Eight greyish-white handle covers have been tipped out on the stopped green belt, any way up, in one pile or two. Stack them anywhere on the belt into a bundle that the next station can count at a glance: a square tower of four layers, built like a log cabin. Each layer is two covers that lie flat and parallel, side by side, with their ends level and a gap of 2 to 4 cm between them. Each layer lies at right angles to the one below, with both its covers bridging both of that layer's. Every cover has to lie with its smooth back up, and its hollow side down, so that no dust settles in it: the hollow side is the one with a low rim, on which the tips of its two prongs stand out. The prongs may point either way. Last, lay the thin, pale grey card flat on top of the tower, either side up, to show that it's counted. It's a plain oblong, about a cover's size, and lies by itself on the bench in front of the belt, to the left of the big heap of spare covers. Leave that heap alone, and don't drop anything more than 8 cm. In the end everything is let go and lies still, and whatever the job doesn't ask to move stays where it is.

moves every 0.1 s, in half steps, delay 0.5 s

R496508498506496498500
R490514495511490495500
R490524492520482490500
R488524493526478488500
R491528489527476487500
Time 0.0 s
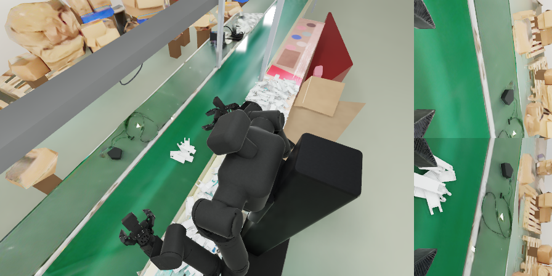C553 R486735458420557517522501598108e594722396 L409738314442559555568499573108e518725262

R491526489527474487500e546456553
R491528489529474486500e540454558
R491528489528472484500
R490526488526472485500
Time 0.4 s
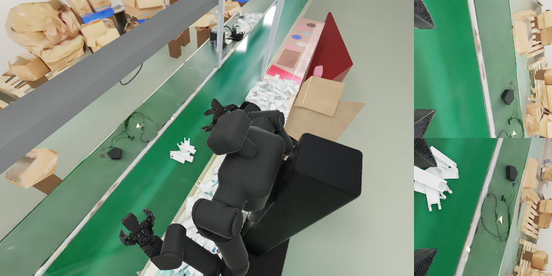C553 R483737458421558517511486598108e598719400 L409738314442559555568499573108e518725262

R490524492527474487500
R490526492527474487500
R491526489526472488500
R490524492526472488494
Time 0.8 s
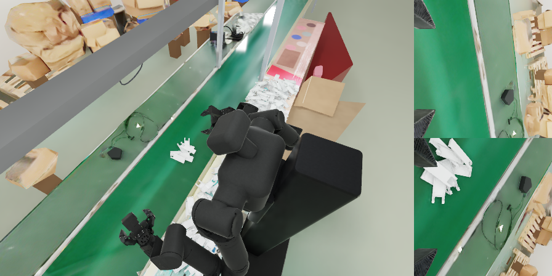C553 R481741456423562516491466594108e605711409 L409738314442559555568499573108e518725262

R491526494527472487494
R490524492528470489491
R490524492526470488494
R491526494526472488493
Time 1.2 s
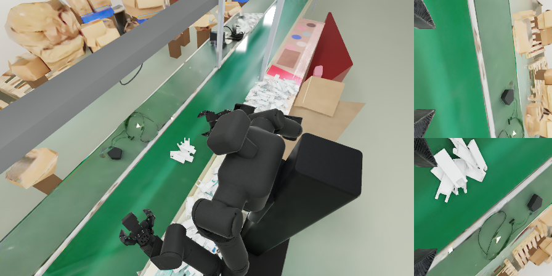C553 R478744455425565514471450581108e608704420 L409738314442559555568499573108e518725262

R488522493526472488495
R489522490524470489493
R488520493525470491494
R491522497527470490492
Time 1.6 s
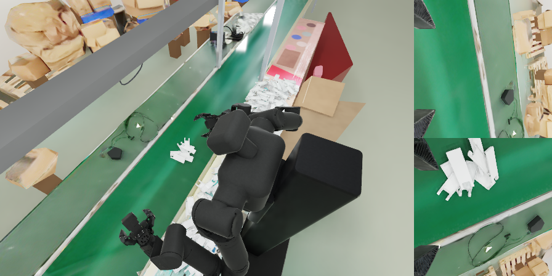C553 R476749454427568512452438563100e607697430 L409738314442559555568499573108e518725262

R490522495526470488494
R487520494524468489493
R487520494524468489495
R489520498525470491493
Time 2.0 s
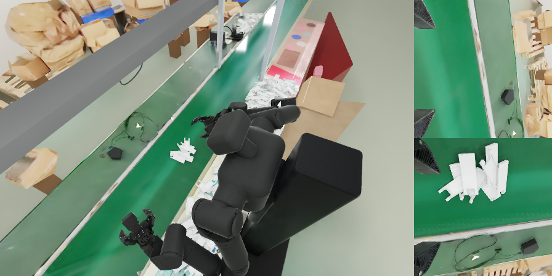C553 R473752453430571510437433539093e603690439 L409738314442559555568499573108e518725262

R488520496523468492494
R488520496522468490492
R487518499522468490495
R486516497522468490493
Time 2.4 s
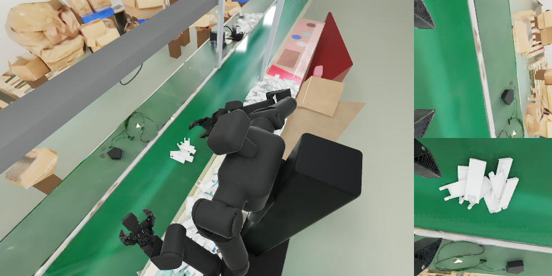C553 R471756451434574508427433512085e598684448 L409738314442559555568499573108e518725262

R486516500522468490495
R484516498521468491495
R483516499519468493500
R484516498519466493500
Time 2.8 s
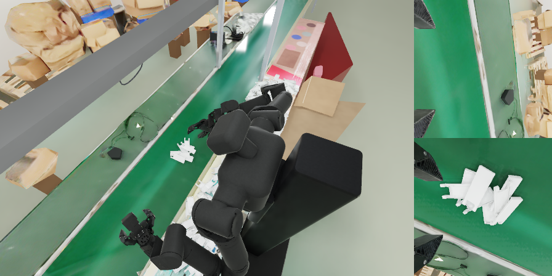C553 R469761450437578505423438484077e591681453 L409738314442559555568499573108e518725262

R483516499518466491500
R483516499515468490500
R483514499516466492500
R484514498515466490500
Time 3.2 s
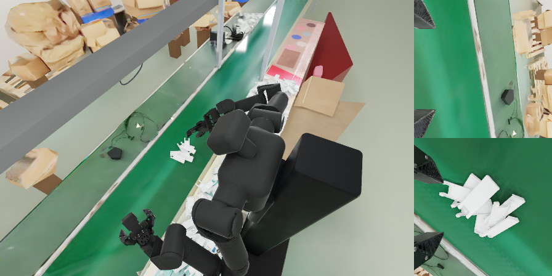C553 R467764449442581502426448457071e586683454 L409738314442559555568499573108e518725262

R483514496512466490500
R482510498509464487500
R484508498506468487500
R485500503505480492500
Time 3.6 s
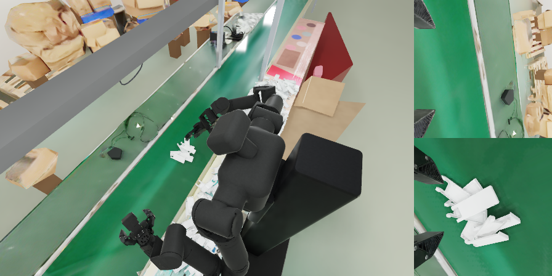C553 R465769448448585499437460433071e578688455 L409738314442559555568499573108e518725262

R487504499499482487500
R492510495493476478500
R484504498493482481500
R482502502494490487500
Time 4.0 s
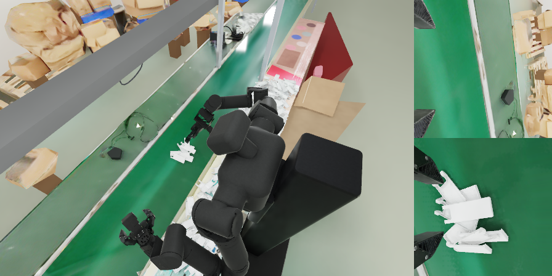C553 R464772447458590493452471417071e567691456 L409738314442559555568499573108e518725262

R491502501497496492500
R496500500
hold
hold
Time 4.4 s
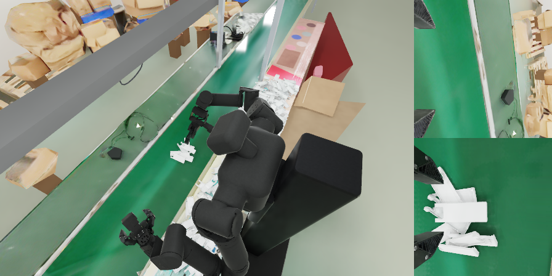C553 R463773446471594485461473412071e555692456 L409738314442559555568499573108e518725262

hold
hold
hold
hold
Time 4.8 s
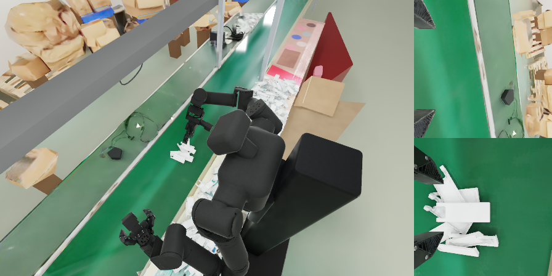C553 R462774447474595483461474412071e548692455 L409738314442559555568499573108e518725262

hold
R500514493500500500491
R501526487501500502491
R502538484503500501484
R501542483503500501488
R496542486503500501492
R495542489
R493532493
R495524496
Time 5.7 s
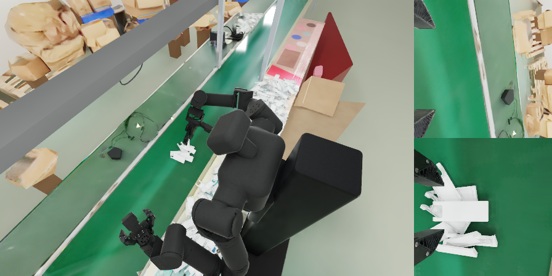C553 R461778445473595484461474412061e548694454 L409738314442559555568499573108e518725262

R497512499501500502472
R500506500501500502472
R503502501500500500478
R502500503500500500489
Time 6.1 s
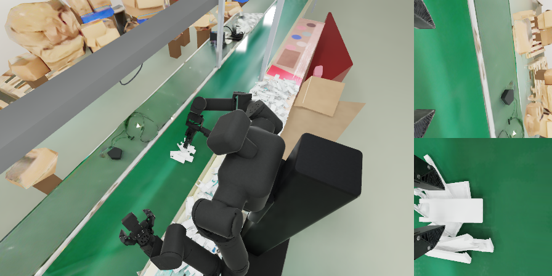C553 R460785443473595485461475411053e548697453 L409738314442559555568499573108e518725262

R500484504500500500489
R500468504500500500489
R495450492
R489440479
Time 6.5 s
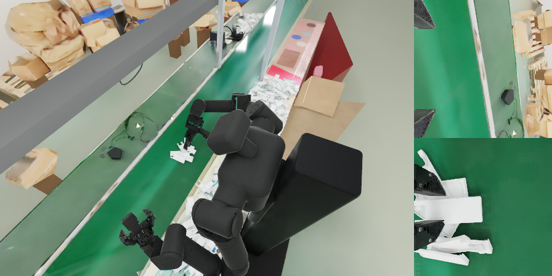C553 R460787442473595485461475411037e547698452 L409738314442559555568499573108e518725262

R489450472
R490464473
R494482487
R498492497
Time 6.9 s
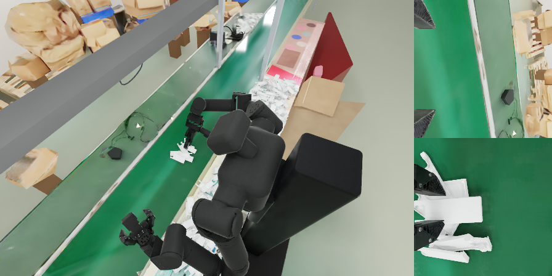C553 R460782442474595485461475411037e547697453 L409738314442559555568499573108e518725262

hold
hold
hold
hold
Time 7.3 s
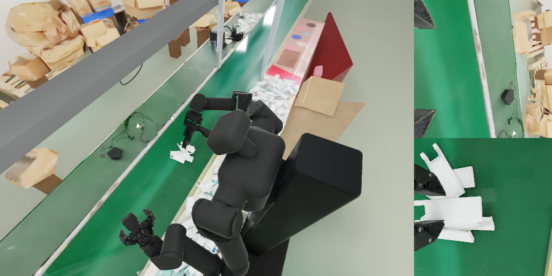C553 R458775436473595485462475411037e548696453 L409738314442559555568499573108e518725262

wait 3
R495492489
R491482475500504500490
R486476459499506498490
R482476447498508497490
R481480441498512497490
R483486440495516496490
R485492436494518494490
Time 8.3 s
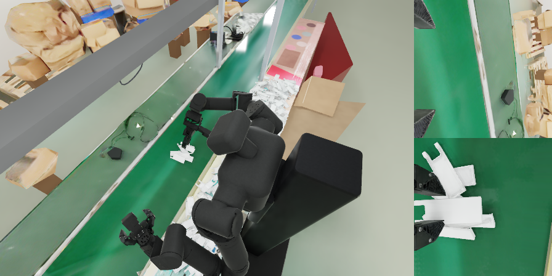C553 R458772435473595486460475412037e548697453 L409738314442559555568499573108e518725262

R483494437495522492490
R481496434495526492490
R481498434495530492490
R484502432493532493490
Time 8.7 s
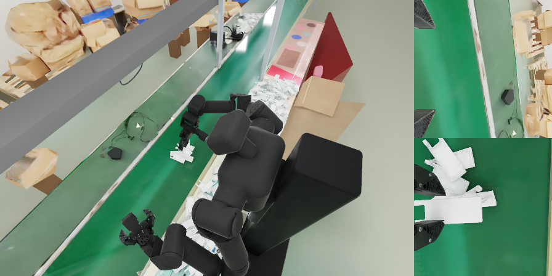C553 R454768426474596487450475417037e546699450 L409738314442559555568499573108e518725262

R483504433493534493490
R481508438495536492490
R479508435495536492490
R482512435495536492490
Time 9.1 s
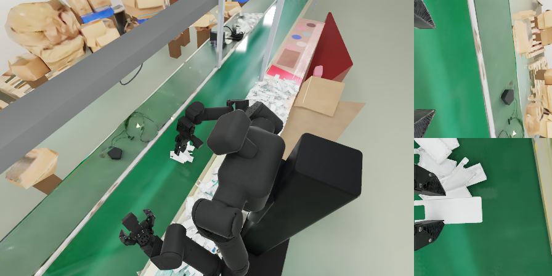C553 R450767415477597490433477429037e544706445 L409738314442559555568499573108e518725262

R483516433495536492490e471524455
R483518437495536492490e468516459
R482516443497536492490
R484518446498536494490
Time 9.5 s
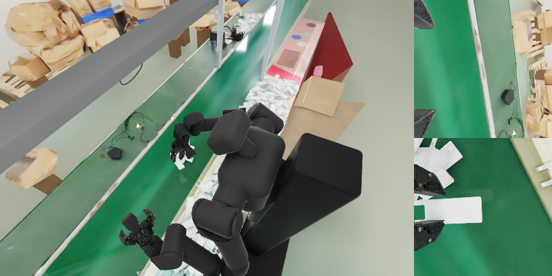C553 R446768404481598492415480451037e541713436 L409738314442559555568499573108e518725262

R488522448497536492490
R492522455497536492490e463502465
R490520459497538492490e458494472
R488516470503536493490
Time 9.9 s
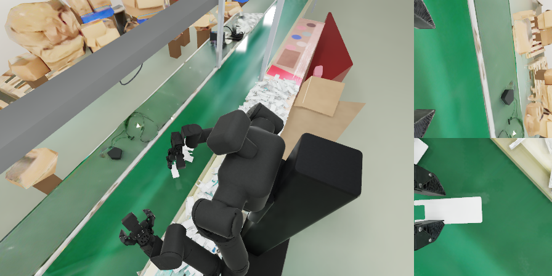C553 R443770394485599494404484478037e536718426 L409738314442559555568499573108e518725262

R488516470503536493490
R490516470501534494490
R492514472500532496490e458486472
R495514477500530496490e457480485
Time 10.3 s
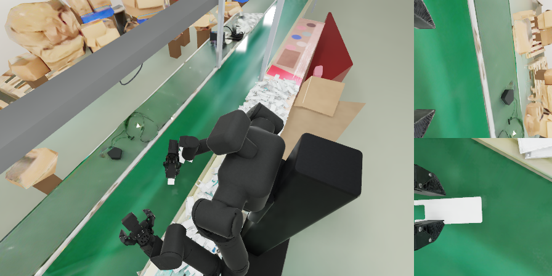C553 R441775386489599496401489506037e529721416 L409738314442559555568499573108e518725262

R489510486505526497490
R490510485503520498490
R494508483502516499490
R496506491502510499490e474482500
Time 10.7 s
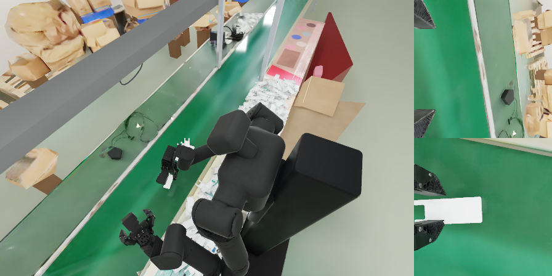C553 R440778380493600498406494532037e522720408 L409738314442559555568499573108e518725262

R495504492502508499490e468476509
R492504498504508500490
R493502500504504500490
R492500495503502501490
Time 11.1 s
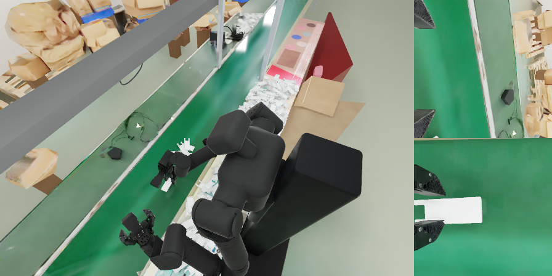C553 R439781378495600500412496547037e516717404 L409738314442559555568499573108e518725262

R493504493
R493502497
R493496500
R497498499
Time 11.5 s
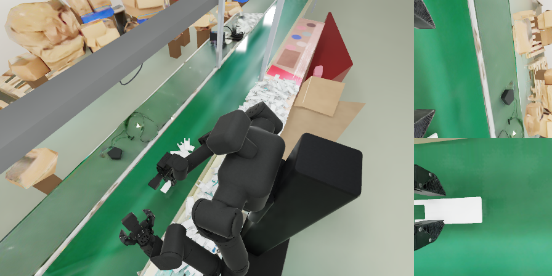C553 R438782376497600501415497552037e512714405 L409738314442559555568499573108e518725262

hold
hold
hold
R499512498
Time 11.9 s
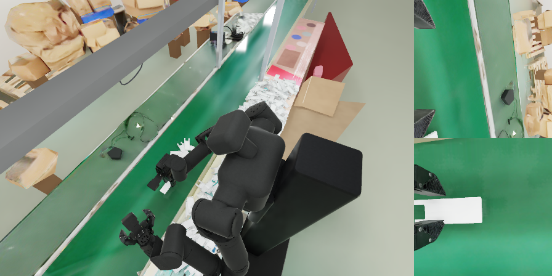C553 R438783376497600501415497553037e509711406 L409738314442559555568499573108e518725262

R499524498502498499490
R503534501e479478509
R496532505503498498490
R495522508
R495518508
R497508502503500501514
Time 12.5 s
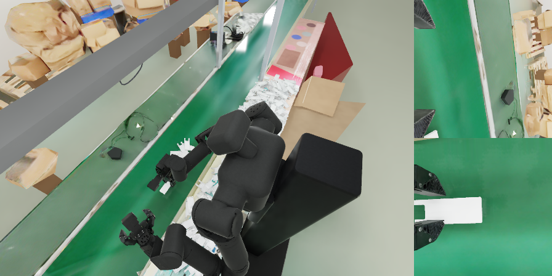C553 R438785375497600501415497553037e508710406 L409738314442559555568499573108e518725262

R499502503502500499513
R497498502500500500511
hold
R500484500
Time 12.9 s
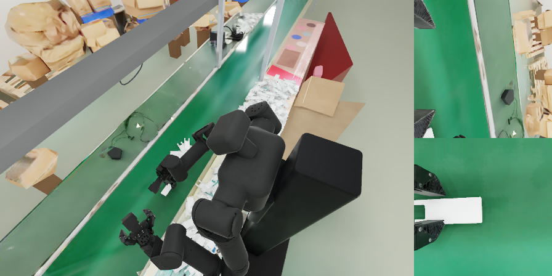C553 R438791375498600502415497552037e505707408 L409738314442559555568499573108e518725262

R500468500
R501458513
R506456527
R511466543503498501500
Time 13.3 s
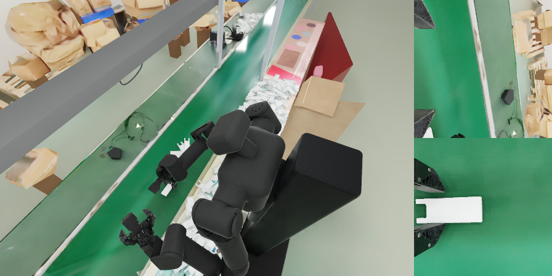C553 R438791376498600502415497552048e504705409 L409738314442559555568499573108e518725262

R514476551
R520484556504496502500
R521486558504496502500
R521488558504494502500
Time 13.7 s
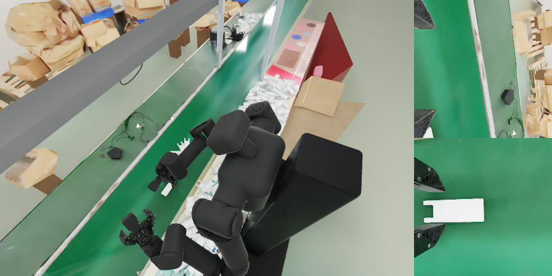C553 R439784377498600502415497552049e503703413 L409738314442559555568499573108e518725262

R516488558504494502500
R518488557504492502500
R518488557505492504500e539498546
R519490559505490504505e544500546
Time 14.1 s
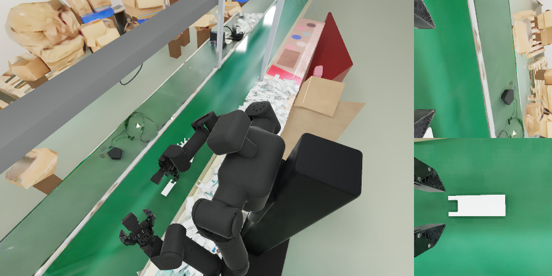C553 R442780387497600503413496550049e506700423 L409738314442559555568499573108e518725262

R523498554504490502505
R521494558506490506506
R518492557508488505500
R521494558508486505505
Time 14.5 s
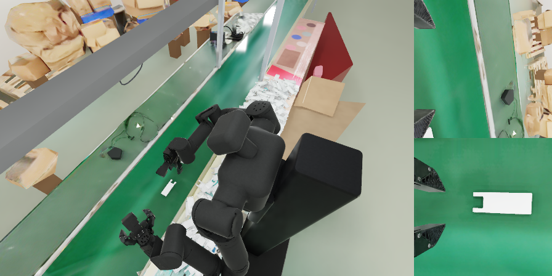C553 R445777398494600506411492545049e512698433 L409738314442559555568499573108e518725262

R517492560508486505500
R520494561509488503505
R519494559509488503500
R518496557508488505500
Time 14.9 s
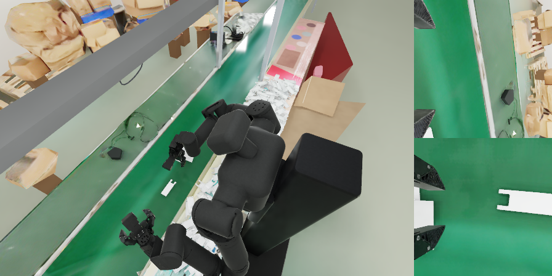C553 R450776409491599509408489537055e521696441 L409738314442559555568499573108e518725262

R517494560508488505500
R519496559509488503505
R520496556509488503505
R518496553508488502506
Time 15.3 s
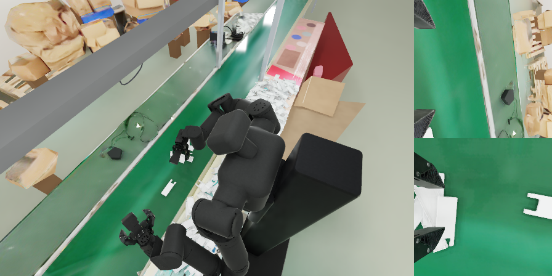C553 R453775420488598513405484527060e529693449 L409738314442559555568499573108e518725262

R515496550508488502500
R512496545509488503505e539490513
R514498541509488503500e538492511
R516502535508488502500
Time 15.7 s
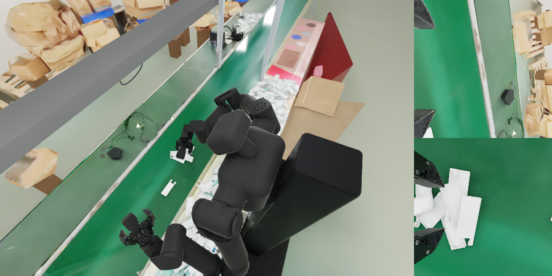C553 R457774431483597517404480517064e537689455 L409738314442559555568499573108e518725262

R510500534508488502500
R510500530508490502500
R507498529508492502500
R509500525506492501500
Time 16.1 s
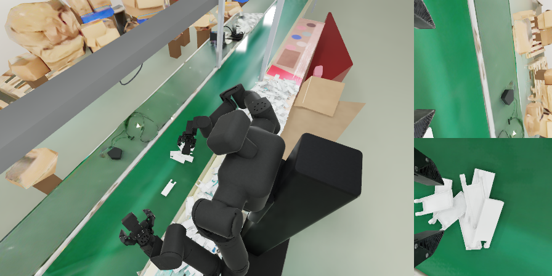C553 R459774439480596522403478507069e544685458 L409738314442559555568499573108e518725262

R506500524506494501500
R506500524506496501500
R505500518504496500500
R505500516
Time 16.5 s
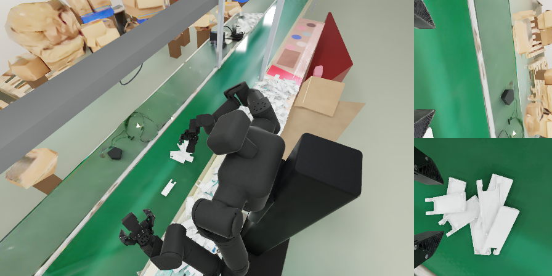C553 R461774445477594525403476499070e549683460 L409738314442559555568499573108e518725262

R503500515503498501500
R504500517503496501500
R504500514
R501500513
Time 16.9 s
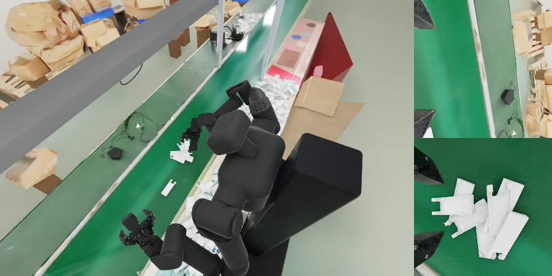C553 R462774448475593527403476494070e551682461 L409738314442559555568499573108e518725262

R501500513
R503500512
R503500508
hold
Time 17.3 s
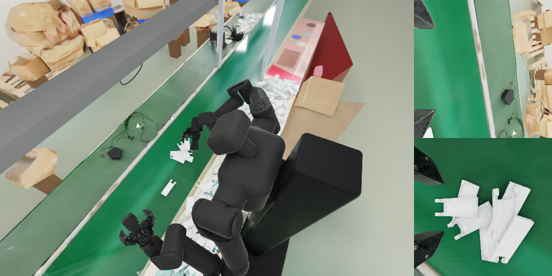C553 R462774450475593527403476492070e553681461 L409738314442559555568499573108e518725262

hold
hold
hold
hold
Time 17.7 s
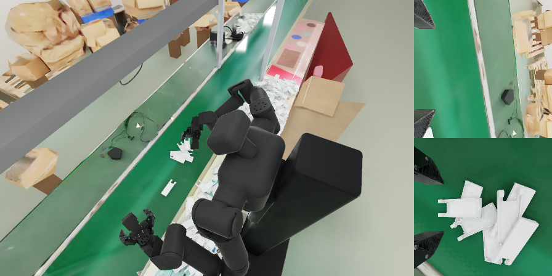C553 R463774451474593528403476491070e553681461 L409738314442559555568499573108e518725262

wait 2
R498506489496498498494
R498512478491498497494
R495512470480494491490
R495512467471492488493
R490512478471494488489
R488514482474494489492
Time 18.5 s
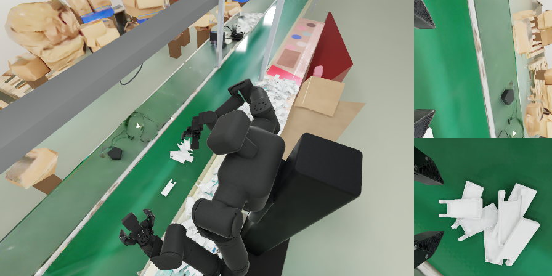C553 R463775451475593527403477491069e553680461 L409738314442559555568499573108e518725262

R489524486481496493495
R487530494491498497500
R492538495
R494542494
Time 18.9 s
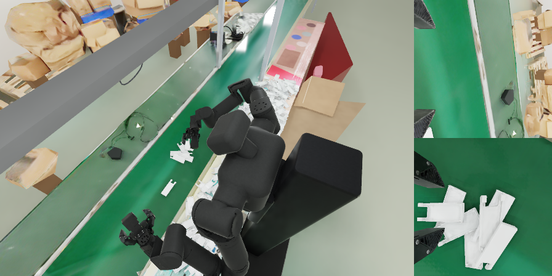C553 R464778445483598508402484491058e552680461 L409738314442559555568499573108e518725262

R501538494
R501528494
R500516496500498500471
R500508496500498500471
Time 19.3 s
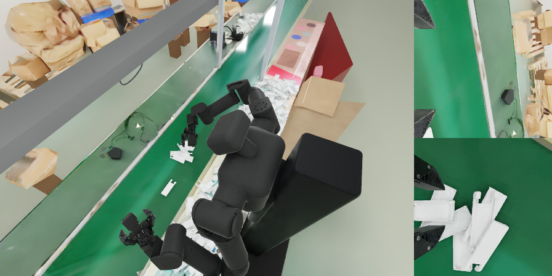C553 R461783443486599499402486490054e548681460 L409738314442559555568499573108e518725262

R502504496500500500478
R502502496500500500489
R502488496500500500489
R502472496500498500489
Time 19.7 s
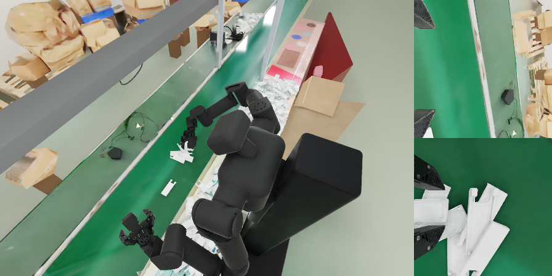C553 R461788443486599498401486490047e546684459 L409738314442559555568499573108e518725262

R497452488
R488440477
R485448467e503500501
R488462470e501504497
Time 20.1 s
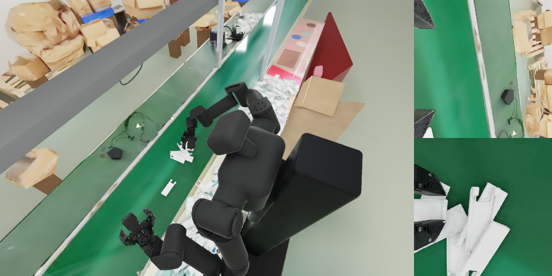C553 R461788442486599498401486490037e546683459 L409738314442559555568499573108e518725262

R495482482
R497494492
hold
hold
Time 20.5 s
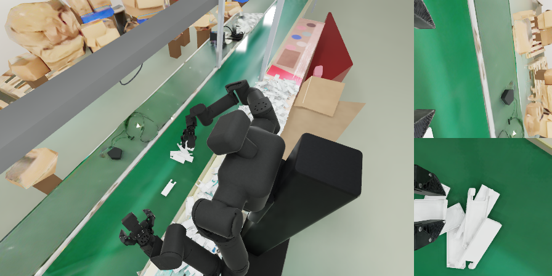C553 R460779439486599498401486490037e548682460 L409738314442559555568499573108e518725262

hold
R497488492 L507504515
R496476483498502501490 L515508526499502498500
R494470476495502503490 L523512542501506497500
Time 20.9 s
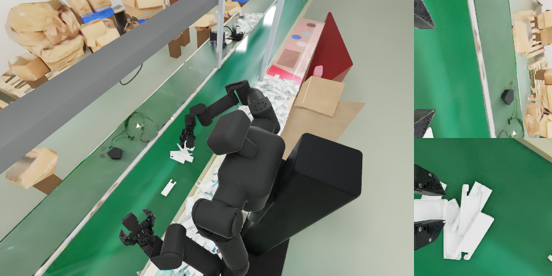C553 R460777436486599498402486490037e548682460 L409738314442559555568499573108e518725262

R494468476492502503490 L526512548498510497500
R495470477491504504490 L528514551497512495500e487496484
R494468476487506506490 L528512551497514495500
R495470474484506508490 L526512552497518495500
R495474474483506506490 L526512552498522494500
R497476473478508507490 L526514552500526493500
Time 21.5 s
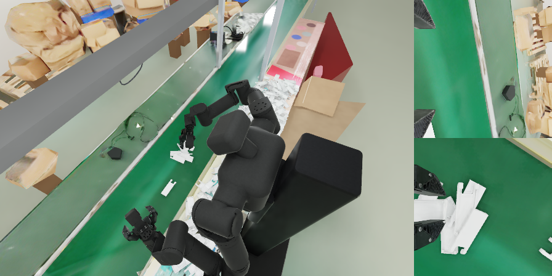C553 R459772432485599495402485491037e549681460 L412740320444561557570498571108e517725262

R495476470477508508490 L525514550499528491500
R497478473474510507490 L525514550499530491491
R497478469470510510490 L524514549500532493491
R496478472468510509490 L526514548503536493487
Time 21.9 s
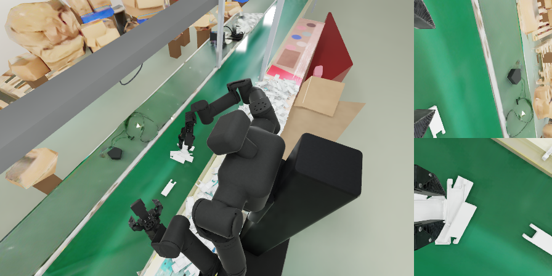C553 R458766427481597486402480497037e551680461 L418742330454564562578497562108e512724259

R497482473467512507490 L526514548505536492491
R495482474467512507490 L523516547507536493489
R497484473467510507490 L524516549508536495492
R496486472466510506490 L525516546511536495489
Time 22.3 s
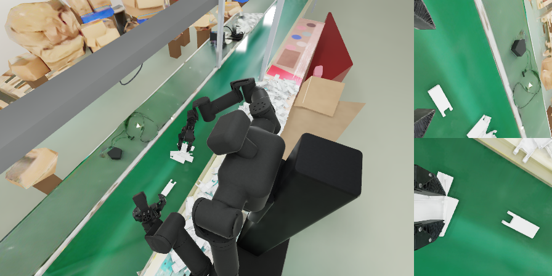C553 R456761420473591469404474508037e555679462 L424745341472566570589492544103e503723255

R497488473467510505490e516522492 L526514548513536494492
R496486472467510505490e512526490 L524516544516532495489
R495486467464508504490 L523516547517532496492
R496488464464506504490 L523516542519532497489
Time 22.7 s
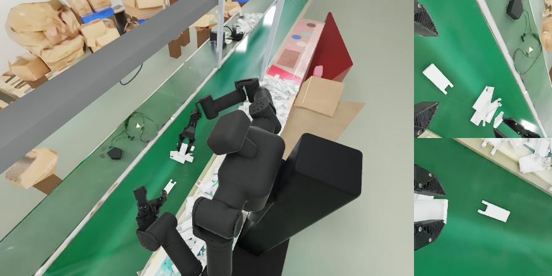C553 R455757413465579449406472521037e560680461 L429748351494563578597486519090e495721253

R494490466464508504490 L521514539521530496492
R494490466463506502490 L517514534523528495489
R495492467463506502490 L517510534526528495493
R495494470465506501490 L514510529527524497492
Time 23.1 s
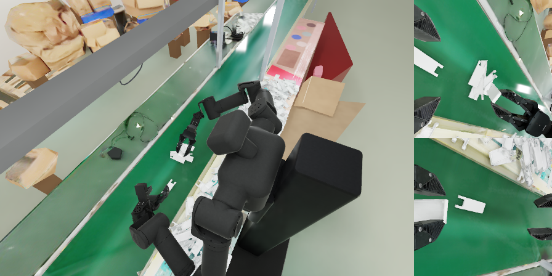C553 R454753406459563434409475533037e562684460 L435750360516553583598482492079e489720254

R495496470465504501490 L513508527527522497495
R494494473468502502490 L512508526525518498500
R496496476472502501490 L509506525522516498500
R496496479475502502490 L510506522522514498500
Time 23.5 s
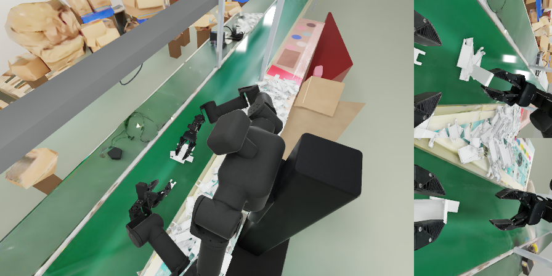C553 R453750399455543422411482542037e562690457 L439752367536538585593484468067e484722260

R496496479477502501490 L507504522521512499500
R497498481481502500490 L507506519517508496500
R497498485484500501490 L505504516513506499500
R497498492490500499490e499520484 L504502509509504499500e484496508
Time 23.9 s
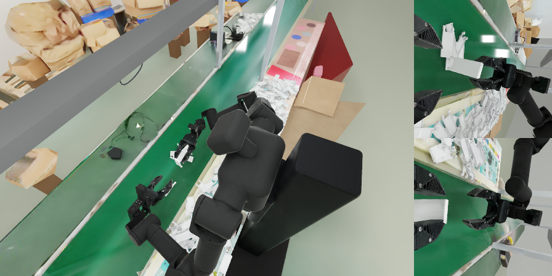C553 R452748394453524415412491547037e560697453 L442753372548522585587490453063e481725269

R496498493493502500490 L504500509506502498500e482494502
R496496491494500502490 L504506507504504500500
R500498488494500502490 L504504507
R497496492 L504500509504502500500
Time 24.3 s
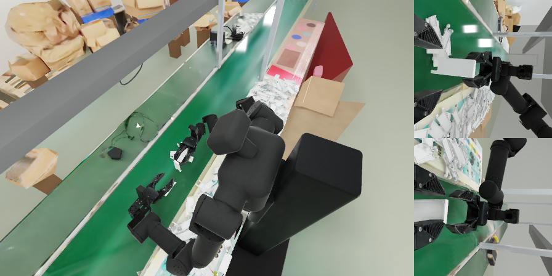C553 R452748390452512413412497548037e558702450 L443754376554511583584496446063e478726276

R497498492496500500490 L507500510
R498496494 L505502508e490496499
Le490494495
hold
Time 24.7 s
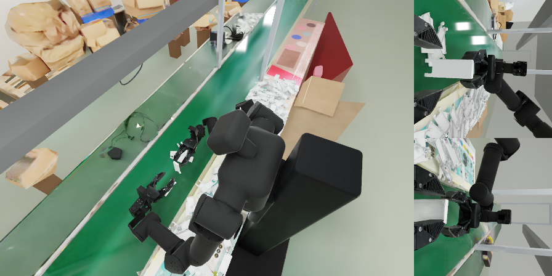C553 R451747388452508412412499548037e558705447 L444754377556508583583497444063e476726278

hold
hold
hold
hold
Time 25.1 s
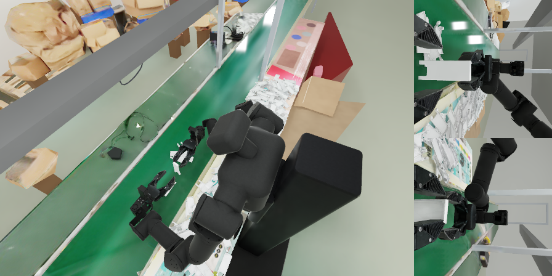C553 R451747387452507412412499548037e557706447 L445754378556506582583498444063e476725279

L507500510502502499495
L515502519503502501495
L523500528504502500491
L525502531504504500494
L525504531
L524502530e496500505
L520500523e496498498
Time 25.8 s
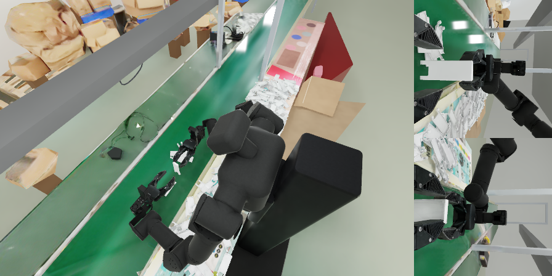C553 R451747387452506412412499548037e557706447 L446754380557506582582499443059e475725280

L518500517
L509498511500500500471
L505500504500500500471
L504500502500502500478
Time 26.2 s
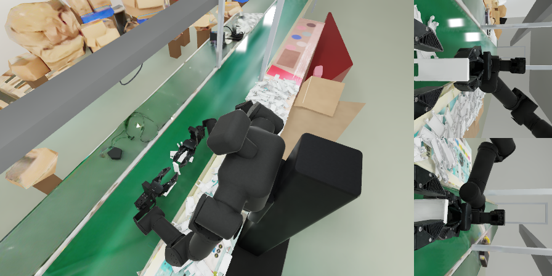C553 R451747387452506412412499548037e557706447 L450755386557504582582499443054e476726283

L503500501500500500489
R501500497500500500520 L503500501500500500489
R499500498500500500520 L503500501500500500489e491496494
R508500512500500500517 L492496488e485492488
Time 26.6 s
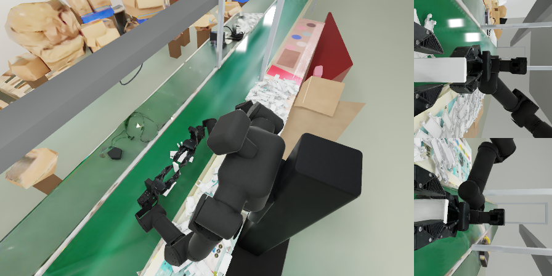C553 R451747388452506412412499548037e557706447 L452755388558504582582500442036e476726283

R515500526500500500507 L484494475
R515502538504502500500 L484498475
R512504540510502501500 L489502479
R504506536522498505500 L494510483497500502490
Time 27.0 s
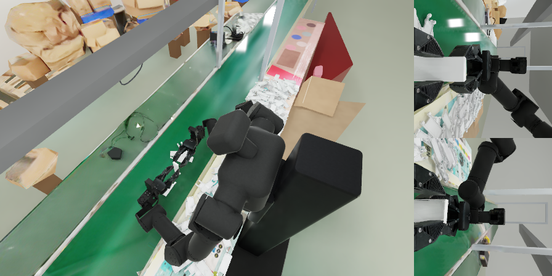C553 R451747388452506412412499548049e558705447 L452755388558504582582499442036e475726282

R496510531533496507500 L496514486492500503490
R486508530537496509500 L499516487489500505490
R485510529538496511500 L504516488488500508490
R484510527538494511500 L504516488487500509490
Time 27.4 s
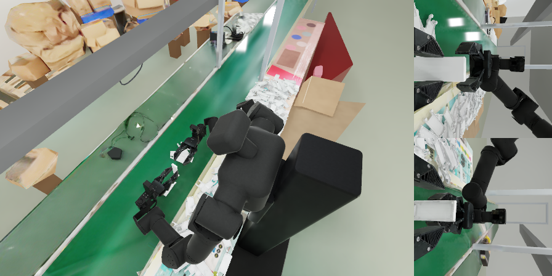C553 R454747393452508413412498548056e559703449 L450755384558504581581500442036e474725280

R486512526539492508500 L504516488485500510490
R483512525539490508500 L504516488482500512490
R482512524539488508500e488490508 L507516488477500512490
R484512523538488507500e486492504 L507516488476500515490
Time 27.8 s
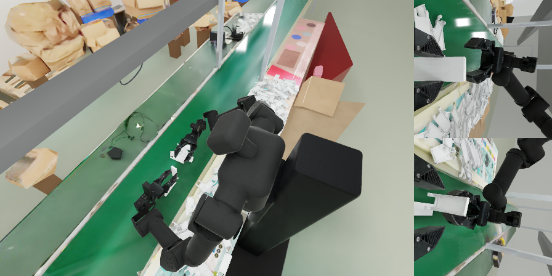C553 R453750398454527416411482543056e559699452 L449758381558512581581499442036e473724277

R480508520536486508500 L507514488475500516490
R480510520536484508506 L507516488473500517490
R480512520536484508506 L508514490471500518490
R482514516535482506506 L508514490471500518490
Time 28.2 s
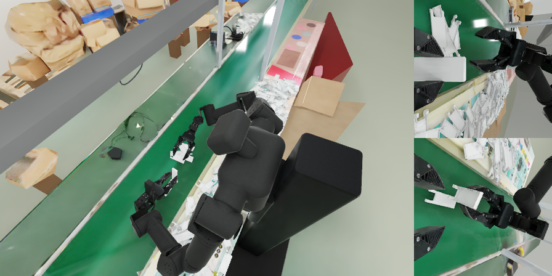C553 R450754403458548423410467528056e557695455 L450761379556528578582497443036e472722271

R482514516535482503500 L506512491471500518490
R480514517534482502500 L506512491471500518490
R482514516534480502500 L507512493473500520490
R480514517534478502500 L507512493473500520490
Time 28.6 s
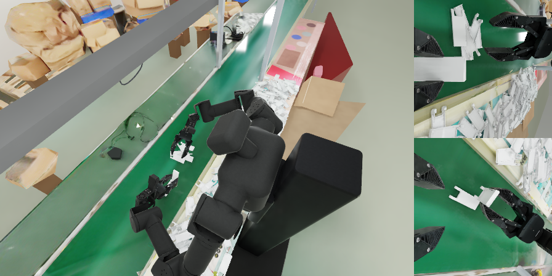C553 R447758408463565434410457509060e553693455 L450766377550550571583496444036e470719265

R481514519533478500500 L509512492471500518490
R481516519532476498505 L509512492471500518490
R481516519532476498505 L507514493471500518490
R481516519531476497506 L511514495471502518490
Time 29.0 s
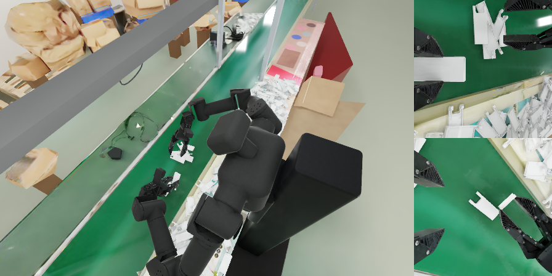C553 R444761411470580447411457486062e546691455 L450769374541570558584495446036e467716264

R481516519530476495500 L511514495473502520490
R481518519530474495500 L508514495473500520490e473496551
R483518518530474495500 L510516493473500517490
R486516519531474492500 L510518493476500515490
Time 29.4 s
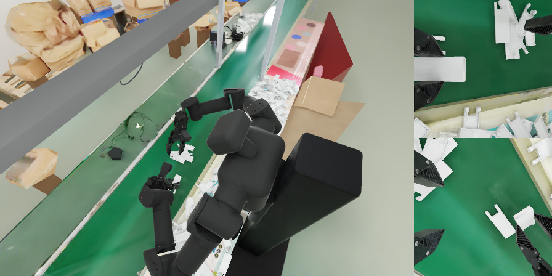C553 R442765415479591463415464461066e537690454 L450773372529586542586496449036e462715268

R486514516530474490500 L506520491476500515490
R485512514528474489500e438494464 L503520491478502514490
R486512516527474487500e440494458 L503518491480502513490
R489512512525474486500 L501518490483500511490
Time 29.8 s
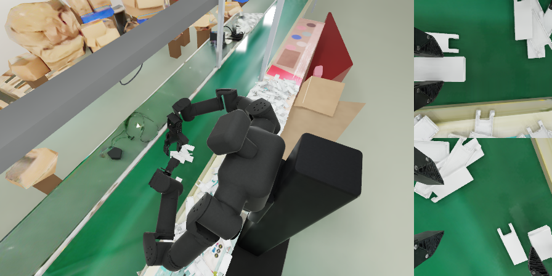C553 R439769419488597480423478440069e526688450 L451775370516596524587497451036e456713278

R489508512525476486500 L502516492487500509490
R494504509516484492500 L500512493492500505490
R494504509516484492500 L500512493493502504490
R497508514520480487500 L499512491493500504490
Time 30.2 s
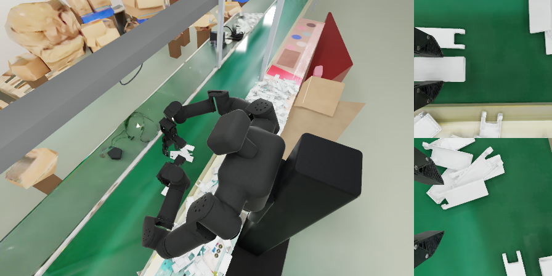C553 R437772422498600499435498424069e515687444 L452779368507599509588499452036e452711287

R493504504517484489500 L500510493495500503490
R494502509513490491500 L501510494
R497506514512490492500 L500512493497500502490
R495504508507492496500 L501510494
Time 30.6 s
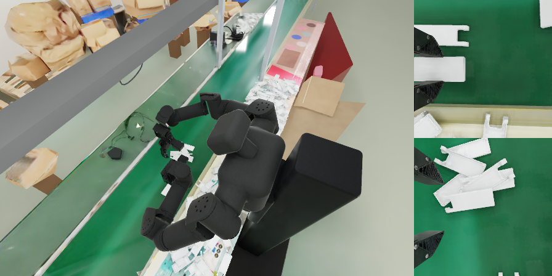C553 R436774425505599512447513417069e505685436 L452781367502600503588500452036e450710293

R496500505 L502506496
R498498504
L500502496
L500502496
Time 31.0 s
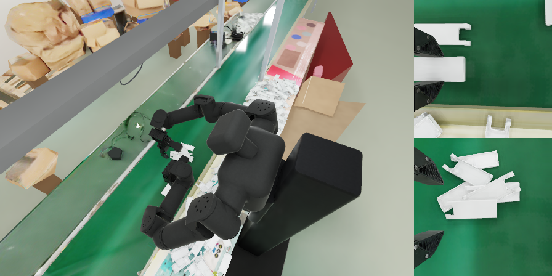C553 R436775425511597523457525413069e499683429 L452783367500600501588500452036e450709294

hold
hold
R500512504500500500494 L501514497501502502490
R502524506500500500494 L503526498
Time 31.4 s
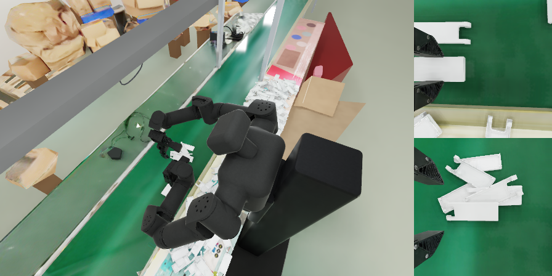C553 R436775426511597523458526413069e497682426 L452783367500600500588500452036e450710294

R505534508500500500488 L507534496498502501490
R507538507500500500491 L503534498
R510540508500500500491 L504528500
R508540509498498501494 L504522500e525522491
R508540509 L504512502502502499514e523520492
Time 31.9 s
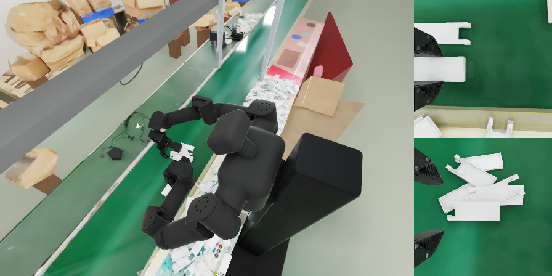C553 R435777426510597524458526413065e497683425 L452785366499600501587501451036e451711294

R508536509 L506508498502500499513
R506530506 L502502499500500500511
R506522506
R505512504502500499472 L500484500
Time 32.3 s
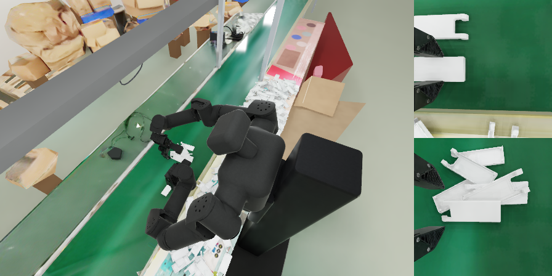C553 R436785428509597523458525412054e496684422 L451791366498600500587502450036e454713293

R506506501502500499472 L502468499
R503504501500500500479 L497464499
R503502498498502501488 L494468499e488490496
R503486501500502500488 L492472491e490492492
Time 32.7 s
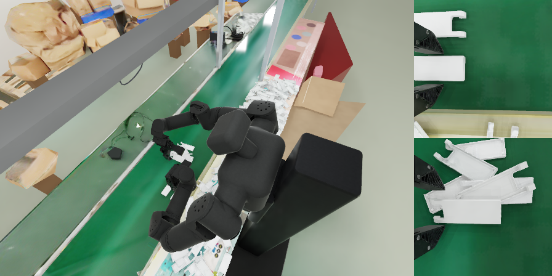C553 R436790429509597523459524412053e494685419 L452792366498600501587502450048e456715292

R504472500499502498488e513494532 L491476489
R500462488 L488480489
R497462485 L492486491
R498470482 L495490492
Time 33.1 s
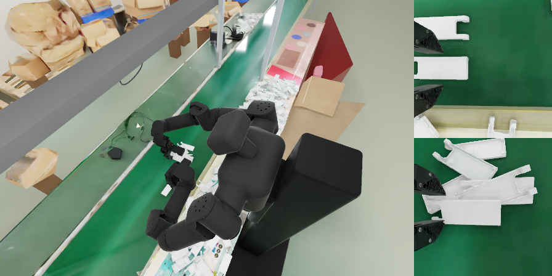C553 R436791430508597524459526413038e495686419 L452786365498600500587502450049e453713292

R499476484 L496492493
R500484488 L495494496
R501488490 L495494496
R502490492 L498494497
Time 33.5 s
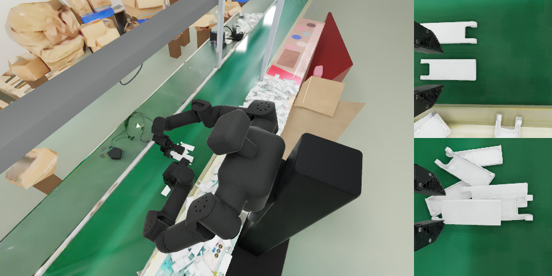C553 R437785428510596524459526413038e497685424 L450782363498600500587502450049e452711290

R501490490 L498494497
R501490490 L498492497
R502490489 L495492496e489488498
R502490489 L495494496
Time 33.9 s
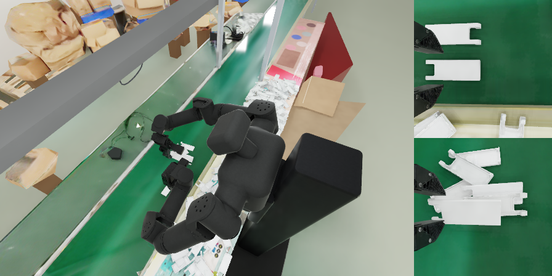C553 R437781426510597524459526413038e499685427 L449781362498600500587502450049e451710289

R502494492 L496494498
R501496497 L499498498
hold
hold
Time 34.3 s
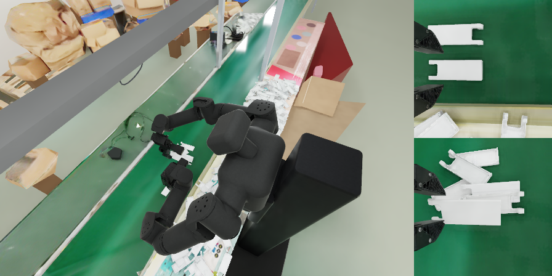C553 R437779424509597524459526413038e499685428 L449780362498600500587502450049e450709288

hold
hold
hold
hold
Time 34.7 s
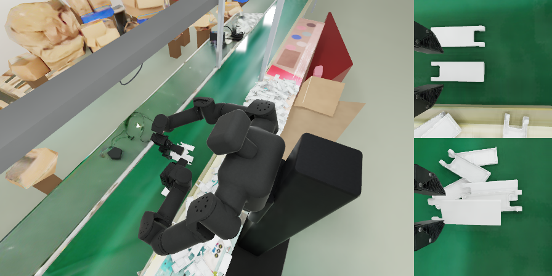C553 R437779423509597524459526413038e500685429 L448779361498600501587502450049e449708288

hold
R500492488 L492492491
R501484476498500501490 L480484484502500499500
R501482464 L469478477505498497500
R501484464497500502490 L462476474508498497500
R500486460495500503490 L463478472511498495500
R501488461495500503490 L463480472513498494500
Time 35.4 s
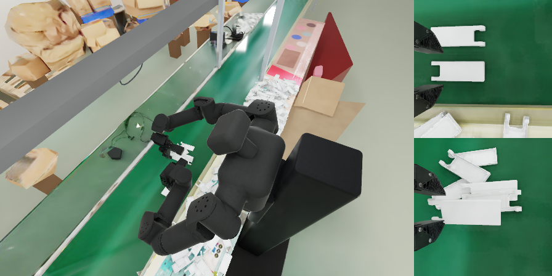C553 R438778423510597524458526413038e500685429 L448779360498600500586502450049e449708286

R502490458493500504490 L460482471515498493500
R502492456493502504490 L460482471515498490500
R503496457492502505490 L459482469520498490505
R502498456491500504490e505498508 L459482469521498489505
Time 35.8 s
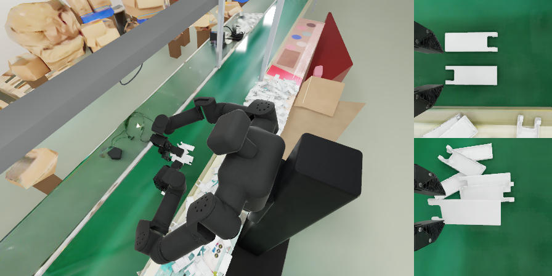C553 R437774416508597522457523413038e502686431 L442775355501600505586502450049e449706277

R502502458491502504490e504498507 L459484467521498489507
R501502461492502505490 L454486466521496489505
R503504460492502505490 L456488464523496488507
R503508457492502505490 L457490466521496489505
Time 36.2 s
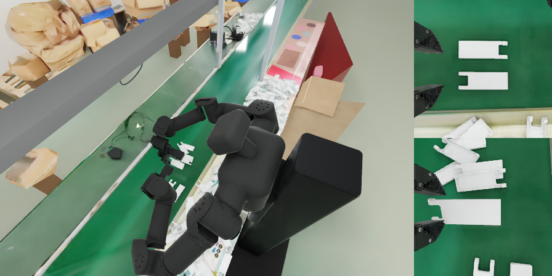C553 R438773407505598517456518412038e504687432 L434771350508598517586501450050e452704263

R500508460490500507490 L461492468520496487507
R501510464490500507490 L465492472520496487505
R500510471492502505490 L467494474521496489506
R502512470492502505490 L470494476521498489500
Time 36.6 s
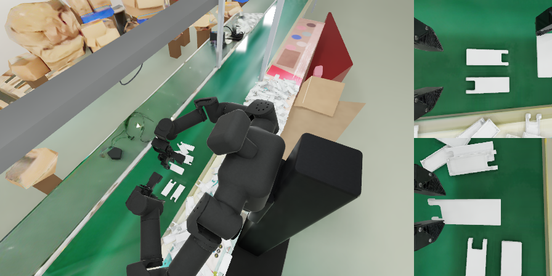C553 R438773398502599510454510412038e505688433 L428768345517593533586502450057e457700252

R500512474492502505490 L473496477520498487506
R502512477492502505490 L475498480520496487500
R500510481493502504490 L479498483518496488500
R501510483493502504490 L483498485516498487500
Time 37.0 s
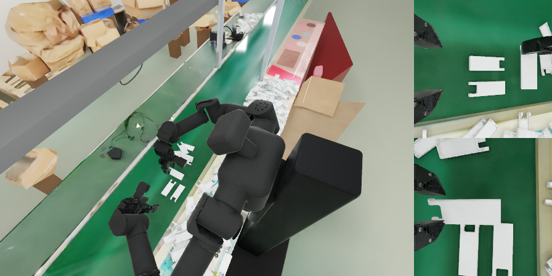C553 R438775391498600503452502412038e507691434 L422765340525584547587501450064e460697246

R499510484493502504490 L482498488513498491500
R501510487495502503490 L483498492510498493500
R500506493 L488498493507498496500
R498506494498500501490 L490496495507498496500
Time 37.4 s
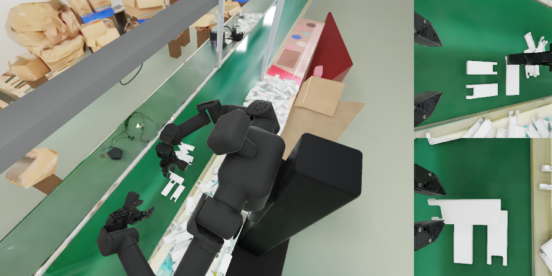C553 R438777386495600497451495413038e509693434 L418764337532574559587501451069e461697245

R497506492 L490496495507500496500
R498506494498500501490 L491498497
R499506491 L491496497
R500508493 L492496495504500500500
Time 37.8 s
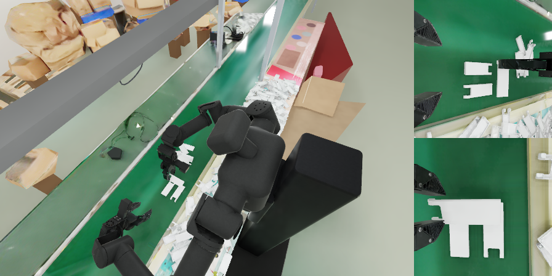C553 R439778383493600494450491414038e510695434 L415763335536568564588500452070e461699246

R498506494 L493498497
R498504497 L496500500
hold
hold
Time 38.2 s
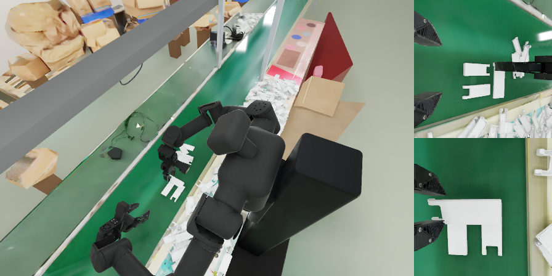C553 R439779382493599493450490414038e511695434 L414763334537565566587500451070e461700247

hold
hold
hold
hold
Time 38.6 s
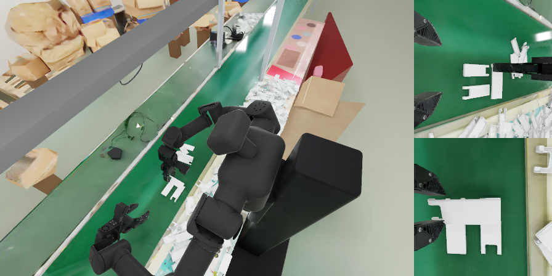C553 R439780381493599492450490414038e511696433 L413762333537564567587500451070e461700248

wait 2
R501512497497500499490
R501526497
R502534499
R503536498499498498490
R503530498
R503524501
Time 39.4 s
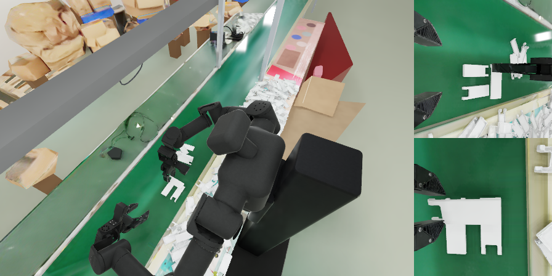C553 R438781381492599492450489414038e510696433 L413762333537564567587500452070e461700248

R502512499499500498514
R502504499499500498512
R500500500500500500510
hold
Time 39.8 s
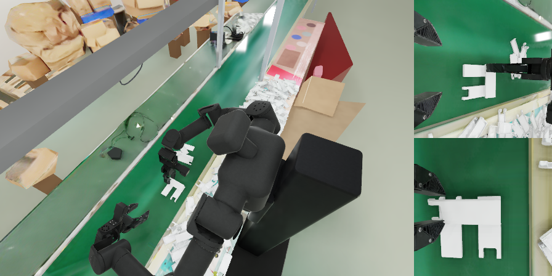C553 R438787381493599491451488414038e510697431 L413762333537564567587500452070e461700248

R500484500
R500468500
R503456508
R507450515
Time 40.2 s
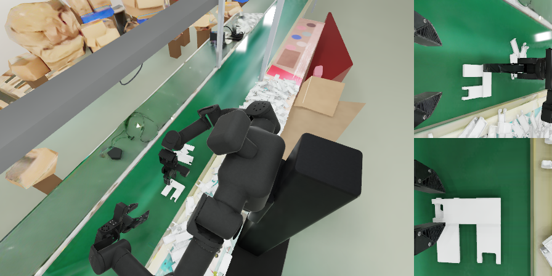C553 R438789381493599491451489414048e509698430 L413762333537564567587500452070e461700248

R516460525502500499500
R523470533504500500500
R529478538506500498500
R531482537508498497500
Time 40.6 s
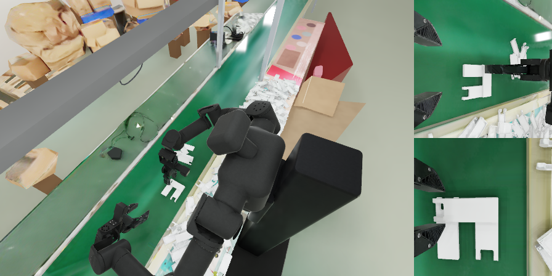C553 R439784381494599491451489413049e510697432 L413762333537564567587500452070e461700248

R532486539509498496505
R534486538511498495505
R535490539513496494507
R534492538515496493505
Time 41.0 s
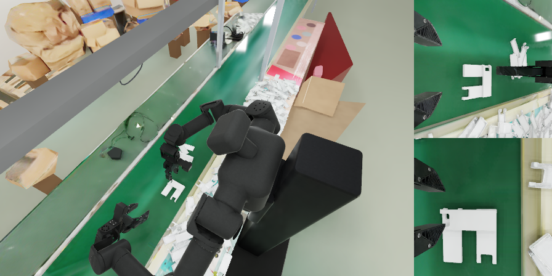C553 R444778386495600494451492413049e514695438 L413762333537564567587500452070e461700248

R533494536515496493507
R532494534515496493505
R529496534515496493507
R527496530516496492505
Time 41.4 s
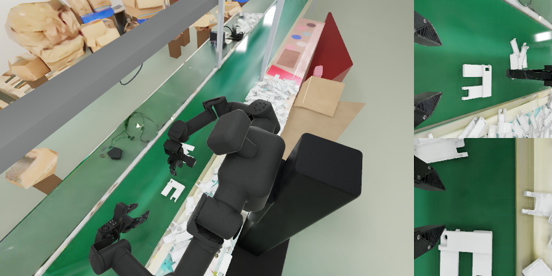C553 R451776394498600502453500412054e518693442 L413762333537564567587500452070e461700248

R525498527515496490506
R521498522513494491505e486478504
R517500520515494493506e481474503
R514498522516494492500
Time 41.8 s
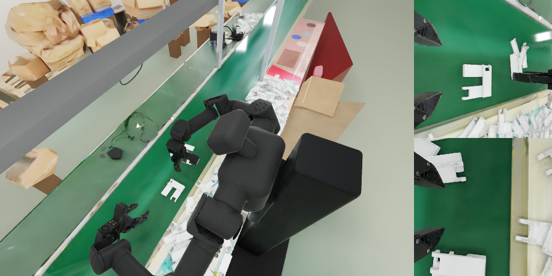C553 R457775401503599512456512411061e519692444 L413762333537564567587500452070e461700248

R515498519515496493500
R514500517513496494500
R513502516510496493500e480474499
R509500511508496495500e476468499
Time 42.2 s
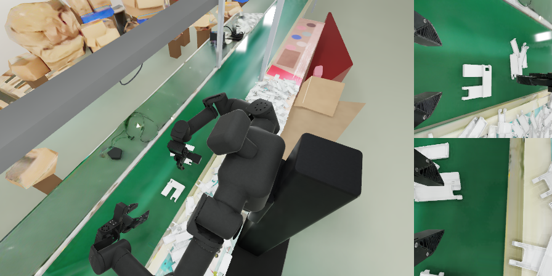C553 R462775406508597523460524412067e518690444 L413762333537564567587500452070e461700248

R501496513508498497500
R505500511506500498500
R508500512505500497500
R505500508e484472501
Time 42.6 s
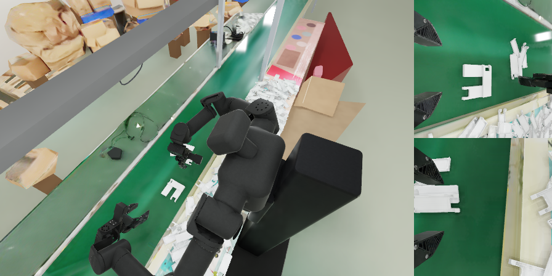C553 R465775408513594531464533413069e515687444 L413762333537564567587500452070e461700248

R504500507e482466502
R503496512504498500500
R504498507
hold
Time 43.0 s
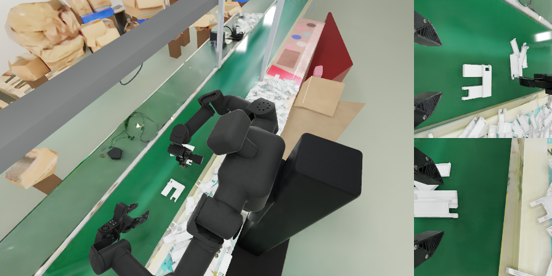C553 R466775411514592535466538414069e512683444 L413762333537564567587500452070e461700248

hold
hold
R502514503500500500492
R503530505501500502492
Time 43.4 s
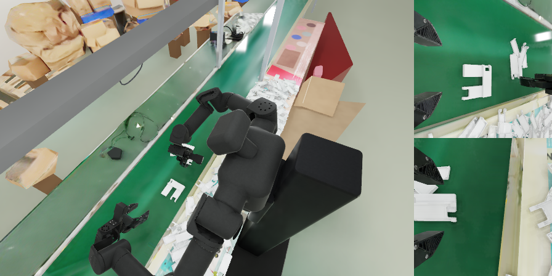C553 R467775412515592536466539414069e511680444 L413762333537564567587500452070e461700248

R506546513503500501485
R509552513500500500489e495510492
R508548516500500500492e496506493
R506540520
R503530515
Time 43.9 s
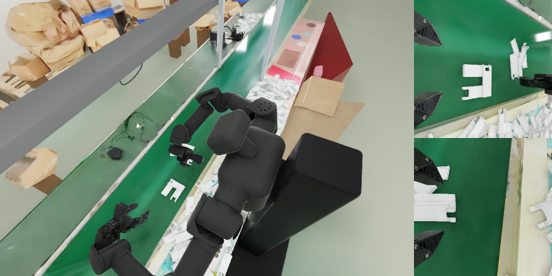C553 R467778413514592537466539415064e511680444 L413762333537564567587500452070e461700248

R507524510
R503512505500500500472
R501506502500500500472
R498502501500500500479
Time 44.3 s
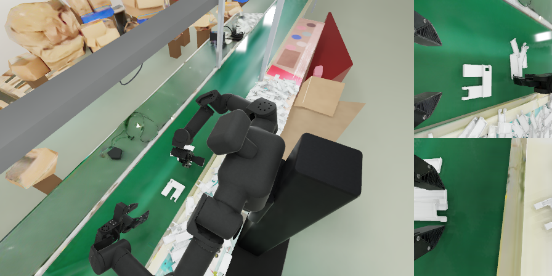C553 R468787415514592537466539415053e511682443 L413762333537564567587500452070e461700248

R500502500500500500489
R500486500500500500489
R500472500500500500489
R491452489
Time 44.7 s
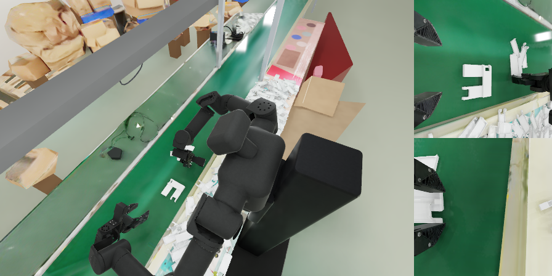C553 R469789416514592537466539415037e511683443 L413762333537564567587500452070e461700248

R481442479
R477450472
R479462471
R487480480e483480492
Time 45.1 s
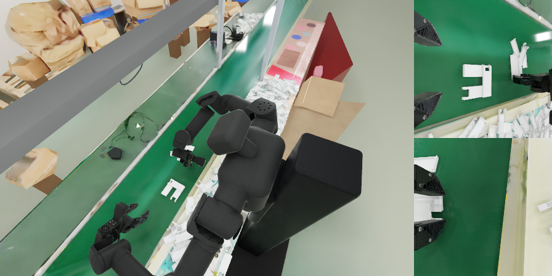C553 R470787416515592537467540415037e511682443 L413762333537564567587500452070e461700248

R492492491e488484496
R497498502
hold
hold
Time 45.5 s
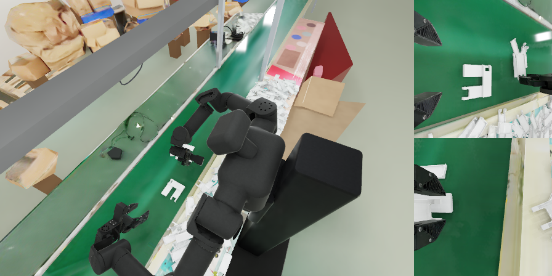C553 R467778412515592537466540415037e510679443 L413762333537564567587500452070e461700248

hold
R498492497496506505490 L508500509
R496486493492510510490 L515498519
R493482493482518516490 L521498525502500499500
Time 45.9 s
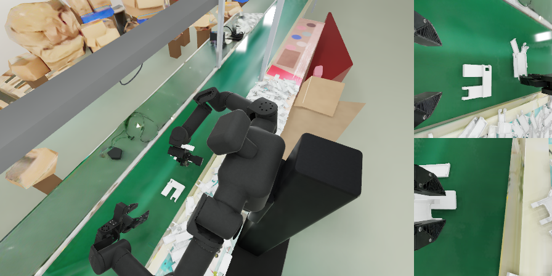C553 R466777411514592537466540415037e509677443 L413762333537564567587500452070e461700248

R490482492477522520490 L523498525
R493482497475526521490 L526500526503500498500
R496484493475526521490 L526498529505500497500
R496484493476526518490 L525500527507498496500
R495484492475524516490 L525498527508498497500
R495484492472526516490 L526498526509498496500
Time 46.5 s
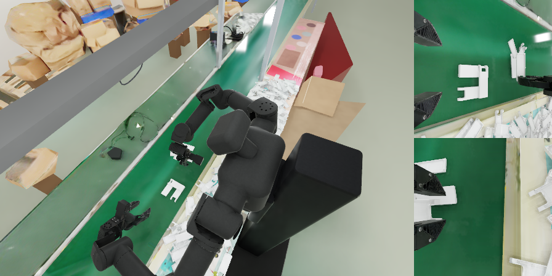C553 R465775409509596525453526416037e515676448 L416762338537564568588500452070e462701247

R495484492473526513490 L525496527509498496500
R496484491472526511490 L525498527511498495500
R495484492472526511490 L523496528513498494500
R496486493470526510490 L522498526513498494500
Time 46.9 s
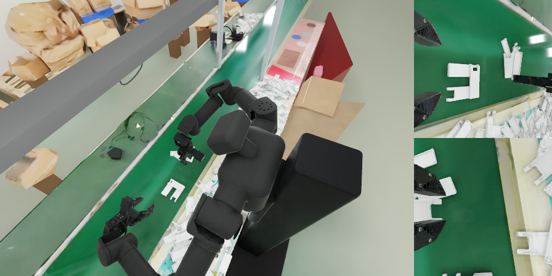C553 R463771407498600507437504423037e526676455 L420762343537560571588501453070e463702248

R495486492469526508490 L521500525513498494500
R495486492469524508490 L522498526513498494500
R493486493471524507490 L522498526513496494500
R496488493469524503490 L521498525515496493500
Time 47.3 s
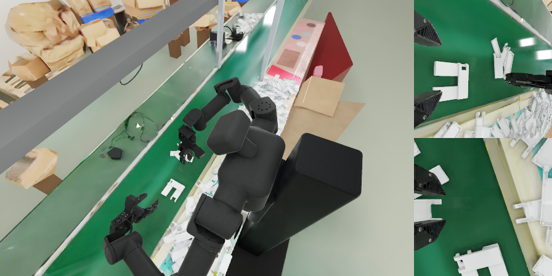C553 R462768404488598487424483437037e537676459 L425761349538553576589501455070e466705248

R495488492469524503490 L522500524515498493500e521526517
R493488497469524503490 L521500525513498494495
R494488494468522502490 L522498526513498494495
R493490497467522500490 L521498525513498491495
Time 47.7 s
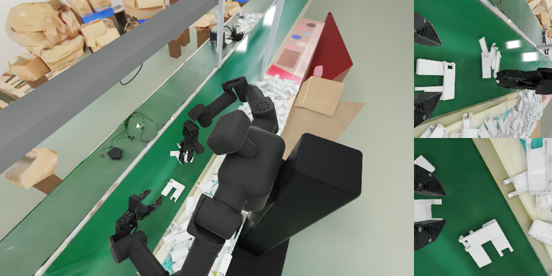C553 R460765401479592468416466457037e546677461 L429760354538544581590502456070e468709250

R494490494466520498490 L521498525513496491500
R494490494466520498490 L523500525513498494500
R492490495466520498490e519524493 L525500527513498494500
R494492494466518496490e515528490 L523500525513498491500
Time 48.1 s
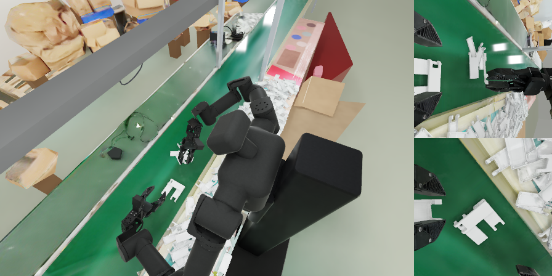C553 R458762398470582451412456480037e552678462 L433759359539534585591502458067e472713253

R493492493463516495490 L523500525513498491500
R492492491463514495490 L523500525512498492500
R492492491465514494490 L522500524513498494500
R492492491463514495490 L520500520511498495500
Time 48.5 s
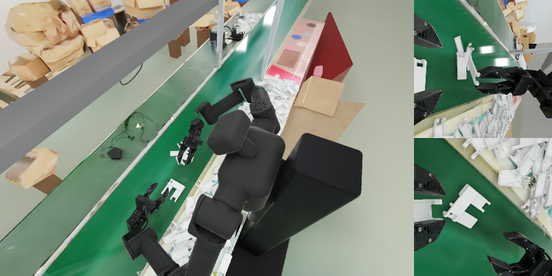C553 R457759396463568436411455504037e555680461 L436758365539524589591502460064e475717257

R492490488462512493490 L520502520510500493500
R493494490464510492490 L516500518508500495500
R492492488462508493490 L515500516507500496500
R493492490461508492490 L513498516507500496500
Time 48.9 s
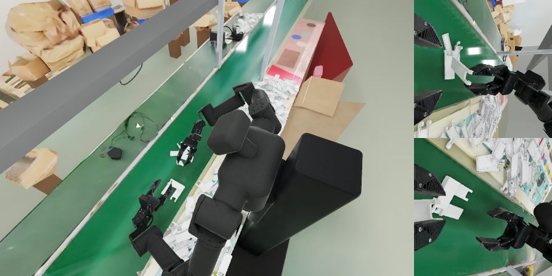C553 R455756394458551425411462524037e556686459 L440757370538514591592502461064e478720261

R493492490463508491490 L513498516505500497500
R496496493480504494490 L508500509
R496498493481502496490 L506500506503500501500e511508510
R494492494476502496490 L507500507503500498500e511508510
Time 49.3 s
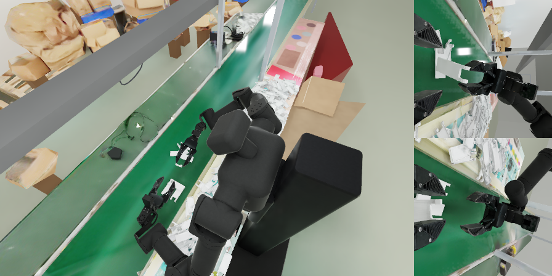C553 R453753391454531417412475540037e554692456 L443757373538507592592501462064e480723264

R497496492475502495490 L506500506
R496494493482502495490 L505500504
R494492494486500497490 L506500506
R494490494487500499490e502518484 L509500506
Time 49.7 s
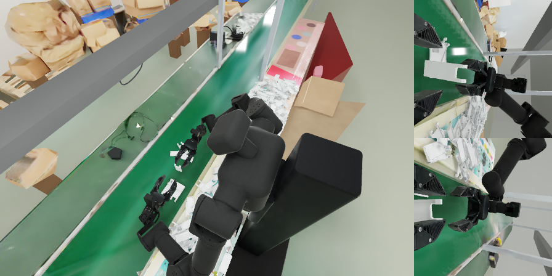C553 R452751390452516414412488546037e552698452 L445757375538504592592501462064e481724266

R498496497492500498490e505514490 L508500505
L507500503
L504500502
L504502502
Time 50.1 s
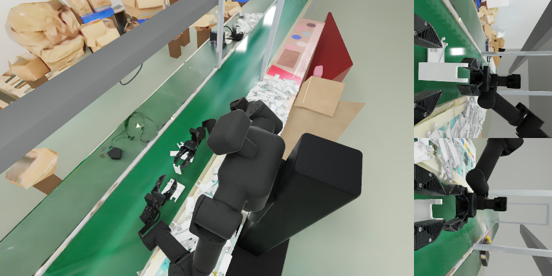C553 R451750388452505412412498548037e551702449 L445757376538503593593500462064e482725268

L506502501
L504502500
hold
hold
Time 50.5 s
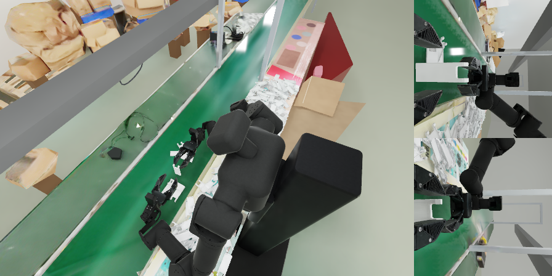C553 R451749387452502412412500548037e551704448 L446757377538503593593500462064e482725268

hold
L508500512503500501493
L515500524504500500493
L519500533507500496490
L516500535508498495493
L514500536505498497500
L513500535
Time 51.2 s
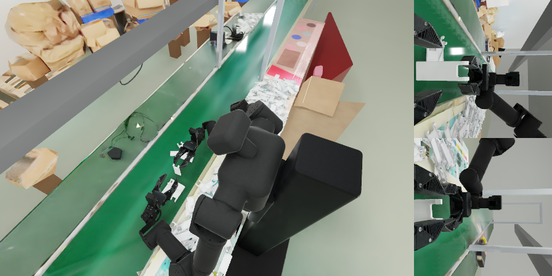C553 R451749387452502412412500548037e551704448 L447757377538502592593501462063e483725269

L508498528
L507496522
L503496512502500499472
L500498504502502499472
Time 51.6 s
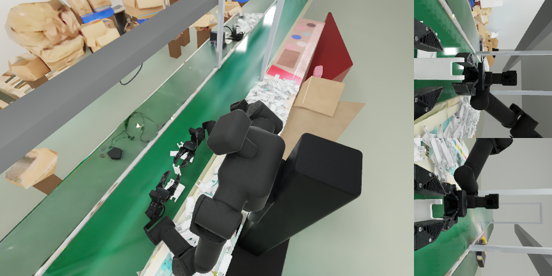C553 R451749387452502412412500548037e551704448 L451757384537497593593500463053e484727273

L498500501500500500479
L500498500500500500489
R497498499501502502520 L500498500500500500489
R499498498501502502520 L500498500500500500489
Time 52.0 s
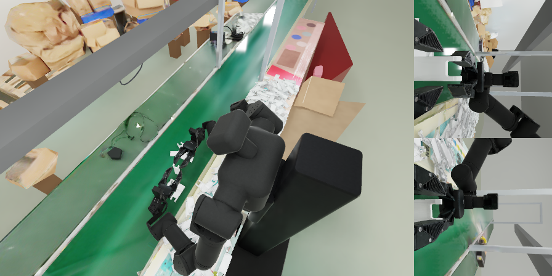C553 R451749387452502412412500548037e551704448 L452757388537497593593500463047e485728275

R508498512500500500516 L495496484
R517500527500498500506 L488496470
R516502535503502501500 L485500469499500503490
R515504533508502502500 L488502477499500506490
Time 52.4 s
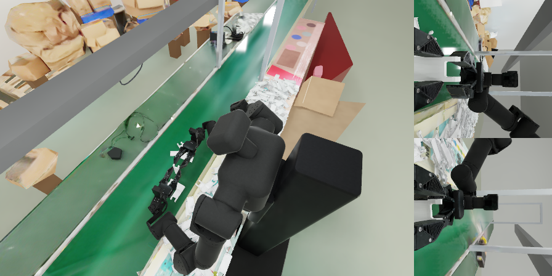C553 R451750387452502412412500548039e551704448 L452757389537497593593500463037e485728275

R515506526520500506500 L490508480495498510490
R512508523530500509500 L491512482492498517490
R509506521534498512500 L494510483492500524490
R512510518538496511500 L494510483491502530490
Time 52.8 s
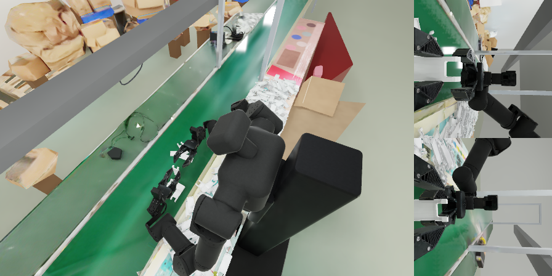C553 R453749391452502412412500548055e552702449 L451756385538497592592500462037e484727273

R511510517538496511500 L492510484487502535490
R511510517538496511500 L492510484485504536490
R511512517538492511500 L495510484485506536490
R511510517538490511500 L493510485485506536490
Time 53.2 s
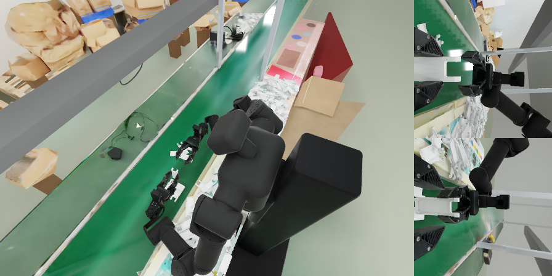C553 R456751396452516414412486546055e556698453 L450758382538506592592509462037e483726269

R508512516538492511500e519476511 L493510485486508538490
R507510515537490509500e520478509 L493508485485510536490
R507508515537488509506 L493508485485512536490
R507510515537488509506 L494508487487512535490
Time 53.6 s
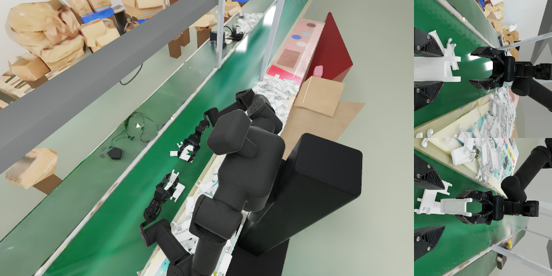C553 R458755399453536419412468536055e559691457 L449761379537524590586528457037e481723264

R505508516537486509506 L496510486486514533490
R507510515536484508500 L496510486486514533490
R507510515535484506500 L494508487484516534490
R507512515535484506500 L494510487483518532490
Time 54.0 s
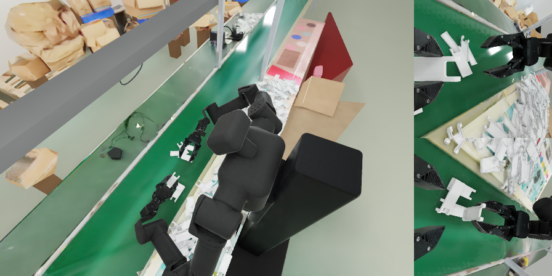C553 R460759402457554428413455519056e562686459 L448764375534544583573543447037e478720259

R508514512535482506500 L493508490483520530490
R509514511535480503500 L494510487483520530490
R508514512534480502505 L494508487483522530490
R507512510533478503505 L495508489482522528490
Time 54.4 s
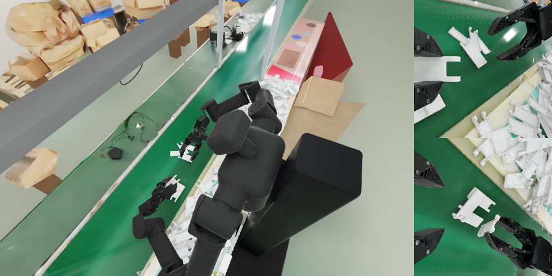C553 R462762405461570440414449497062e563682461 L447767372530560574555552435037e475717257

R507514507532478501505 L493508490482522528490
R505514508533478500500 L495510489482524528490
R504514507532476498500 L495510489481526526490
R506514506532476498500 L495510489482526524490
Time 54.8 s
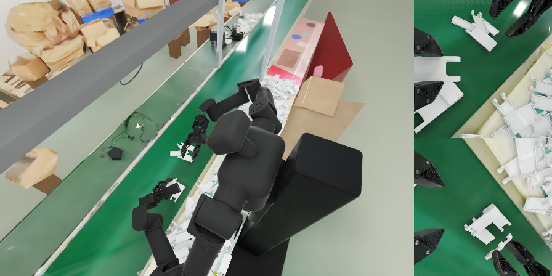C553 R464765409466583455417451473063e562680461 L446770369525575561533553422037e470715257

R504516507531474497500e474518493 L495508492481526522490
R505516504530474495500e471520492 L495510492481526522490
R502516506527476494500 L493510493480528520490
R504516507529476493500 L495512492479528519490
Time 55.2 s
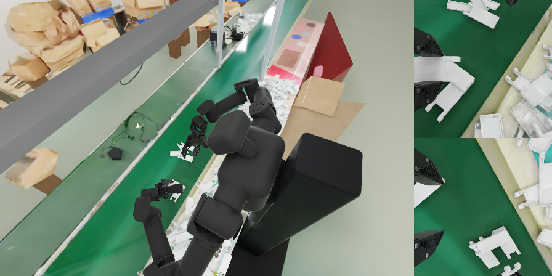C553 R465769412473592471422462449067e558681461 L445773366519587546509545411037e465713260

R504516509531474492500 L493510493479528519490
R504516507528474492500 L495512492478528517490
R503514508527474490500 L495512492478526514490
R502512506526476488500 L494510494482524512490
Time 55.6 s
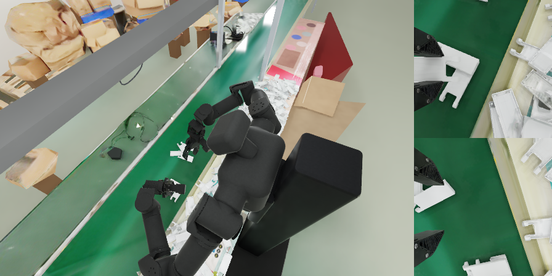C553 R467772414481598489432479430067e552684460 L445775363512595529486531406037e460712266

R498508504516484492500 L493506497488516508490
R498508504516484492500 L496506498492512505490
R501508509521480489500 L496508493489512505490e478484517
R500506500515484493500 L498506497491508504490e477482512
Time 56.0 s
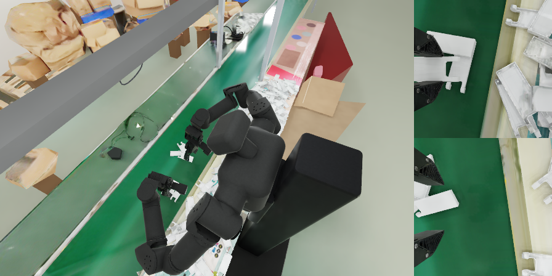C553 R469775417489599507445500417067e544685458 L444778361505599512464513408037e456712273

R499506503511490495500 L493504497495506503490
R502510506510490493500 L496508493497504502490
R498508501505492497500 L496506493
L498504497
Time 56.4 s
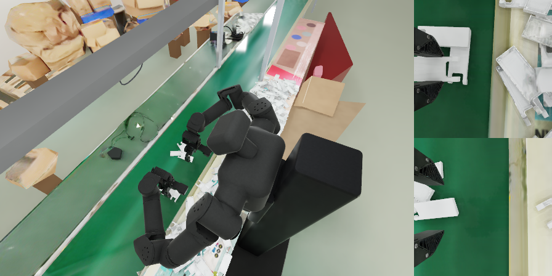C553 R469777418495598520456515411067e537687456 L444779360502600503454504411037e453711278

hold
hold
hold
hold
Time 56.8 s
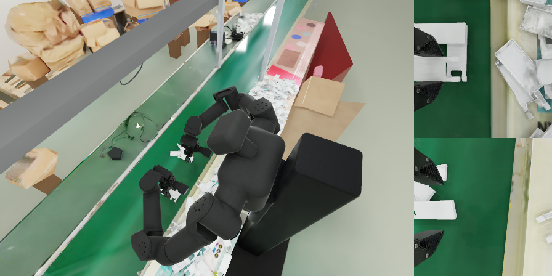C553 R469778419497597525462522410067e532687454 L444780359500600501451501413037e451709279

R499512506497500499494 L499514498502502499490
R498526508497500499494 L498526497502506496490
R499536513494502499487 L498534494502506496490
R501544509491502497489 L498536497503504498490
R503544512493502497493 L502530499
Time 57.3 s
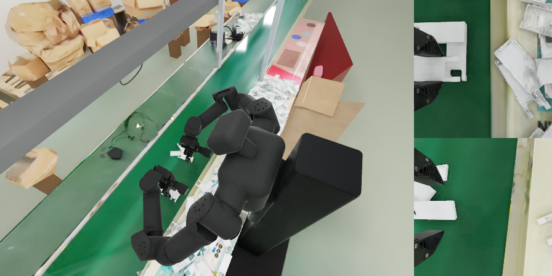C553 R469778419497597525463522410067e532687453 L443780359500600501451501413037e451709279

R503540508 L503524498
R504532502 L506512501499500498514
R503524501 L504504502499500498513
R503514501500500500471 L504500502500500500510
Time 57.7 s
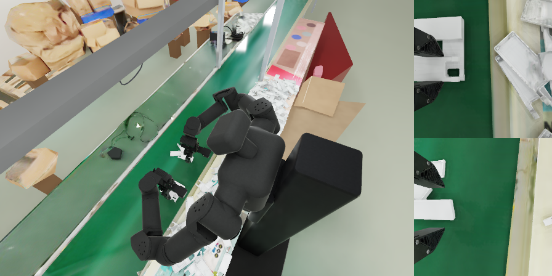C553 R468785421497598521462518409056e532688453 L443786359502600503448504415037e451709279

R502506499500500500471
R501502497500500500478 L503484501
R503502501500500500490 L501468502
R503486501500500500490 L496460498
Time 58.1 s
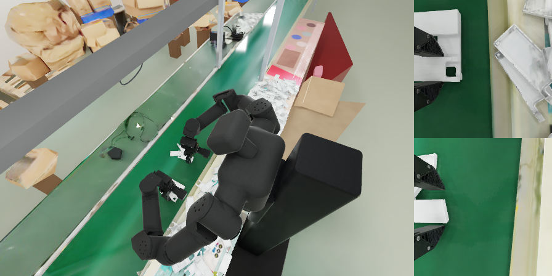C553 R468791422498598520462517409054e531690452 L443790359502600503448504415045e451709280

R503470501500500500490 L490458495
R496460491 L487468491
R489460486 L487476491
R489468483 L489484490e487482487
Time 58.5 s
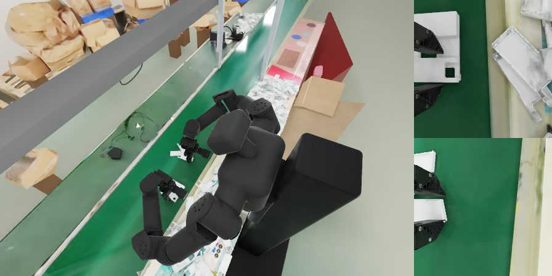C553 R468791422497598520462517409036e531690452 L444787358503600502448503415048e451709279

R490472488 L490486492e486482490
R493480490 L495490496
R489478483 L495486492
R485474474 L490480485
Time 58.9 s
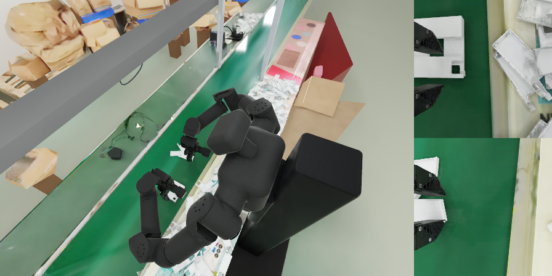C553 R469786421498598520462518409036e532688453 L442781357503600503448504415048e450707277

R486478478 L488484489
R491490489 L494492499
R498496497
R498496497
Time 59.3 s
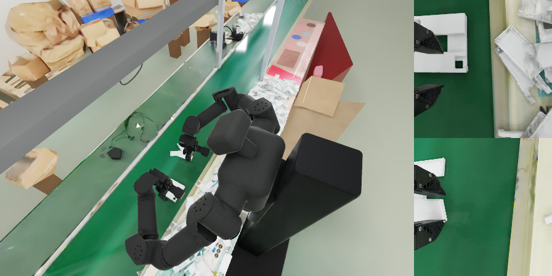C553 R468782420498598520462518409036e531688453 L441779355503600503448504415048e448705275

R498496497
R498496497
hold
hold
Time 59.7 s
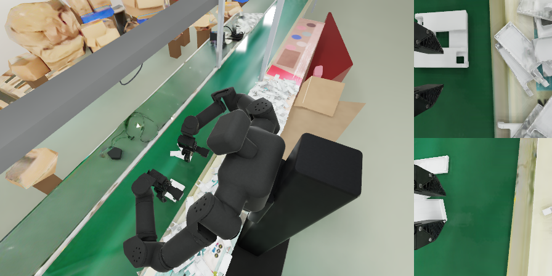C553 R466779417498598520462517409036e529687452 L440777354502600503448504415048e448703273

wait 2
R493496490499498498490 L491492494503494498500
R485492481499496498490 L485486488505490497500
R478490474499490498490 L477484484508478495500
R478490469498486497490 L480484484512470490500
R477492467497482495490 L478486481513466487500
R478494469496478493490 L478486481513466487500
R476496470494472494490 L477488479511466488500
R477496472494466494490 L477490479512466485500
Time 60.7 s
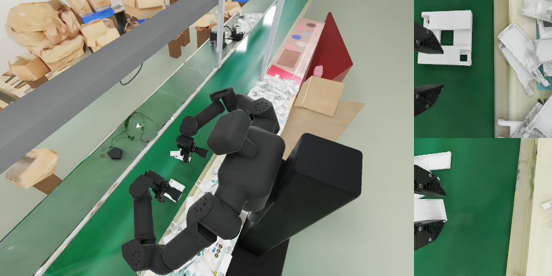C553 R464778413498598519465517408036e526687451 L437775352504600507455508411048e448702269

R477496472493464493490 L478490481511466484506
R475498473493462493490 L474492479511464484506
R474498474494462494490 L474492479510464482508
R475498473494462494490 L475494476509466480505
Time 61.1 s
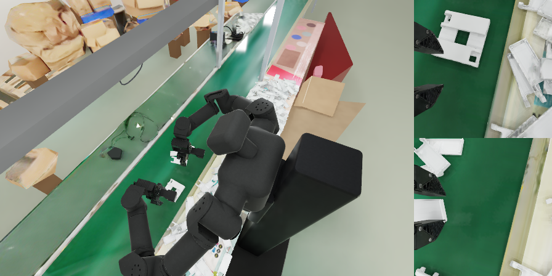C553 R459776406499599514481514403036e518686446 L433771349511598518479520404048e450700260

R475500473494462494490 L473494477509466480506
R475500473493462497490 L473494477509466480505
R476500470492464498490 L473494477508468478507
R476498470491464497490 L473494477506468477505
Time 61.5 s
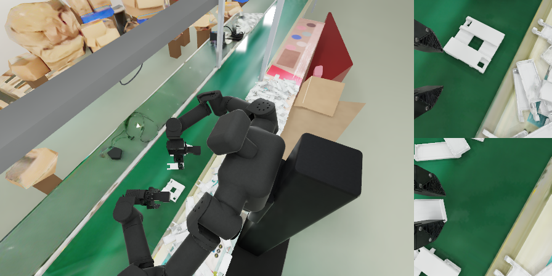C553 R455775399501600508509508401036e508683439 L428769345517594530506529405054e453697253

R479498471491462497490e464466463 L471496478506468477506
R478498474492462498490e469454475 L474496479506468477500
R482500488496460500490 L478496481505468475506
R486502490496460500490 L479496483504470473500
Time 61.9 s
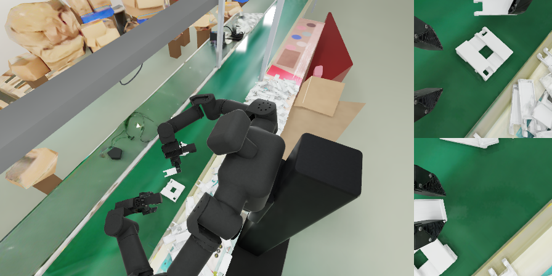C553 R451775393502600502536501407036e499679431 L424766342523588540533532411060e455695248

R491504489493462500490 L480498484504472473500
R492504491494464502490 L482498483503472472500
R492506495496468500490 L486498485505472471500
R494506494496474500490 L487500491504476473500
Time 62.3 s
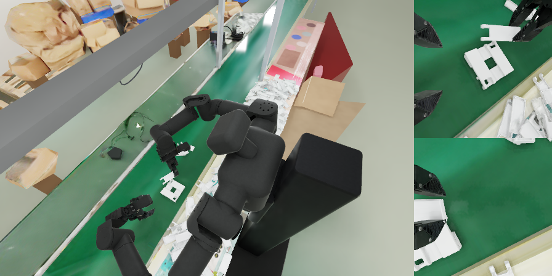C553 R446775387504600495560493420036e493674425 L419765338528582551557528423067e456693246

R496504500498484501490 L493502493501484483500
R497504499500490500490 L492500495501486483500
R495504496498488501490 L492498495502482477500e506514506
R496504498498490501490 L492500495502484482500
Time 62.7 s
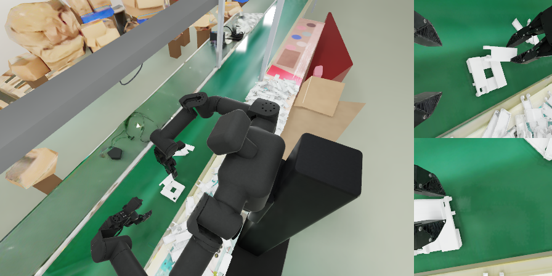C553 R444776383506599489578489438036e491669424 L416763336533573560576517437069e457694245

R497504502 L495500496502490489500
R497506499502496499490e501516497 L494500494501492490500
R497504499e502516499 L495500496500496493500
R502504496
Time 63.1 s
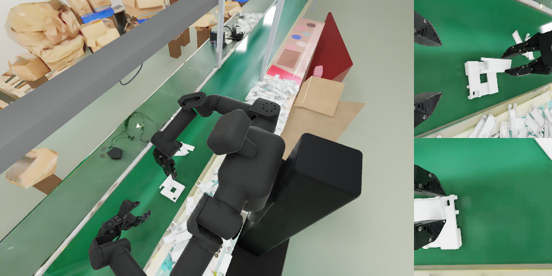C553 R443776381506599487584488447036e491667423 L414763334536568564585506447069e458695245

hold
hold
hold
hold
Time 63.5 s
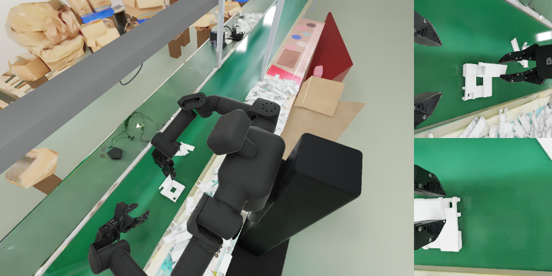C553 R442777381506599488586488450036e490668422 L413762333537565567587500452069e458696246

hold
hold
hold
R500508500498500497490
R497516499494498494490
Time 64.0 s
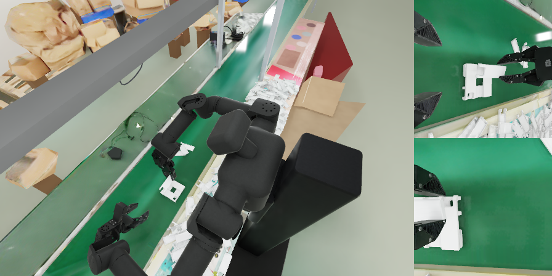C553 R442777381506599488586488450036e491669422 L413762333537564567588500452069e458696246

R498524501492498488490
R500524504492500484490
R499526506493500490490
R499526506497500495490e504532488
R504524502e506532491
R505522492
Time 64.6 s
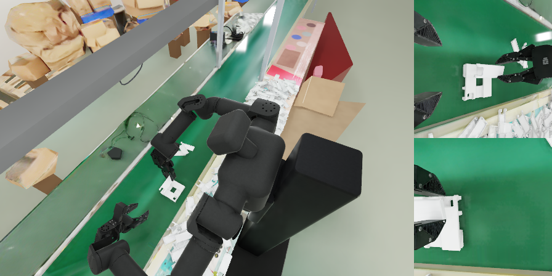C553 R442779381511598484585482451036e490671420 L413762333537564567588500452069e458696246

R501512494499500498514
R501504497499500498514
R500502500500500500511
R501502502500500500505
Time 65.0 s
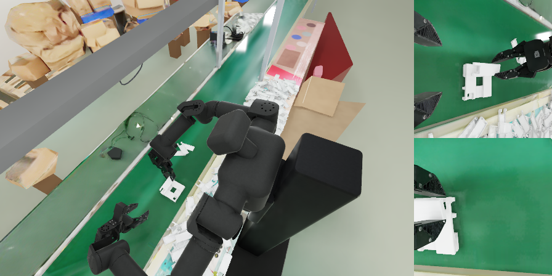C553 R441783382517597481584476451036e490674417 L413762333537564567588500452069e458696246

R501486502e505504511
R501470502e506498517
R503460508500504500500
R504456521500506500500
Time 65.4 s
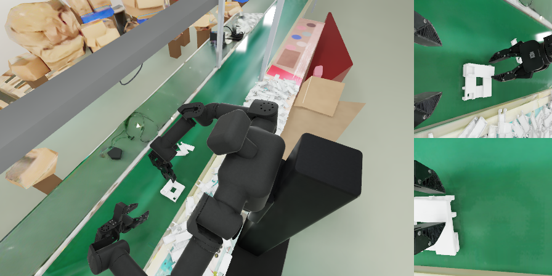C553 R441785381517596480584475451047e490677416 L413762333537564567588500452069e458696246

R503464541504518500500
R506476553508528497500
R509486554508534497500
R509490554508538497500
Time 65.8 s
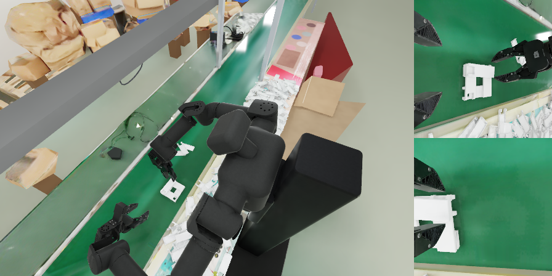C553 R442781382518597481583475451049e491676419 L413762333537564567588500452069e458696246

R510494553508540497500
R510496553508540497500
R510496553507540496505
R510498553505540497505
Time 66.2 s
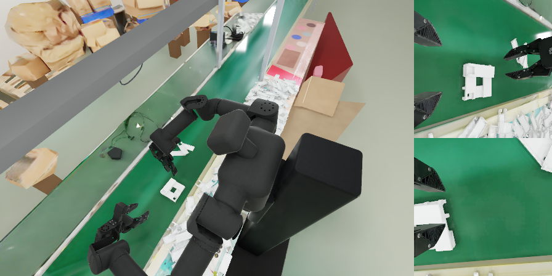C553 R443775392515597483573477436049e493674425 L413762333537564567588500452069e458696246

R511500555506540498506
R513500553506540498500e517504522
R511500550503540498505e514498522
R506500565509542499500
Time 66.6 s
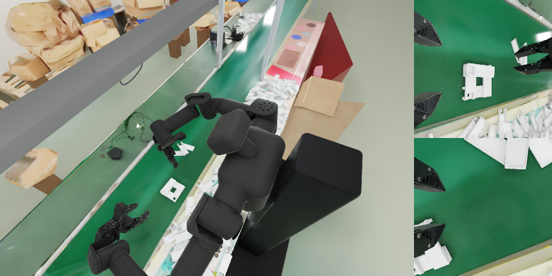C553 R445774404513598486552481417050e496676429 L413762333537564567588500452069e458696246

R509500558507542500506
R512504547503542498500
R510504546503542498506e521506522
R510504546504542500500e527506528
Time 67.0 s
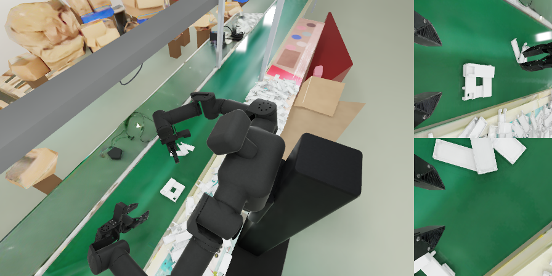C553 R448775414511599488527486405056e500679432 L413762333537564567588500452069e458696246

R511506550507540500505
R514508543506540498500
R509508532504540500505
R511508531506542501500
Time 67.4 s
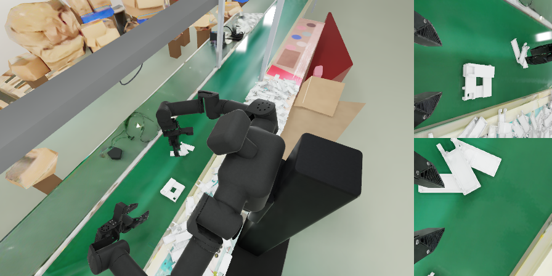C553 R449775424508599490498490401062e504681436 L413762333537564567588500452069e458696246

R510506527506540501500e554514536
R511506524503538501500e552510533
R511506524506538501500
R510506520506540501500
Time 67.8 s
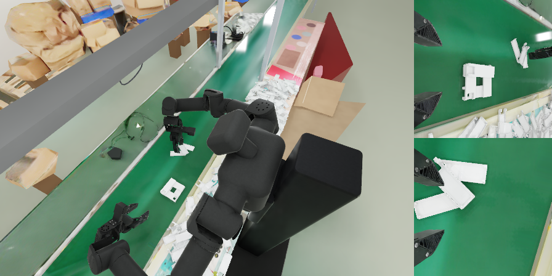C553 R450776434506600494470496405067e511684441 L413762333537564567588500452069e458696246

R509506513503538501500
R507504510501536502500
R504502507501522502500
R506502506501522502500
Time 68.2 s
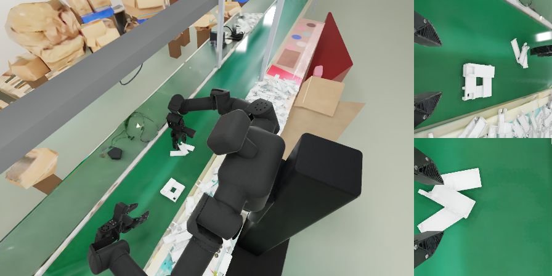C553 R451777439503600497444499417069e520688447 L413762333537564567588500452069e458696246

R504500509504532502500
R506502506501522502500
R504502502500512500500
R503500508501512502500
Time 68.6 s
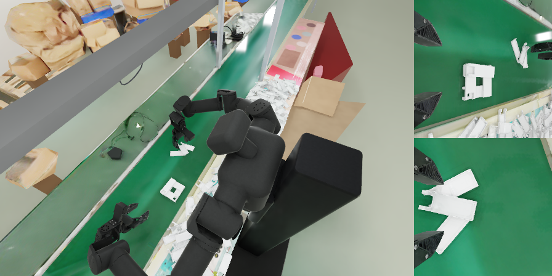C553 R452778442501600498426500433069e529691450 L413762333537564567588500452069e458696246

R503500505500508500500
R504500502
hold
hold
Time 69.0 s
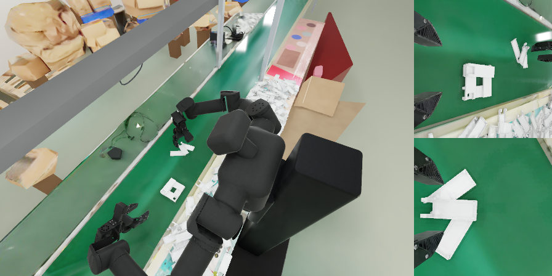C553 R453778443500600500417500445069e533693451 L413762333537564567588500452069e458696246

hold
hold
hold
hold
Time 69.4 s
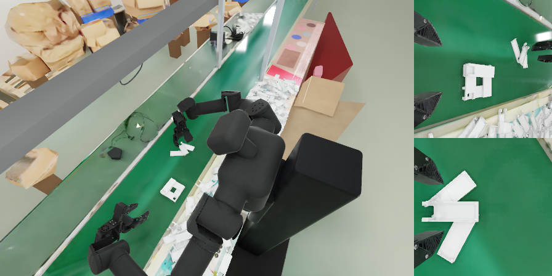C553 R453778444500600501415501448069e534693451 L413762333537564567588500452069e458696246

hold
R501512497498500501492
R501526494498500501492
R504538495499500498485
R507544496498498497489
R508544497499498498493
R507544500
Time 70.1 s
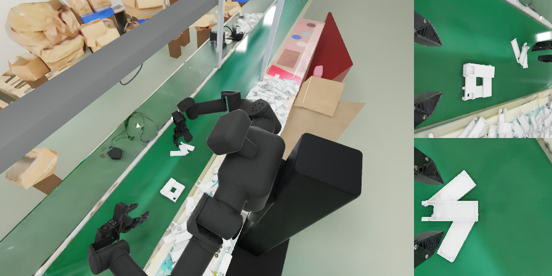C553 R453778444500600500415500448068e534693451 L413762333537564567588500452069e458696246

R506536498
R506528498
R504516500499500498471
R504508500499500498471
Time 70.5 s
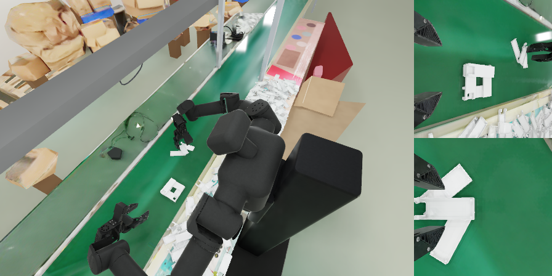C553 R453785443500600498415499448054e532695449 L413762333537564567588500452069e458696246

R503504501500500500478
R502502499500500500490
R502486499500500500490
R502472499500500500490
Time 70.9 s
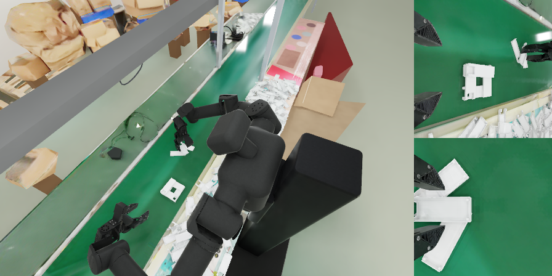C553 R453790443500600498415499448047e531696448 L413762333537564567588500452069e458696246

R500454488
R495444477
R492452469
R496466472
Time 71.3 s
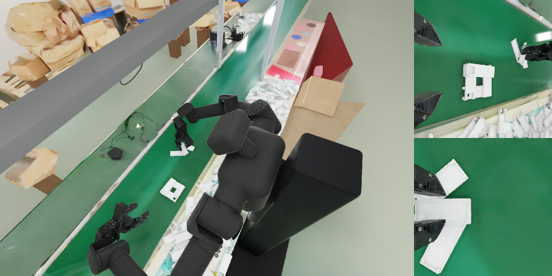C553 R453790443501600498415499448036e531696448 L413762333537564567588500452069e458696246

R499484484
R501496494
hold
hold
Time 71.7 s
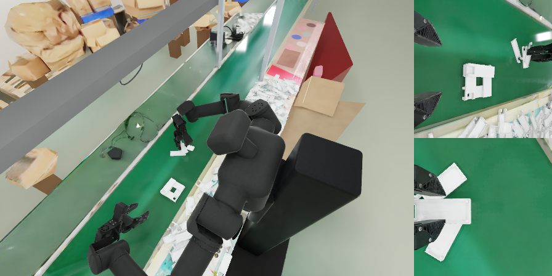C553 R453780439500600498415499448036e533695450 L413762333537564567588500452069e458696246

hold
hold
hold
hold
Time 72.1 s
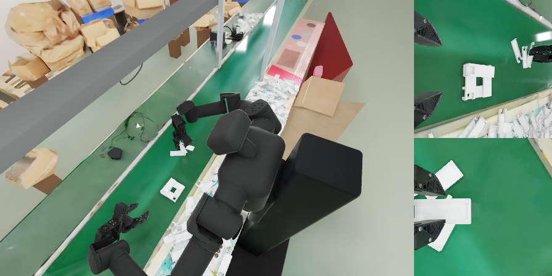C553 R453778436500600498415499448036e534695450 L413762333537564567588500452069e458696246

hold
R501488490498502501490 L509500513
R500478478495504503490 L516498525502500499500
R497470466485508507490 L528496536503500498500
R499470462480514510490 L534498542505500497500
R498470461476520511490 L538498544507500496500
R502472456472520511490 L538498544508500495500
R501474457469522511490 L537496543510502493500
R503476457469522511490 L535496544512502492500
R501476454468520509490 L535496544515500493500
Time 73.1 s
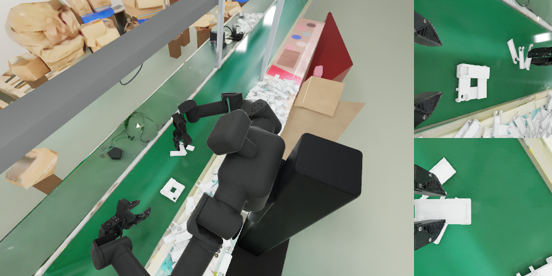C553 R452773431495599489412491454036e538695451 L417761340537563569588500452069e459697247

R503478453467520507490 L537496545515500493500
R500478455467520507490 L537498543515500490500
R502480456466520506490 L535496544518500491500e520538523
R502480456466518503490 L534500542518500491500e523538525
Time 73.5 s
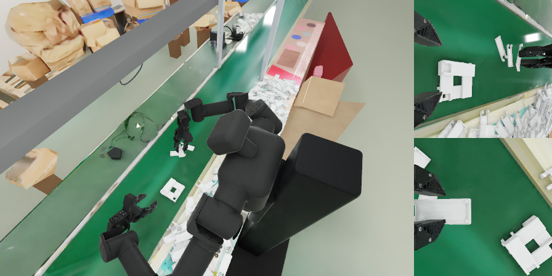C553 R452767422484594470407475472036e547696453 L423761348540556572588500452069e461700248

R504482455466518503490 L532496541517500489500
R501482454464518504490e530524483 L527496538517500489495
R503484457463516502490e527526480 L528498536518500491495
R500486460462514501490 L528500532517500489495
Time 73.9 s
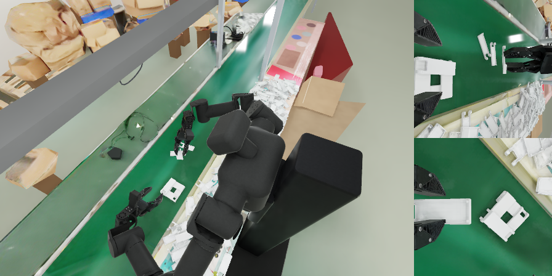C553 R451762412474583451406466493036e554698453 L430760358543545578588501452069e463706252

R501488464462514501490 L526500529517500489500
R498488468461514499490 L521500525515498490500
R499490469461514499490 L520500523515500490500
R500492474463512498490 L519500521515500490500
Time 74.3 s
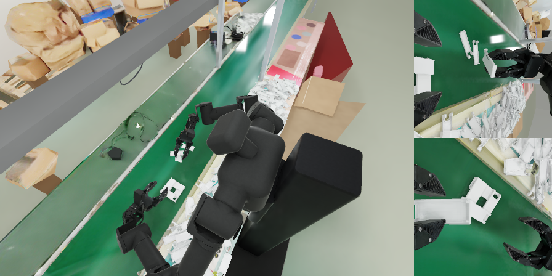C553 R451757403465568435407464513036e560701450 L436758366545532583588502452066e466712257

R501494476462510496490 L514500522515500490500
R499492479460508497490 L514500517513500491500
R499494479460508497490 L511500517512498492500
R498496482460508497490 L510500515510498493500
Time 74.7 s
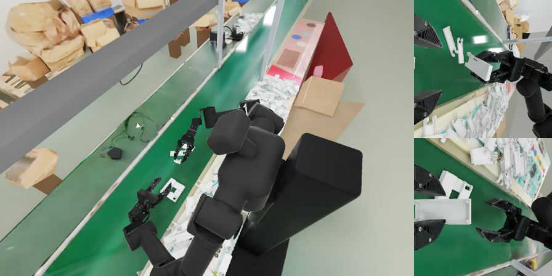C553 R451754396458548423410470531036e563706446 L441758371547519586588501452064e469717263

R499496484465504497490 L510500512508500495500
R499498491476502496490 L507500507505500497500
R497496492480502499490 L504500507503500498500
R497494492477502498490 L504498507505500497500
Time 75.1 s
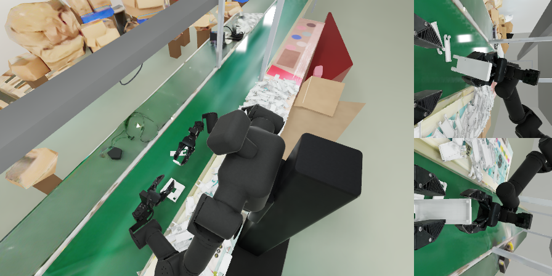C553 R451751392454526415411483543036e563711441 L443757375548507588588501452064e472721268

R499498491482502498490 L504498507
R497498492487502499490e498516478 L504500507
R498494489490502499490e499514479 L505500508
R497498492493502500490 L504500507
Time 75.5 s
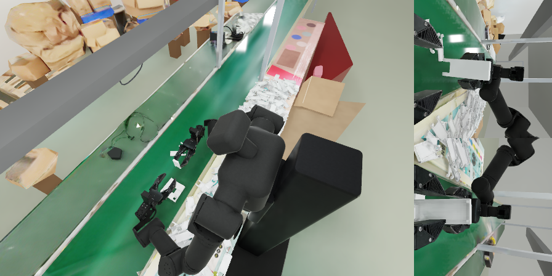C553 R451750390453510412412493547036e562716436 L445757377548502588588501452064e473722272

L502500503e507506507
Le507504507
hold
hold
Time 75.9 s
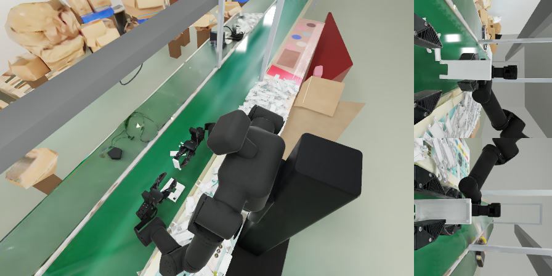C553 R451749388452501412412499548036e561718432 L446757378548500588588501452064e473723273

hold
hold
hold
hold
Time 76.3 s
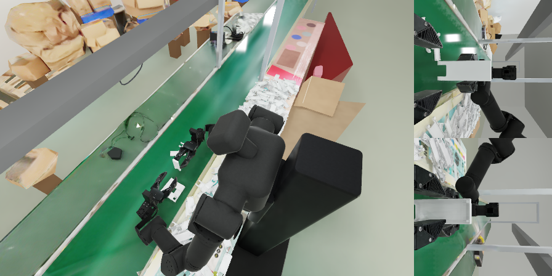C553 R451749387452500412412500548036e561719431 L446757379548500588588501452064e474724274

L507500510503500501493
L516502521504500500493
L521504532503502498490
L522504534502502496494
L518500536
L520502535
L516500528
L513498520
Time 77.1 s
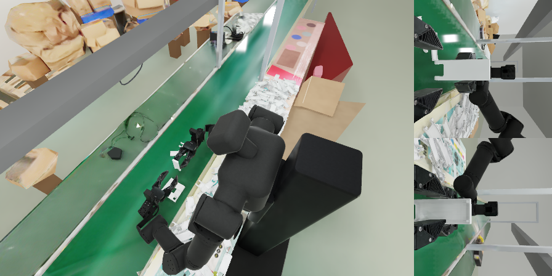C553 R451749387452500412412500548036e561719431 L449757382548498588588501452057e475725276

L505498511501500502471
L503498505501500502471
L499498503500500500478
L501500502500500500489
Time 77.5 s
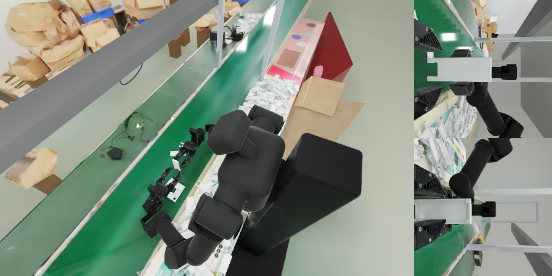C553 R451749387452500412412500548036e561719431 L452758388548497587588500452054e476726280

R500498500500500500520 L501500502500500500489
R500498500500500500520 L501500502500500500489
R507500515500500500517 L492498488
R516500528500500500507 L485494474
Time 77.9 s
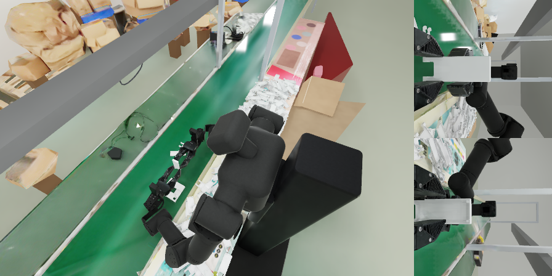C553 R451749387452500412412500548036e561719431 L453757390548497587588501452037e477726280

R521506544503500498500 L483498470
R524510549 L487502473498500501490
R521516551505502490500 L494508476495500503490
R520522549506504484500 L494510476491500504490
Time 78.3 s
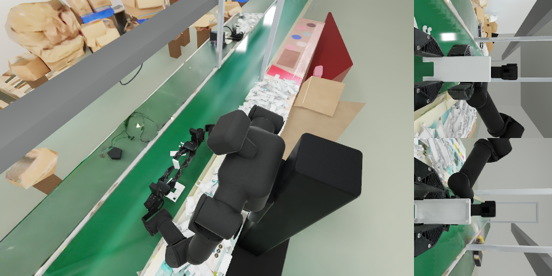C553 R451749388452499412412500548054e561719431 L453757389549497587587501451037e476726280

R520522549511506476500 L498512478485500507490
R519522547513508472500 L498512478483500511490
R520522546515508469500 L500512478480500513490
R519524545516510466500 L500514478477500512490
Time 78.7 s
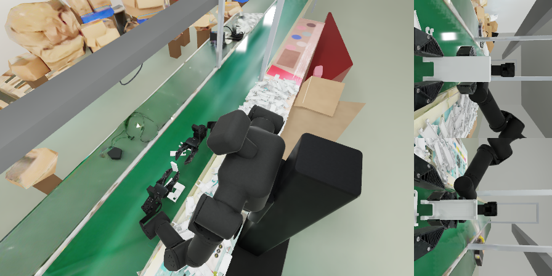C553 R455751396452502412412502548055e564716435 L451757384549499587587501451037e475725276

R519522545516512466500e533456533 L502512477474502515490
R519522545517514468500e529460526 L502512477470502517490
R518524546515516469505 L503512479467500519490
R519524545515516469505 L503512479467500519490
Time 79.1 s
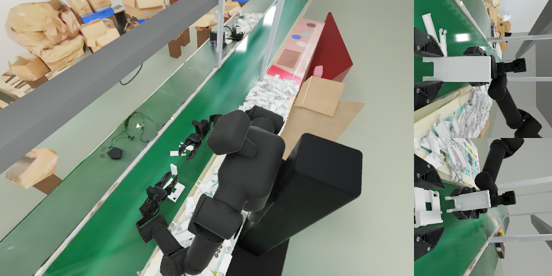C553 R459756406449519416417514554055e570710441 L449760380548513587588501452037e474722269

R517526544517518470506 L506510480467502519490
R517524544518520472500 L502510482465502520490
R515524542516522473500 L501508483465502520490
R514522543516522473500 L500508481467502519490
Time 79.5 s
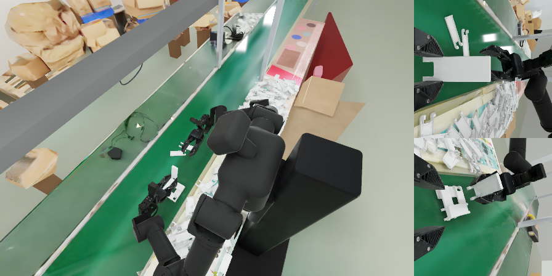C553 R462761416447540425429527565056e575701448 L449763376544537582588501452037e471716259

R512522540516524473500 L498508482468502521490e480492510
R509518540516526477500 L501508483468502521490e477496520
R507516533517526479506 L504506488467502519490
R508516531517526479506 L504508488467502519490
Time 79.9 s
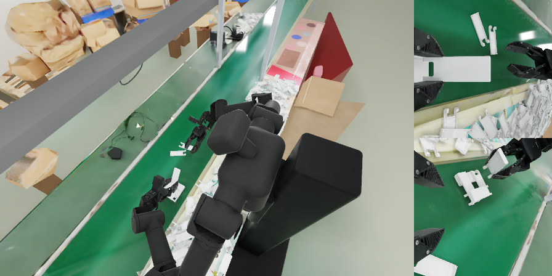C553 R465767425447559439446532578062e577695452 L449767371538562569587500452037e467711255

R504512524515528483506 L502508489467502519490
R502512522515530483500 L503510486467502519490
R503512519516530485500e485550469 L502510489469504518490
R499510517516530487500e482558461 L503510486469504518490
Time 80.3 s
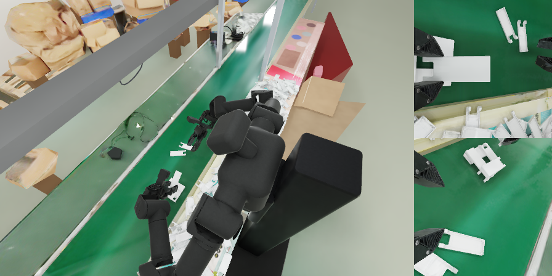C553 R468773433450575458469530590063e577693453 L448770366528582550588500452037e462709258

R499508513515532490500 L501512487470502517490
R500510512515532490500 L501512487474502515490
R500508507515532493500 L497512488477502512490
R500508507514530496500e489534469 L495512489482502512490
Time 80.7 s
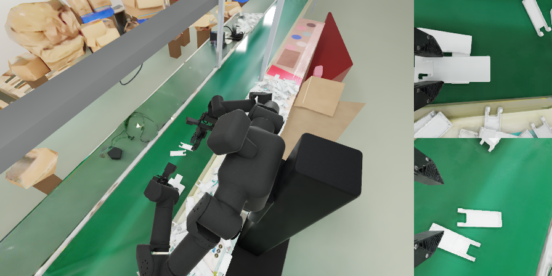C553 R469776439454586479493520598069e574699450 L448773363516594529587500451037e454707267

R501508502508518497500e497508492 L496508493488500508490e496502527
R505512504507512496500 L498506494491500504490e502506518
R505510508509516496500 L502512492491500504490
R501506502504512500500 L500508493493500504490
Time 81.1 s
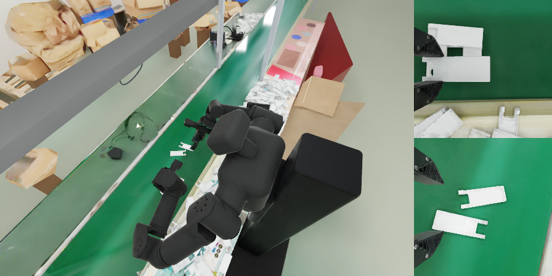C553 R469778443458591501518507598069e571709442 L448775360506599510587500451037e447704278

R502508499502506499500e504496502 L498506494
R503506508504506500500e503492508 L498508494497500502490
R504506507 L500506496
R504504502
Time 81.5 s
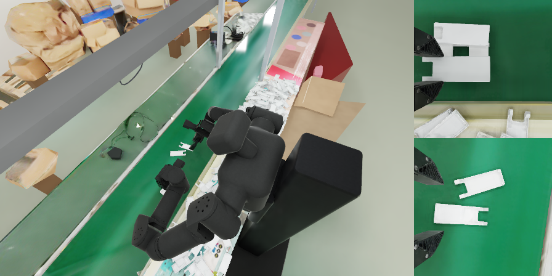C553 R469779445460591513531500595069e570712438 L448777358502600503587500450037e445704283

R504504502
R504502502
hold
hold
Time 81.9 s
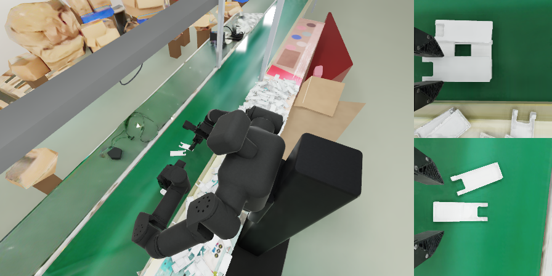C553 R469780445461591515535499594069e570713437 L448778357500600500587500450037e445703285

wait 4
R492512503496500493492 L497514499500504500490
R487524506493500485492 L497528499500506500490
R480530506489502479485 L501536497500506500490
R479532504486502475489 L500538496500506500490
R477532505491500482493e432482520 L500530496
R479530504495500492500e459478522 L501522494e522522490
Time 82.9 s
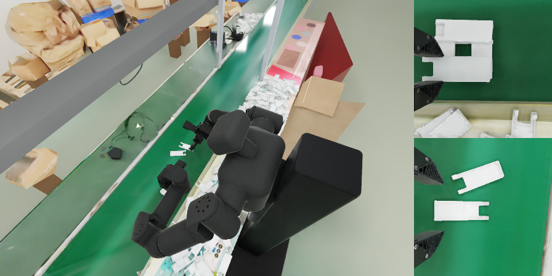C553 R470782446463592515534498594068e567713438 L447778358499600501586501449037e446704285

R491526504 L501512497500498500514e521520491
R495520503 L505508497499498498513
R496508500500500500471 L503502501502500499511
R496502498500500500471
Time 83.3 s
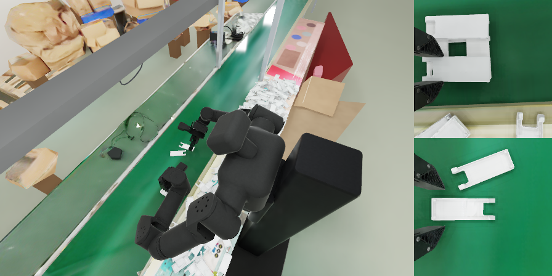C553 R467789446477597508535500594054e556713439 L447785358499600501584501445037e448707284

R496500498500500500478e499488513 L500484500
R499502498500500500490e503486515 L500468500
R503486501500500500490 L493460497
R503472501500500500490 L491462494
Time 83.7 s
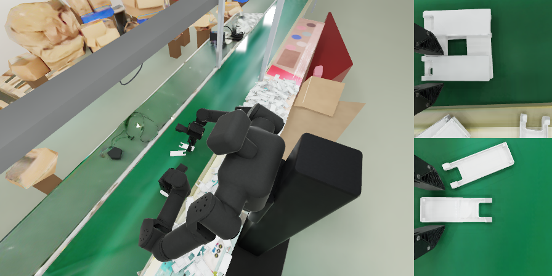C553 R466793447479598508535500594047e552711441 L447787357499600501584501446047e450709283

R495460492 L488470489
R491462487 L490480488
R489468483 L491486489
R490472485e497486514 L493488493
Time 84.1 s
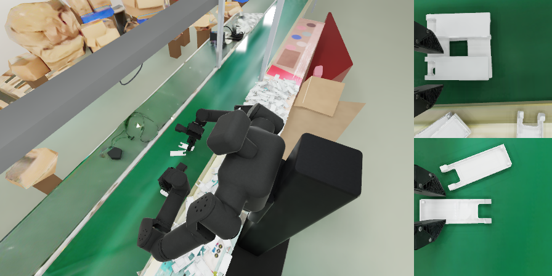C553 R466792447479597508535499594036e552710443 L447782357500600501584501446049e449707282

R491480489e496484517 L494490494
R492480488 L491486489
R491474475 L486480485
R491480479 L489486490
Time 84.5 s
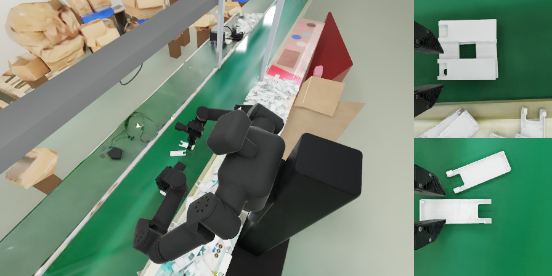C553 R466786445480598509535499594036e552709443 L445778355499600501584501446049e447704280

R494492487 L496494498
R497498495
R497498495
R497498495
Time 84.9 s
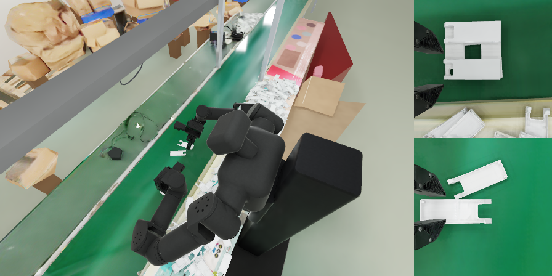C553 R465781443479597509535499594036e552708444 L444775353499600501584501446049e446703278

R497498495
hold
hold
hold
hold
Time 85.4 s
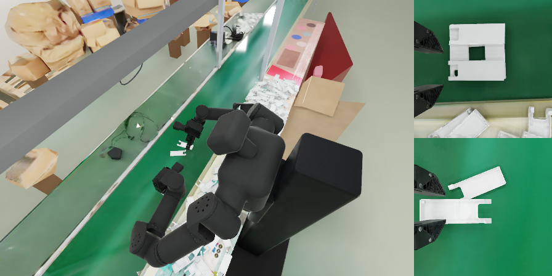C553 R464780441479597508535500594036e551708444 L443774352499600501584501446049e445702277

hold
R498490489497496499490 L500492504
R495480477494492502490 L501484509502500499500
R490472470490484507490 L500478514507500496500
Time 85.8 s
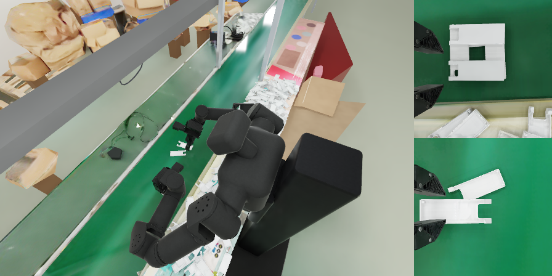C553 R464780441479597508535500594036e551708444 L443774352499600501584501446049e445702277

R489468462484478508490 L501478516513500494500
R486466464482474512490e505470526 L499480513516498492500
R486466464479472516490e510466530 L503482512517498489500
R491470468482470516490 L501480513523498488500
R491470463482470516490 L501480513526498485500
R487470461481472519490 L500480512530496483500
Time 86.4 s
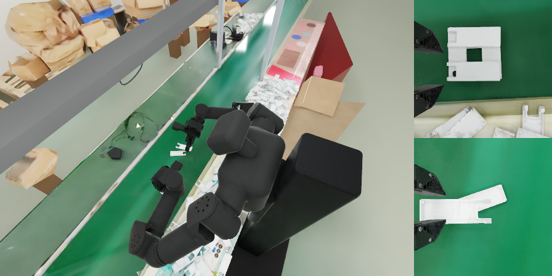C553 R463776434476597497524509597036e551706446 L443770355502600506584502446049e446702275

R488472460481474519490e523466525 L500480514533496481500
R492476458483474521490e529462526 L498482511533496481500
R495480463485472521490 L497484509533496481500
R495480456485474521490 L497486509532496479505
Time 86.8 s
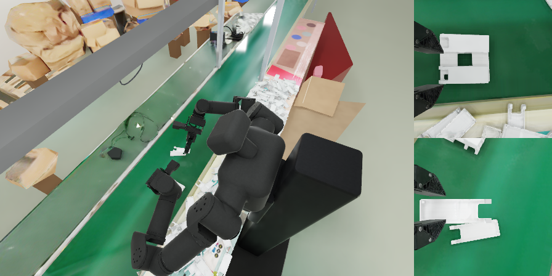C553 R460769425468591476501526597036e553701450 L444766358511597521584502446049e451704267

R496482453485476524490 L495486508532496479505
R496484453483476525490 L495486508533496481506
R498488453485476524490 L495488508532496479500
R498488456484478527490 L497490509534496478500
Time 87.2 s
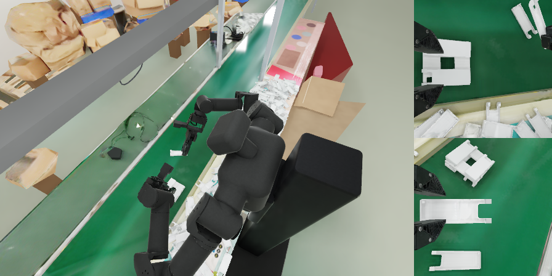C553 R457763416460581456478538590036e558696454 L445762362523587544585504447049e459706257

R498488456484480527490 L496488512534496478500
R501494464484482527490 L498488511531496478500
R497492466483482530490 L499488513532498479500
R499496469485484531490 L499488513534498478506
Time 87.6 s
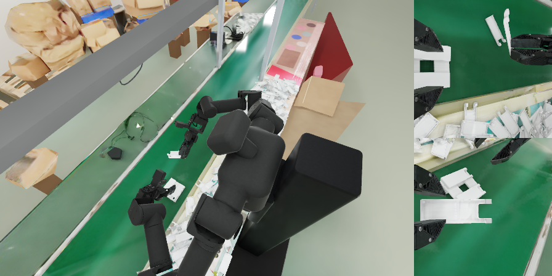C553 R455758407455567440455541579036e563695454 L445757365534569563586504449055e467709251

R499496469485486531490 L499488513533498477506
R500498474483488530490 L498488516531498478505
R498498475485488531490 L498488516532498479500
R498500478486490533490e494554454 L498486516530498480500
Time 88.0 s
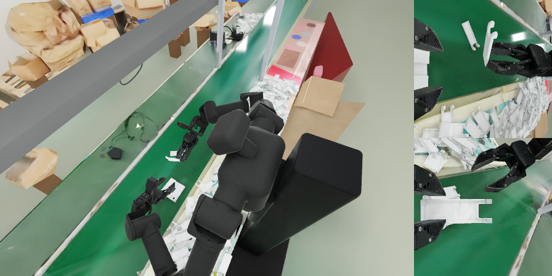C553 R453754399452548427436537567036e566697453 L445753368542546578587504451055e473713252

R498500478484492534490e490558447 L498486516527498483500
R495496484483496532490 L499484517524500485500
R494498487484496534490 L498484518520500487500
R496500493491498520490 L498492511510498493500
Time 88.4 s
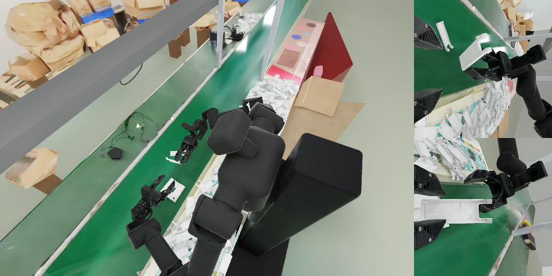C553 R452751394451527418421526556036e566704447 L446749371547519586587503452061e477719259

R496504493493500514490 L499492510507500496500
R497496495493500519490 L501490509507500496500
R496500493492500517490 L500490512507500496500
R498500497495500510490 L502496506
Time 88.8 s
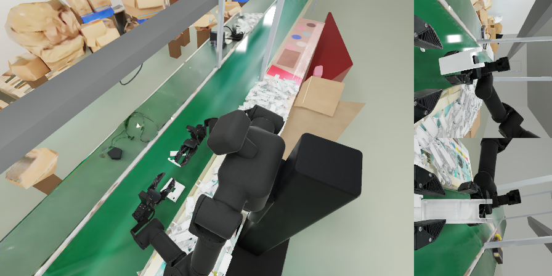C553 R452749390452505413413511549036e564713438 L445746374548498588588502452061e479723266

R496500498496502505490 L502496506503500498500
R496496498498502504490 L501492509e508506512
R497496495499500506490 L501490509
R497496495497500507490 L500490507502500499500
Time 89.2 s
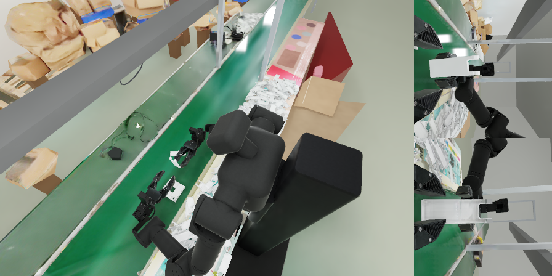C553 R452749389452495412412503548036e560718432 L445744375547493588588501453061e480725270

R498498497 L503498505
L502500503
hold
hold
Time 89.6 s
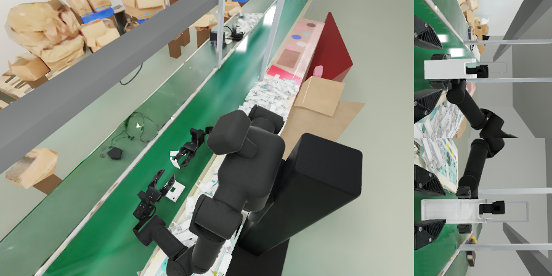C553 R451749388452492413412501548036e558720430 L445742377547491588588502453061e480725271

L509502513501500497496
L517502522502502496500
L524500530505502497492
L524498534507502496494
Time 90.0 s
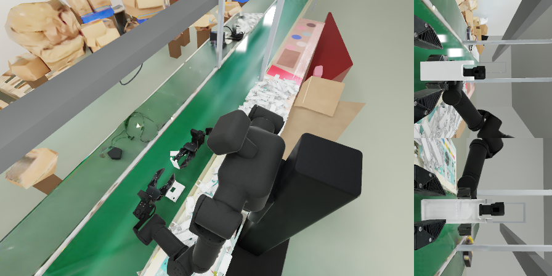C553 R451749387452490413412500548036e557721429 L445741377547491588588502453061e481726272

L523498535
L520498535
L516496528
L514496522
L508498512500502500471
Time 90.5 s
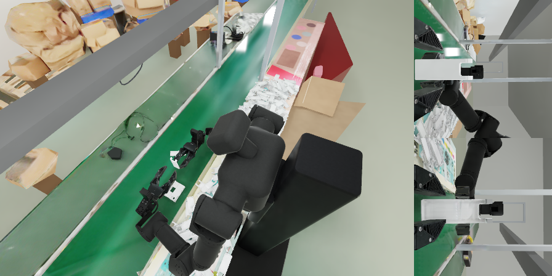C553 R451749387452490413412500548036e557721429 L449741382547487587588501452055e482727275

L506500506500502500471
L504500502500502500478
L504502502500500500489
R500500500502500499521 L504502502500500500489e490496492
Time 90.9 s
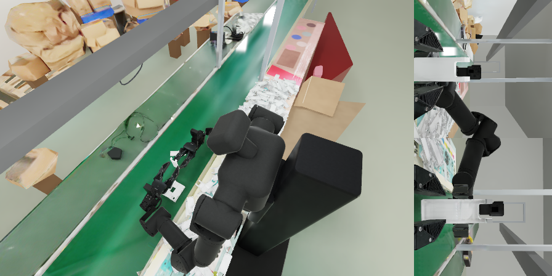C553 R451749387452490413412500548036e557721429 L451740387547486587588501452053e483728278

R500500500502500499521 L504502502500500500489e488494493
R508502512500498500516 L496502486
R515506526500498500506 L483498473
R512506537504502500500 L479504471
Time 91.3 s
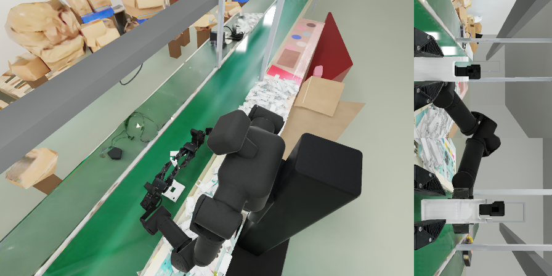C553 R451749388452490413412500548036e557721429 L452740388548486587588501452036e482728278

R512506540509502503500 L485510476499498503490
R507508536521502510500 L490516480497498509490
R502514532532502513500 L491518482494498513490
R496510534536502515500 L492518484493498519490
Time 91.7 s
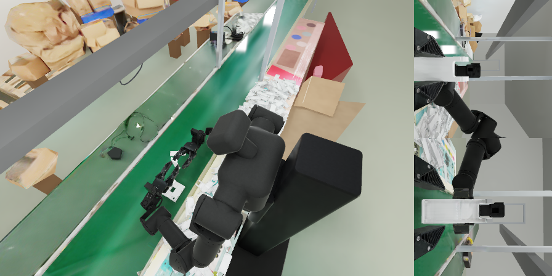C553 R453749389453490412412500547055e557720429 L451740386548486586587501451036e481727277

R495510532537500517500 L491516487494498523490
R493510530537498517500 L491514487491498530490
R493510533539498516500 L491514487490500535490
R491510534539496516500 L493514485491502537490
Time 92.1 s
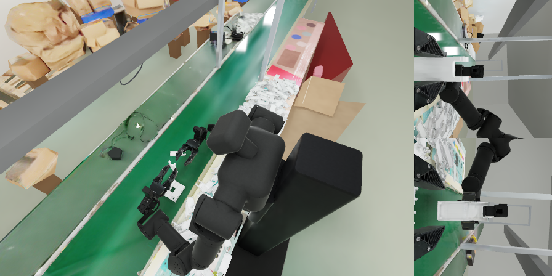C553 R455752395452499412413489547055e558719432 L449743382549490587587505451036e480726274

R492508532537494517500e486490511 L494514487491502537490
R489510531536492515500e482492509 L494512487489504538490
R487510532534492516500 L493512485489506538490
R486508530534490516505 L494512487491508537490
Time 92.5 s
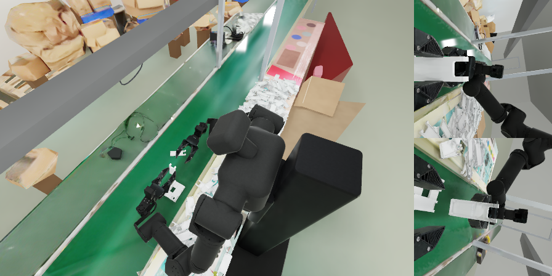C553 R454755401453517414414468540055e557716436 L448747379549507587585519451036e478724270

R488510529536490515505 L495512489491510537490
R488510529536488515505 L495512489489512538490
R489508531536486515500 L497510488488512536490
R487508532535484513500 L498510489490514535490
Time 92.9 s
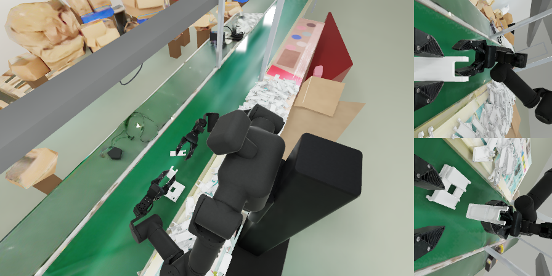C553 R453758406456535417417450524055e555713439 L447751377547527584576536446036e476722266

R487508532535484513500 L500512488488516534490e488492496
R486510530534484512500 L500514488488518534490e486492500
R487510528534482512500 L497510492488518534490
R484508527533480510505 L499512491487518532490
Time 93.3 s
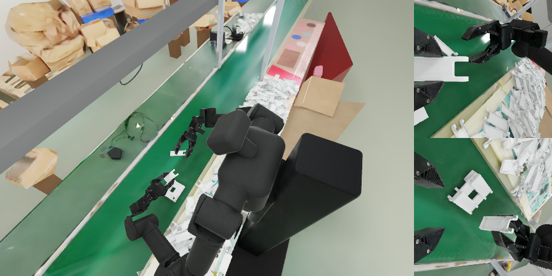C553 R452762411459551424421439501060e550711441 L445755374543547577560549437036e473719263

R486508526533478510505 L501512490486520530490
R485510524530478509505 L501514487486522530490
R486512523530478509500 L501514490486524530490
R486512523530476507500 L502516489484526527490
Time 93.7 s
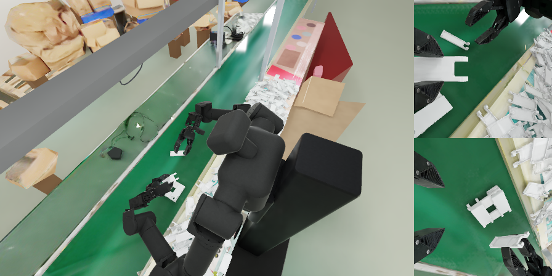C553 R451765416464566434427436476061e545707444 L444759371537564567539555426036e470717263

R486510523530474507500 L502514489484526527490
R486510523529474505500 L501514490484526527490
R486510523529474505500 L503514491483526525490
R488512522528472503500 L502516492482528524490
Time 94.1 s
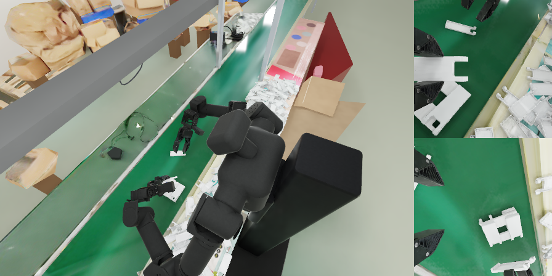C553 R450769422470577444437440451066e538704445 L443762369529578555517552416037e466715264

R488510522529470500500e460458509 L505516492483530521490
R487510520529470500500e460454509 L502518492480528520490
R491512527531470499500 L501518490480528520490
R494512523528470499500 L503518491480530517490
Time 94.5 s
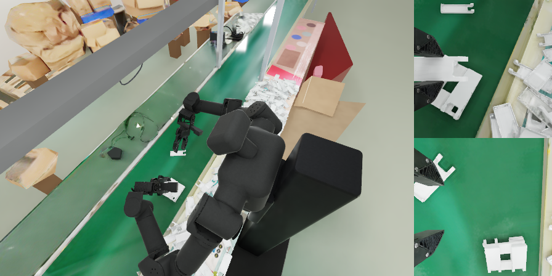C553 R448773426477587457450452428066e530699445 L441766366521590539493541409037e461714267

R491508513527468497500 L502518489479530516490
R492506510526468495500 L502518492480526513490e464474528
R491504508523470495500e460460493 L503516493483522511490e464470521
R493502507515480497500e471462500 L501510490490514507490
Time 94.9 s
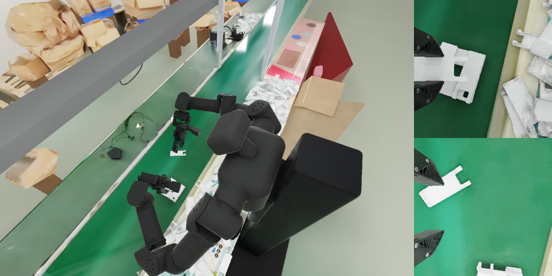C553 R447776431485595472466468411066e522693445 L440769364511597522470525408037e456712273

R497502514516480495500 L500510488491510504490
R499504513519474493500 L501514487491510504490
R494502506516480495500 L505512492494510502490e480478506
R495502503511484495500 L505512492496508500490e477474501
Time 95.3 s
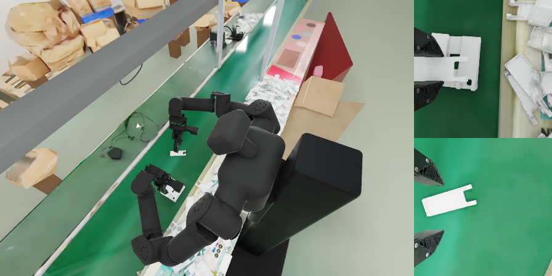C553 R446779433493599485486484402066e515688443 L440772363504600508452508412037e452710279

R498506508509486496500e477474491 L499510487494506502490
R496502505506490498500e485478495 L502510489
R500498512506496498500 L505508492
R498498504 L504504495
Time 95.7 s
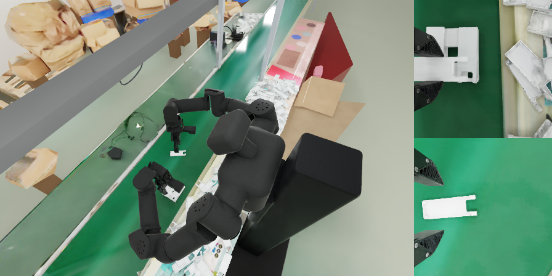C553 R446779435498600495500495400066e509682441 L440774362501600503447503415037e449707282

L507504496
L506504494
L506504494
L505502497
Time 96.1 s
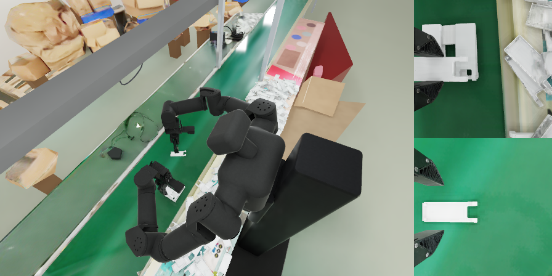C553 R446780436500600500506500400066e506680439 L439775361499600500446500416037e447705282

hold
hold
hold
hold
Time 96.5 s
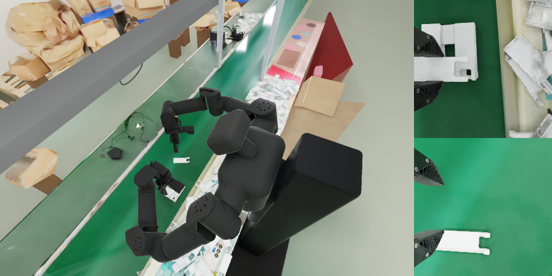C553 R446780436500600500506500400066e506680439 L440775361500600500445500416037e447705282

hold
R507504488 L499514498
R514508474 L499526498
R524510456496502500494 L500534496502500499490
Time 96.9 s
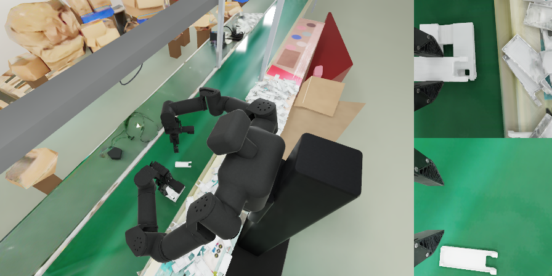C553 R446780436500600500506500400066e506680439 L440775361500600500445500416037e447705282

R527510449496504500494 L503536498
R528510448497506499490e523512516 L502530496
R527510447497506499493e520506516 L502524499e498498504
R532512461501504497493 L504512502500500500514e495494503
R528514455499504498500 L498504501498500501513
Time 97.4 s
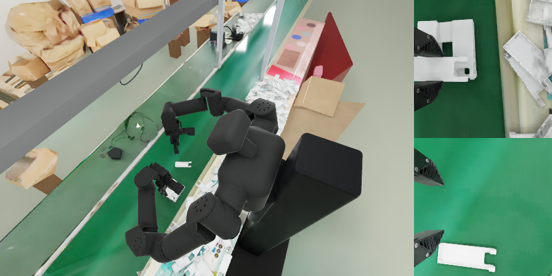C553 R447781432500600501506501400066e508682440 L439779361500600501445501417037e447705282

R528526455 L497500499500500500510
R525532458497504499500
R518538472 L500484500
R511540484 L500470500
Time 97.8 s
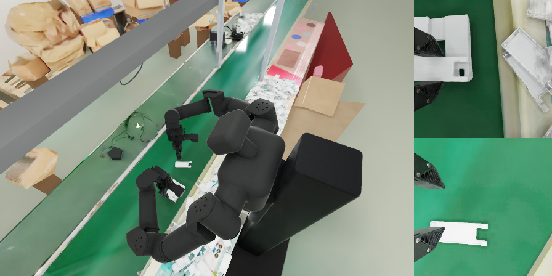C553 R452782422500600500501500400056e512685442 L440784360501600501445502417038e447706282

R506532494 L497466502
R506524494 L496472500
R503514498499500498471 L493478497
R503506498499500498471 L492482495
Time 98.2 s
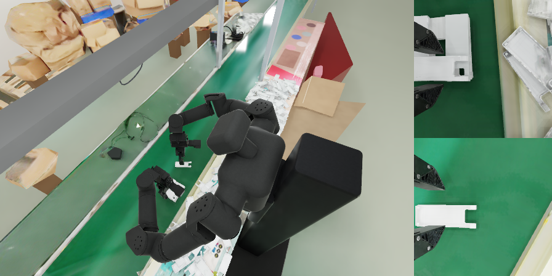C553 R456788415500600499499499400054e515689442 L440783360501600501445501417048e447705282

R502502499500500500478 L491484494
R503502498500500500489 L492484491e486480490
R503486498500500500489 L492484491e485476488
R503472501500500500489 L491486489
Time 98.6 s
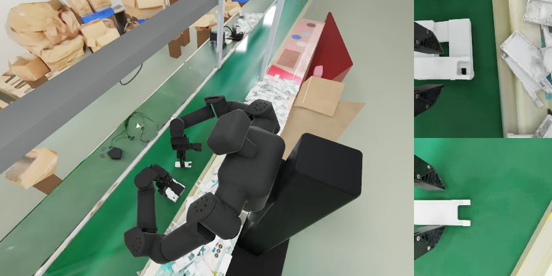C553 R456793414500600499499499400047e515692441 L440778360501600501445502417048e446703281

R496462491 L493490493
R491460487 L496492493
R492466484 L497492495
R492474488 L495494496
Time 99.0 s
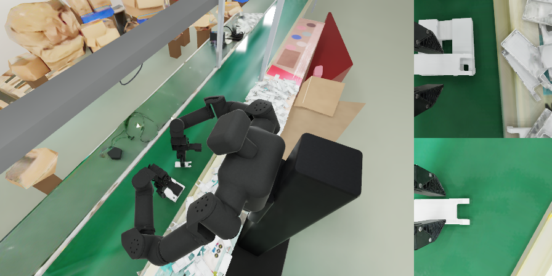C553 R457792414500600499499499400036e515691441 L438775358501600501445502416048e444701279

R495482492 L496494498
R495484492 L496494498e491486497
R495486489 L496494498e489484498
R493488490 L495494496
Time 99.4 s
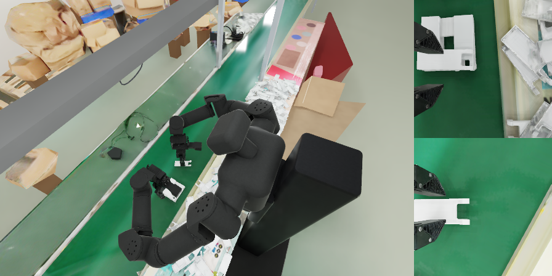C553 R457786411500600499499499400036e515690442 L438773356501600501445502417048e443699277

R493488490 L498496497
R494488487 L499496498
R494488487 L499496498
R496490491 L499496498
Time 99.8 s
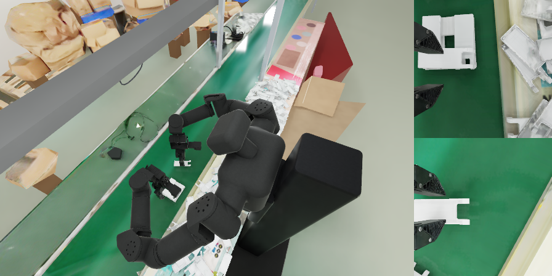C553 R456783410500600499499499400036e515689442 L437772356501600501445502417048e443698276

R497494495
R497496495
R498498497
R498498497
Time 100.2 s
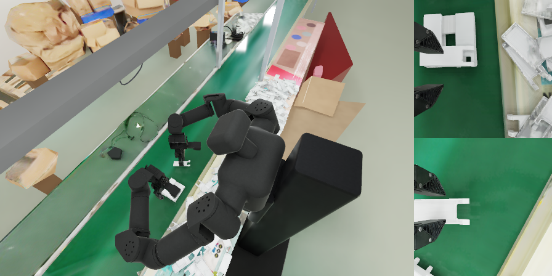C553 R456781409500600499499499400036e515689442 L436772355501600501445502416048e442697276

R498498497
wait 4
R498492497496506500490 L500496504
R498484494492510503490 L503492508502496499500
R499484498485520507490 L505490511507492496500
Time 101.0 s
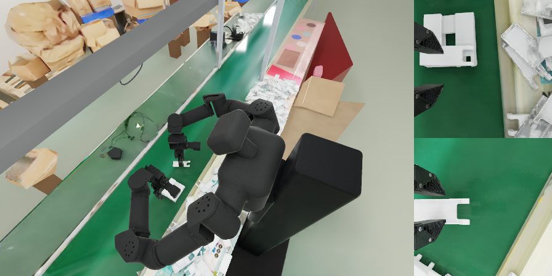C553 R455781408500600499499499400036e515689443 L436771355501600501445502417048e442696276

R503486498481530507490 L506490513510488493500
R505488497478534507490 L507492510513482491500
R504488495477532505490 L508492512517480489500
R504488495474530505490 L507494510517476486500
R504486495474532505490 L507496510520472483500
R505488497475532502490 L508496509520472480500
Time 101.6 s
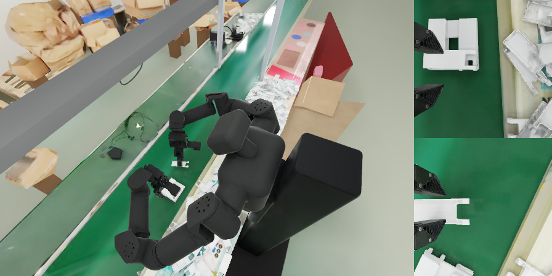C553 R454777406495599490486489402036e520689446 L437769357503600505449506414048e442696274

R506488494475530502490 L507496507520472480500
R504488495474530500490 L505496508517472479500
R505488492473530499490 L505496508516472477500
R504490495473528499490 L507496510518472476500
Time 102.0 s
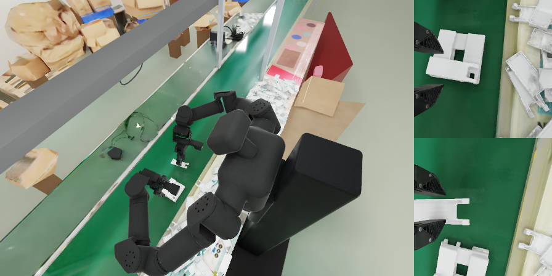C553 R453774404486596474465471411036e531691451 L438767360510597520466522409048e445697267

R503490493472528497490 L505498508517472475500
R504490495472528494490 L505498508516474473506
R503490493472526494490 L504500509514476474506
R503490493470526493490 L503502508513476472506
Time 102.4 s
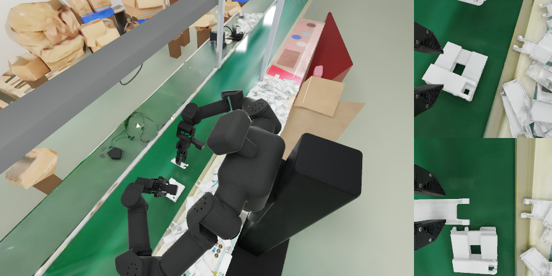C553 R453770402479589460448455428036e540693453 L439765362520591536489539408048e448697260

R504490495470526493490 L505500508514476470500
R503492498470526491490 L503500508514476470500
R504492495470524491490e526518493 L503502508514478470500
R501492494469522489490e522520490 L503502508513478468500
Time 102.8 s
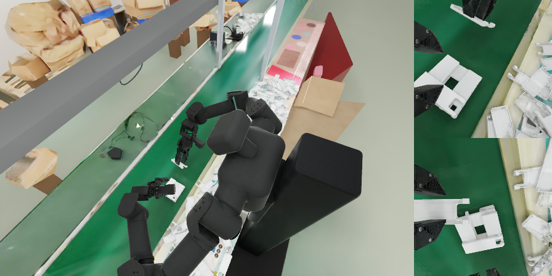C553 R453767400472580447435444449036e547694454 L440764365528581551513550414052e452698256

R503492493469522489490 L504502509512480466500
R502492492469520489490 L508500512512482466505
R502492492466520488490 L506502513512482466505
R501492494465518487490 L506500513510484465505
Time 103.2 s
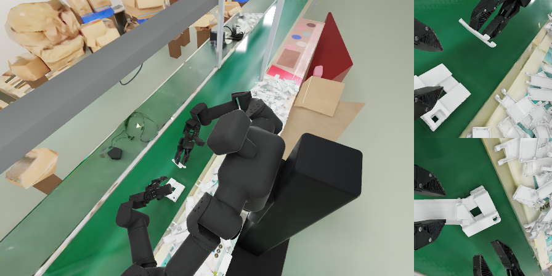C553 R452763397465568436425439475036e552696454 L442762368535568565537553424055e454699254

R501492490467516486490 L506502513510486465500
R501492490467514486490 L505502511510488465500
R502492489467514486490 L507502510509488463500
R502494489466514484490 L506502513509490463500
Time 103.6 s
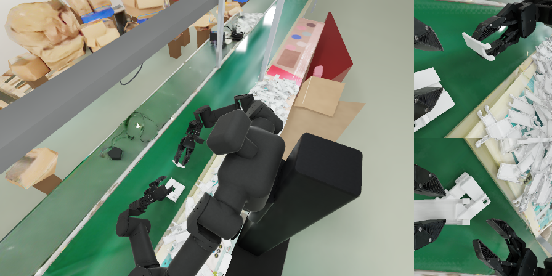C553 R452760395460555427419442501036e555699452 L442761370540553575559548435058e457703255

R502492489466512484490 L508502512511490462500e526538529
R502494489466510484490 L508502512510492460500e527538530
R502494489465508482490 L508502512508492461500
R503494486463506483490 L504500514507494467500
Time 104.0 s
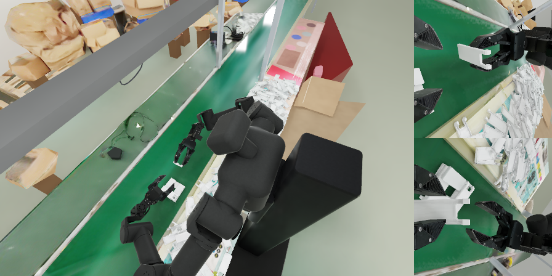C553 R451757393456540419415453523036e556702450 L443759373544535582575535445060e460708258

R503494486465506482490e504528473 L506502513507496470500
R504496488469504485490 L505502511506498477500
R500492493472504487490 L505502508504500483500
R500494496478504488490 L503500508502500489500
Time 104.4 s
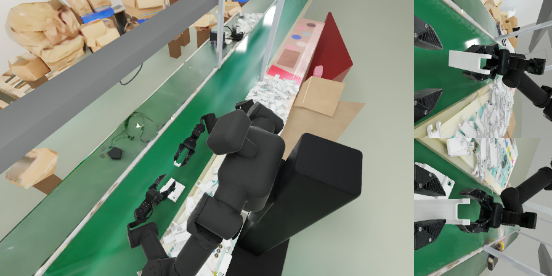C553 R451753391453523415413471540036e557706446 L444758375547516587585517451060e464714264

R501496494486502493490 L503500508500498493500
R502496492490500495490 L503500508501498494500
R500492493490500495490 L504498507
R501496497493500497490 L505502504
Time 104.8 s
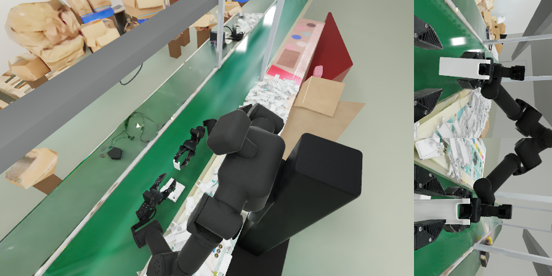C553 R451751389452508412412491547036e557710443 L445757377548504588588505452060e466717268

L504504502
L504504502
L502502503
hold
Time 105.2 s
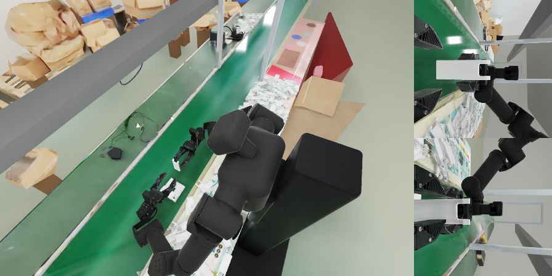C553 R451749388452502412412499548036e557711441 L446757378547501588588502453060e466718269

hold
hold
hold
L509502511501502497500
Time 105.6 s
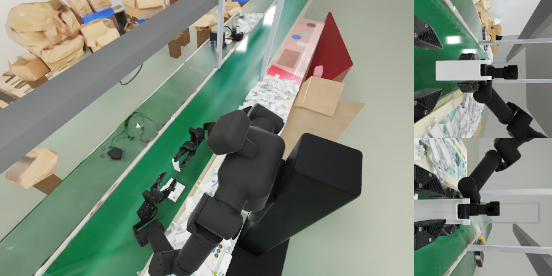C553 R451749387452501412412500548036e557712441 L446757379547501588588502453060e466718270

L516502521
L521502529502502496492
L521500532505502497492
L520498535503502498494
L519498533
L515498526
L513496520
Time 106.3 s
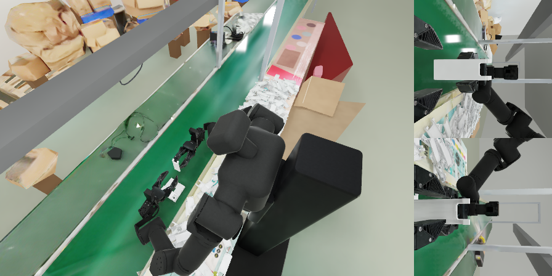C553 R451749388452501412412500548036e557712441 L448757382547500588588500453059e467719272

L507496510502502499471
L503496505502500499471
L498500501500500500478
L499500498500500500489
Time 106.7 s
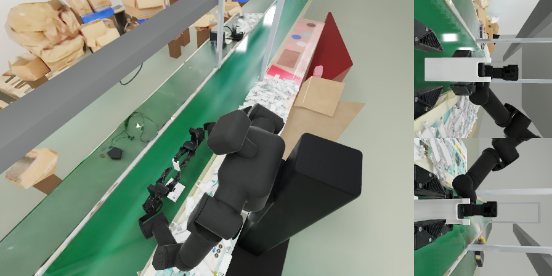C553 R451749388452501412412500548036e557712441 L452757388548498588588500452053e468721276

R499500498500500500520 L499500498500500500489
R499500498500500500520 L499500498500500500489
R508500512500500500517 L491496487
R515500526500500500507 L485494474
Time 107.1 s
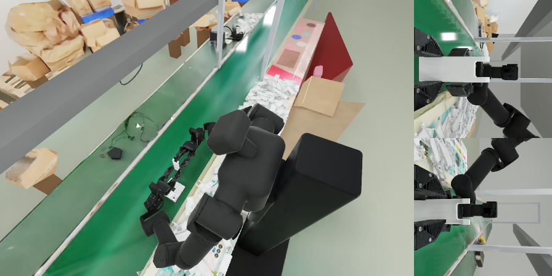C553 R451749388452501412412500548036e557712441 L453757390548497588588500452037e468721277

R517502534 L484498475498500508490
R516504532 L488500482497500514490
R514504525503500498500 L491502489495500525490
R510506522 L491504494491502534490
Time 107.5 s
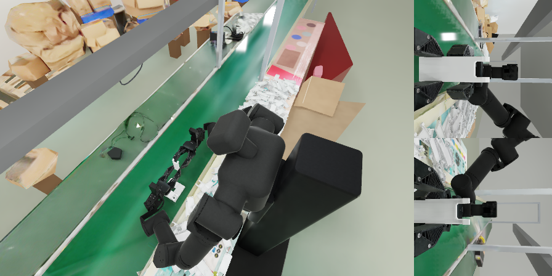C553 R451749388452501412412500548054e557711441 L453757389548497587588499452037e468721276

R509506521505500497500 L492504495492504539490
R507506519505500497500 L494504494491504537490e491484475
R507506519508500497500 L495506496491506537490e490486478
R506506517509500496500 L492504495491506537490
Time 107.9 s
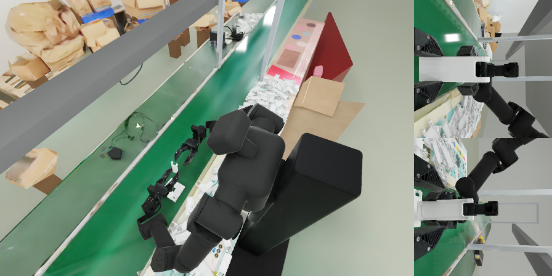C553 R454749393452501412412500548055e559710442 L450758385548505588587506452037e466719272

R507506519511500495500 L492506495489508538490
R506506517511498495500 L493504497489512538490
R508508516513498494505 L494504499491514537490
R508508516513500494505 L493504497491512537490
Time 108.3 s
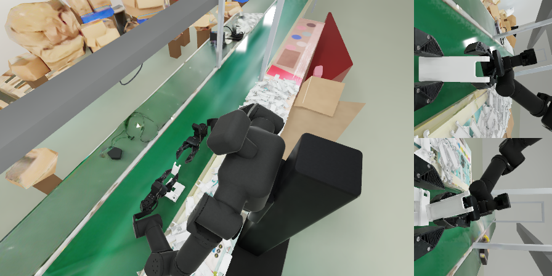C553 R456751397452505412412501548055e560708444 L449760384547524585581526448037e463715267

R508510516515500493505 L495506496490514535490
R508510516515498490500 L496506498488516534490
R508508516515498493500 L494506499488516534490
R508508516515498493500e512484511 L496506498488518534490
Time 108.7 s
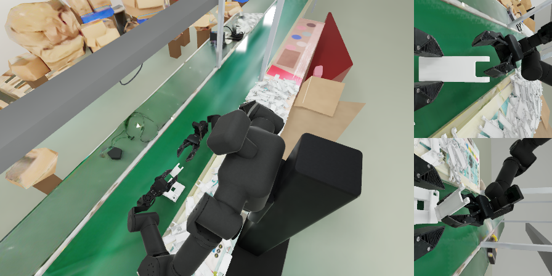C553 R457752401452513413413500548056e562705447 L448762383544543579568542439037e460711264

R509512513513498491500 L496506498487520532490
R506506517515500493500 L494506499487520532490
R506510517515500493506 L494506499487520532490
R506508517515498493506 L498504501486522530490
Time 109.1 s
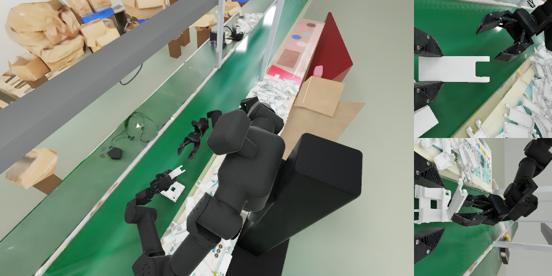C553 R458753404453524415413500549061e564701450 L447765383539560570549551429037e456708264

R506508517516498492507 L498504501485524529490e486500530
R506508517516500492500 L497504502485524529490e486500533
R506508517515500493500 L498506504486526526490
R508512516515498493500 L497506502483526525490
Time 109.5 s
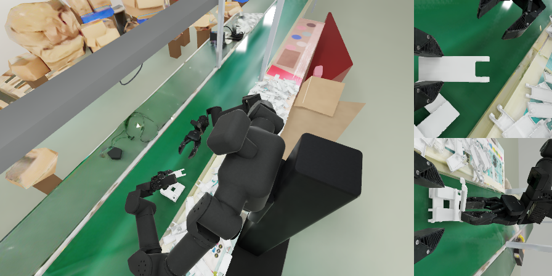C553 R459756407455534418413501549062e566697453 L445767381532575558526552419037e453706266

R508510516513498494500 L496508500483526525490
R507508515513500494500 L496506500483528525490
R506510517511500495500 L496508500481528522490
R508510516510498493500 L494508502483528521490
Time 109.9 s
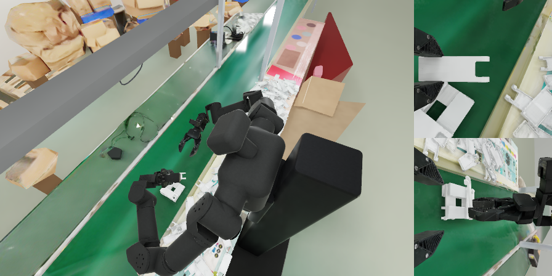C553 R460757411457545422413501549069e567693455 L445769380525587543502544410037e450705272

R508512516508498495500 L494508502481528519490
R507508515508500497500 L494508499480524517490
R507506510 L497504502489516512490
R505506508503498498500 L496506500488518510490
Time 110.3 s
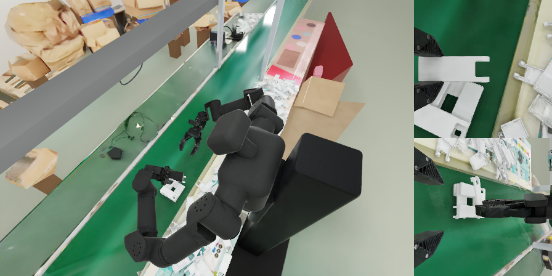C553 R461759414459553426413500549069e567691456 L444771380516595527477530407037e446704280

R505508508505498497500 L493508497483524514490
R504506509 L497504502486518511490
R504506507 L496506500488512508490
R507506510 L496510498488514508490
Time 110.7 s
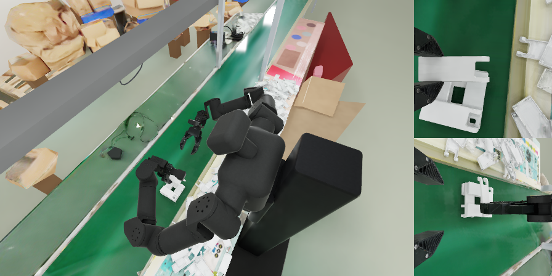C553 R461761417460557428413500549069e567689457 L444773380508599514460516410037e444702290

R505506508 L497506499493508504490
R505506504
R504504502
R506504501
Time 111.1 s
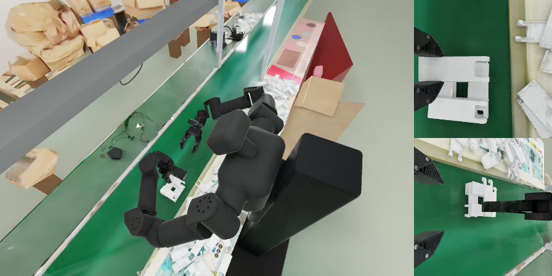C553 R462761418461558429412500548069e567689457 L443775379502600503448504415037e443700296

R506504501
R504504500
R503504501
hold
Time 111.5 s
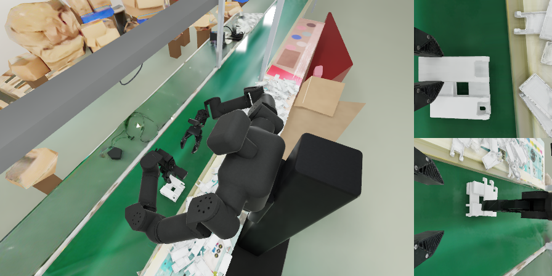C553 R462762419461559429412500548069e567689457 L443775379501600500445500417037e442700299

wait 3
L498512501
L498526501
L501538502501500502490
L504542500
L506534498
L506524498
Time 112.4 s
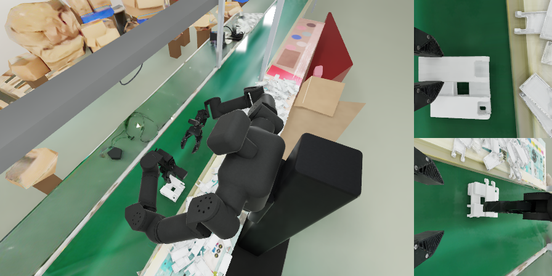C553 R462762419461559429412500548069e567689457 L442776379500600500445500416037e443700299

L507512500502500499514
L507506500502502499513
L506502501499502498510
hold
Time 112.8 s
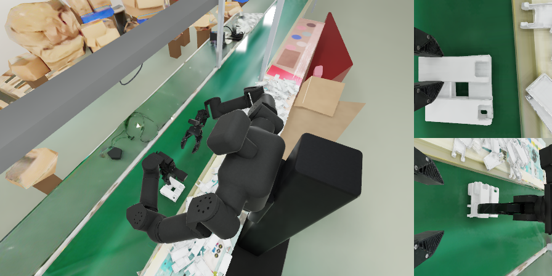C553 R462762419461559429412500548069e567689457 L441783379499600500446500416037e444701300

L503484501
L503470501
L492456495
L482450490
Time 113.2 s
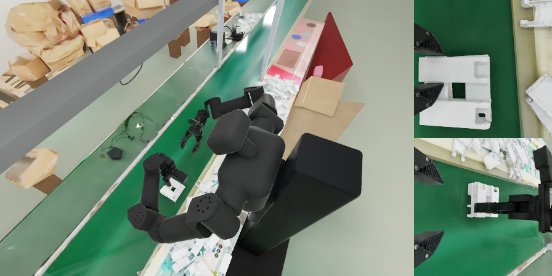C553 R462762419461559429412500548069e567689457 L442784379500600501445500416047e444702300

L480458473
L483468459
L487478447
L492482443
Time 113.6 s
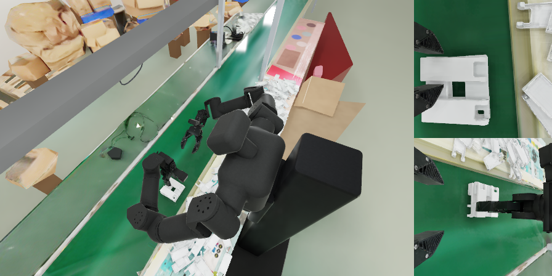C553 R462762419461559429412500548069e567689457 L442780378500600500445500417048e443701298

L494488442500498500500
L495488444
L496490443e497480440
L496492443e498476442
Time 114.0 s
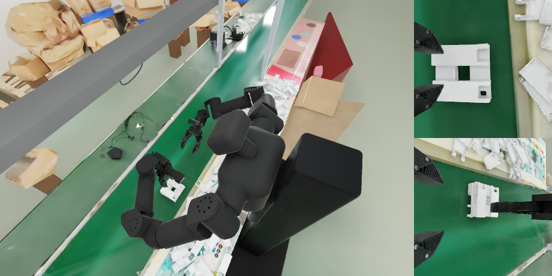C553 R462762419461559429412500548069e567689457 L438773371500600500445500416048e441698291

L497492440500498500500
L498492442
L500496441
L499496443
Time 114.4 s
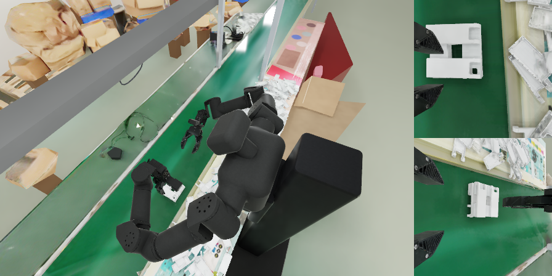C553 R462762419461559429412500548069e567689457 L437770359500600500446500416048e441695279

L500496441500498500500
L498496442
L498498435500496500507
L498498430500496500507
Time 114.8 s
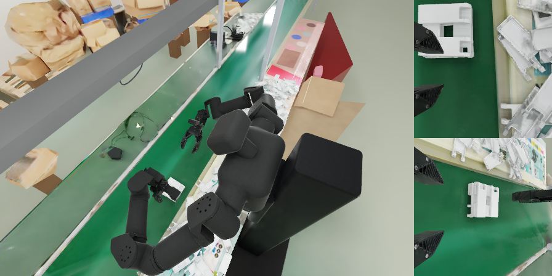C553 R462762419461559429412500548069e567689457 L436769347500600500447500415048e441691268

L499498425500496500506
L501498450
L500500448499498498505
L501500440
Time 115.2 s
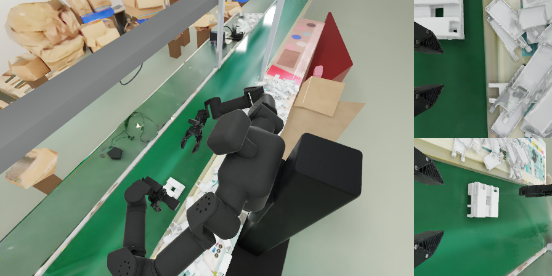C553 R462762419461559429412500548069e567689457 L436768335500600500449500414049e444687257

L496500424498496501500
L501500450
L501502447
L503502438502498499500
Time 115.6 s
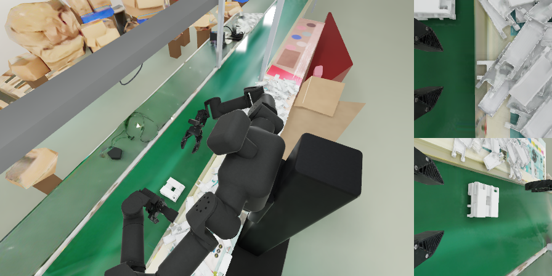C553 R462762419461559429412500548069e567689457 L436768323500600501451501413056e448681247

L499502422
L501502447
L501502454497498499505
L503504450499496498505
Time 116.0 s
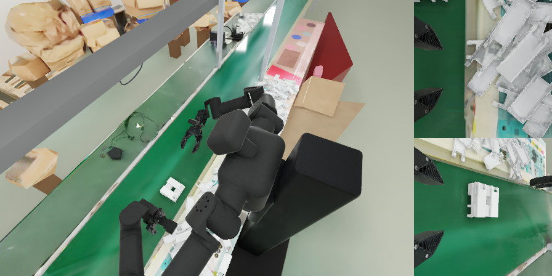C553 R462762419461559429412500548069e567689457 L435768311500600501452501412059e453674239

L503506438500496500506
L505508437
L506508439499498498500
L506508439497496499500
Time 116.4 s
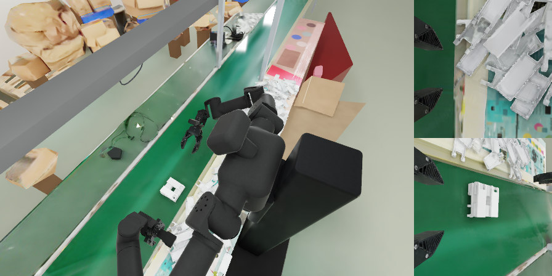C553 R462762419461559429412500548069e567689457 L435769299500600501454501411060e458667233

L506508436
L508508438499496498500
L507510441
L504512440
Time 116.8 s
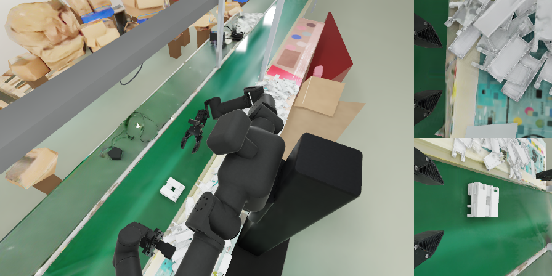C553 R462762419461559429412500548069e567689457 L435770288500600501456501410065e462661229

L505512445499496498500
L505510449e508472497
L507510455497496499500e504474500
L506510458
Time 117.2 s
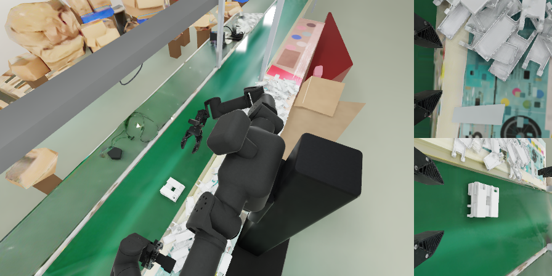C553 R462762419461559429412500548069e567689457 L435771276500600501457501410065e467654226

L506510465
L503510465499496498500
L505508468
L504508469
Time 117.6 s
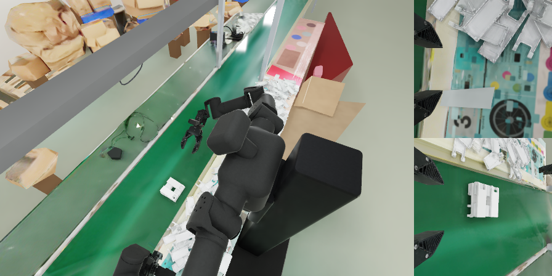C553 R462762419461559429412500548069e567689457 L436773267500600501459500409065e469650225

L504508473
L504508476
L506508480
L504506481500498500500
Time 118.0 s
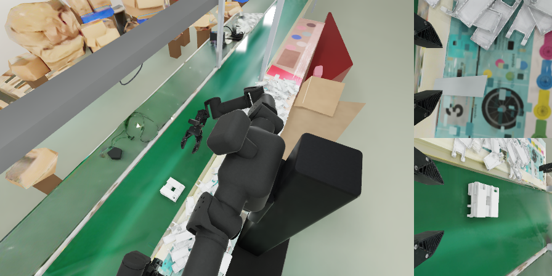C553 R462762419461559429412500548069e567689457 L436775261500600500461500408065e470647225

L503504486
L503504486
L504506488
L504504488
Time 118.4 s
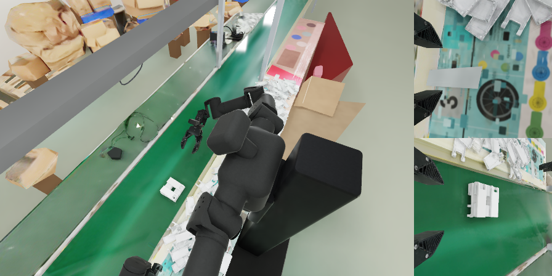C553 R462762419461559429412500548069e567689457 L437776257500600500461500408065e471646224

L502504489
L501506487
L502504489
L503502493
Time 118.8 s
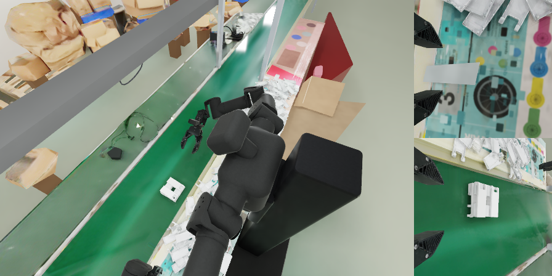C553 R462762419461559429412500548069e567689457 L437777254500600501461501408065e471646224

hold
hold
hold
hold
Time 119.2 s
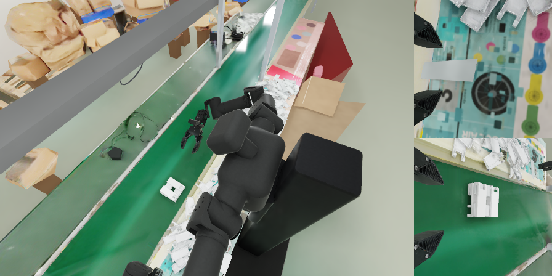C553 R462762419461559429412500548069e567689457 L437777253500600501461501408065e472646224

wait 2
L500512500500498500493
L502522499500498500493
L503530501499500498483
L503530501499500498486
L501530502500500500490
L503532501
L503528501
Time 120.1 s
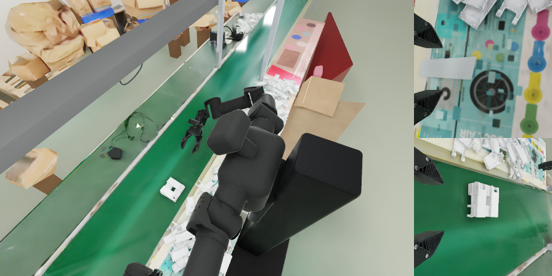C553 R462762419461559429412500548069e567689457 L437779252500600500462500407061e471647224

L501522502
L501510502
L502504503
L502502503500500500494
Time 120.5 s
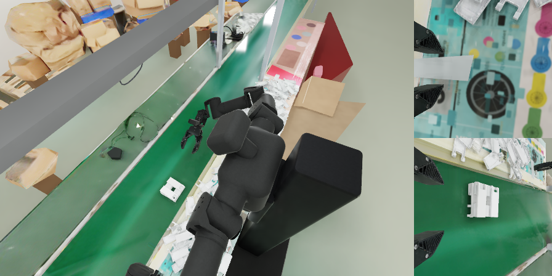C553 R462762419461559429412500548069e567689457 L437785252500600500462500407047e469651225

L501502502500500500494
L502502503500500500488
L502502503500500500490
L503498505500500500485
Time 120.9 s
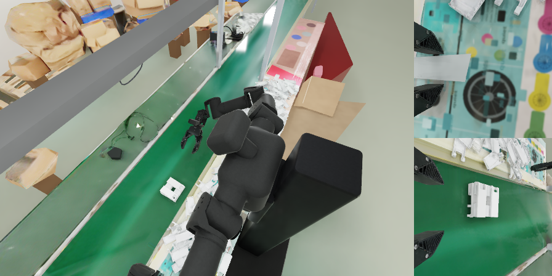C553 R462762419461559429412500548069e567689457 L438788252500600500462500407047e468653225

L503498505502500499489
L501478502500500500491
L501464502500500500491
L491448515501502502492
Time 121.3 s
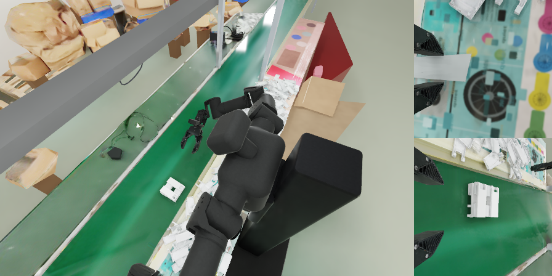C553 R462762419461559429412500548069e567689457 L437787252500600500463500407038e469652225

L486442530
L482450535
L481464534
L488482522
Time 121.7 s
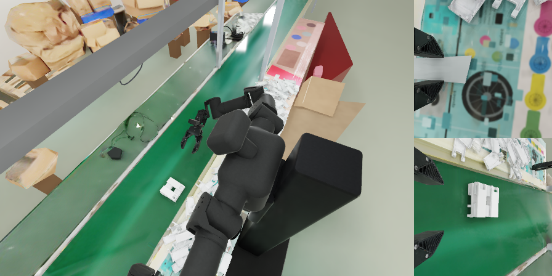C553 R462762419461559429412500548069e567689457 L438784251501600499463500407036e469650225

L493492512
L499498506
L499498506
L499498506
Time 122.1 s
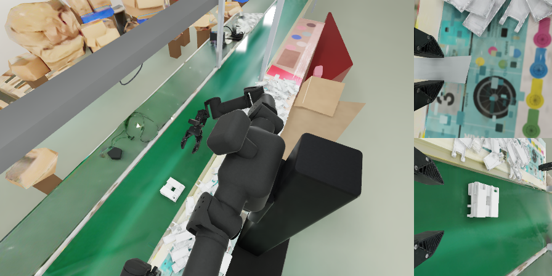C553 R462762419461559429412500548069e567689457 L436775256501600500462500407036e471646224

L499498506
L498498504
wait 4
L498498516
L495494532
L492492550500504500490
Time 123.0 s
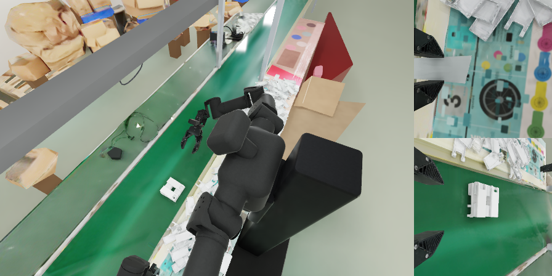C553 R462762419461559429412500548069e567689457 L435774258500600500462500408036e471647224

L489490557500506500490
L490492561502508499490
L490492561503510501490
L491492560501512502490
L493492559500512500490
L495494563502514499490
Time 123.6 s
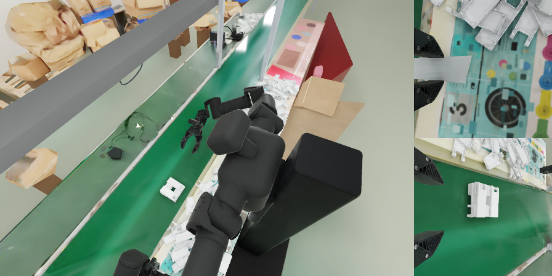C553 R462762419461559429412500548069e567689457 L434773266500600499460499408036e468650225

L492494562503516501490
L493496559501518502490
L493496559501520502490
L496496560502522499490
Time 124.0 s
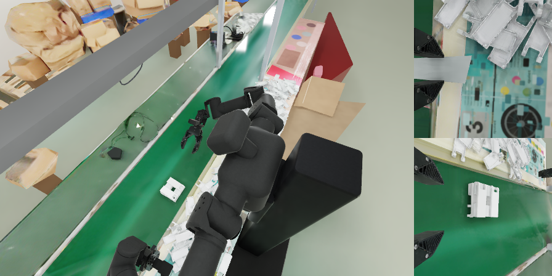C553 R462762419461559429412500548069e567689457 L433771278501600499453499412036e464657227

L494496561502524499490
L495496563501526502490
L497496562501526502490
L499498560500528500490
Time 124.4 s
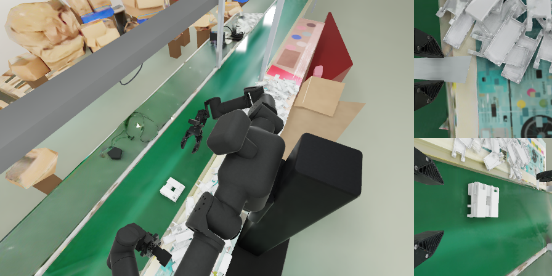C553 R462762419461559429412500548069e567689457 L433770289500600499442500419036e459666232

L499498560500530500490
L501500561502530499490
L500500559500528500490
L501502557500528500490
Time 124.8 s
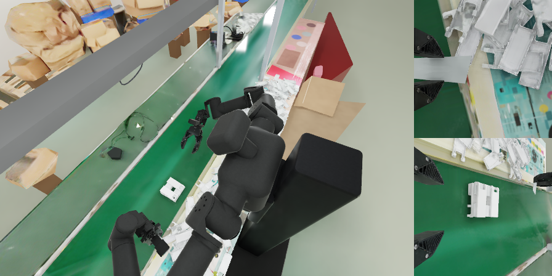C553 R462762419461559429412500548069e567689457 L432770301500600500428500431036e453675239

L505502559502530499490
L504502557500530500490
L505502559500530500490
L505502559500530500490e471498562
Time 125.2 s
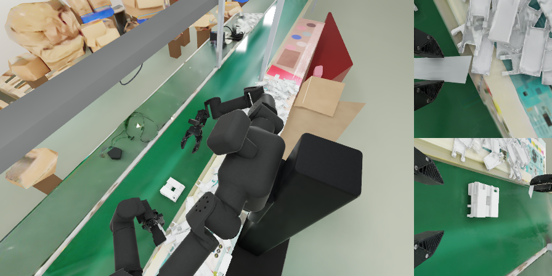C553 R462762419461559429412500548069e567689457 L432769313500600500415500448036e447682250

L506502558500530500490e471492562
L503500556499530503490
L505502556500530500490
L508504557500530500490
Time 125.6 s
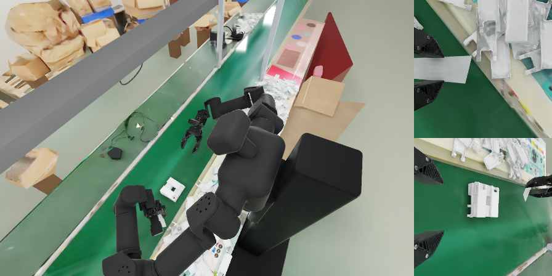C553 R462762419461559429412500548069e567689457 L433769325500600500405500467036e442686262

L507502555498532501490
L510502553498532501490e480472561
L508502552499532503490
L509504547499530503490
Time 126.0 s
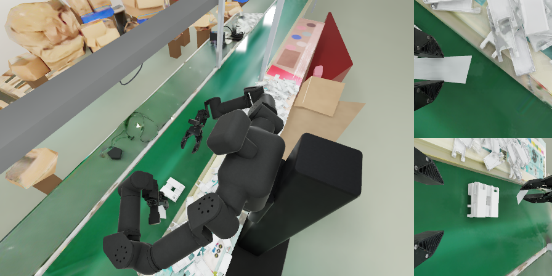C553 R462762419461559429412500548069e567689457 L435770337501600501401501488036e437686274

L512504545500528500490
L511504538500528500490e484448546
L510504534498526501490e486440545
L502504525498524504490
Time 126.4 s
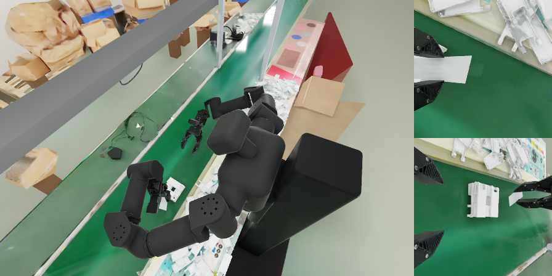C553 R462762419461559429412500548069e567689457 L436771348500600500400500510036e433681286

L501504523499522503490
L506504520500520500490
L509504521500518500490e497466533
L506504517498516501490e500466533
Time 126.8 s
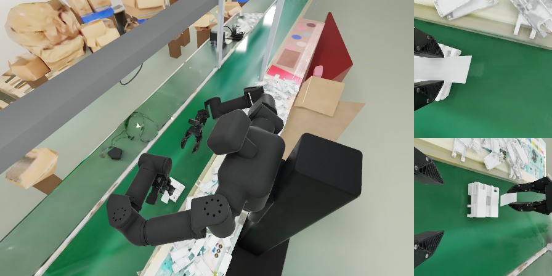C553 R462762419461559429412500548069e567689457 L440771357501600500404501529036e431675295

L500504514497514502490
L500504514498512501490
L503504512500510500490
L500504504
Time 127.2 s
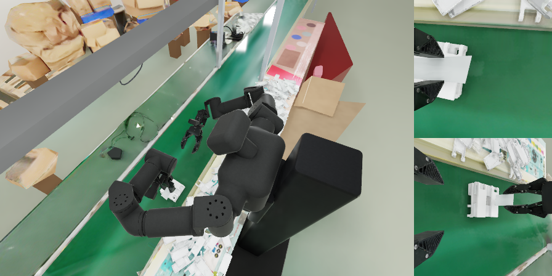C553 R462762419461559429412500548069e567689457 L441772363501600501409501542036e430669301

L500504504500504500490
L503504508
L502502506500504500490
L502504506e501492513
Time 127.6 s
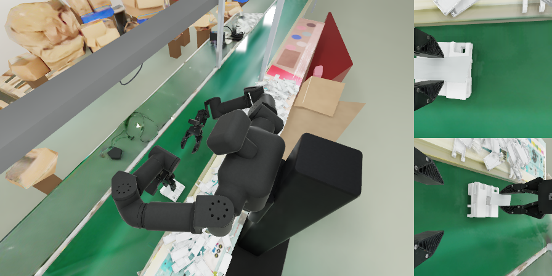C553 R462762419461559429412500548069e567689457 L442772366501600500414500550036e430665306

L502504506
L500502504
hold
hold
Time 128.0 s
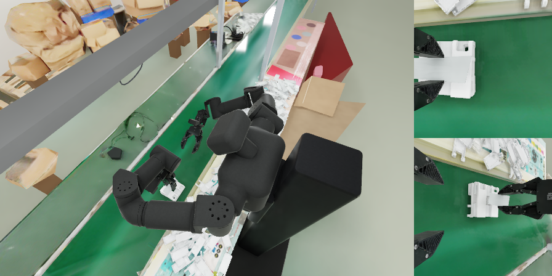C553 R462762419461559429412500548069e567689457 L443773367501600500415500552036e431664308

hold
hold
hold
hold
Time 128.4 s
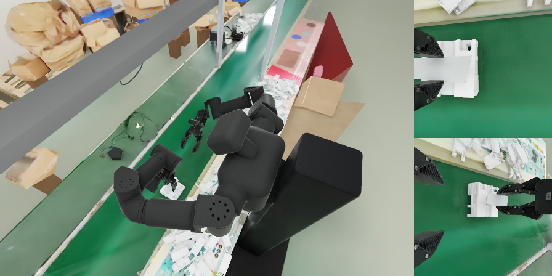C553 R462762419461559429412500548069e567689457 L443773369501600500415500553036e431664309

L502516499
L503528501
L504538500498502501490
L503540501
L503532501
L502524499
L500512500502500499519
L502506499502500499519
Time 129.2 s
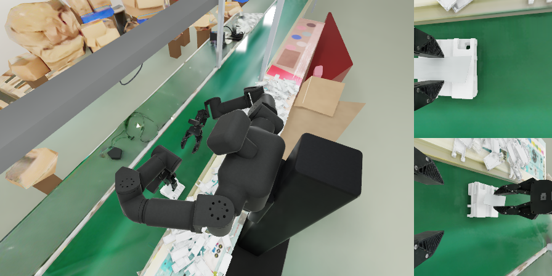C553 R462762419461559429412500548069e567689457 L443777369500600500415500553036e431666310

L499502498500500500515
L502500499500500500506
L502484499
L502470499
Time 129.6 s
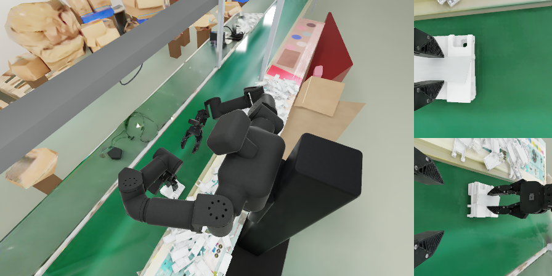C553 R462762419461559429412500548069e567689457 L444782369500600500416500554038e432669311

L489450490
L479440478
L468442461500500500507
L465450453500500500507
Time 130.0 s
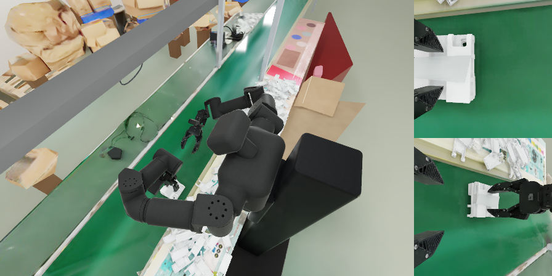C553 R462762419461559429412500548069e567689457 L444782368500600500415500553053e432668310

L466462455501500502510
L471468462501502502507
L472468461500502500509
L470466457500500500506
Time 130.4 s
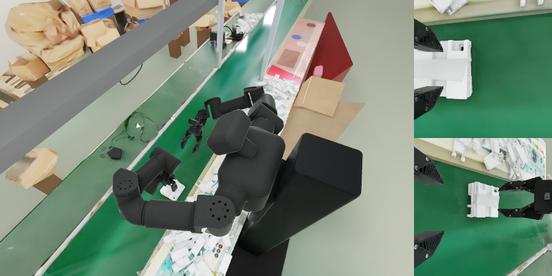C553 R462762419461559429412500548069e567689457 L441772364501600500415501553055e430662305

L466460451
L465456446
L469460456
L477466467
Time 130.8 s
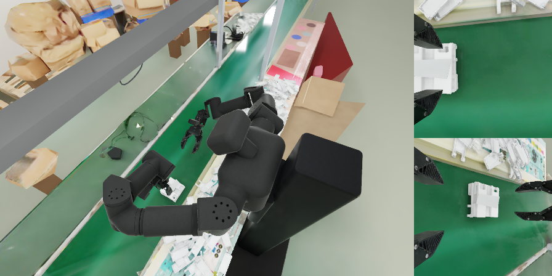C553 R462762419461559429412500548069e567689457 L435765355501600500416501554065e429654294

L490482485
L497492495
hold
hold
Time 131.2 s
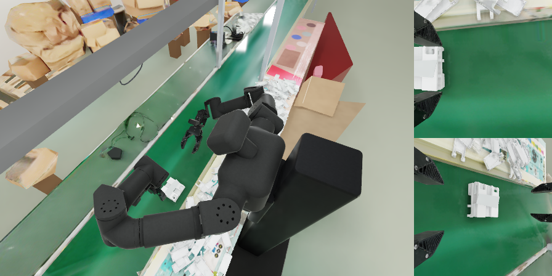C553 R462762419461559429412500548069e567689457 L428757345501600500416501554069e429648285

hold
hold
hold
hold
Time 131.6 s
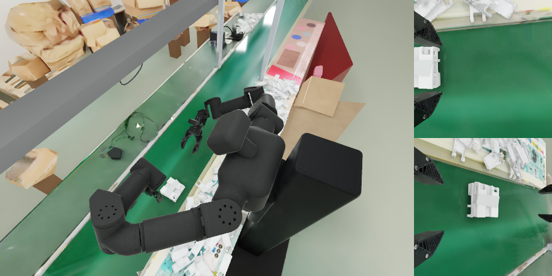C553 R462762419461559429412500548069e567689457 L427755344500600500416500554069e430645281

hold
hold
hold
hold
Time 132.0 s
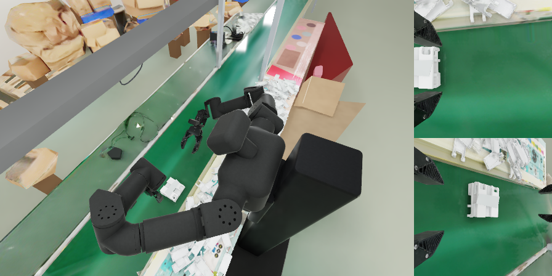C553 R462762419461559429412500548069e567689457 L427755344500600500416500554069e430645281

hold
hold
hold
hold
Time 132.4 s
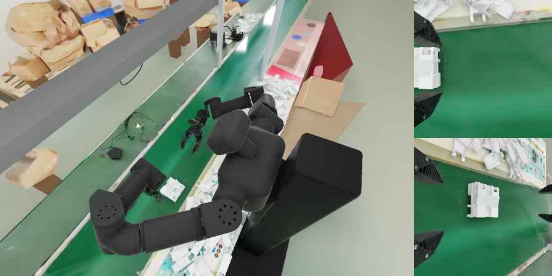C553 R462762419461559429412500548069e567689457 L427755344500600500416500554069e430645281

done
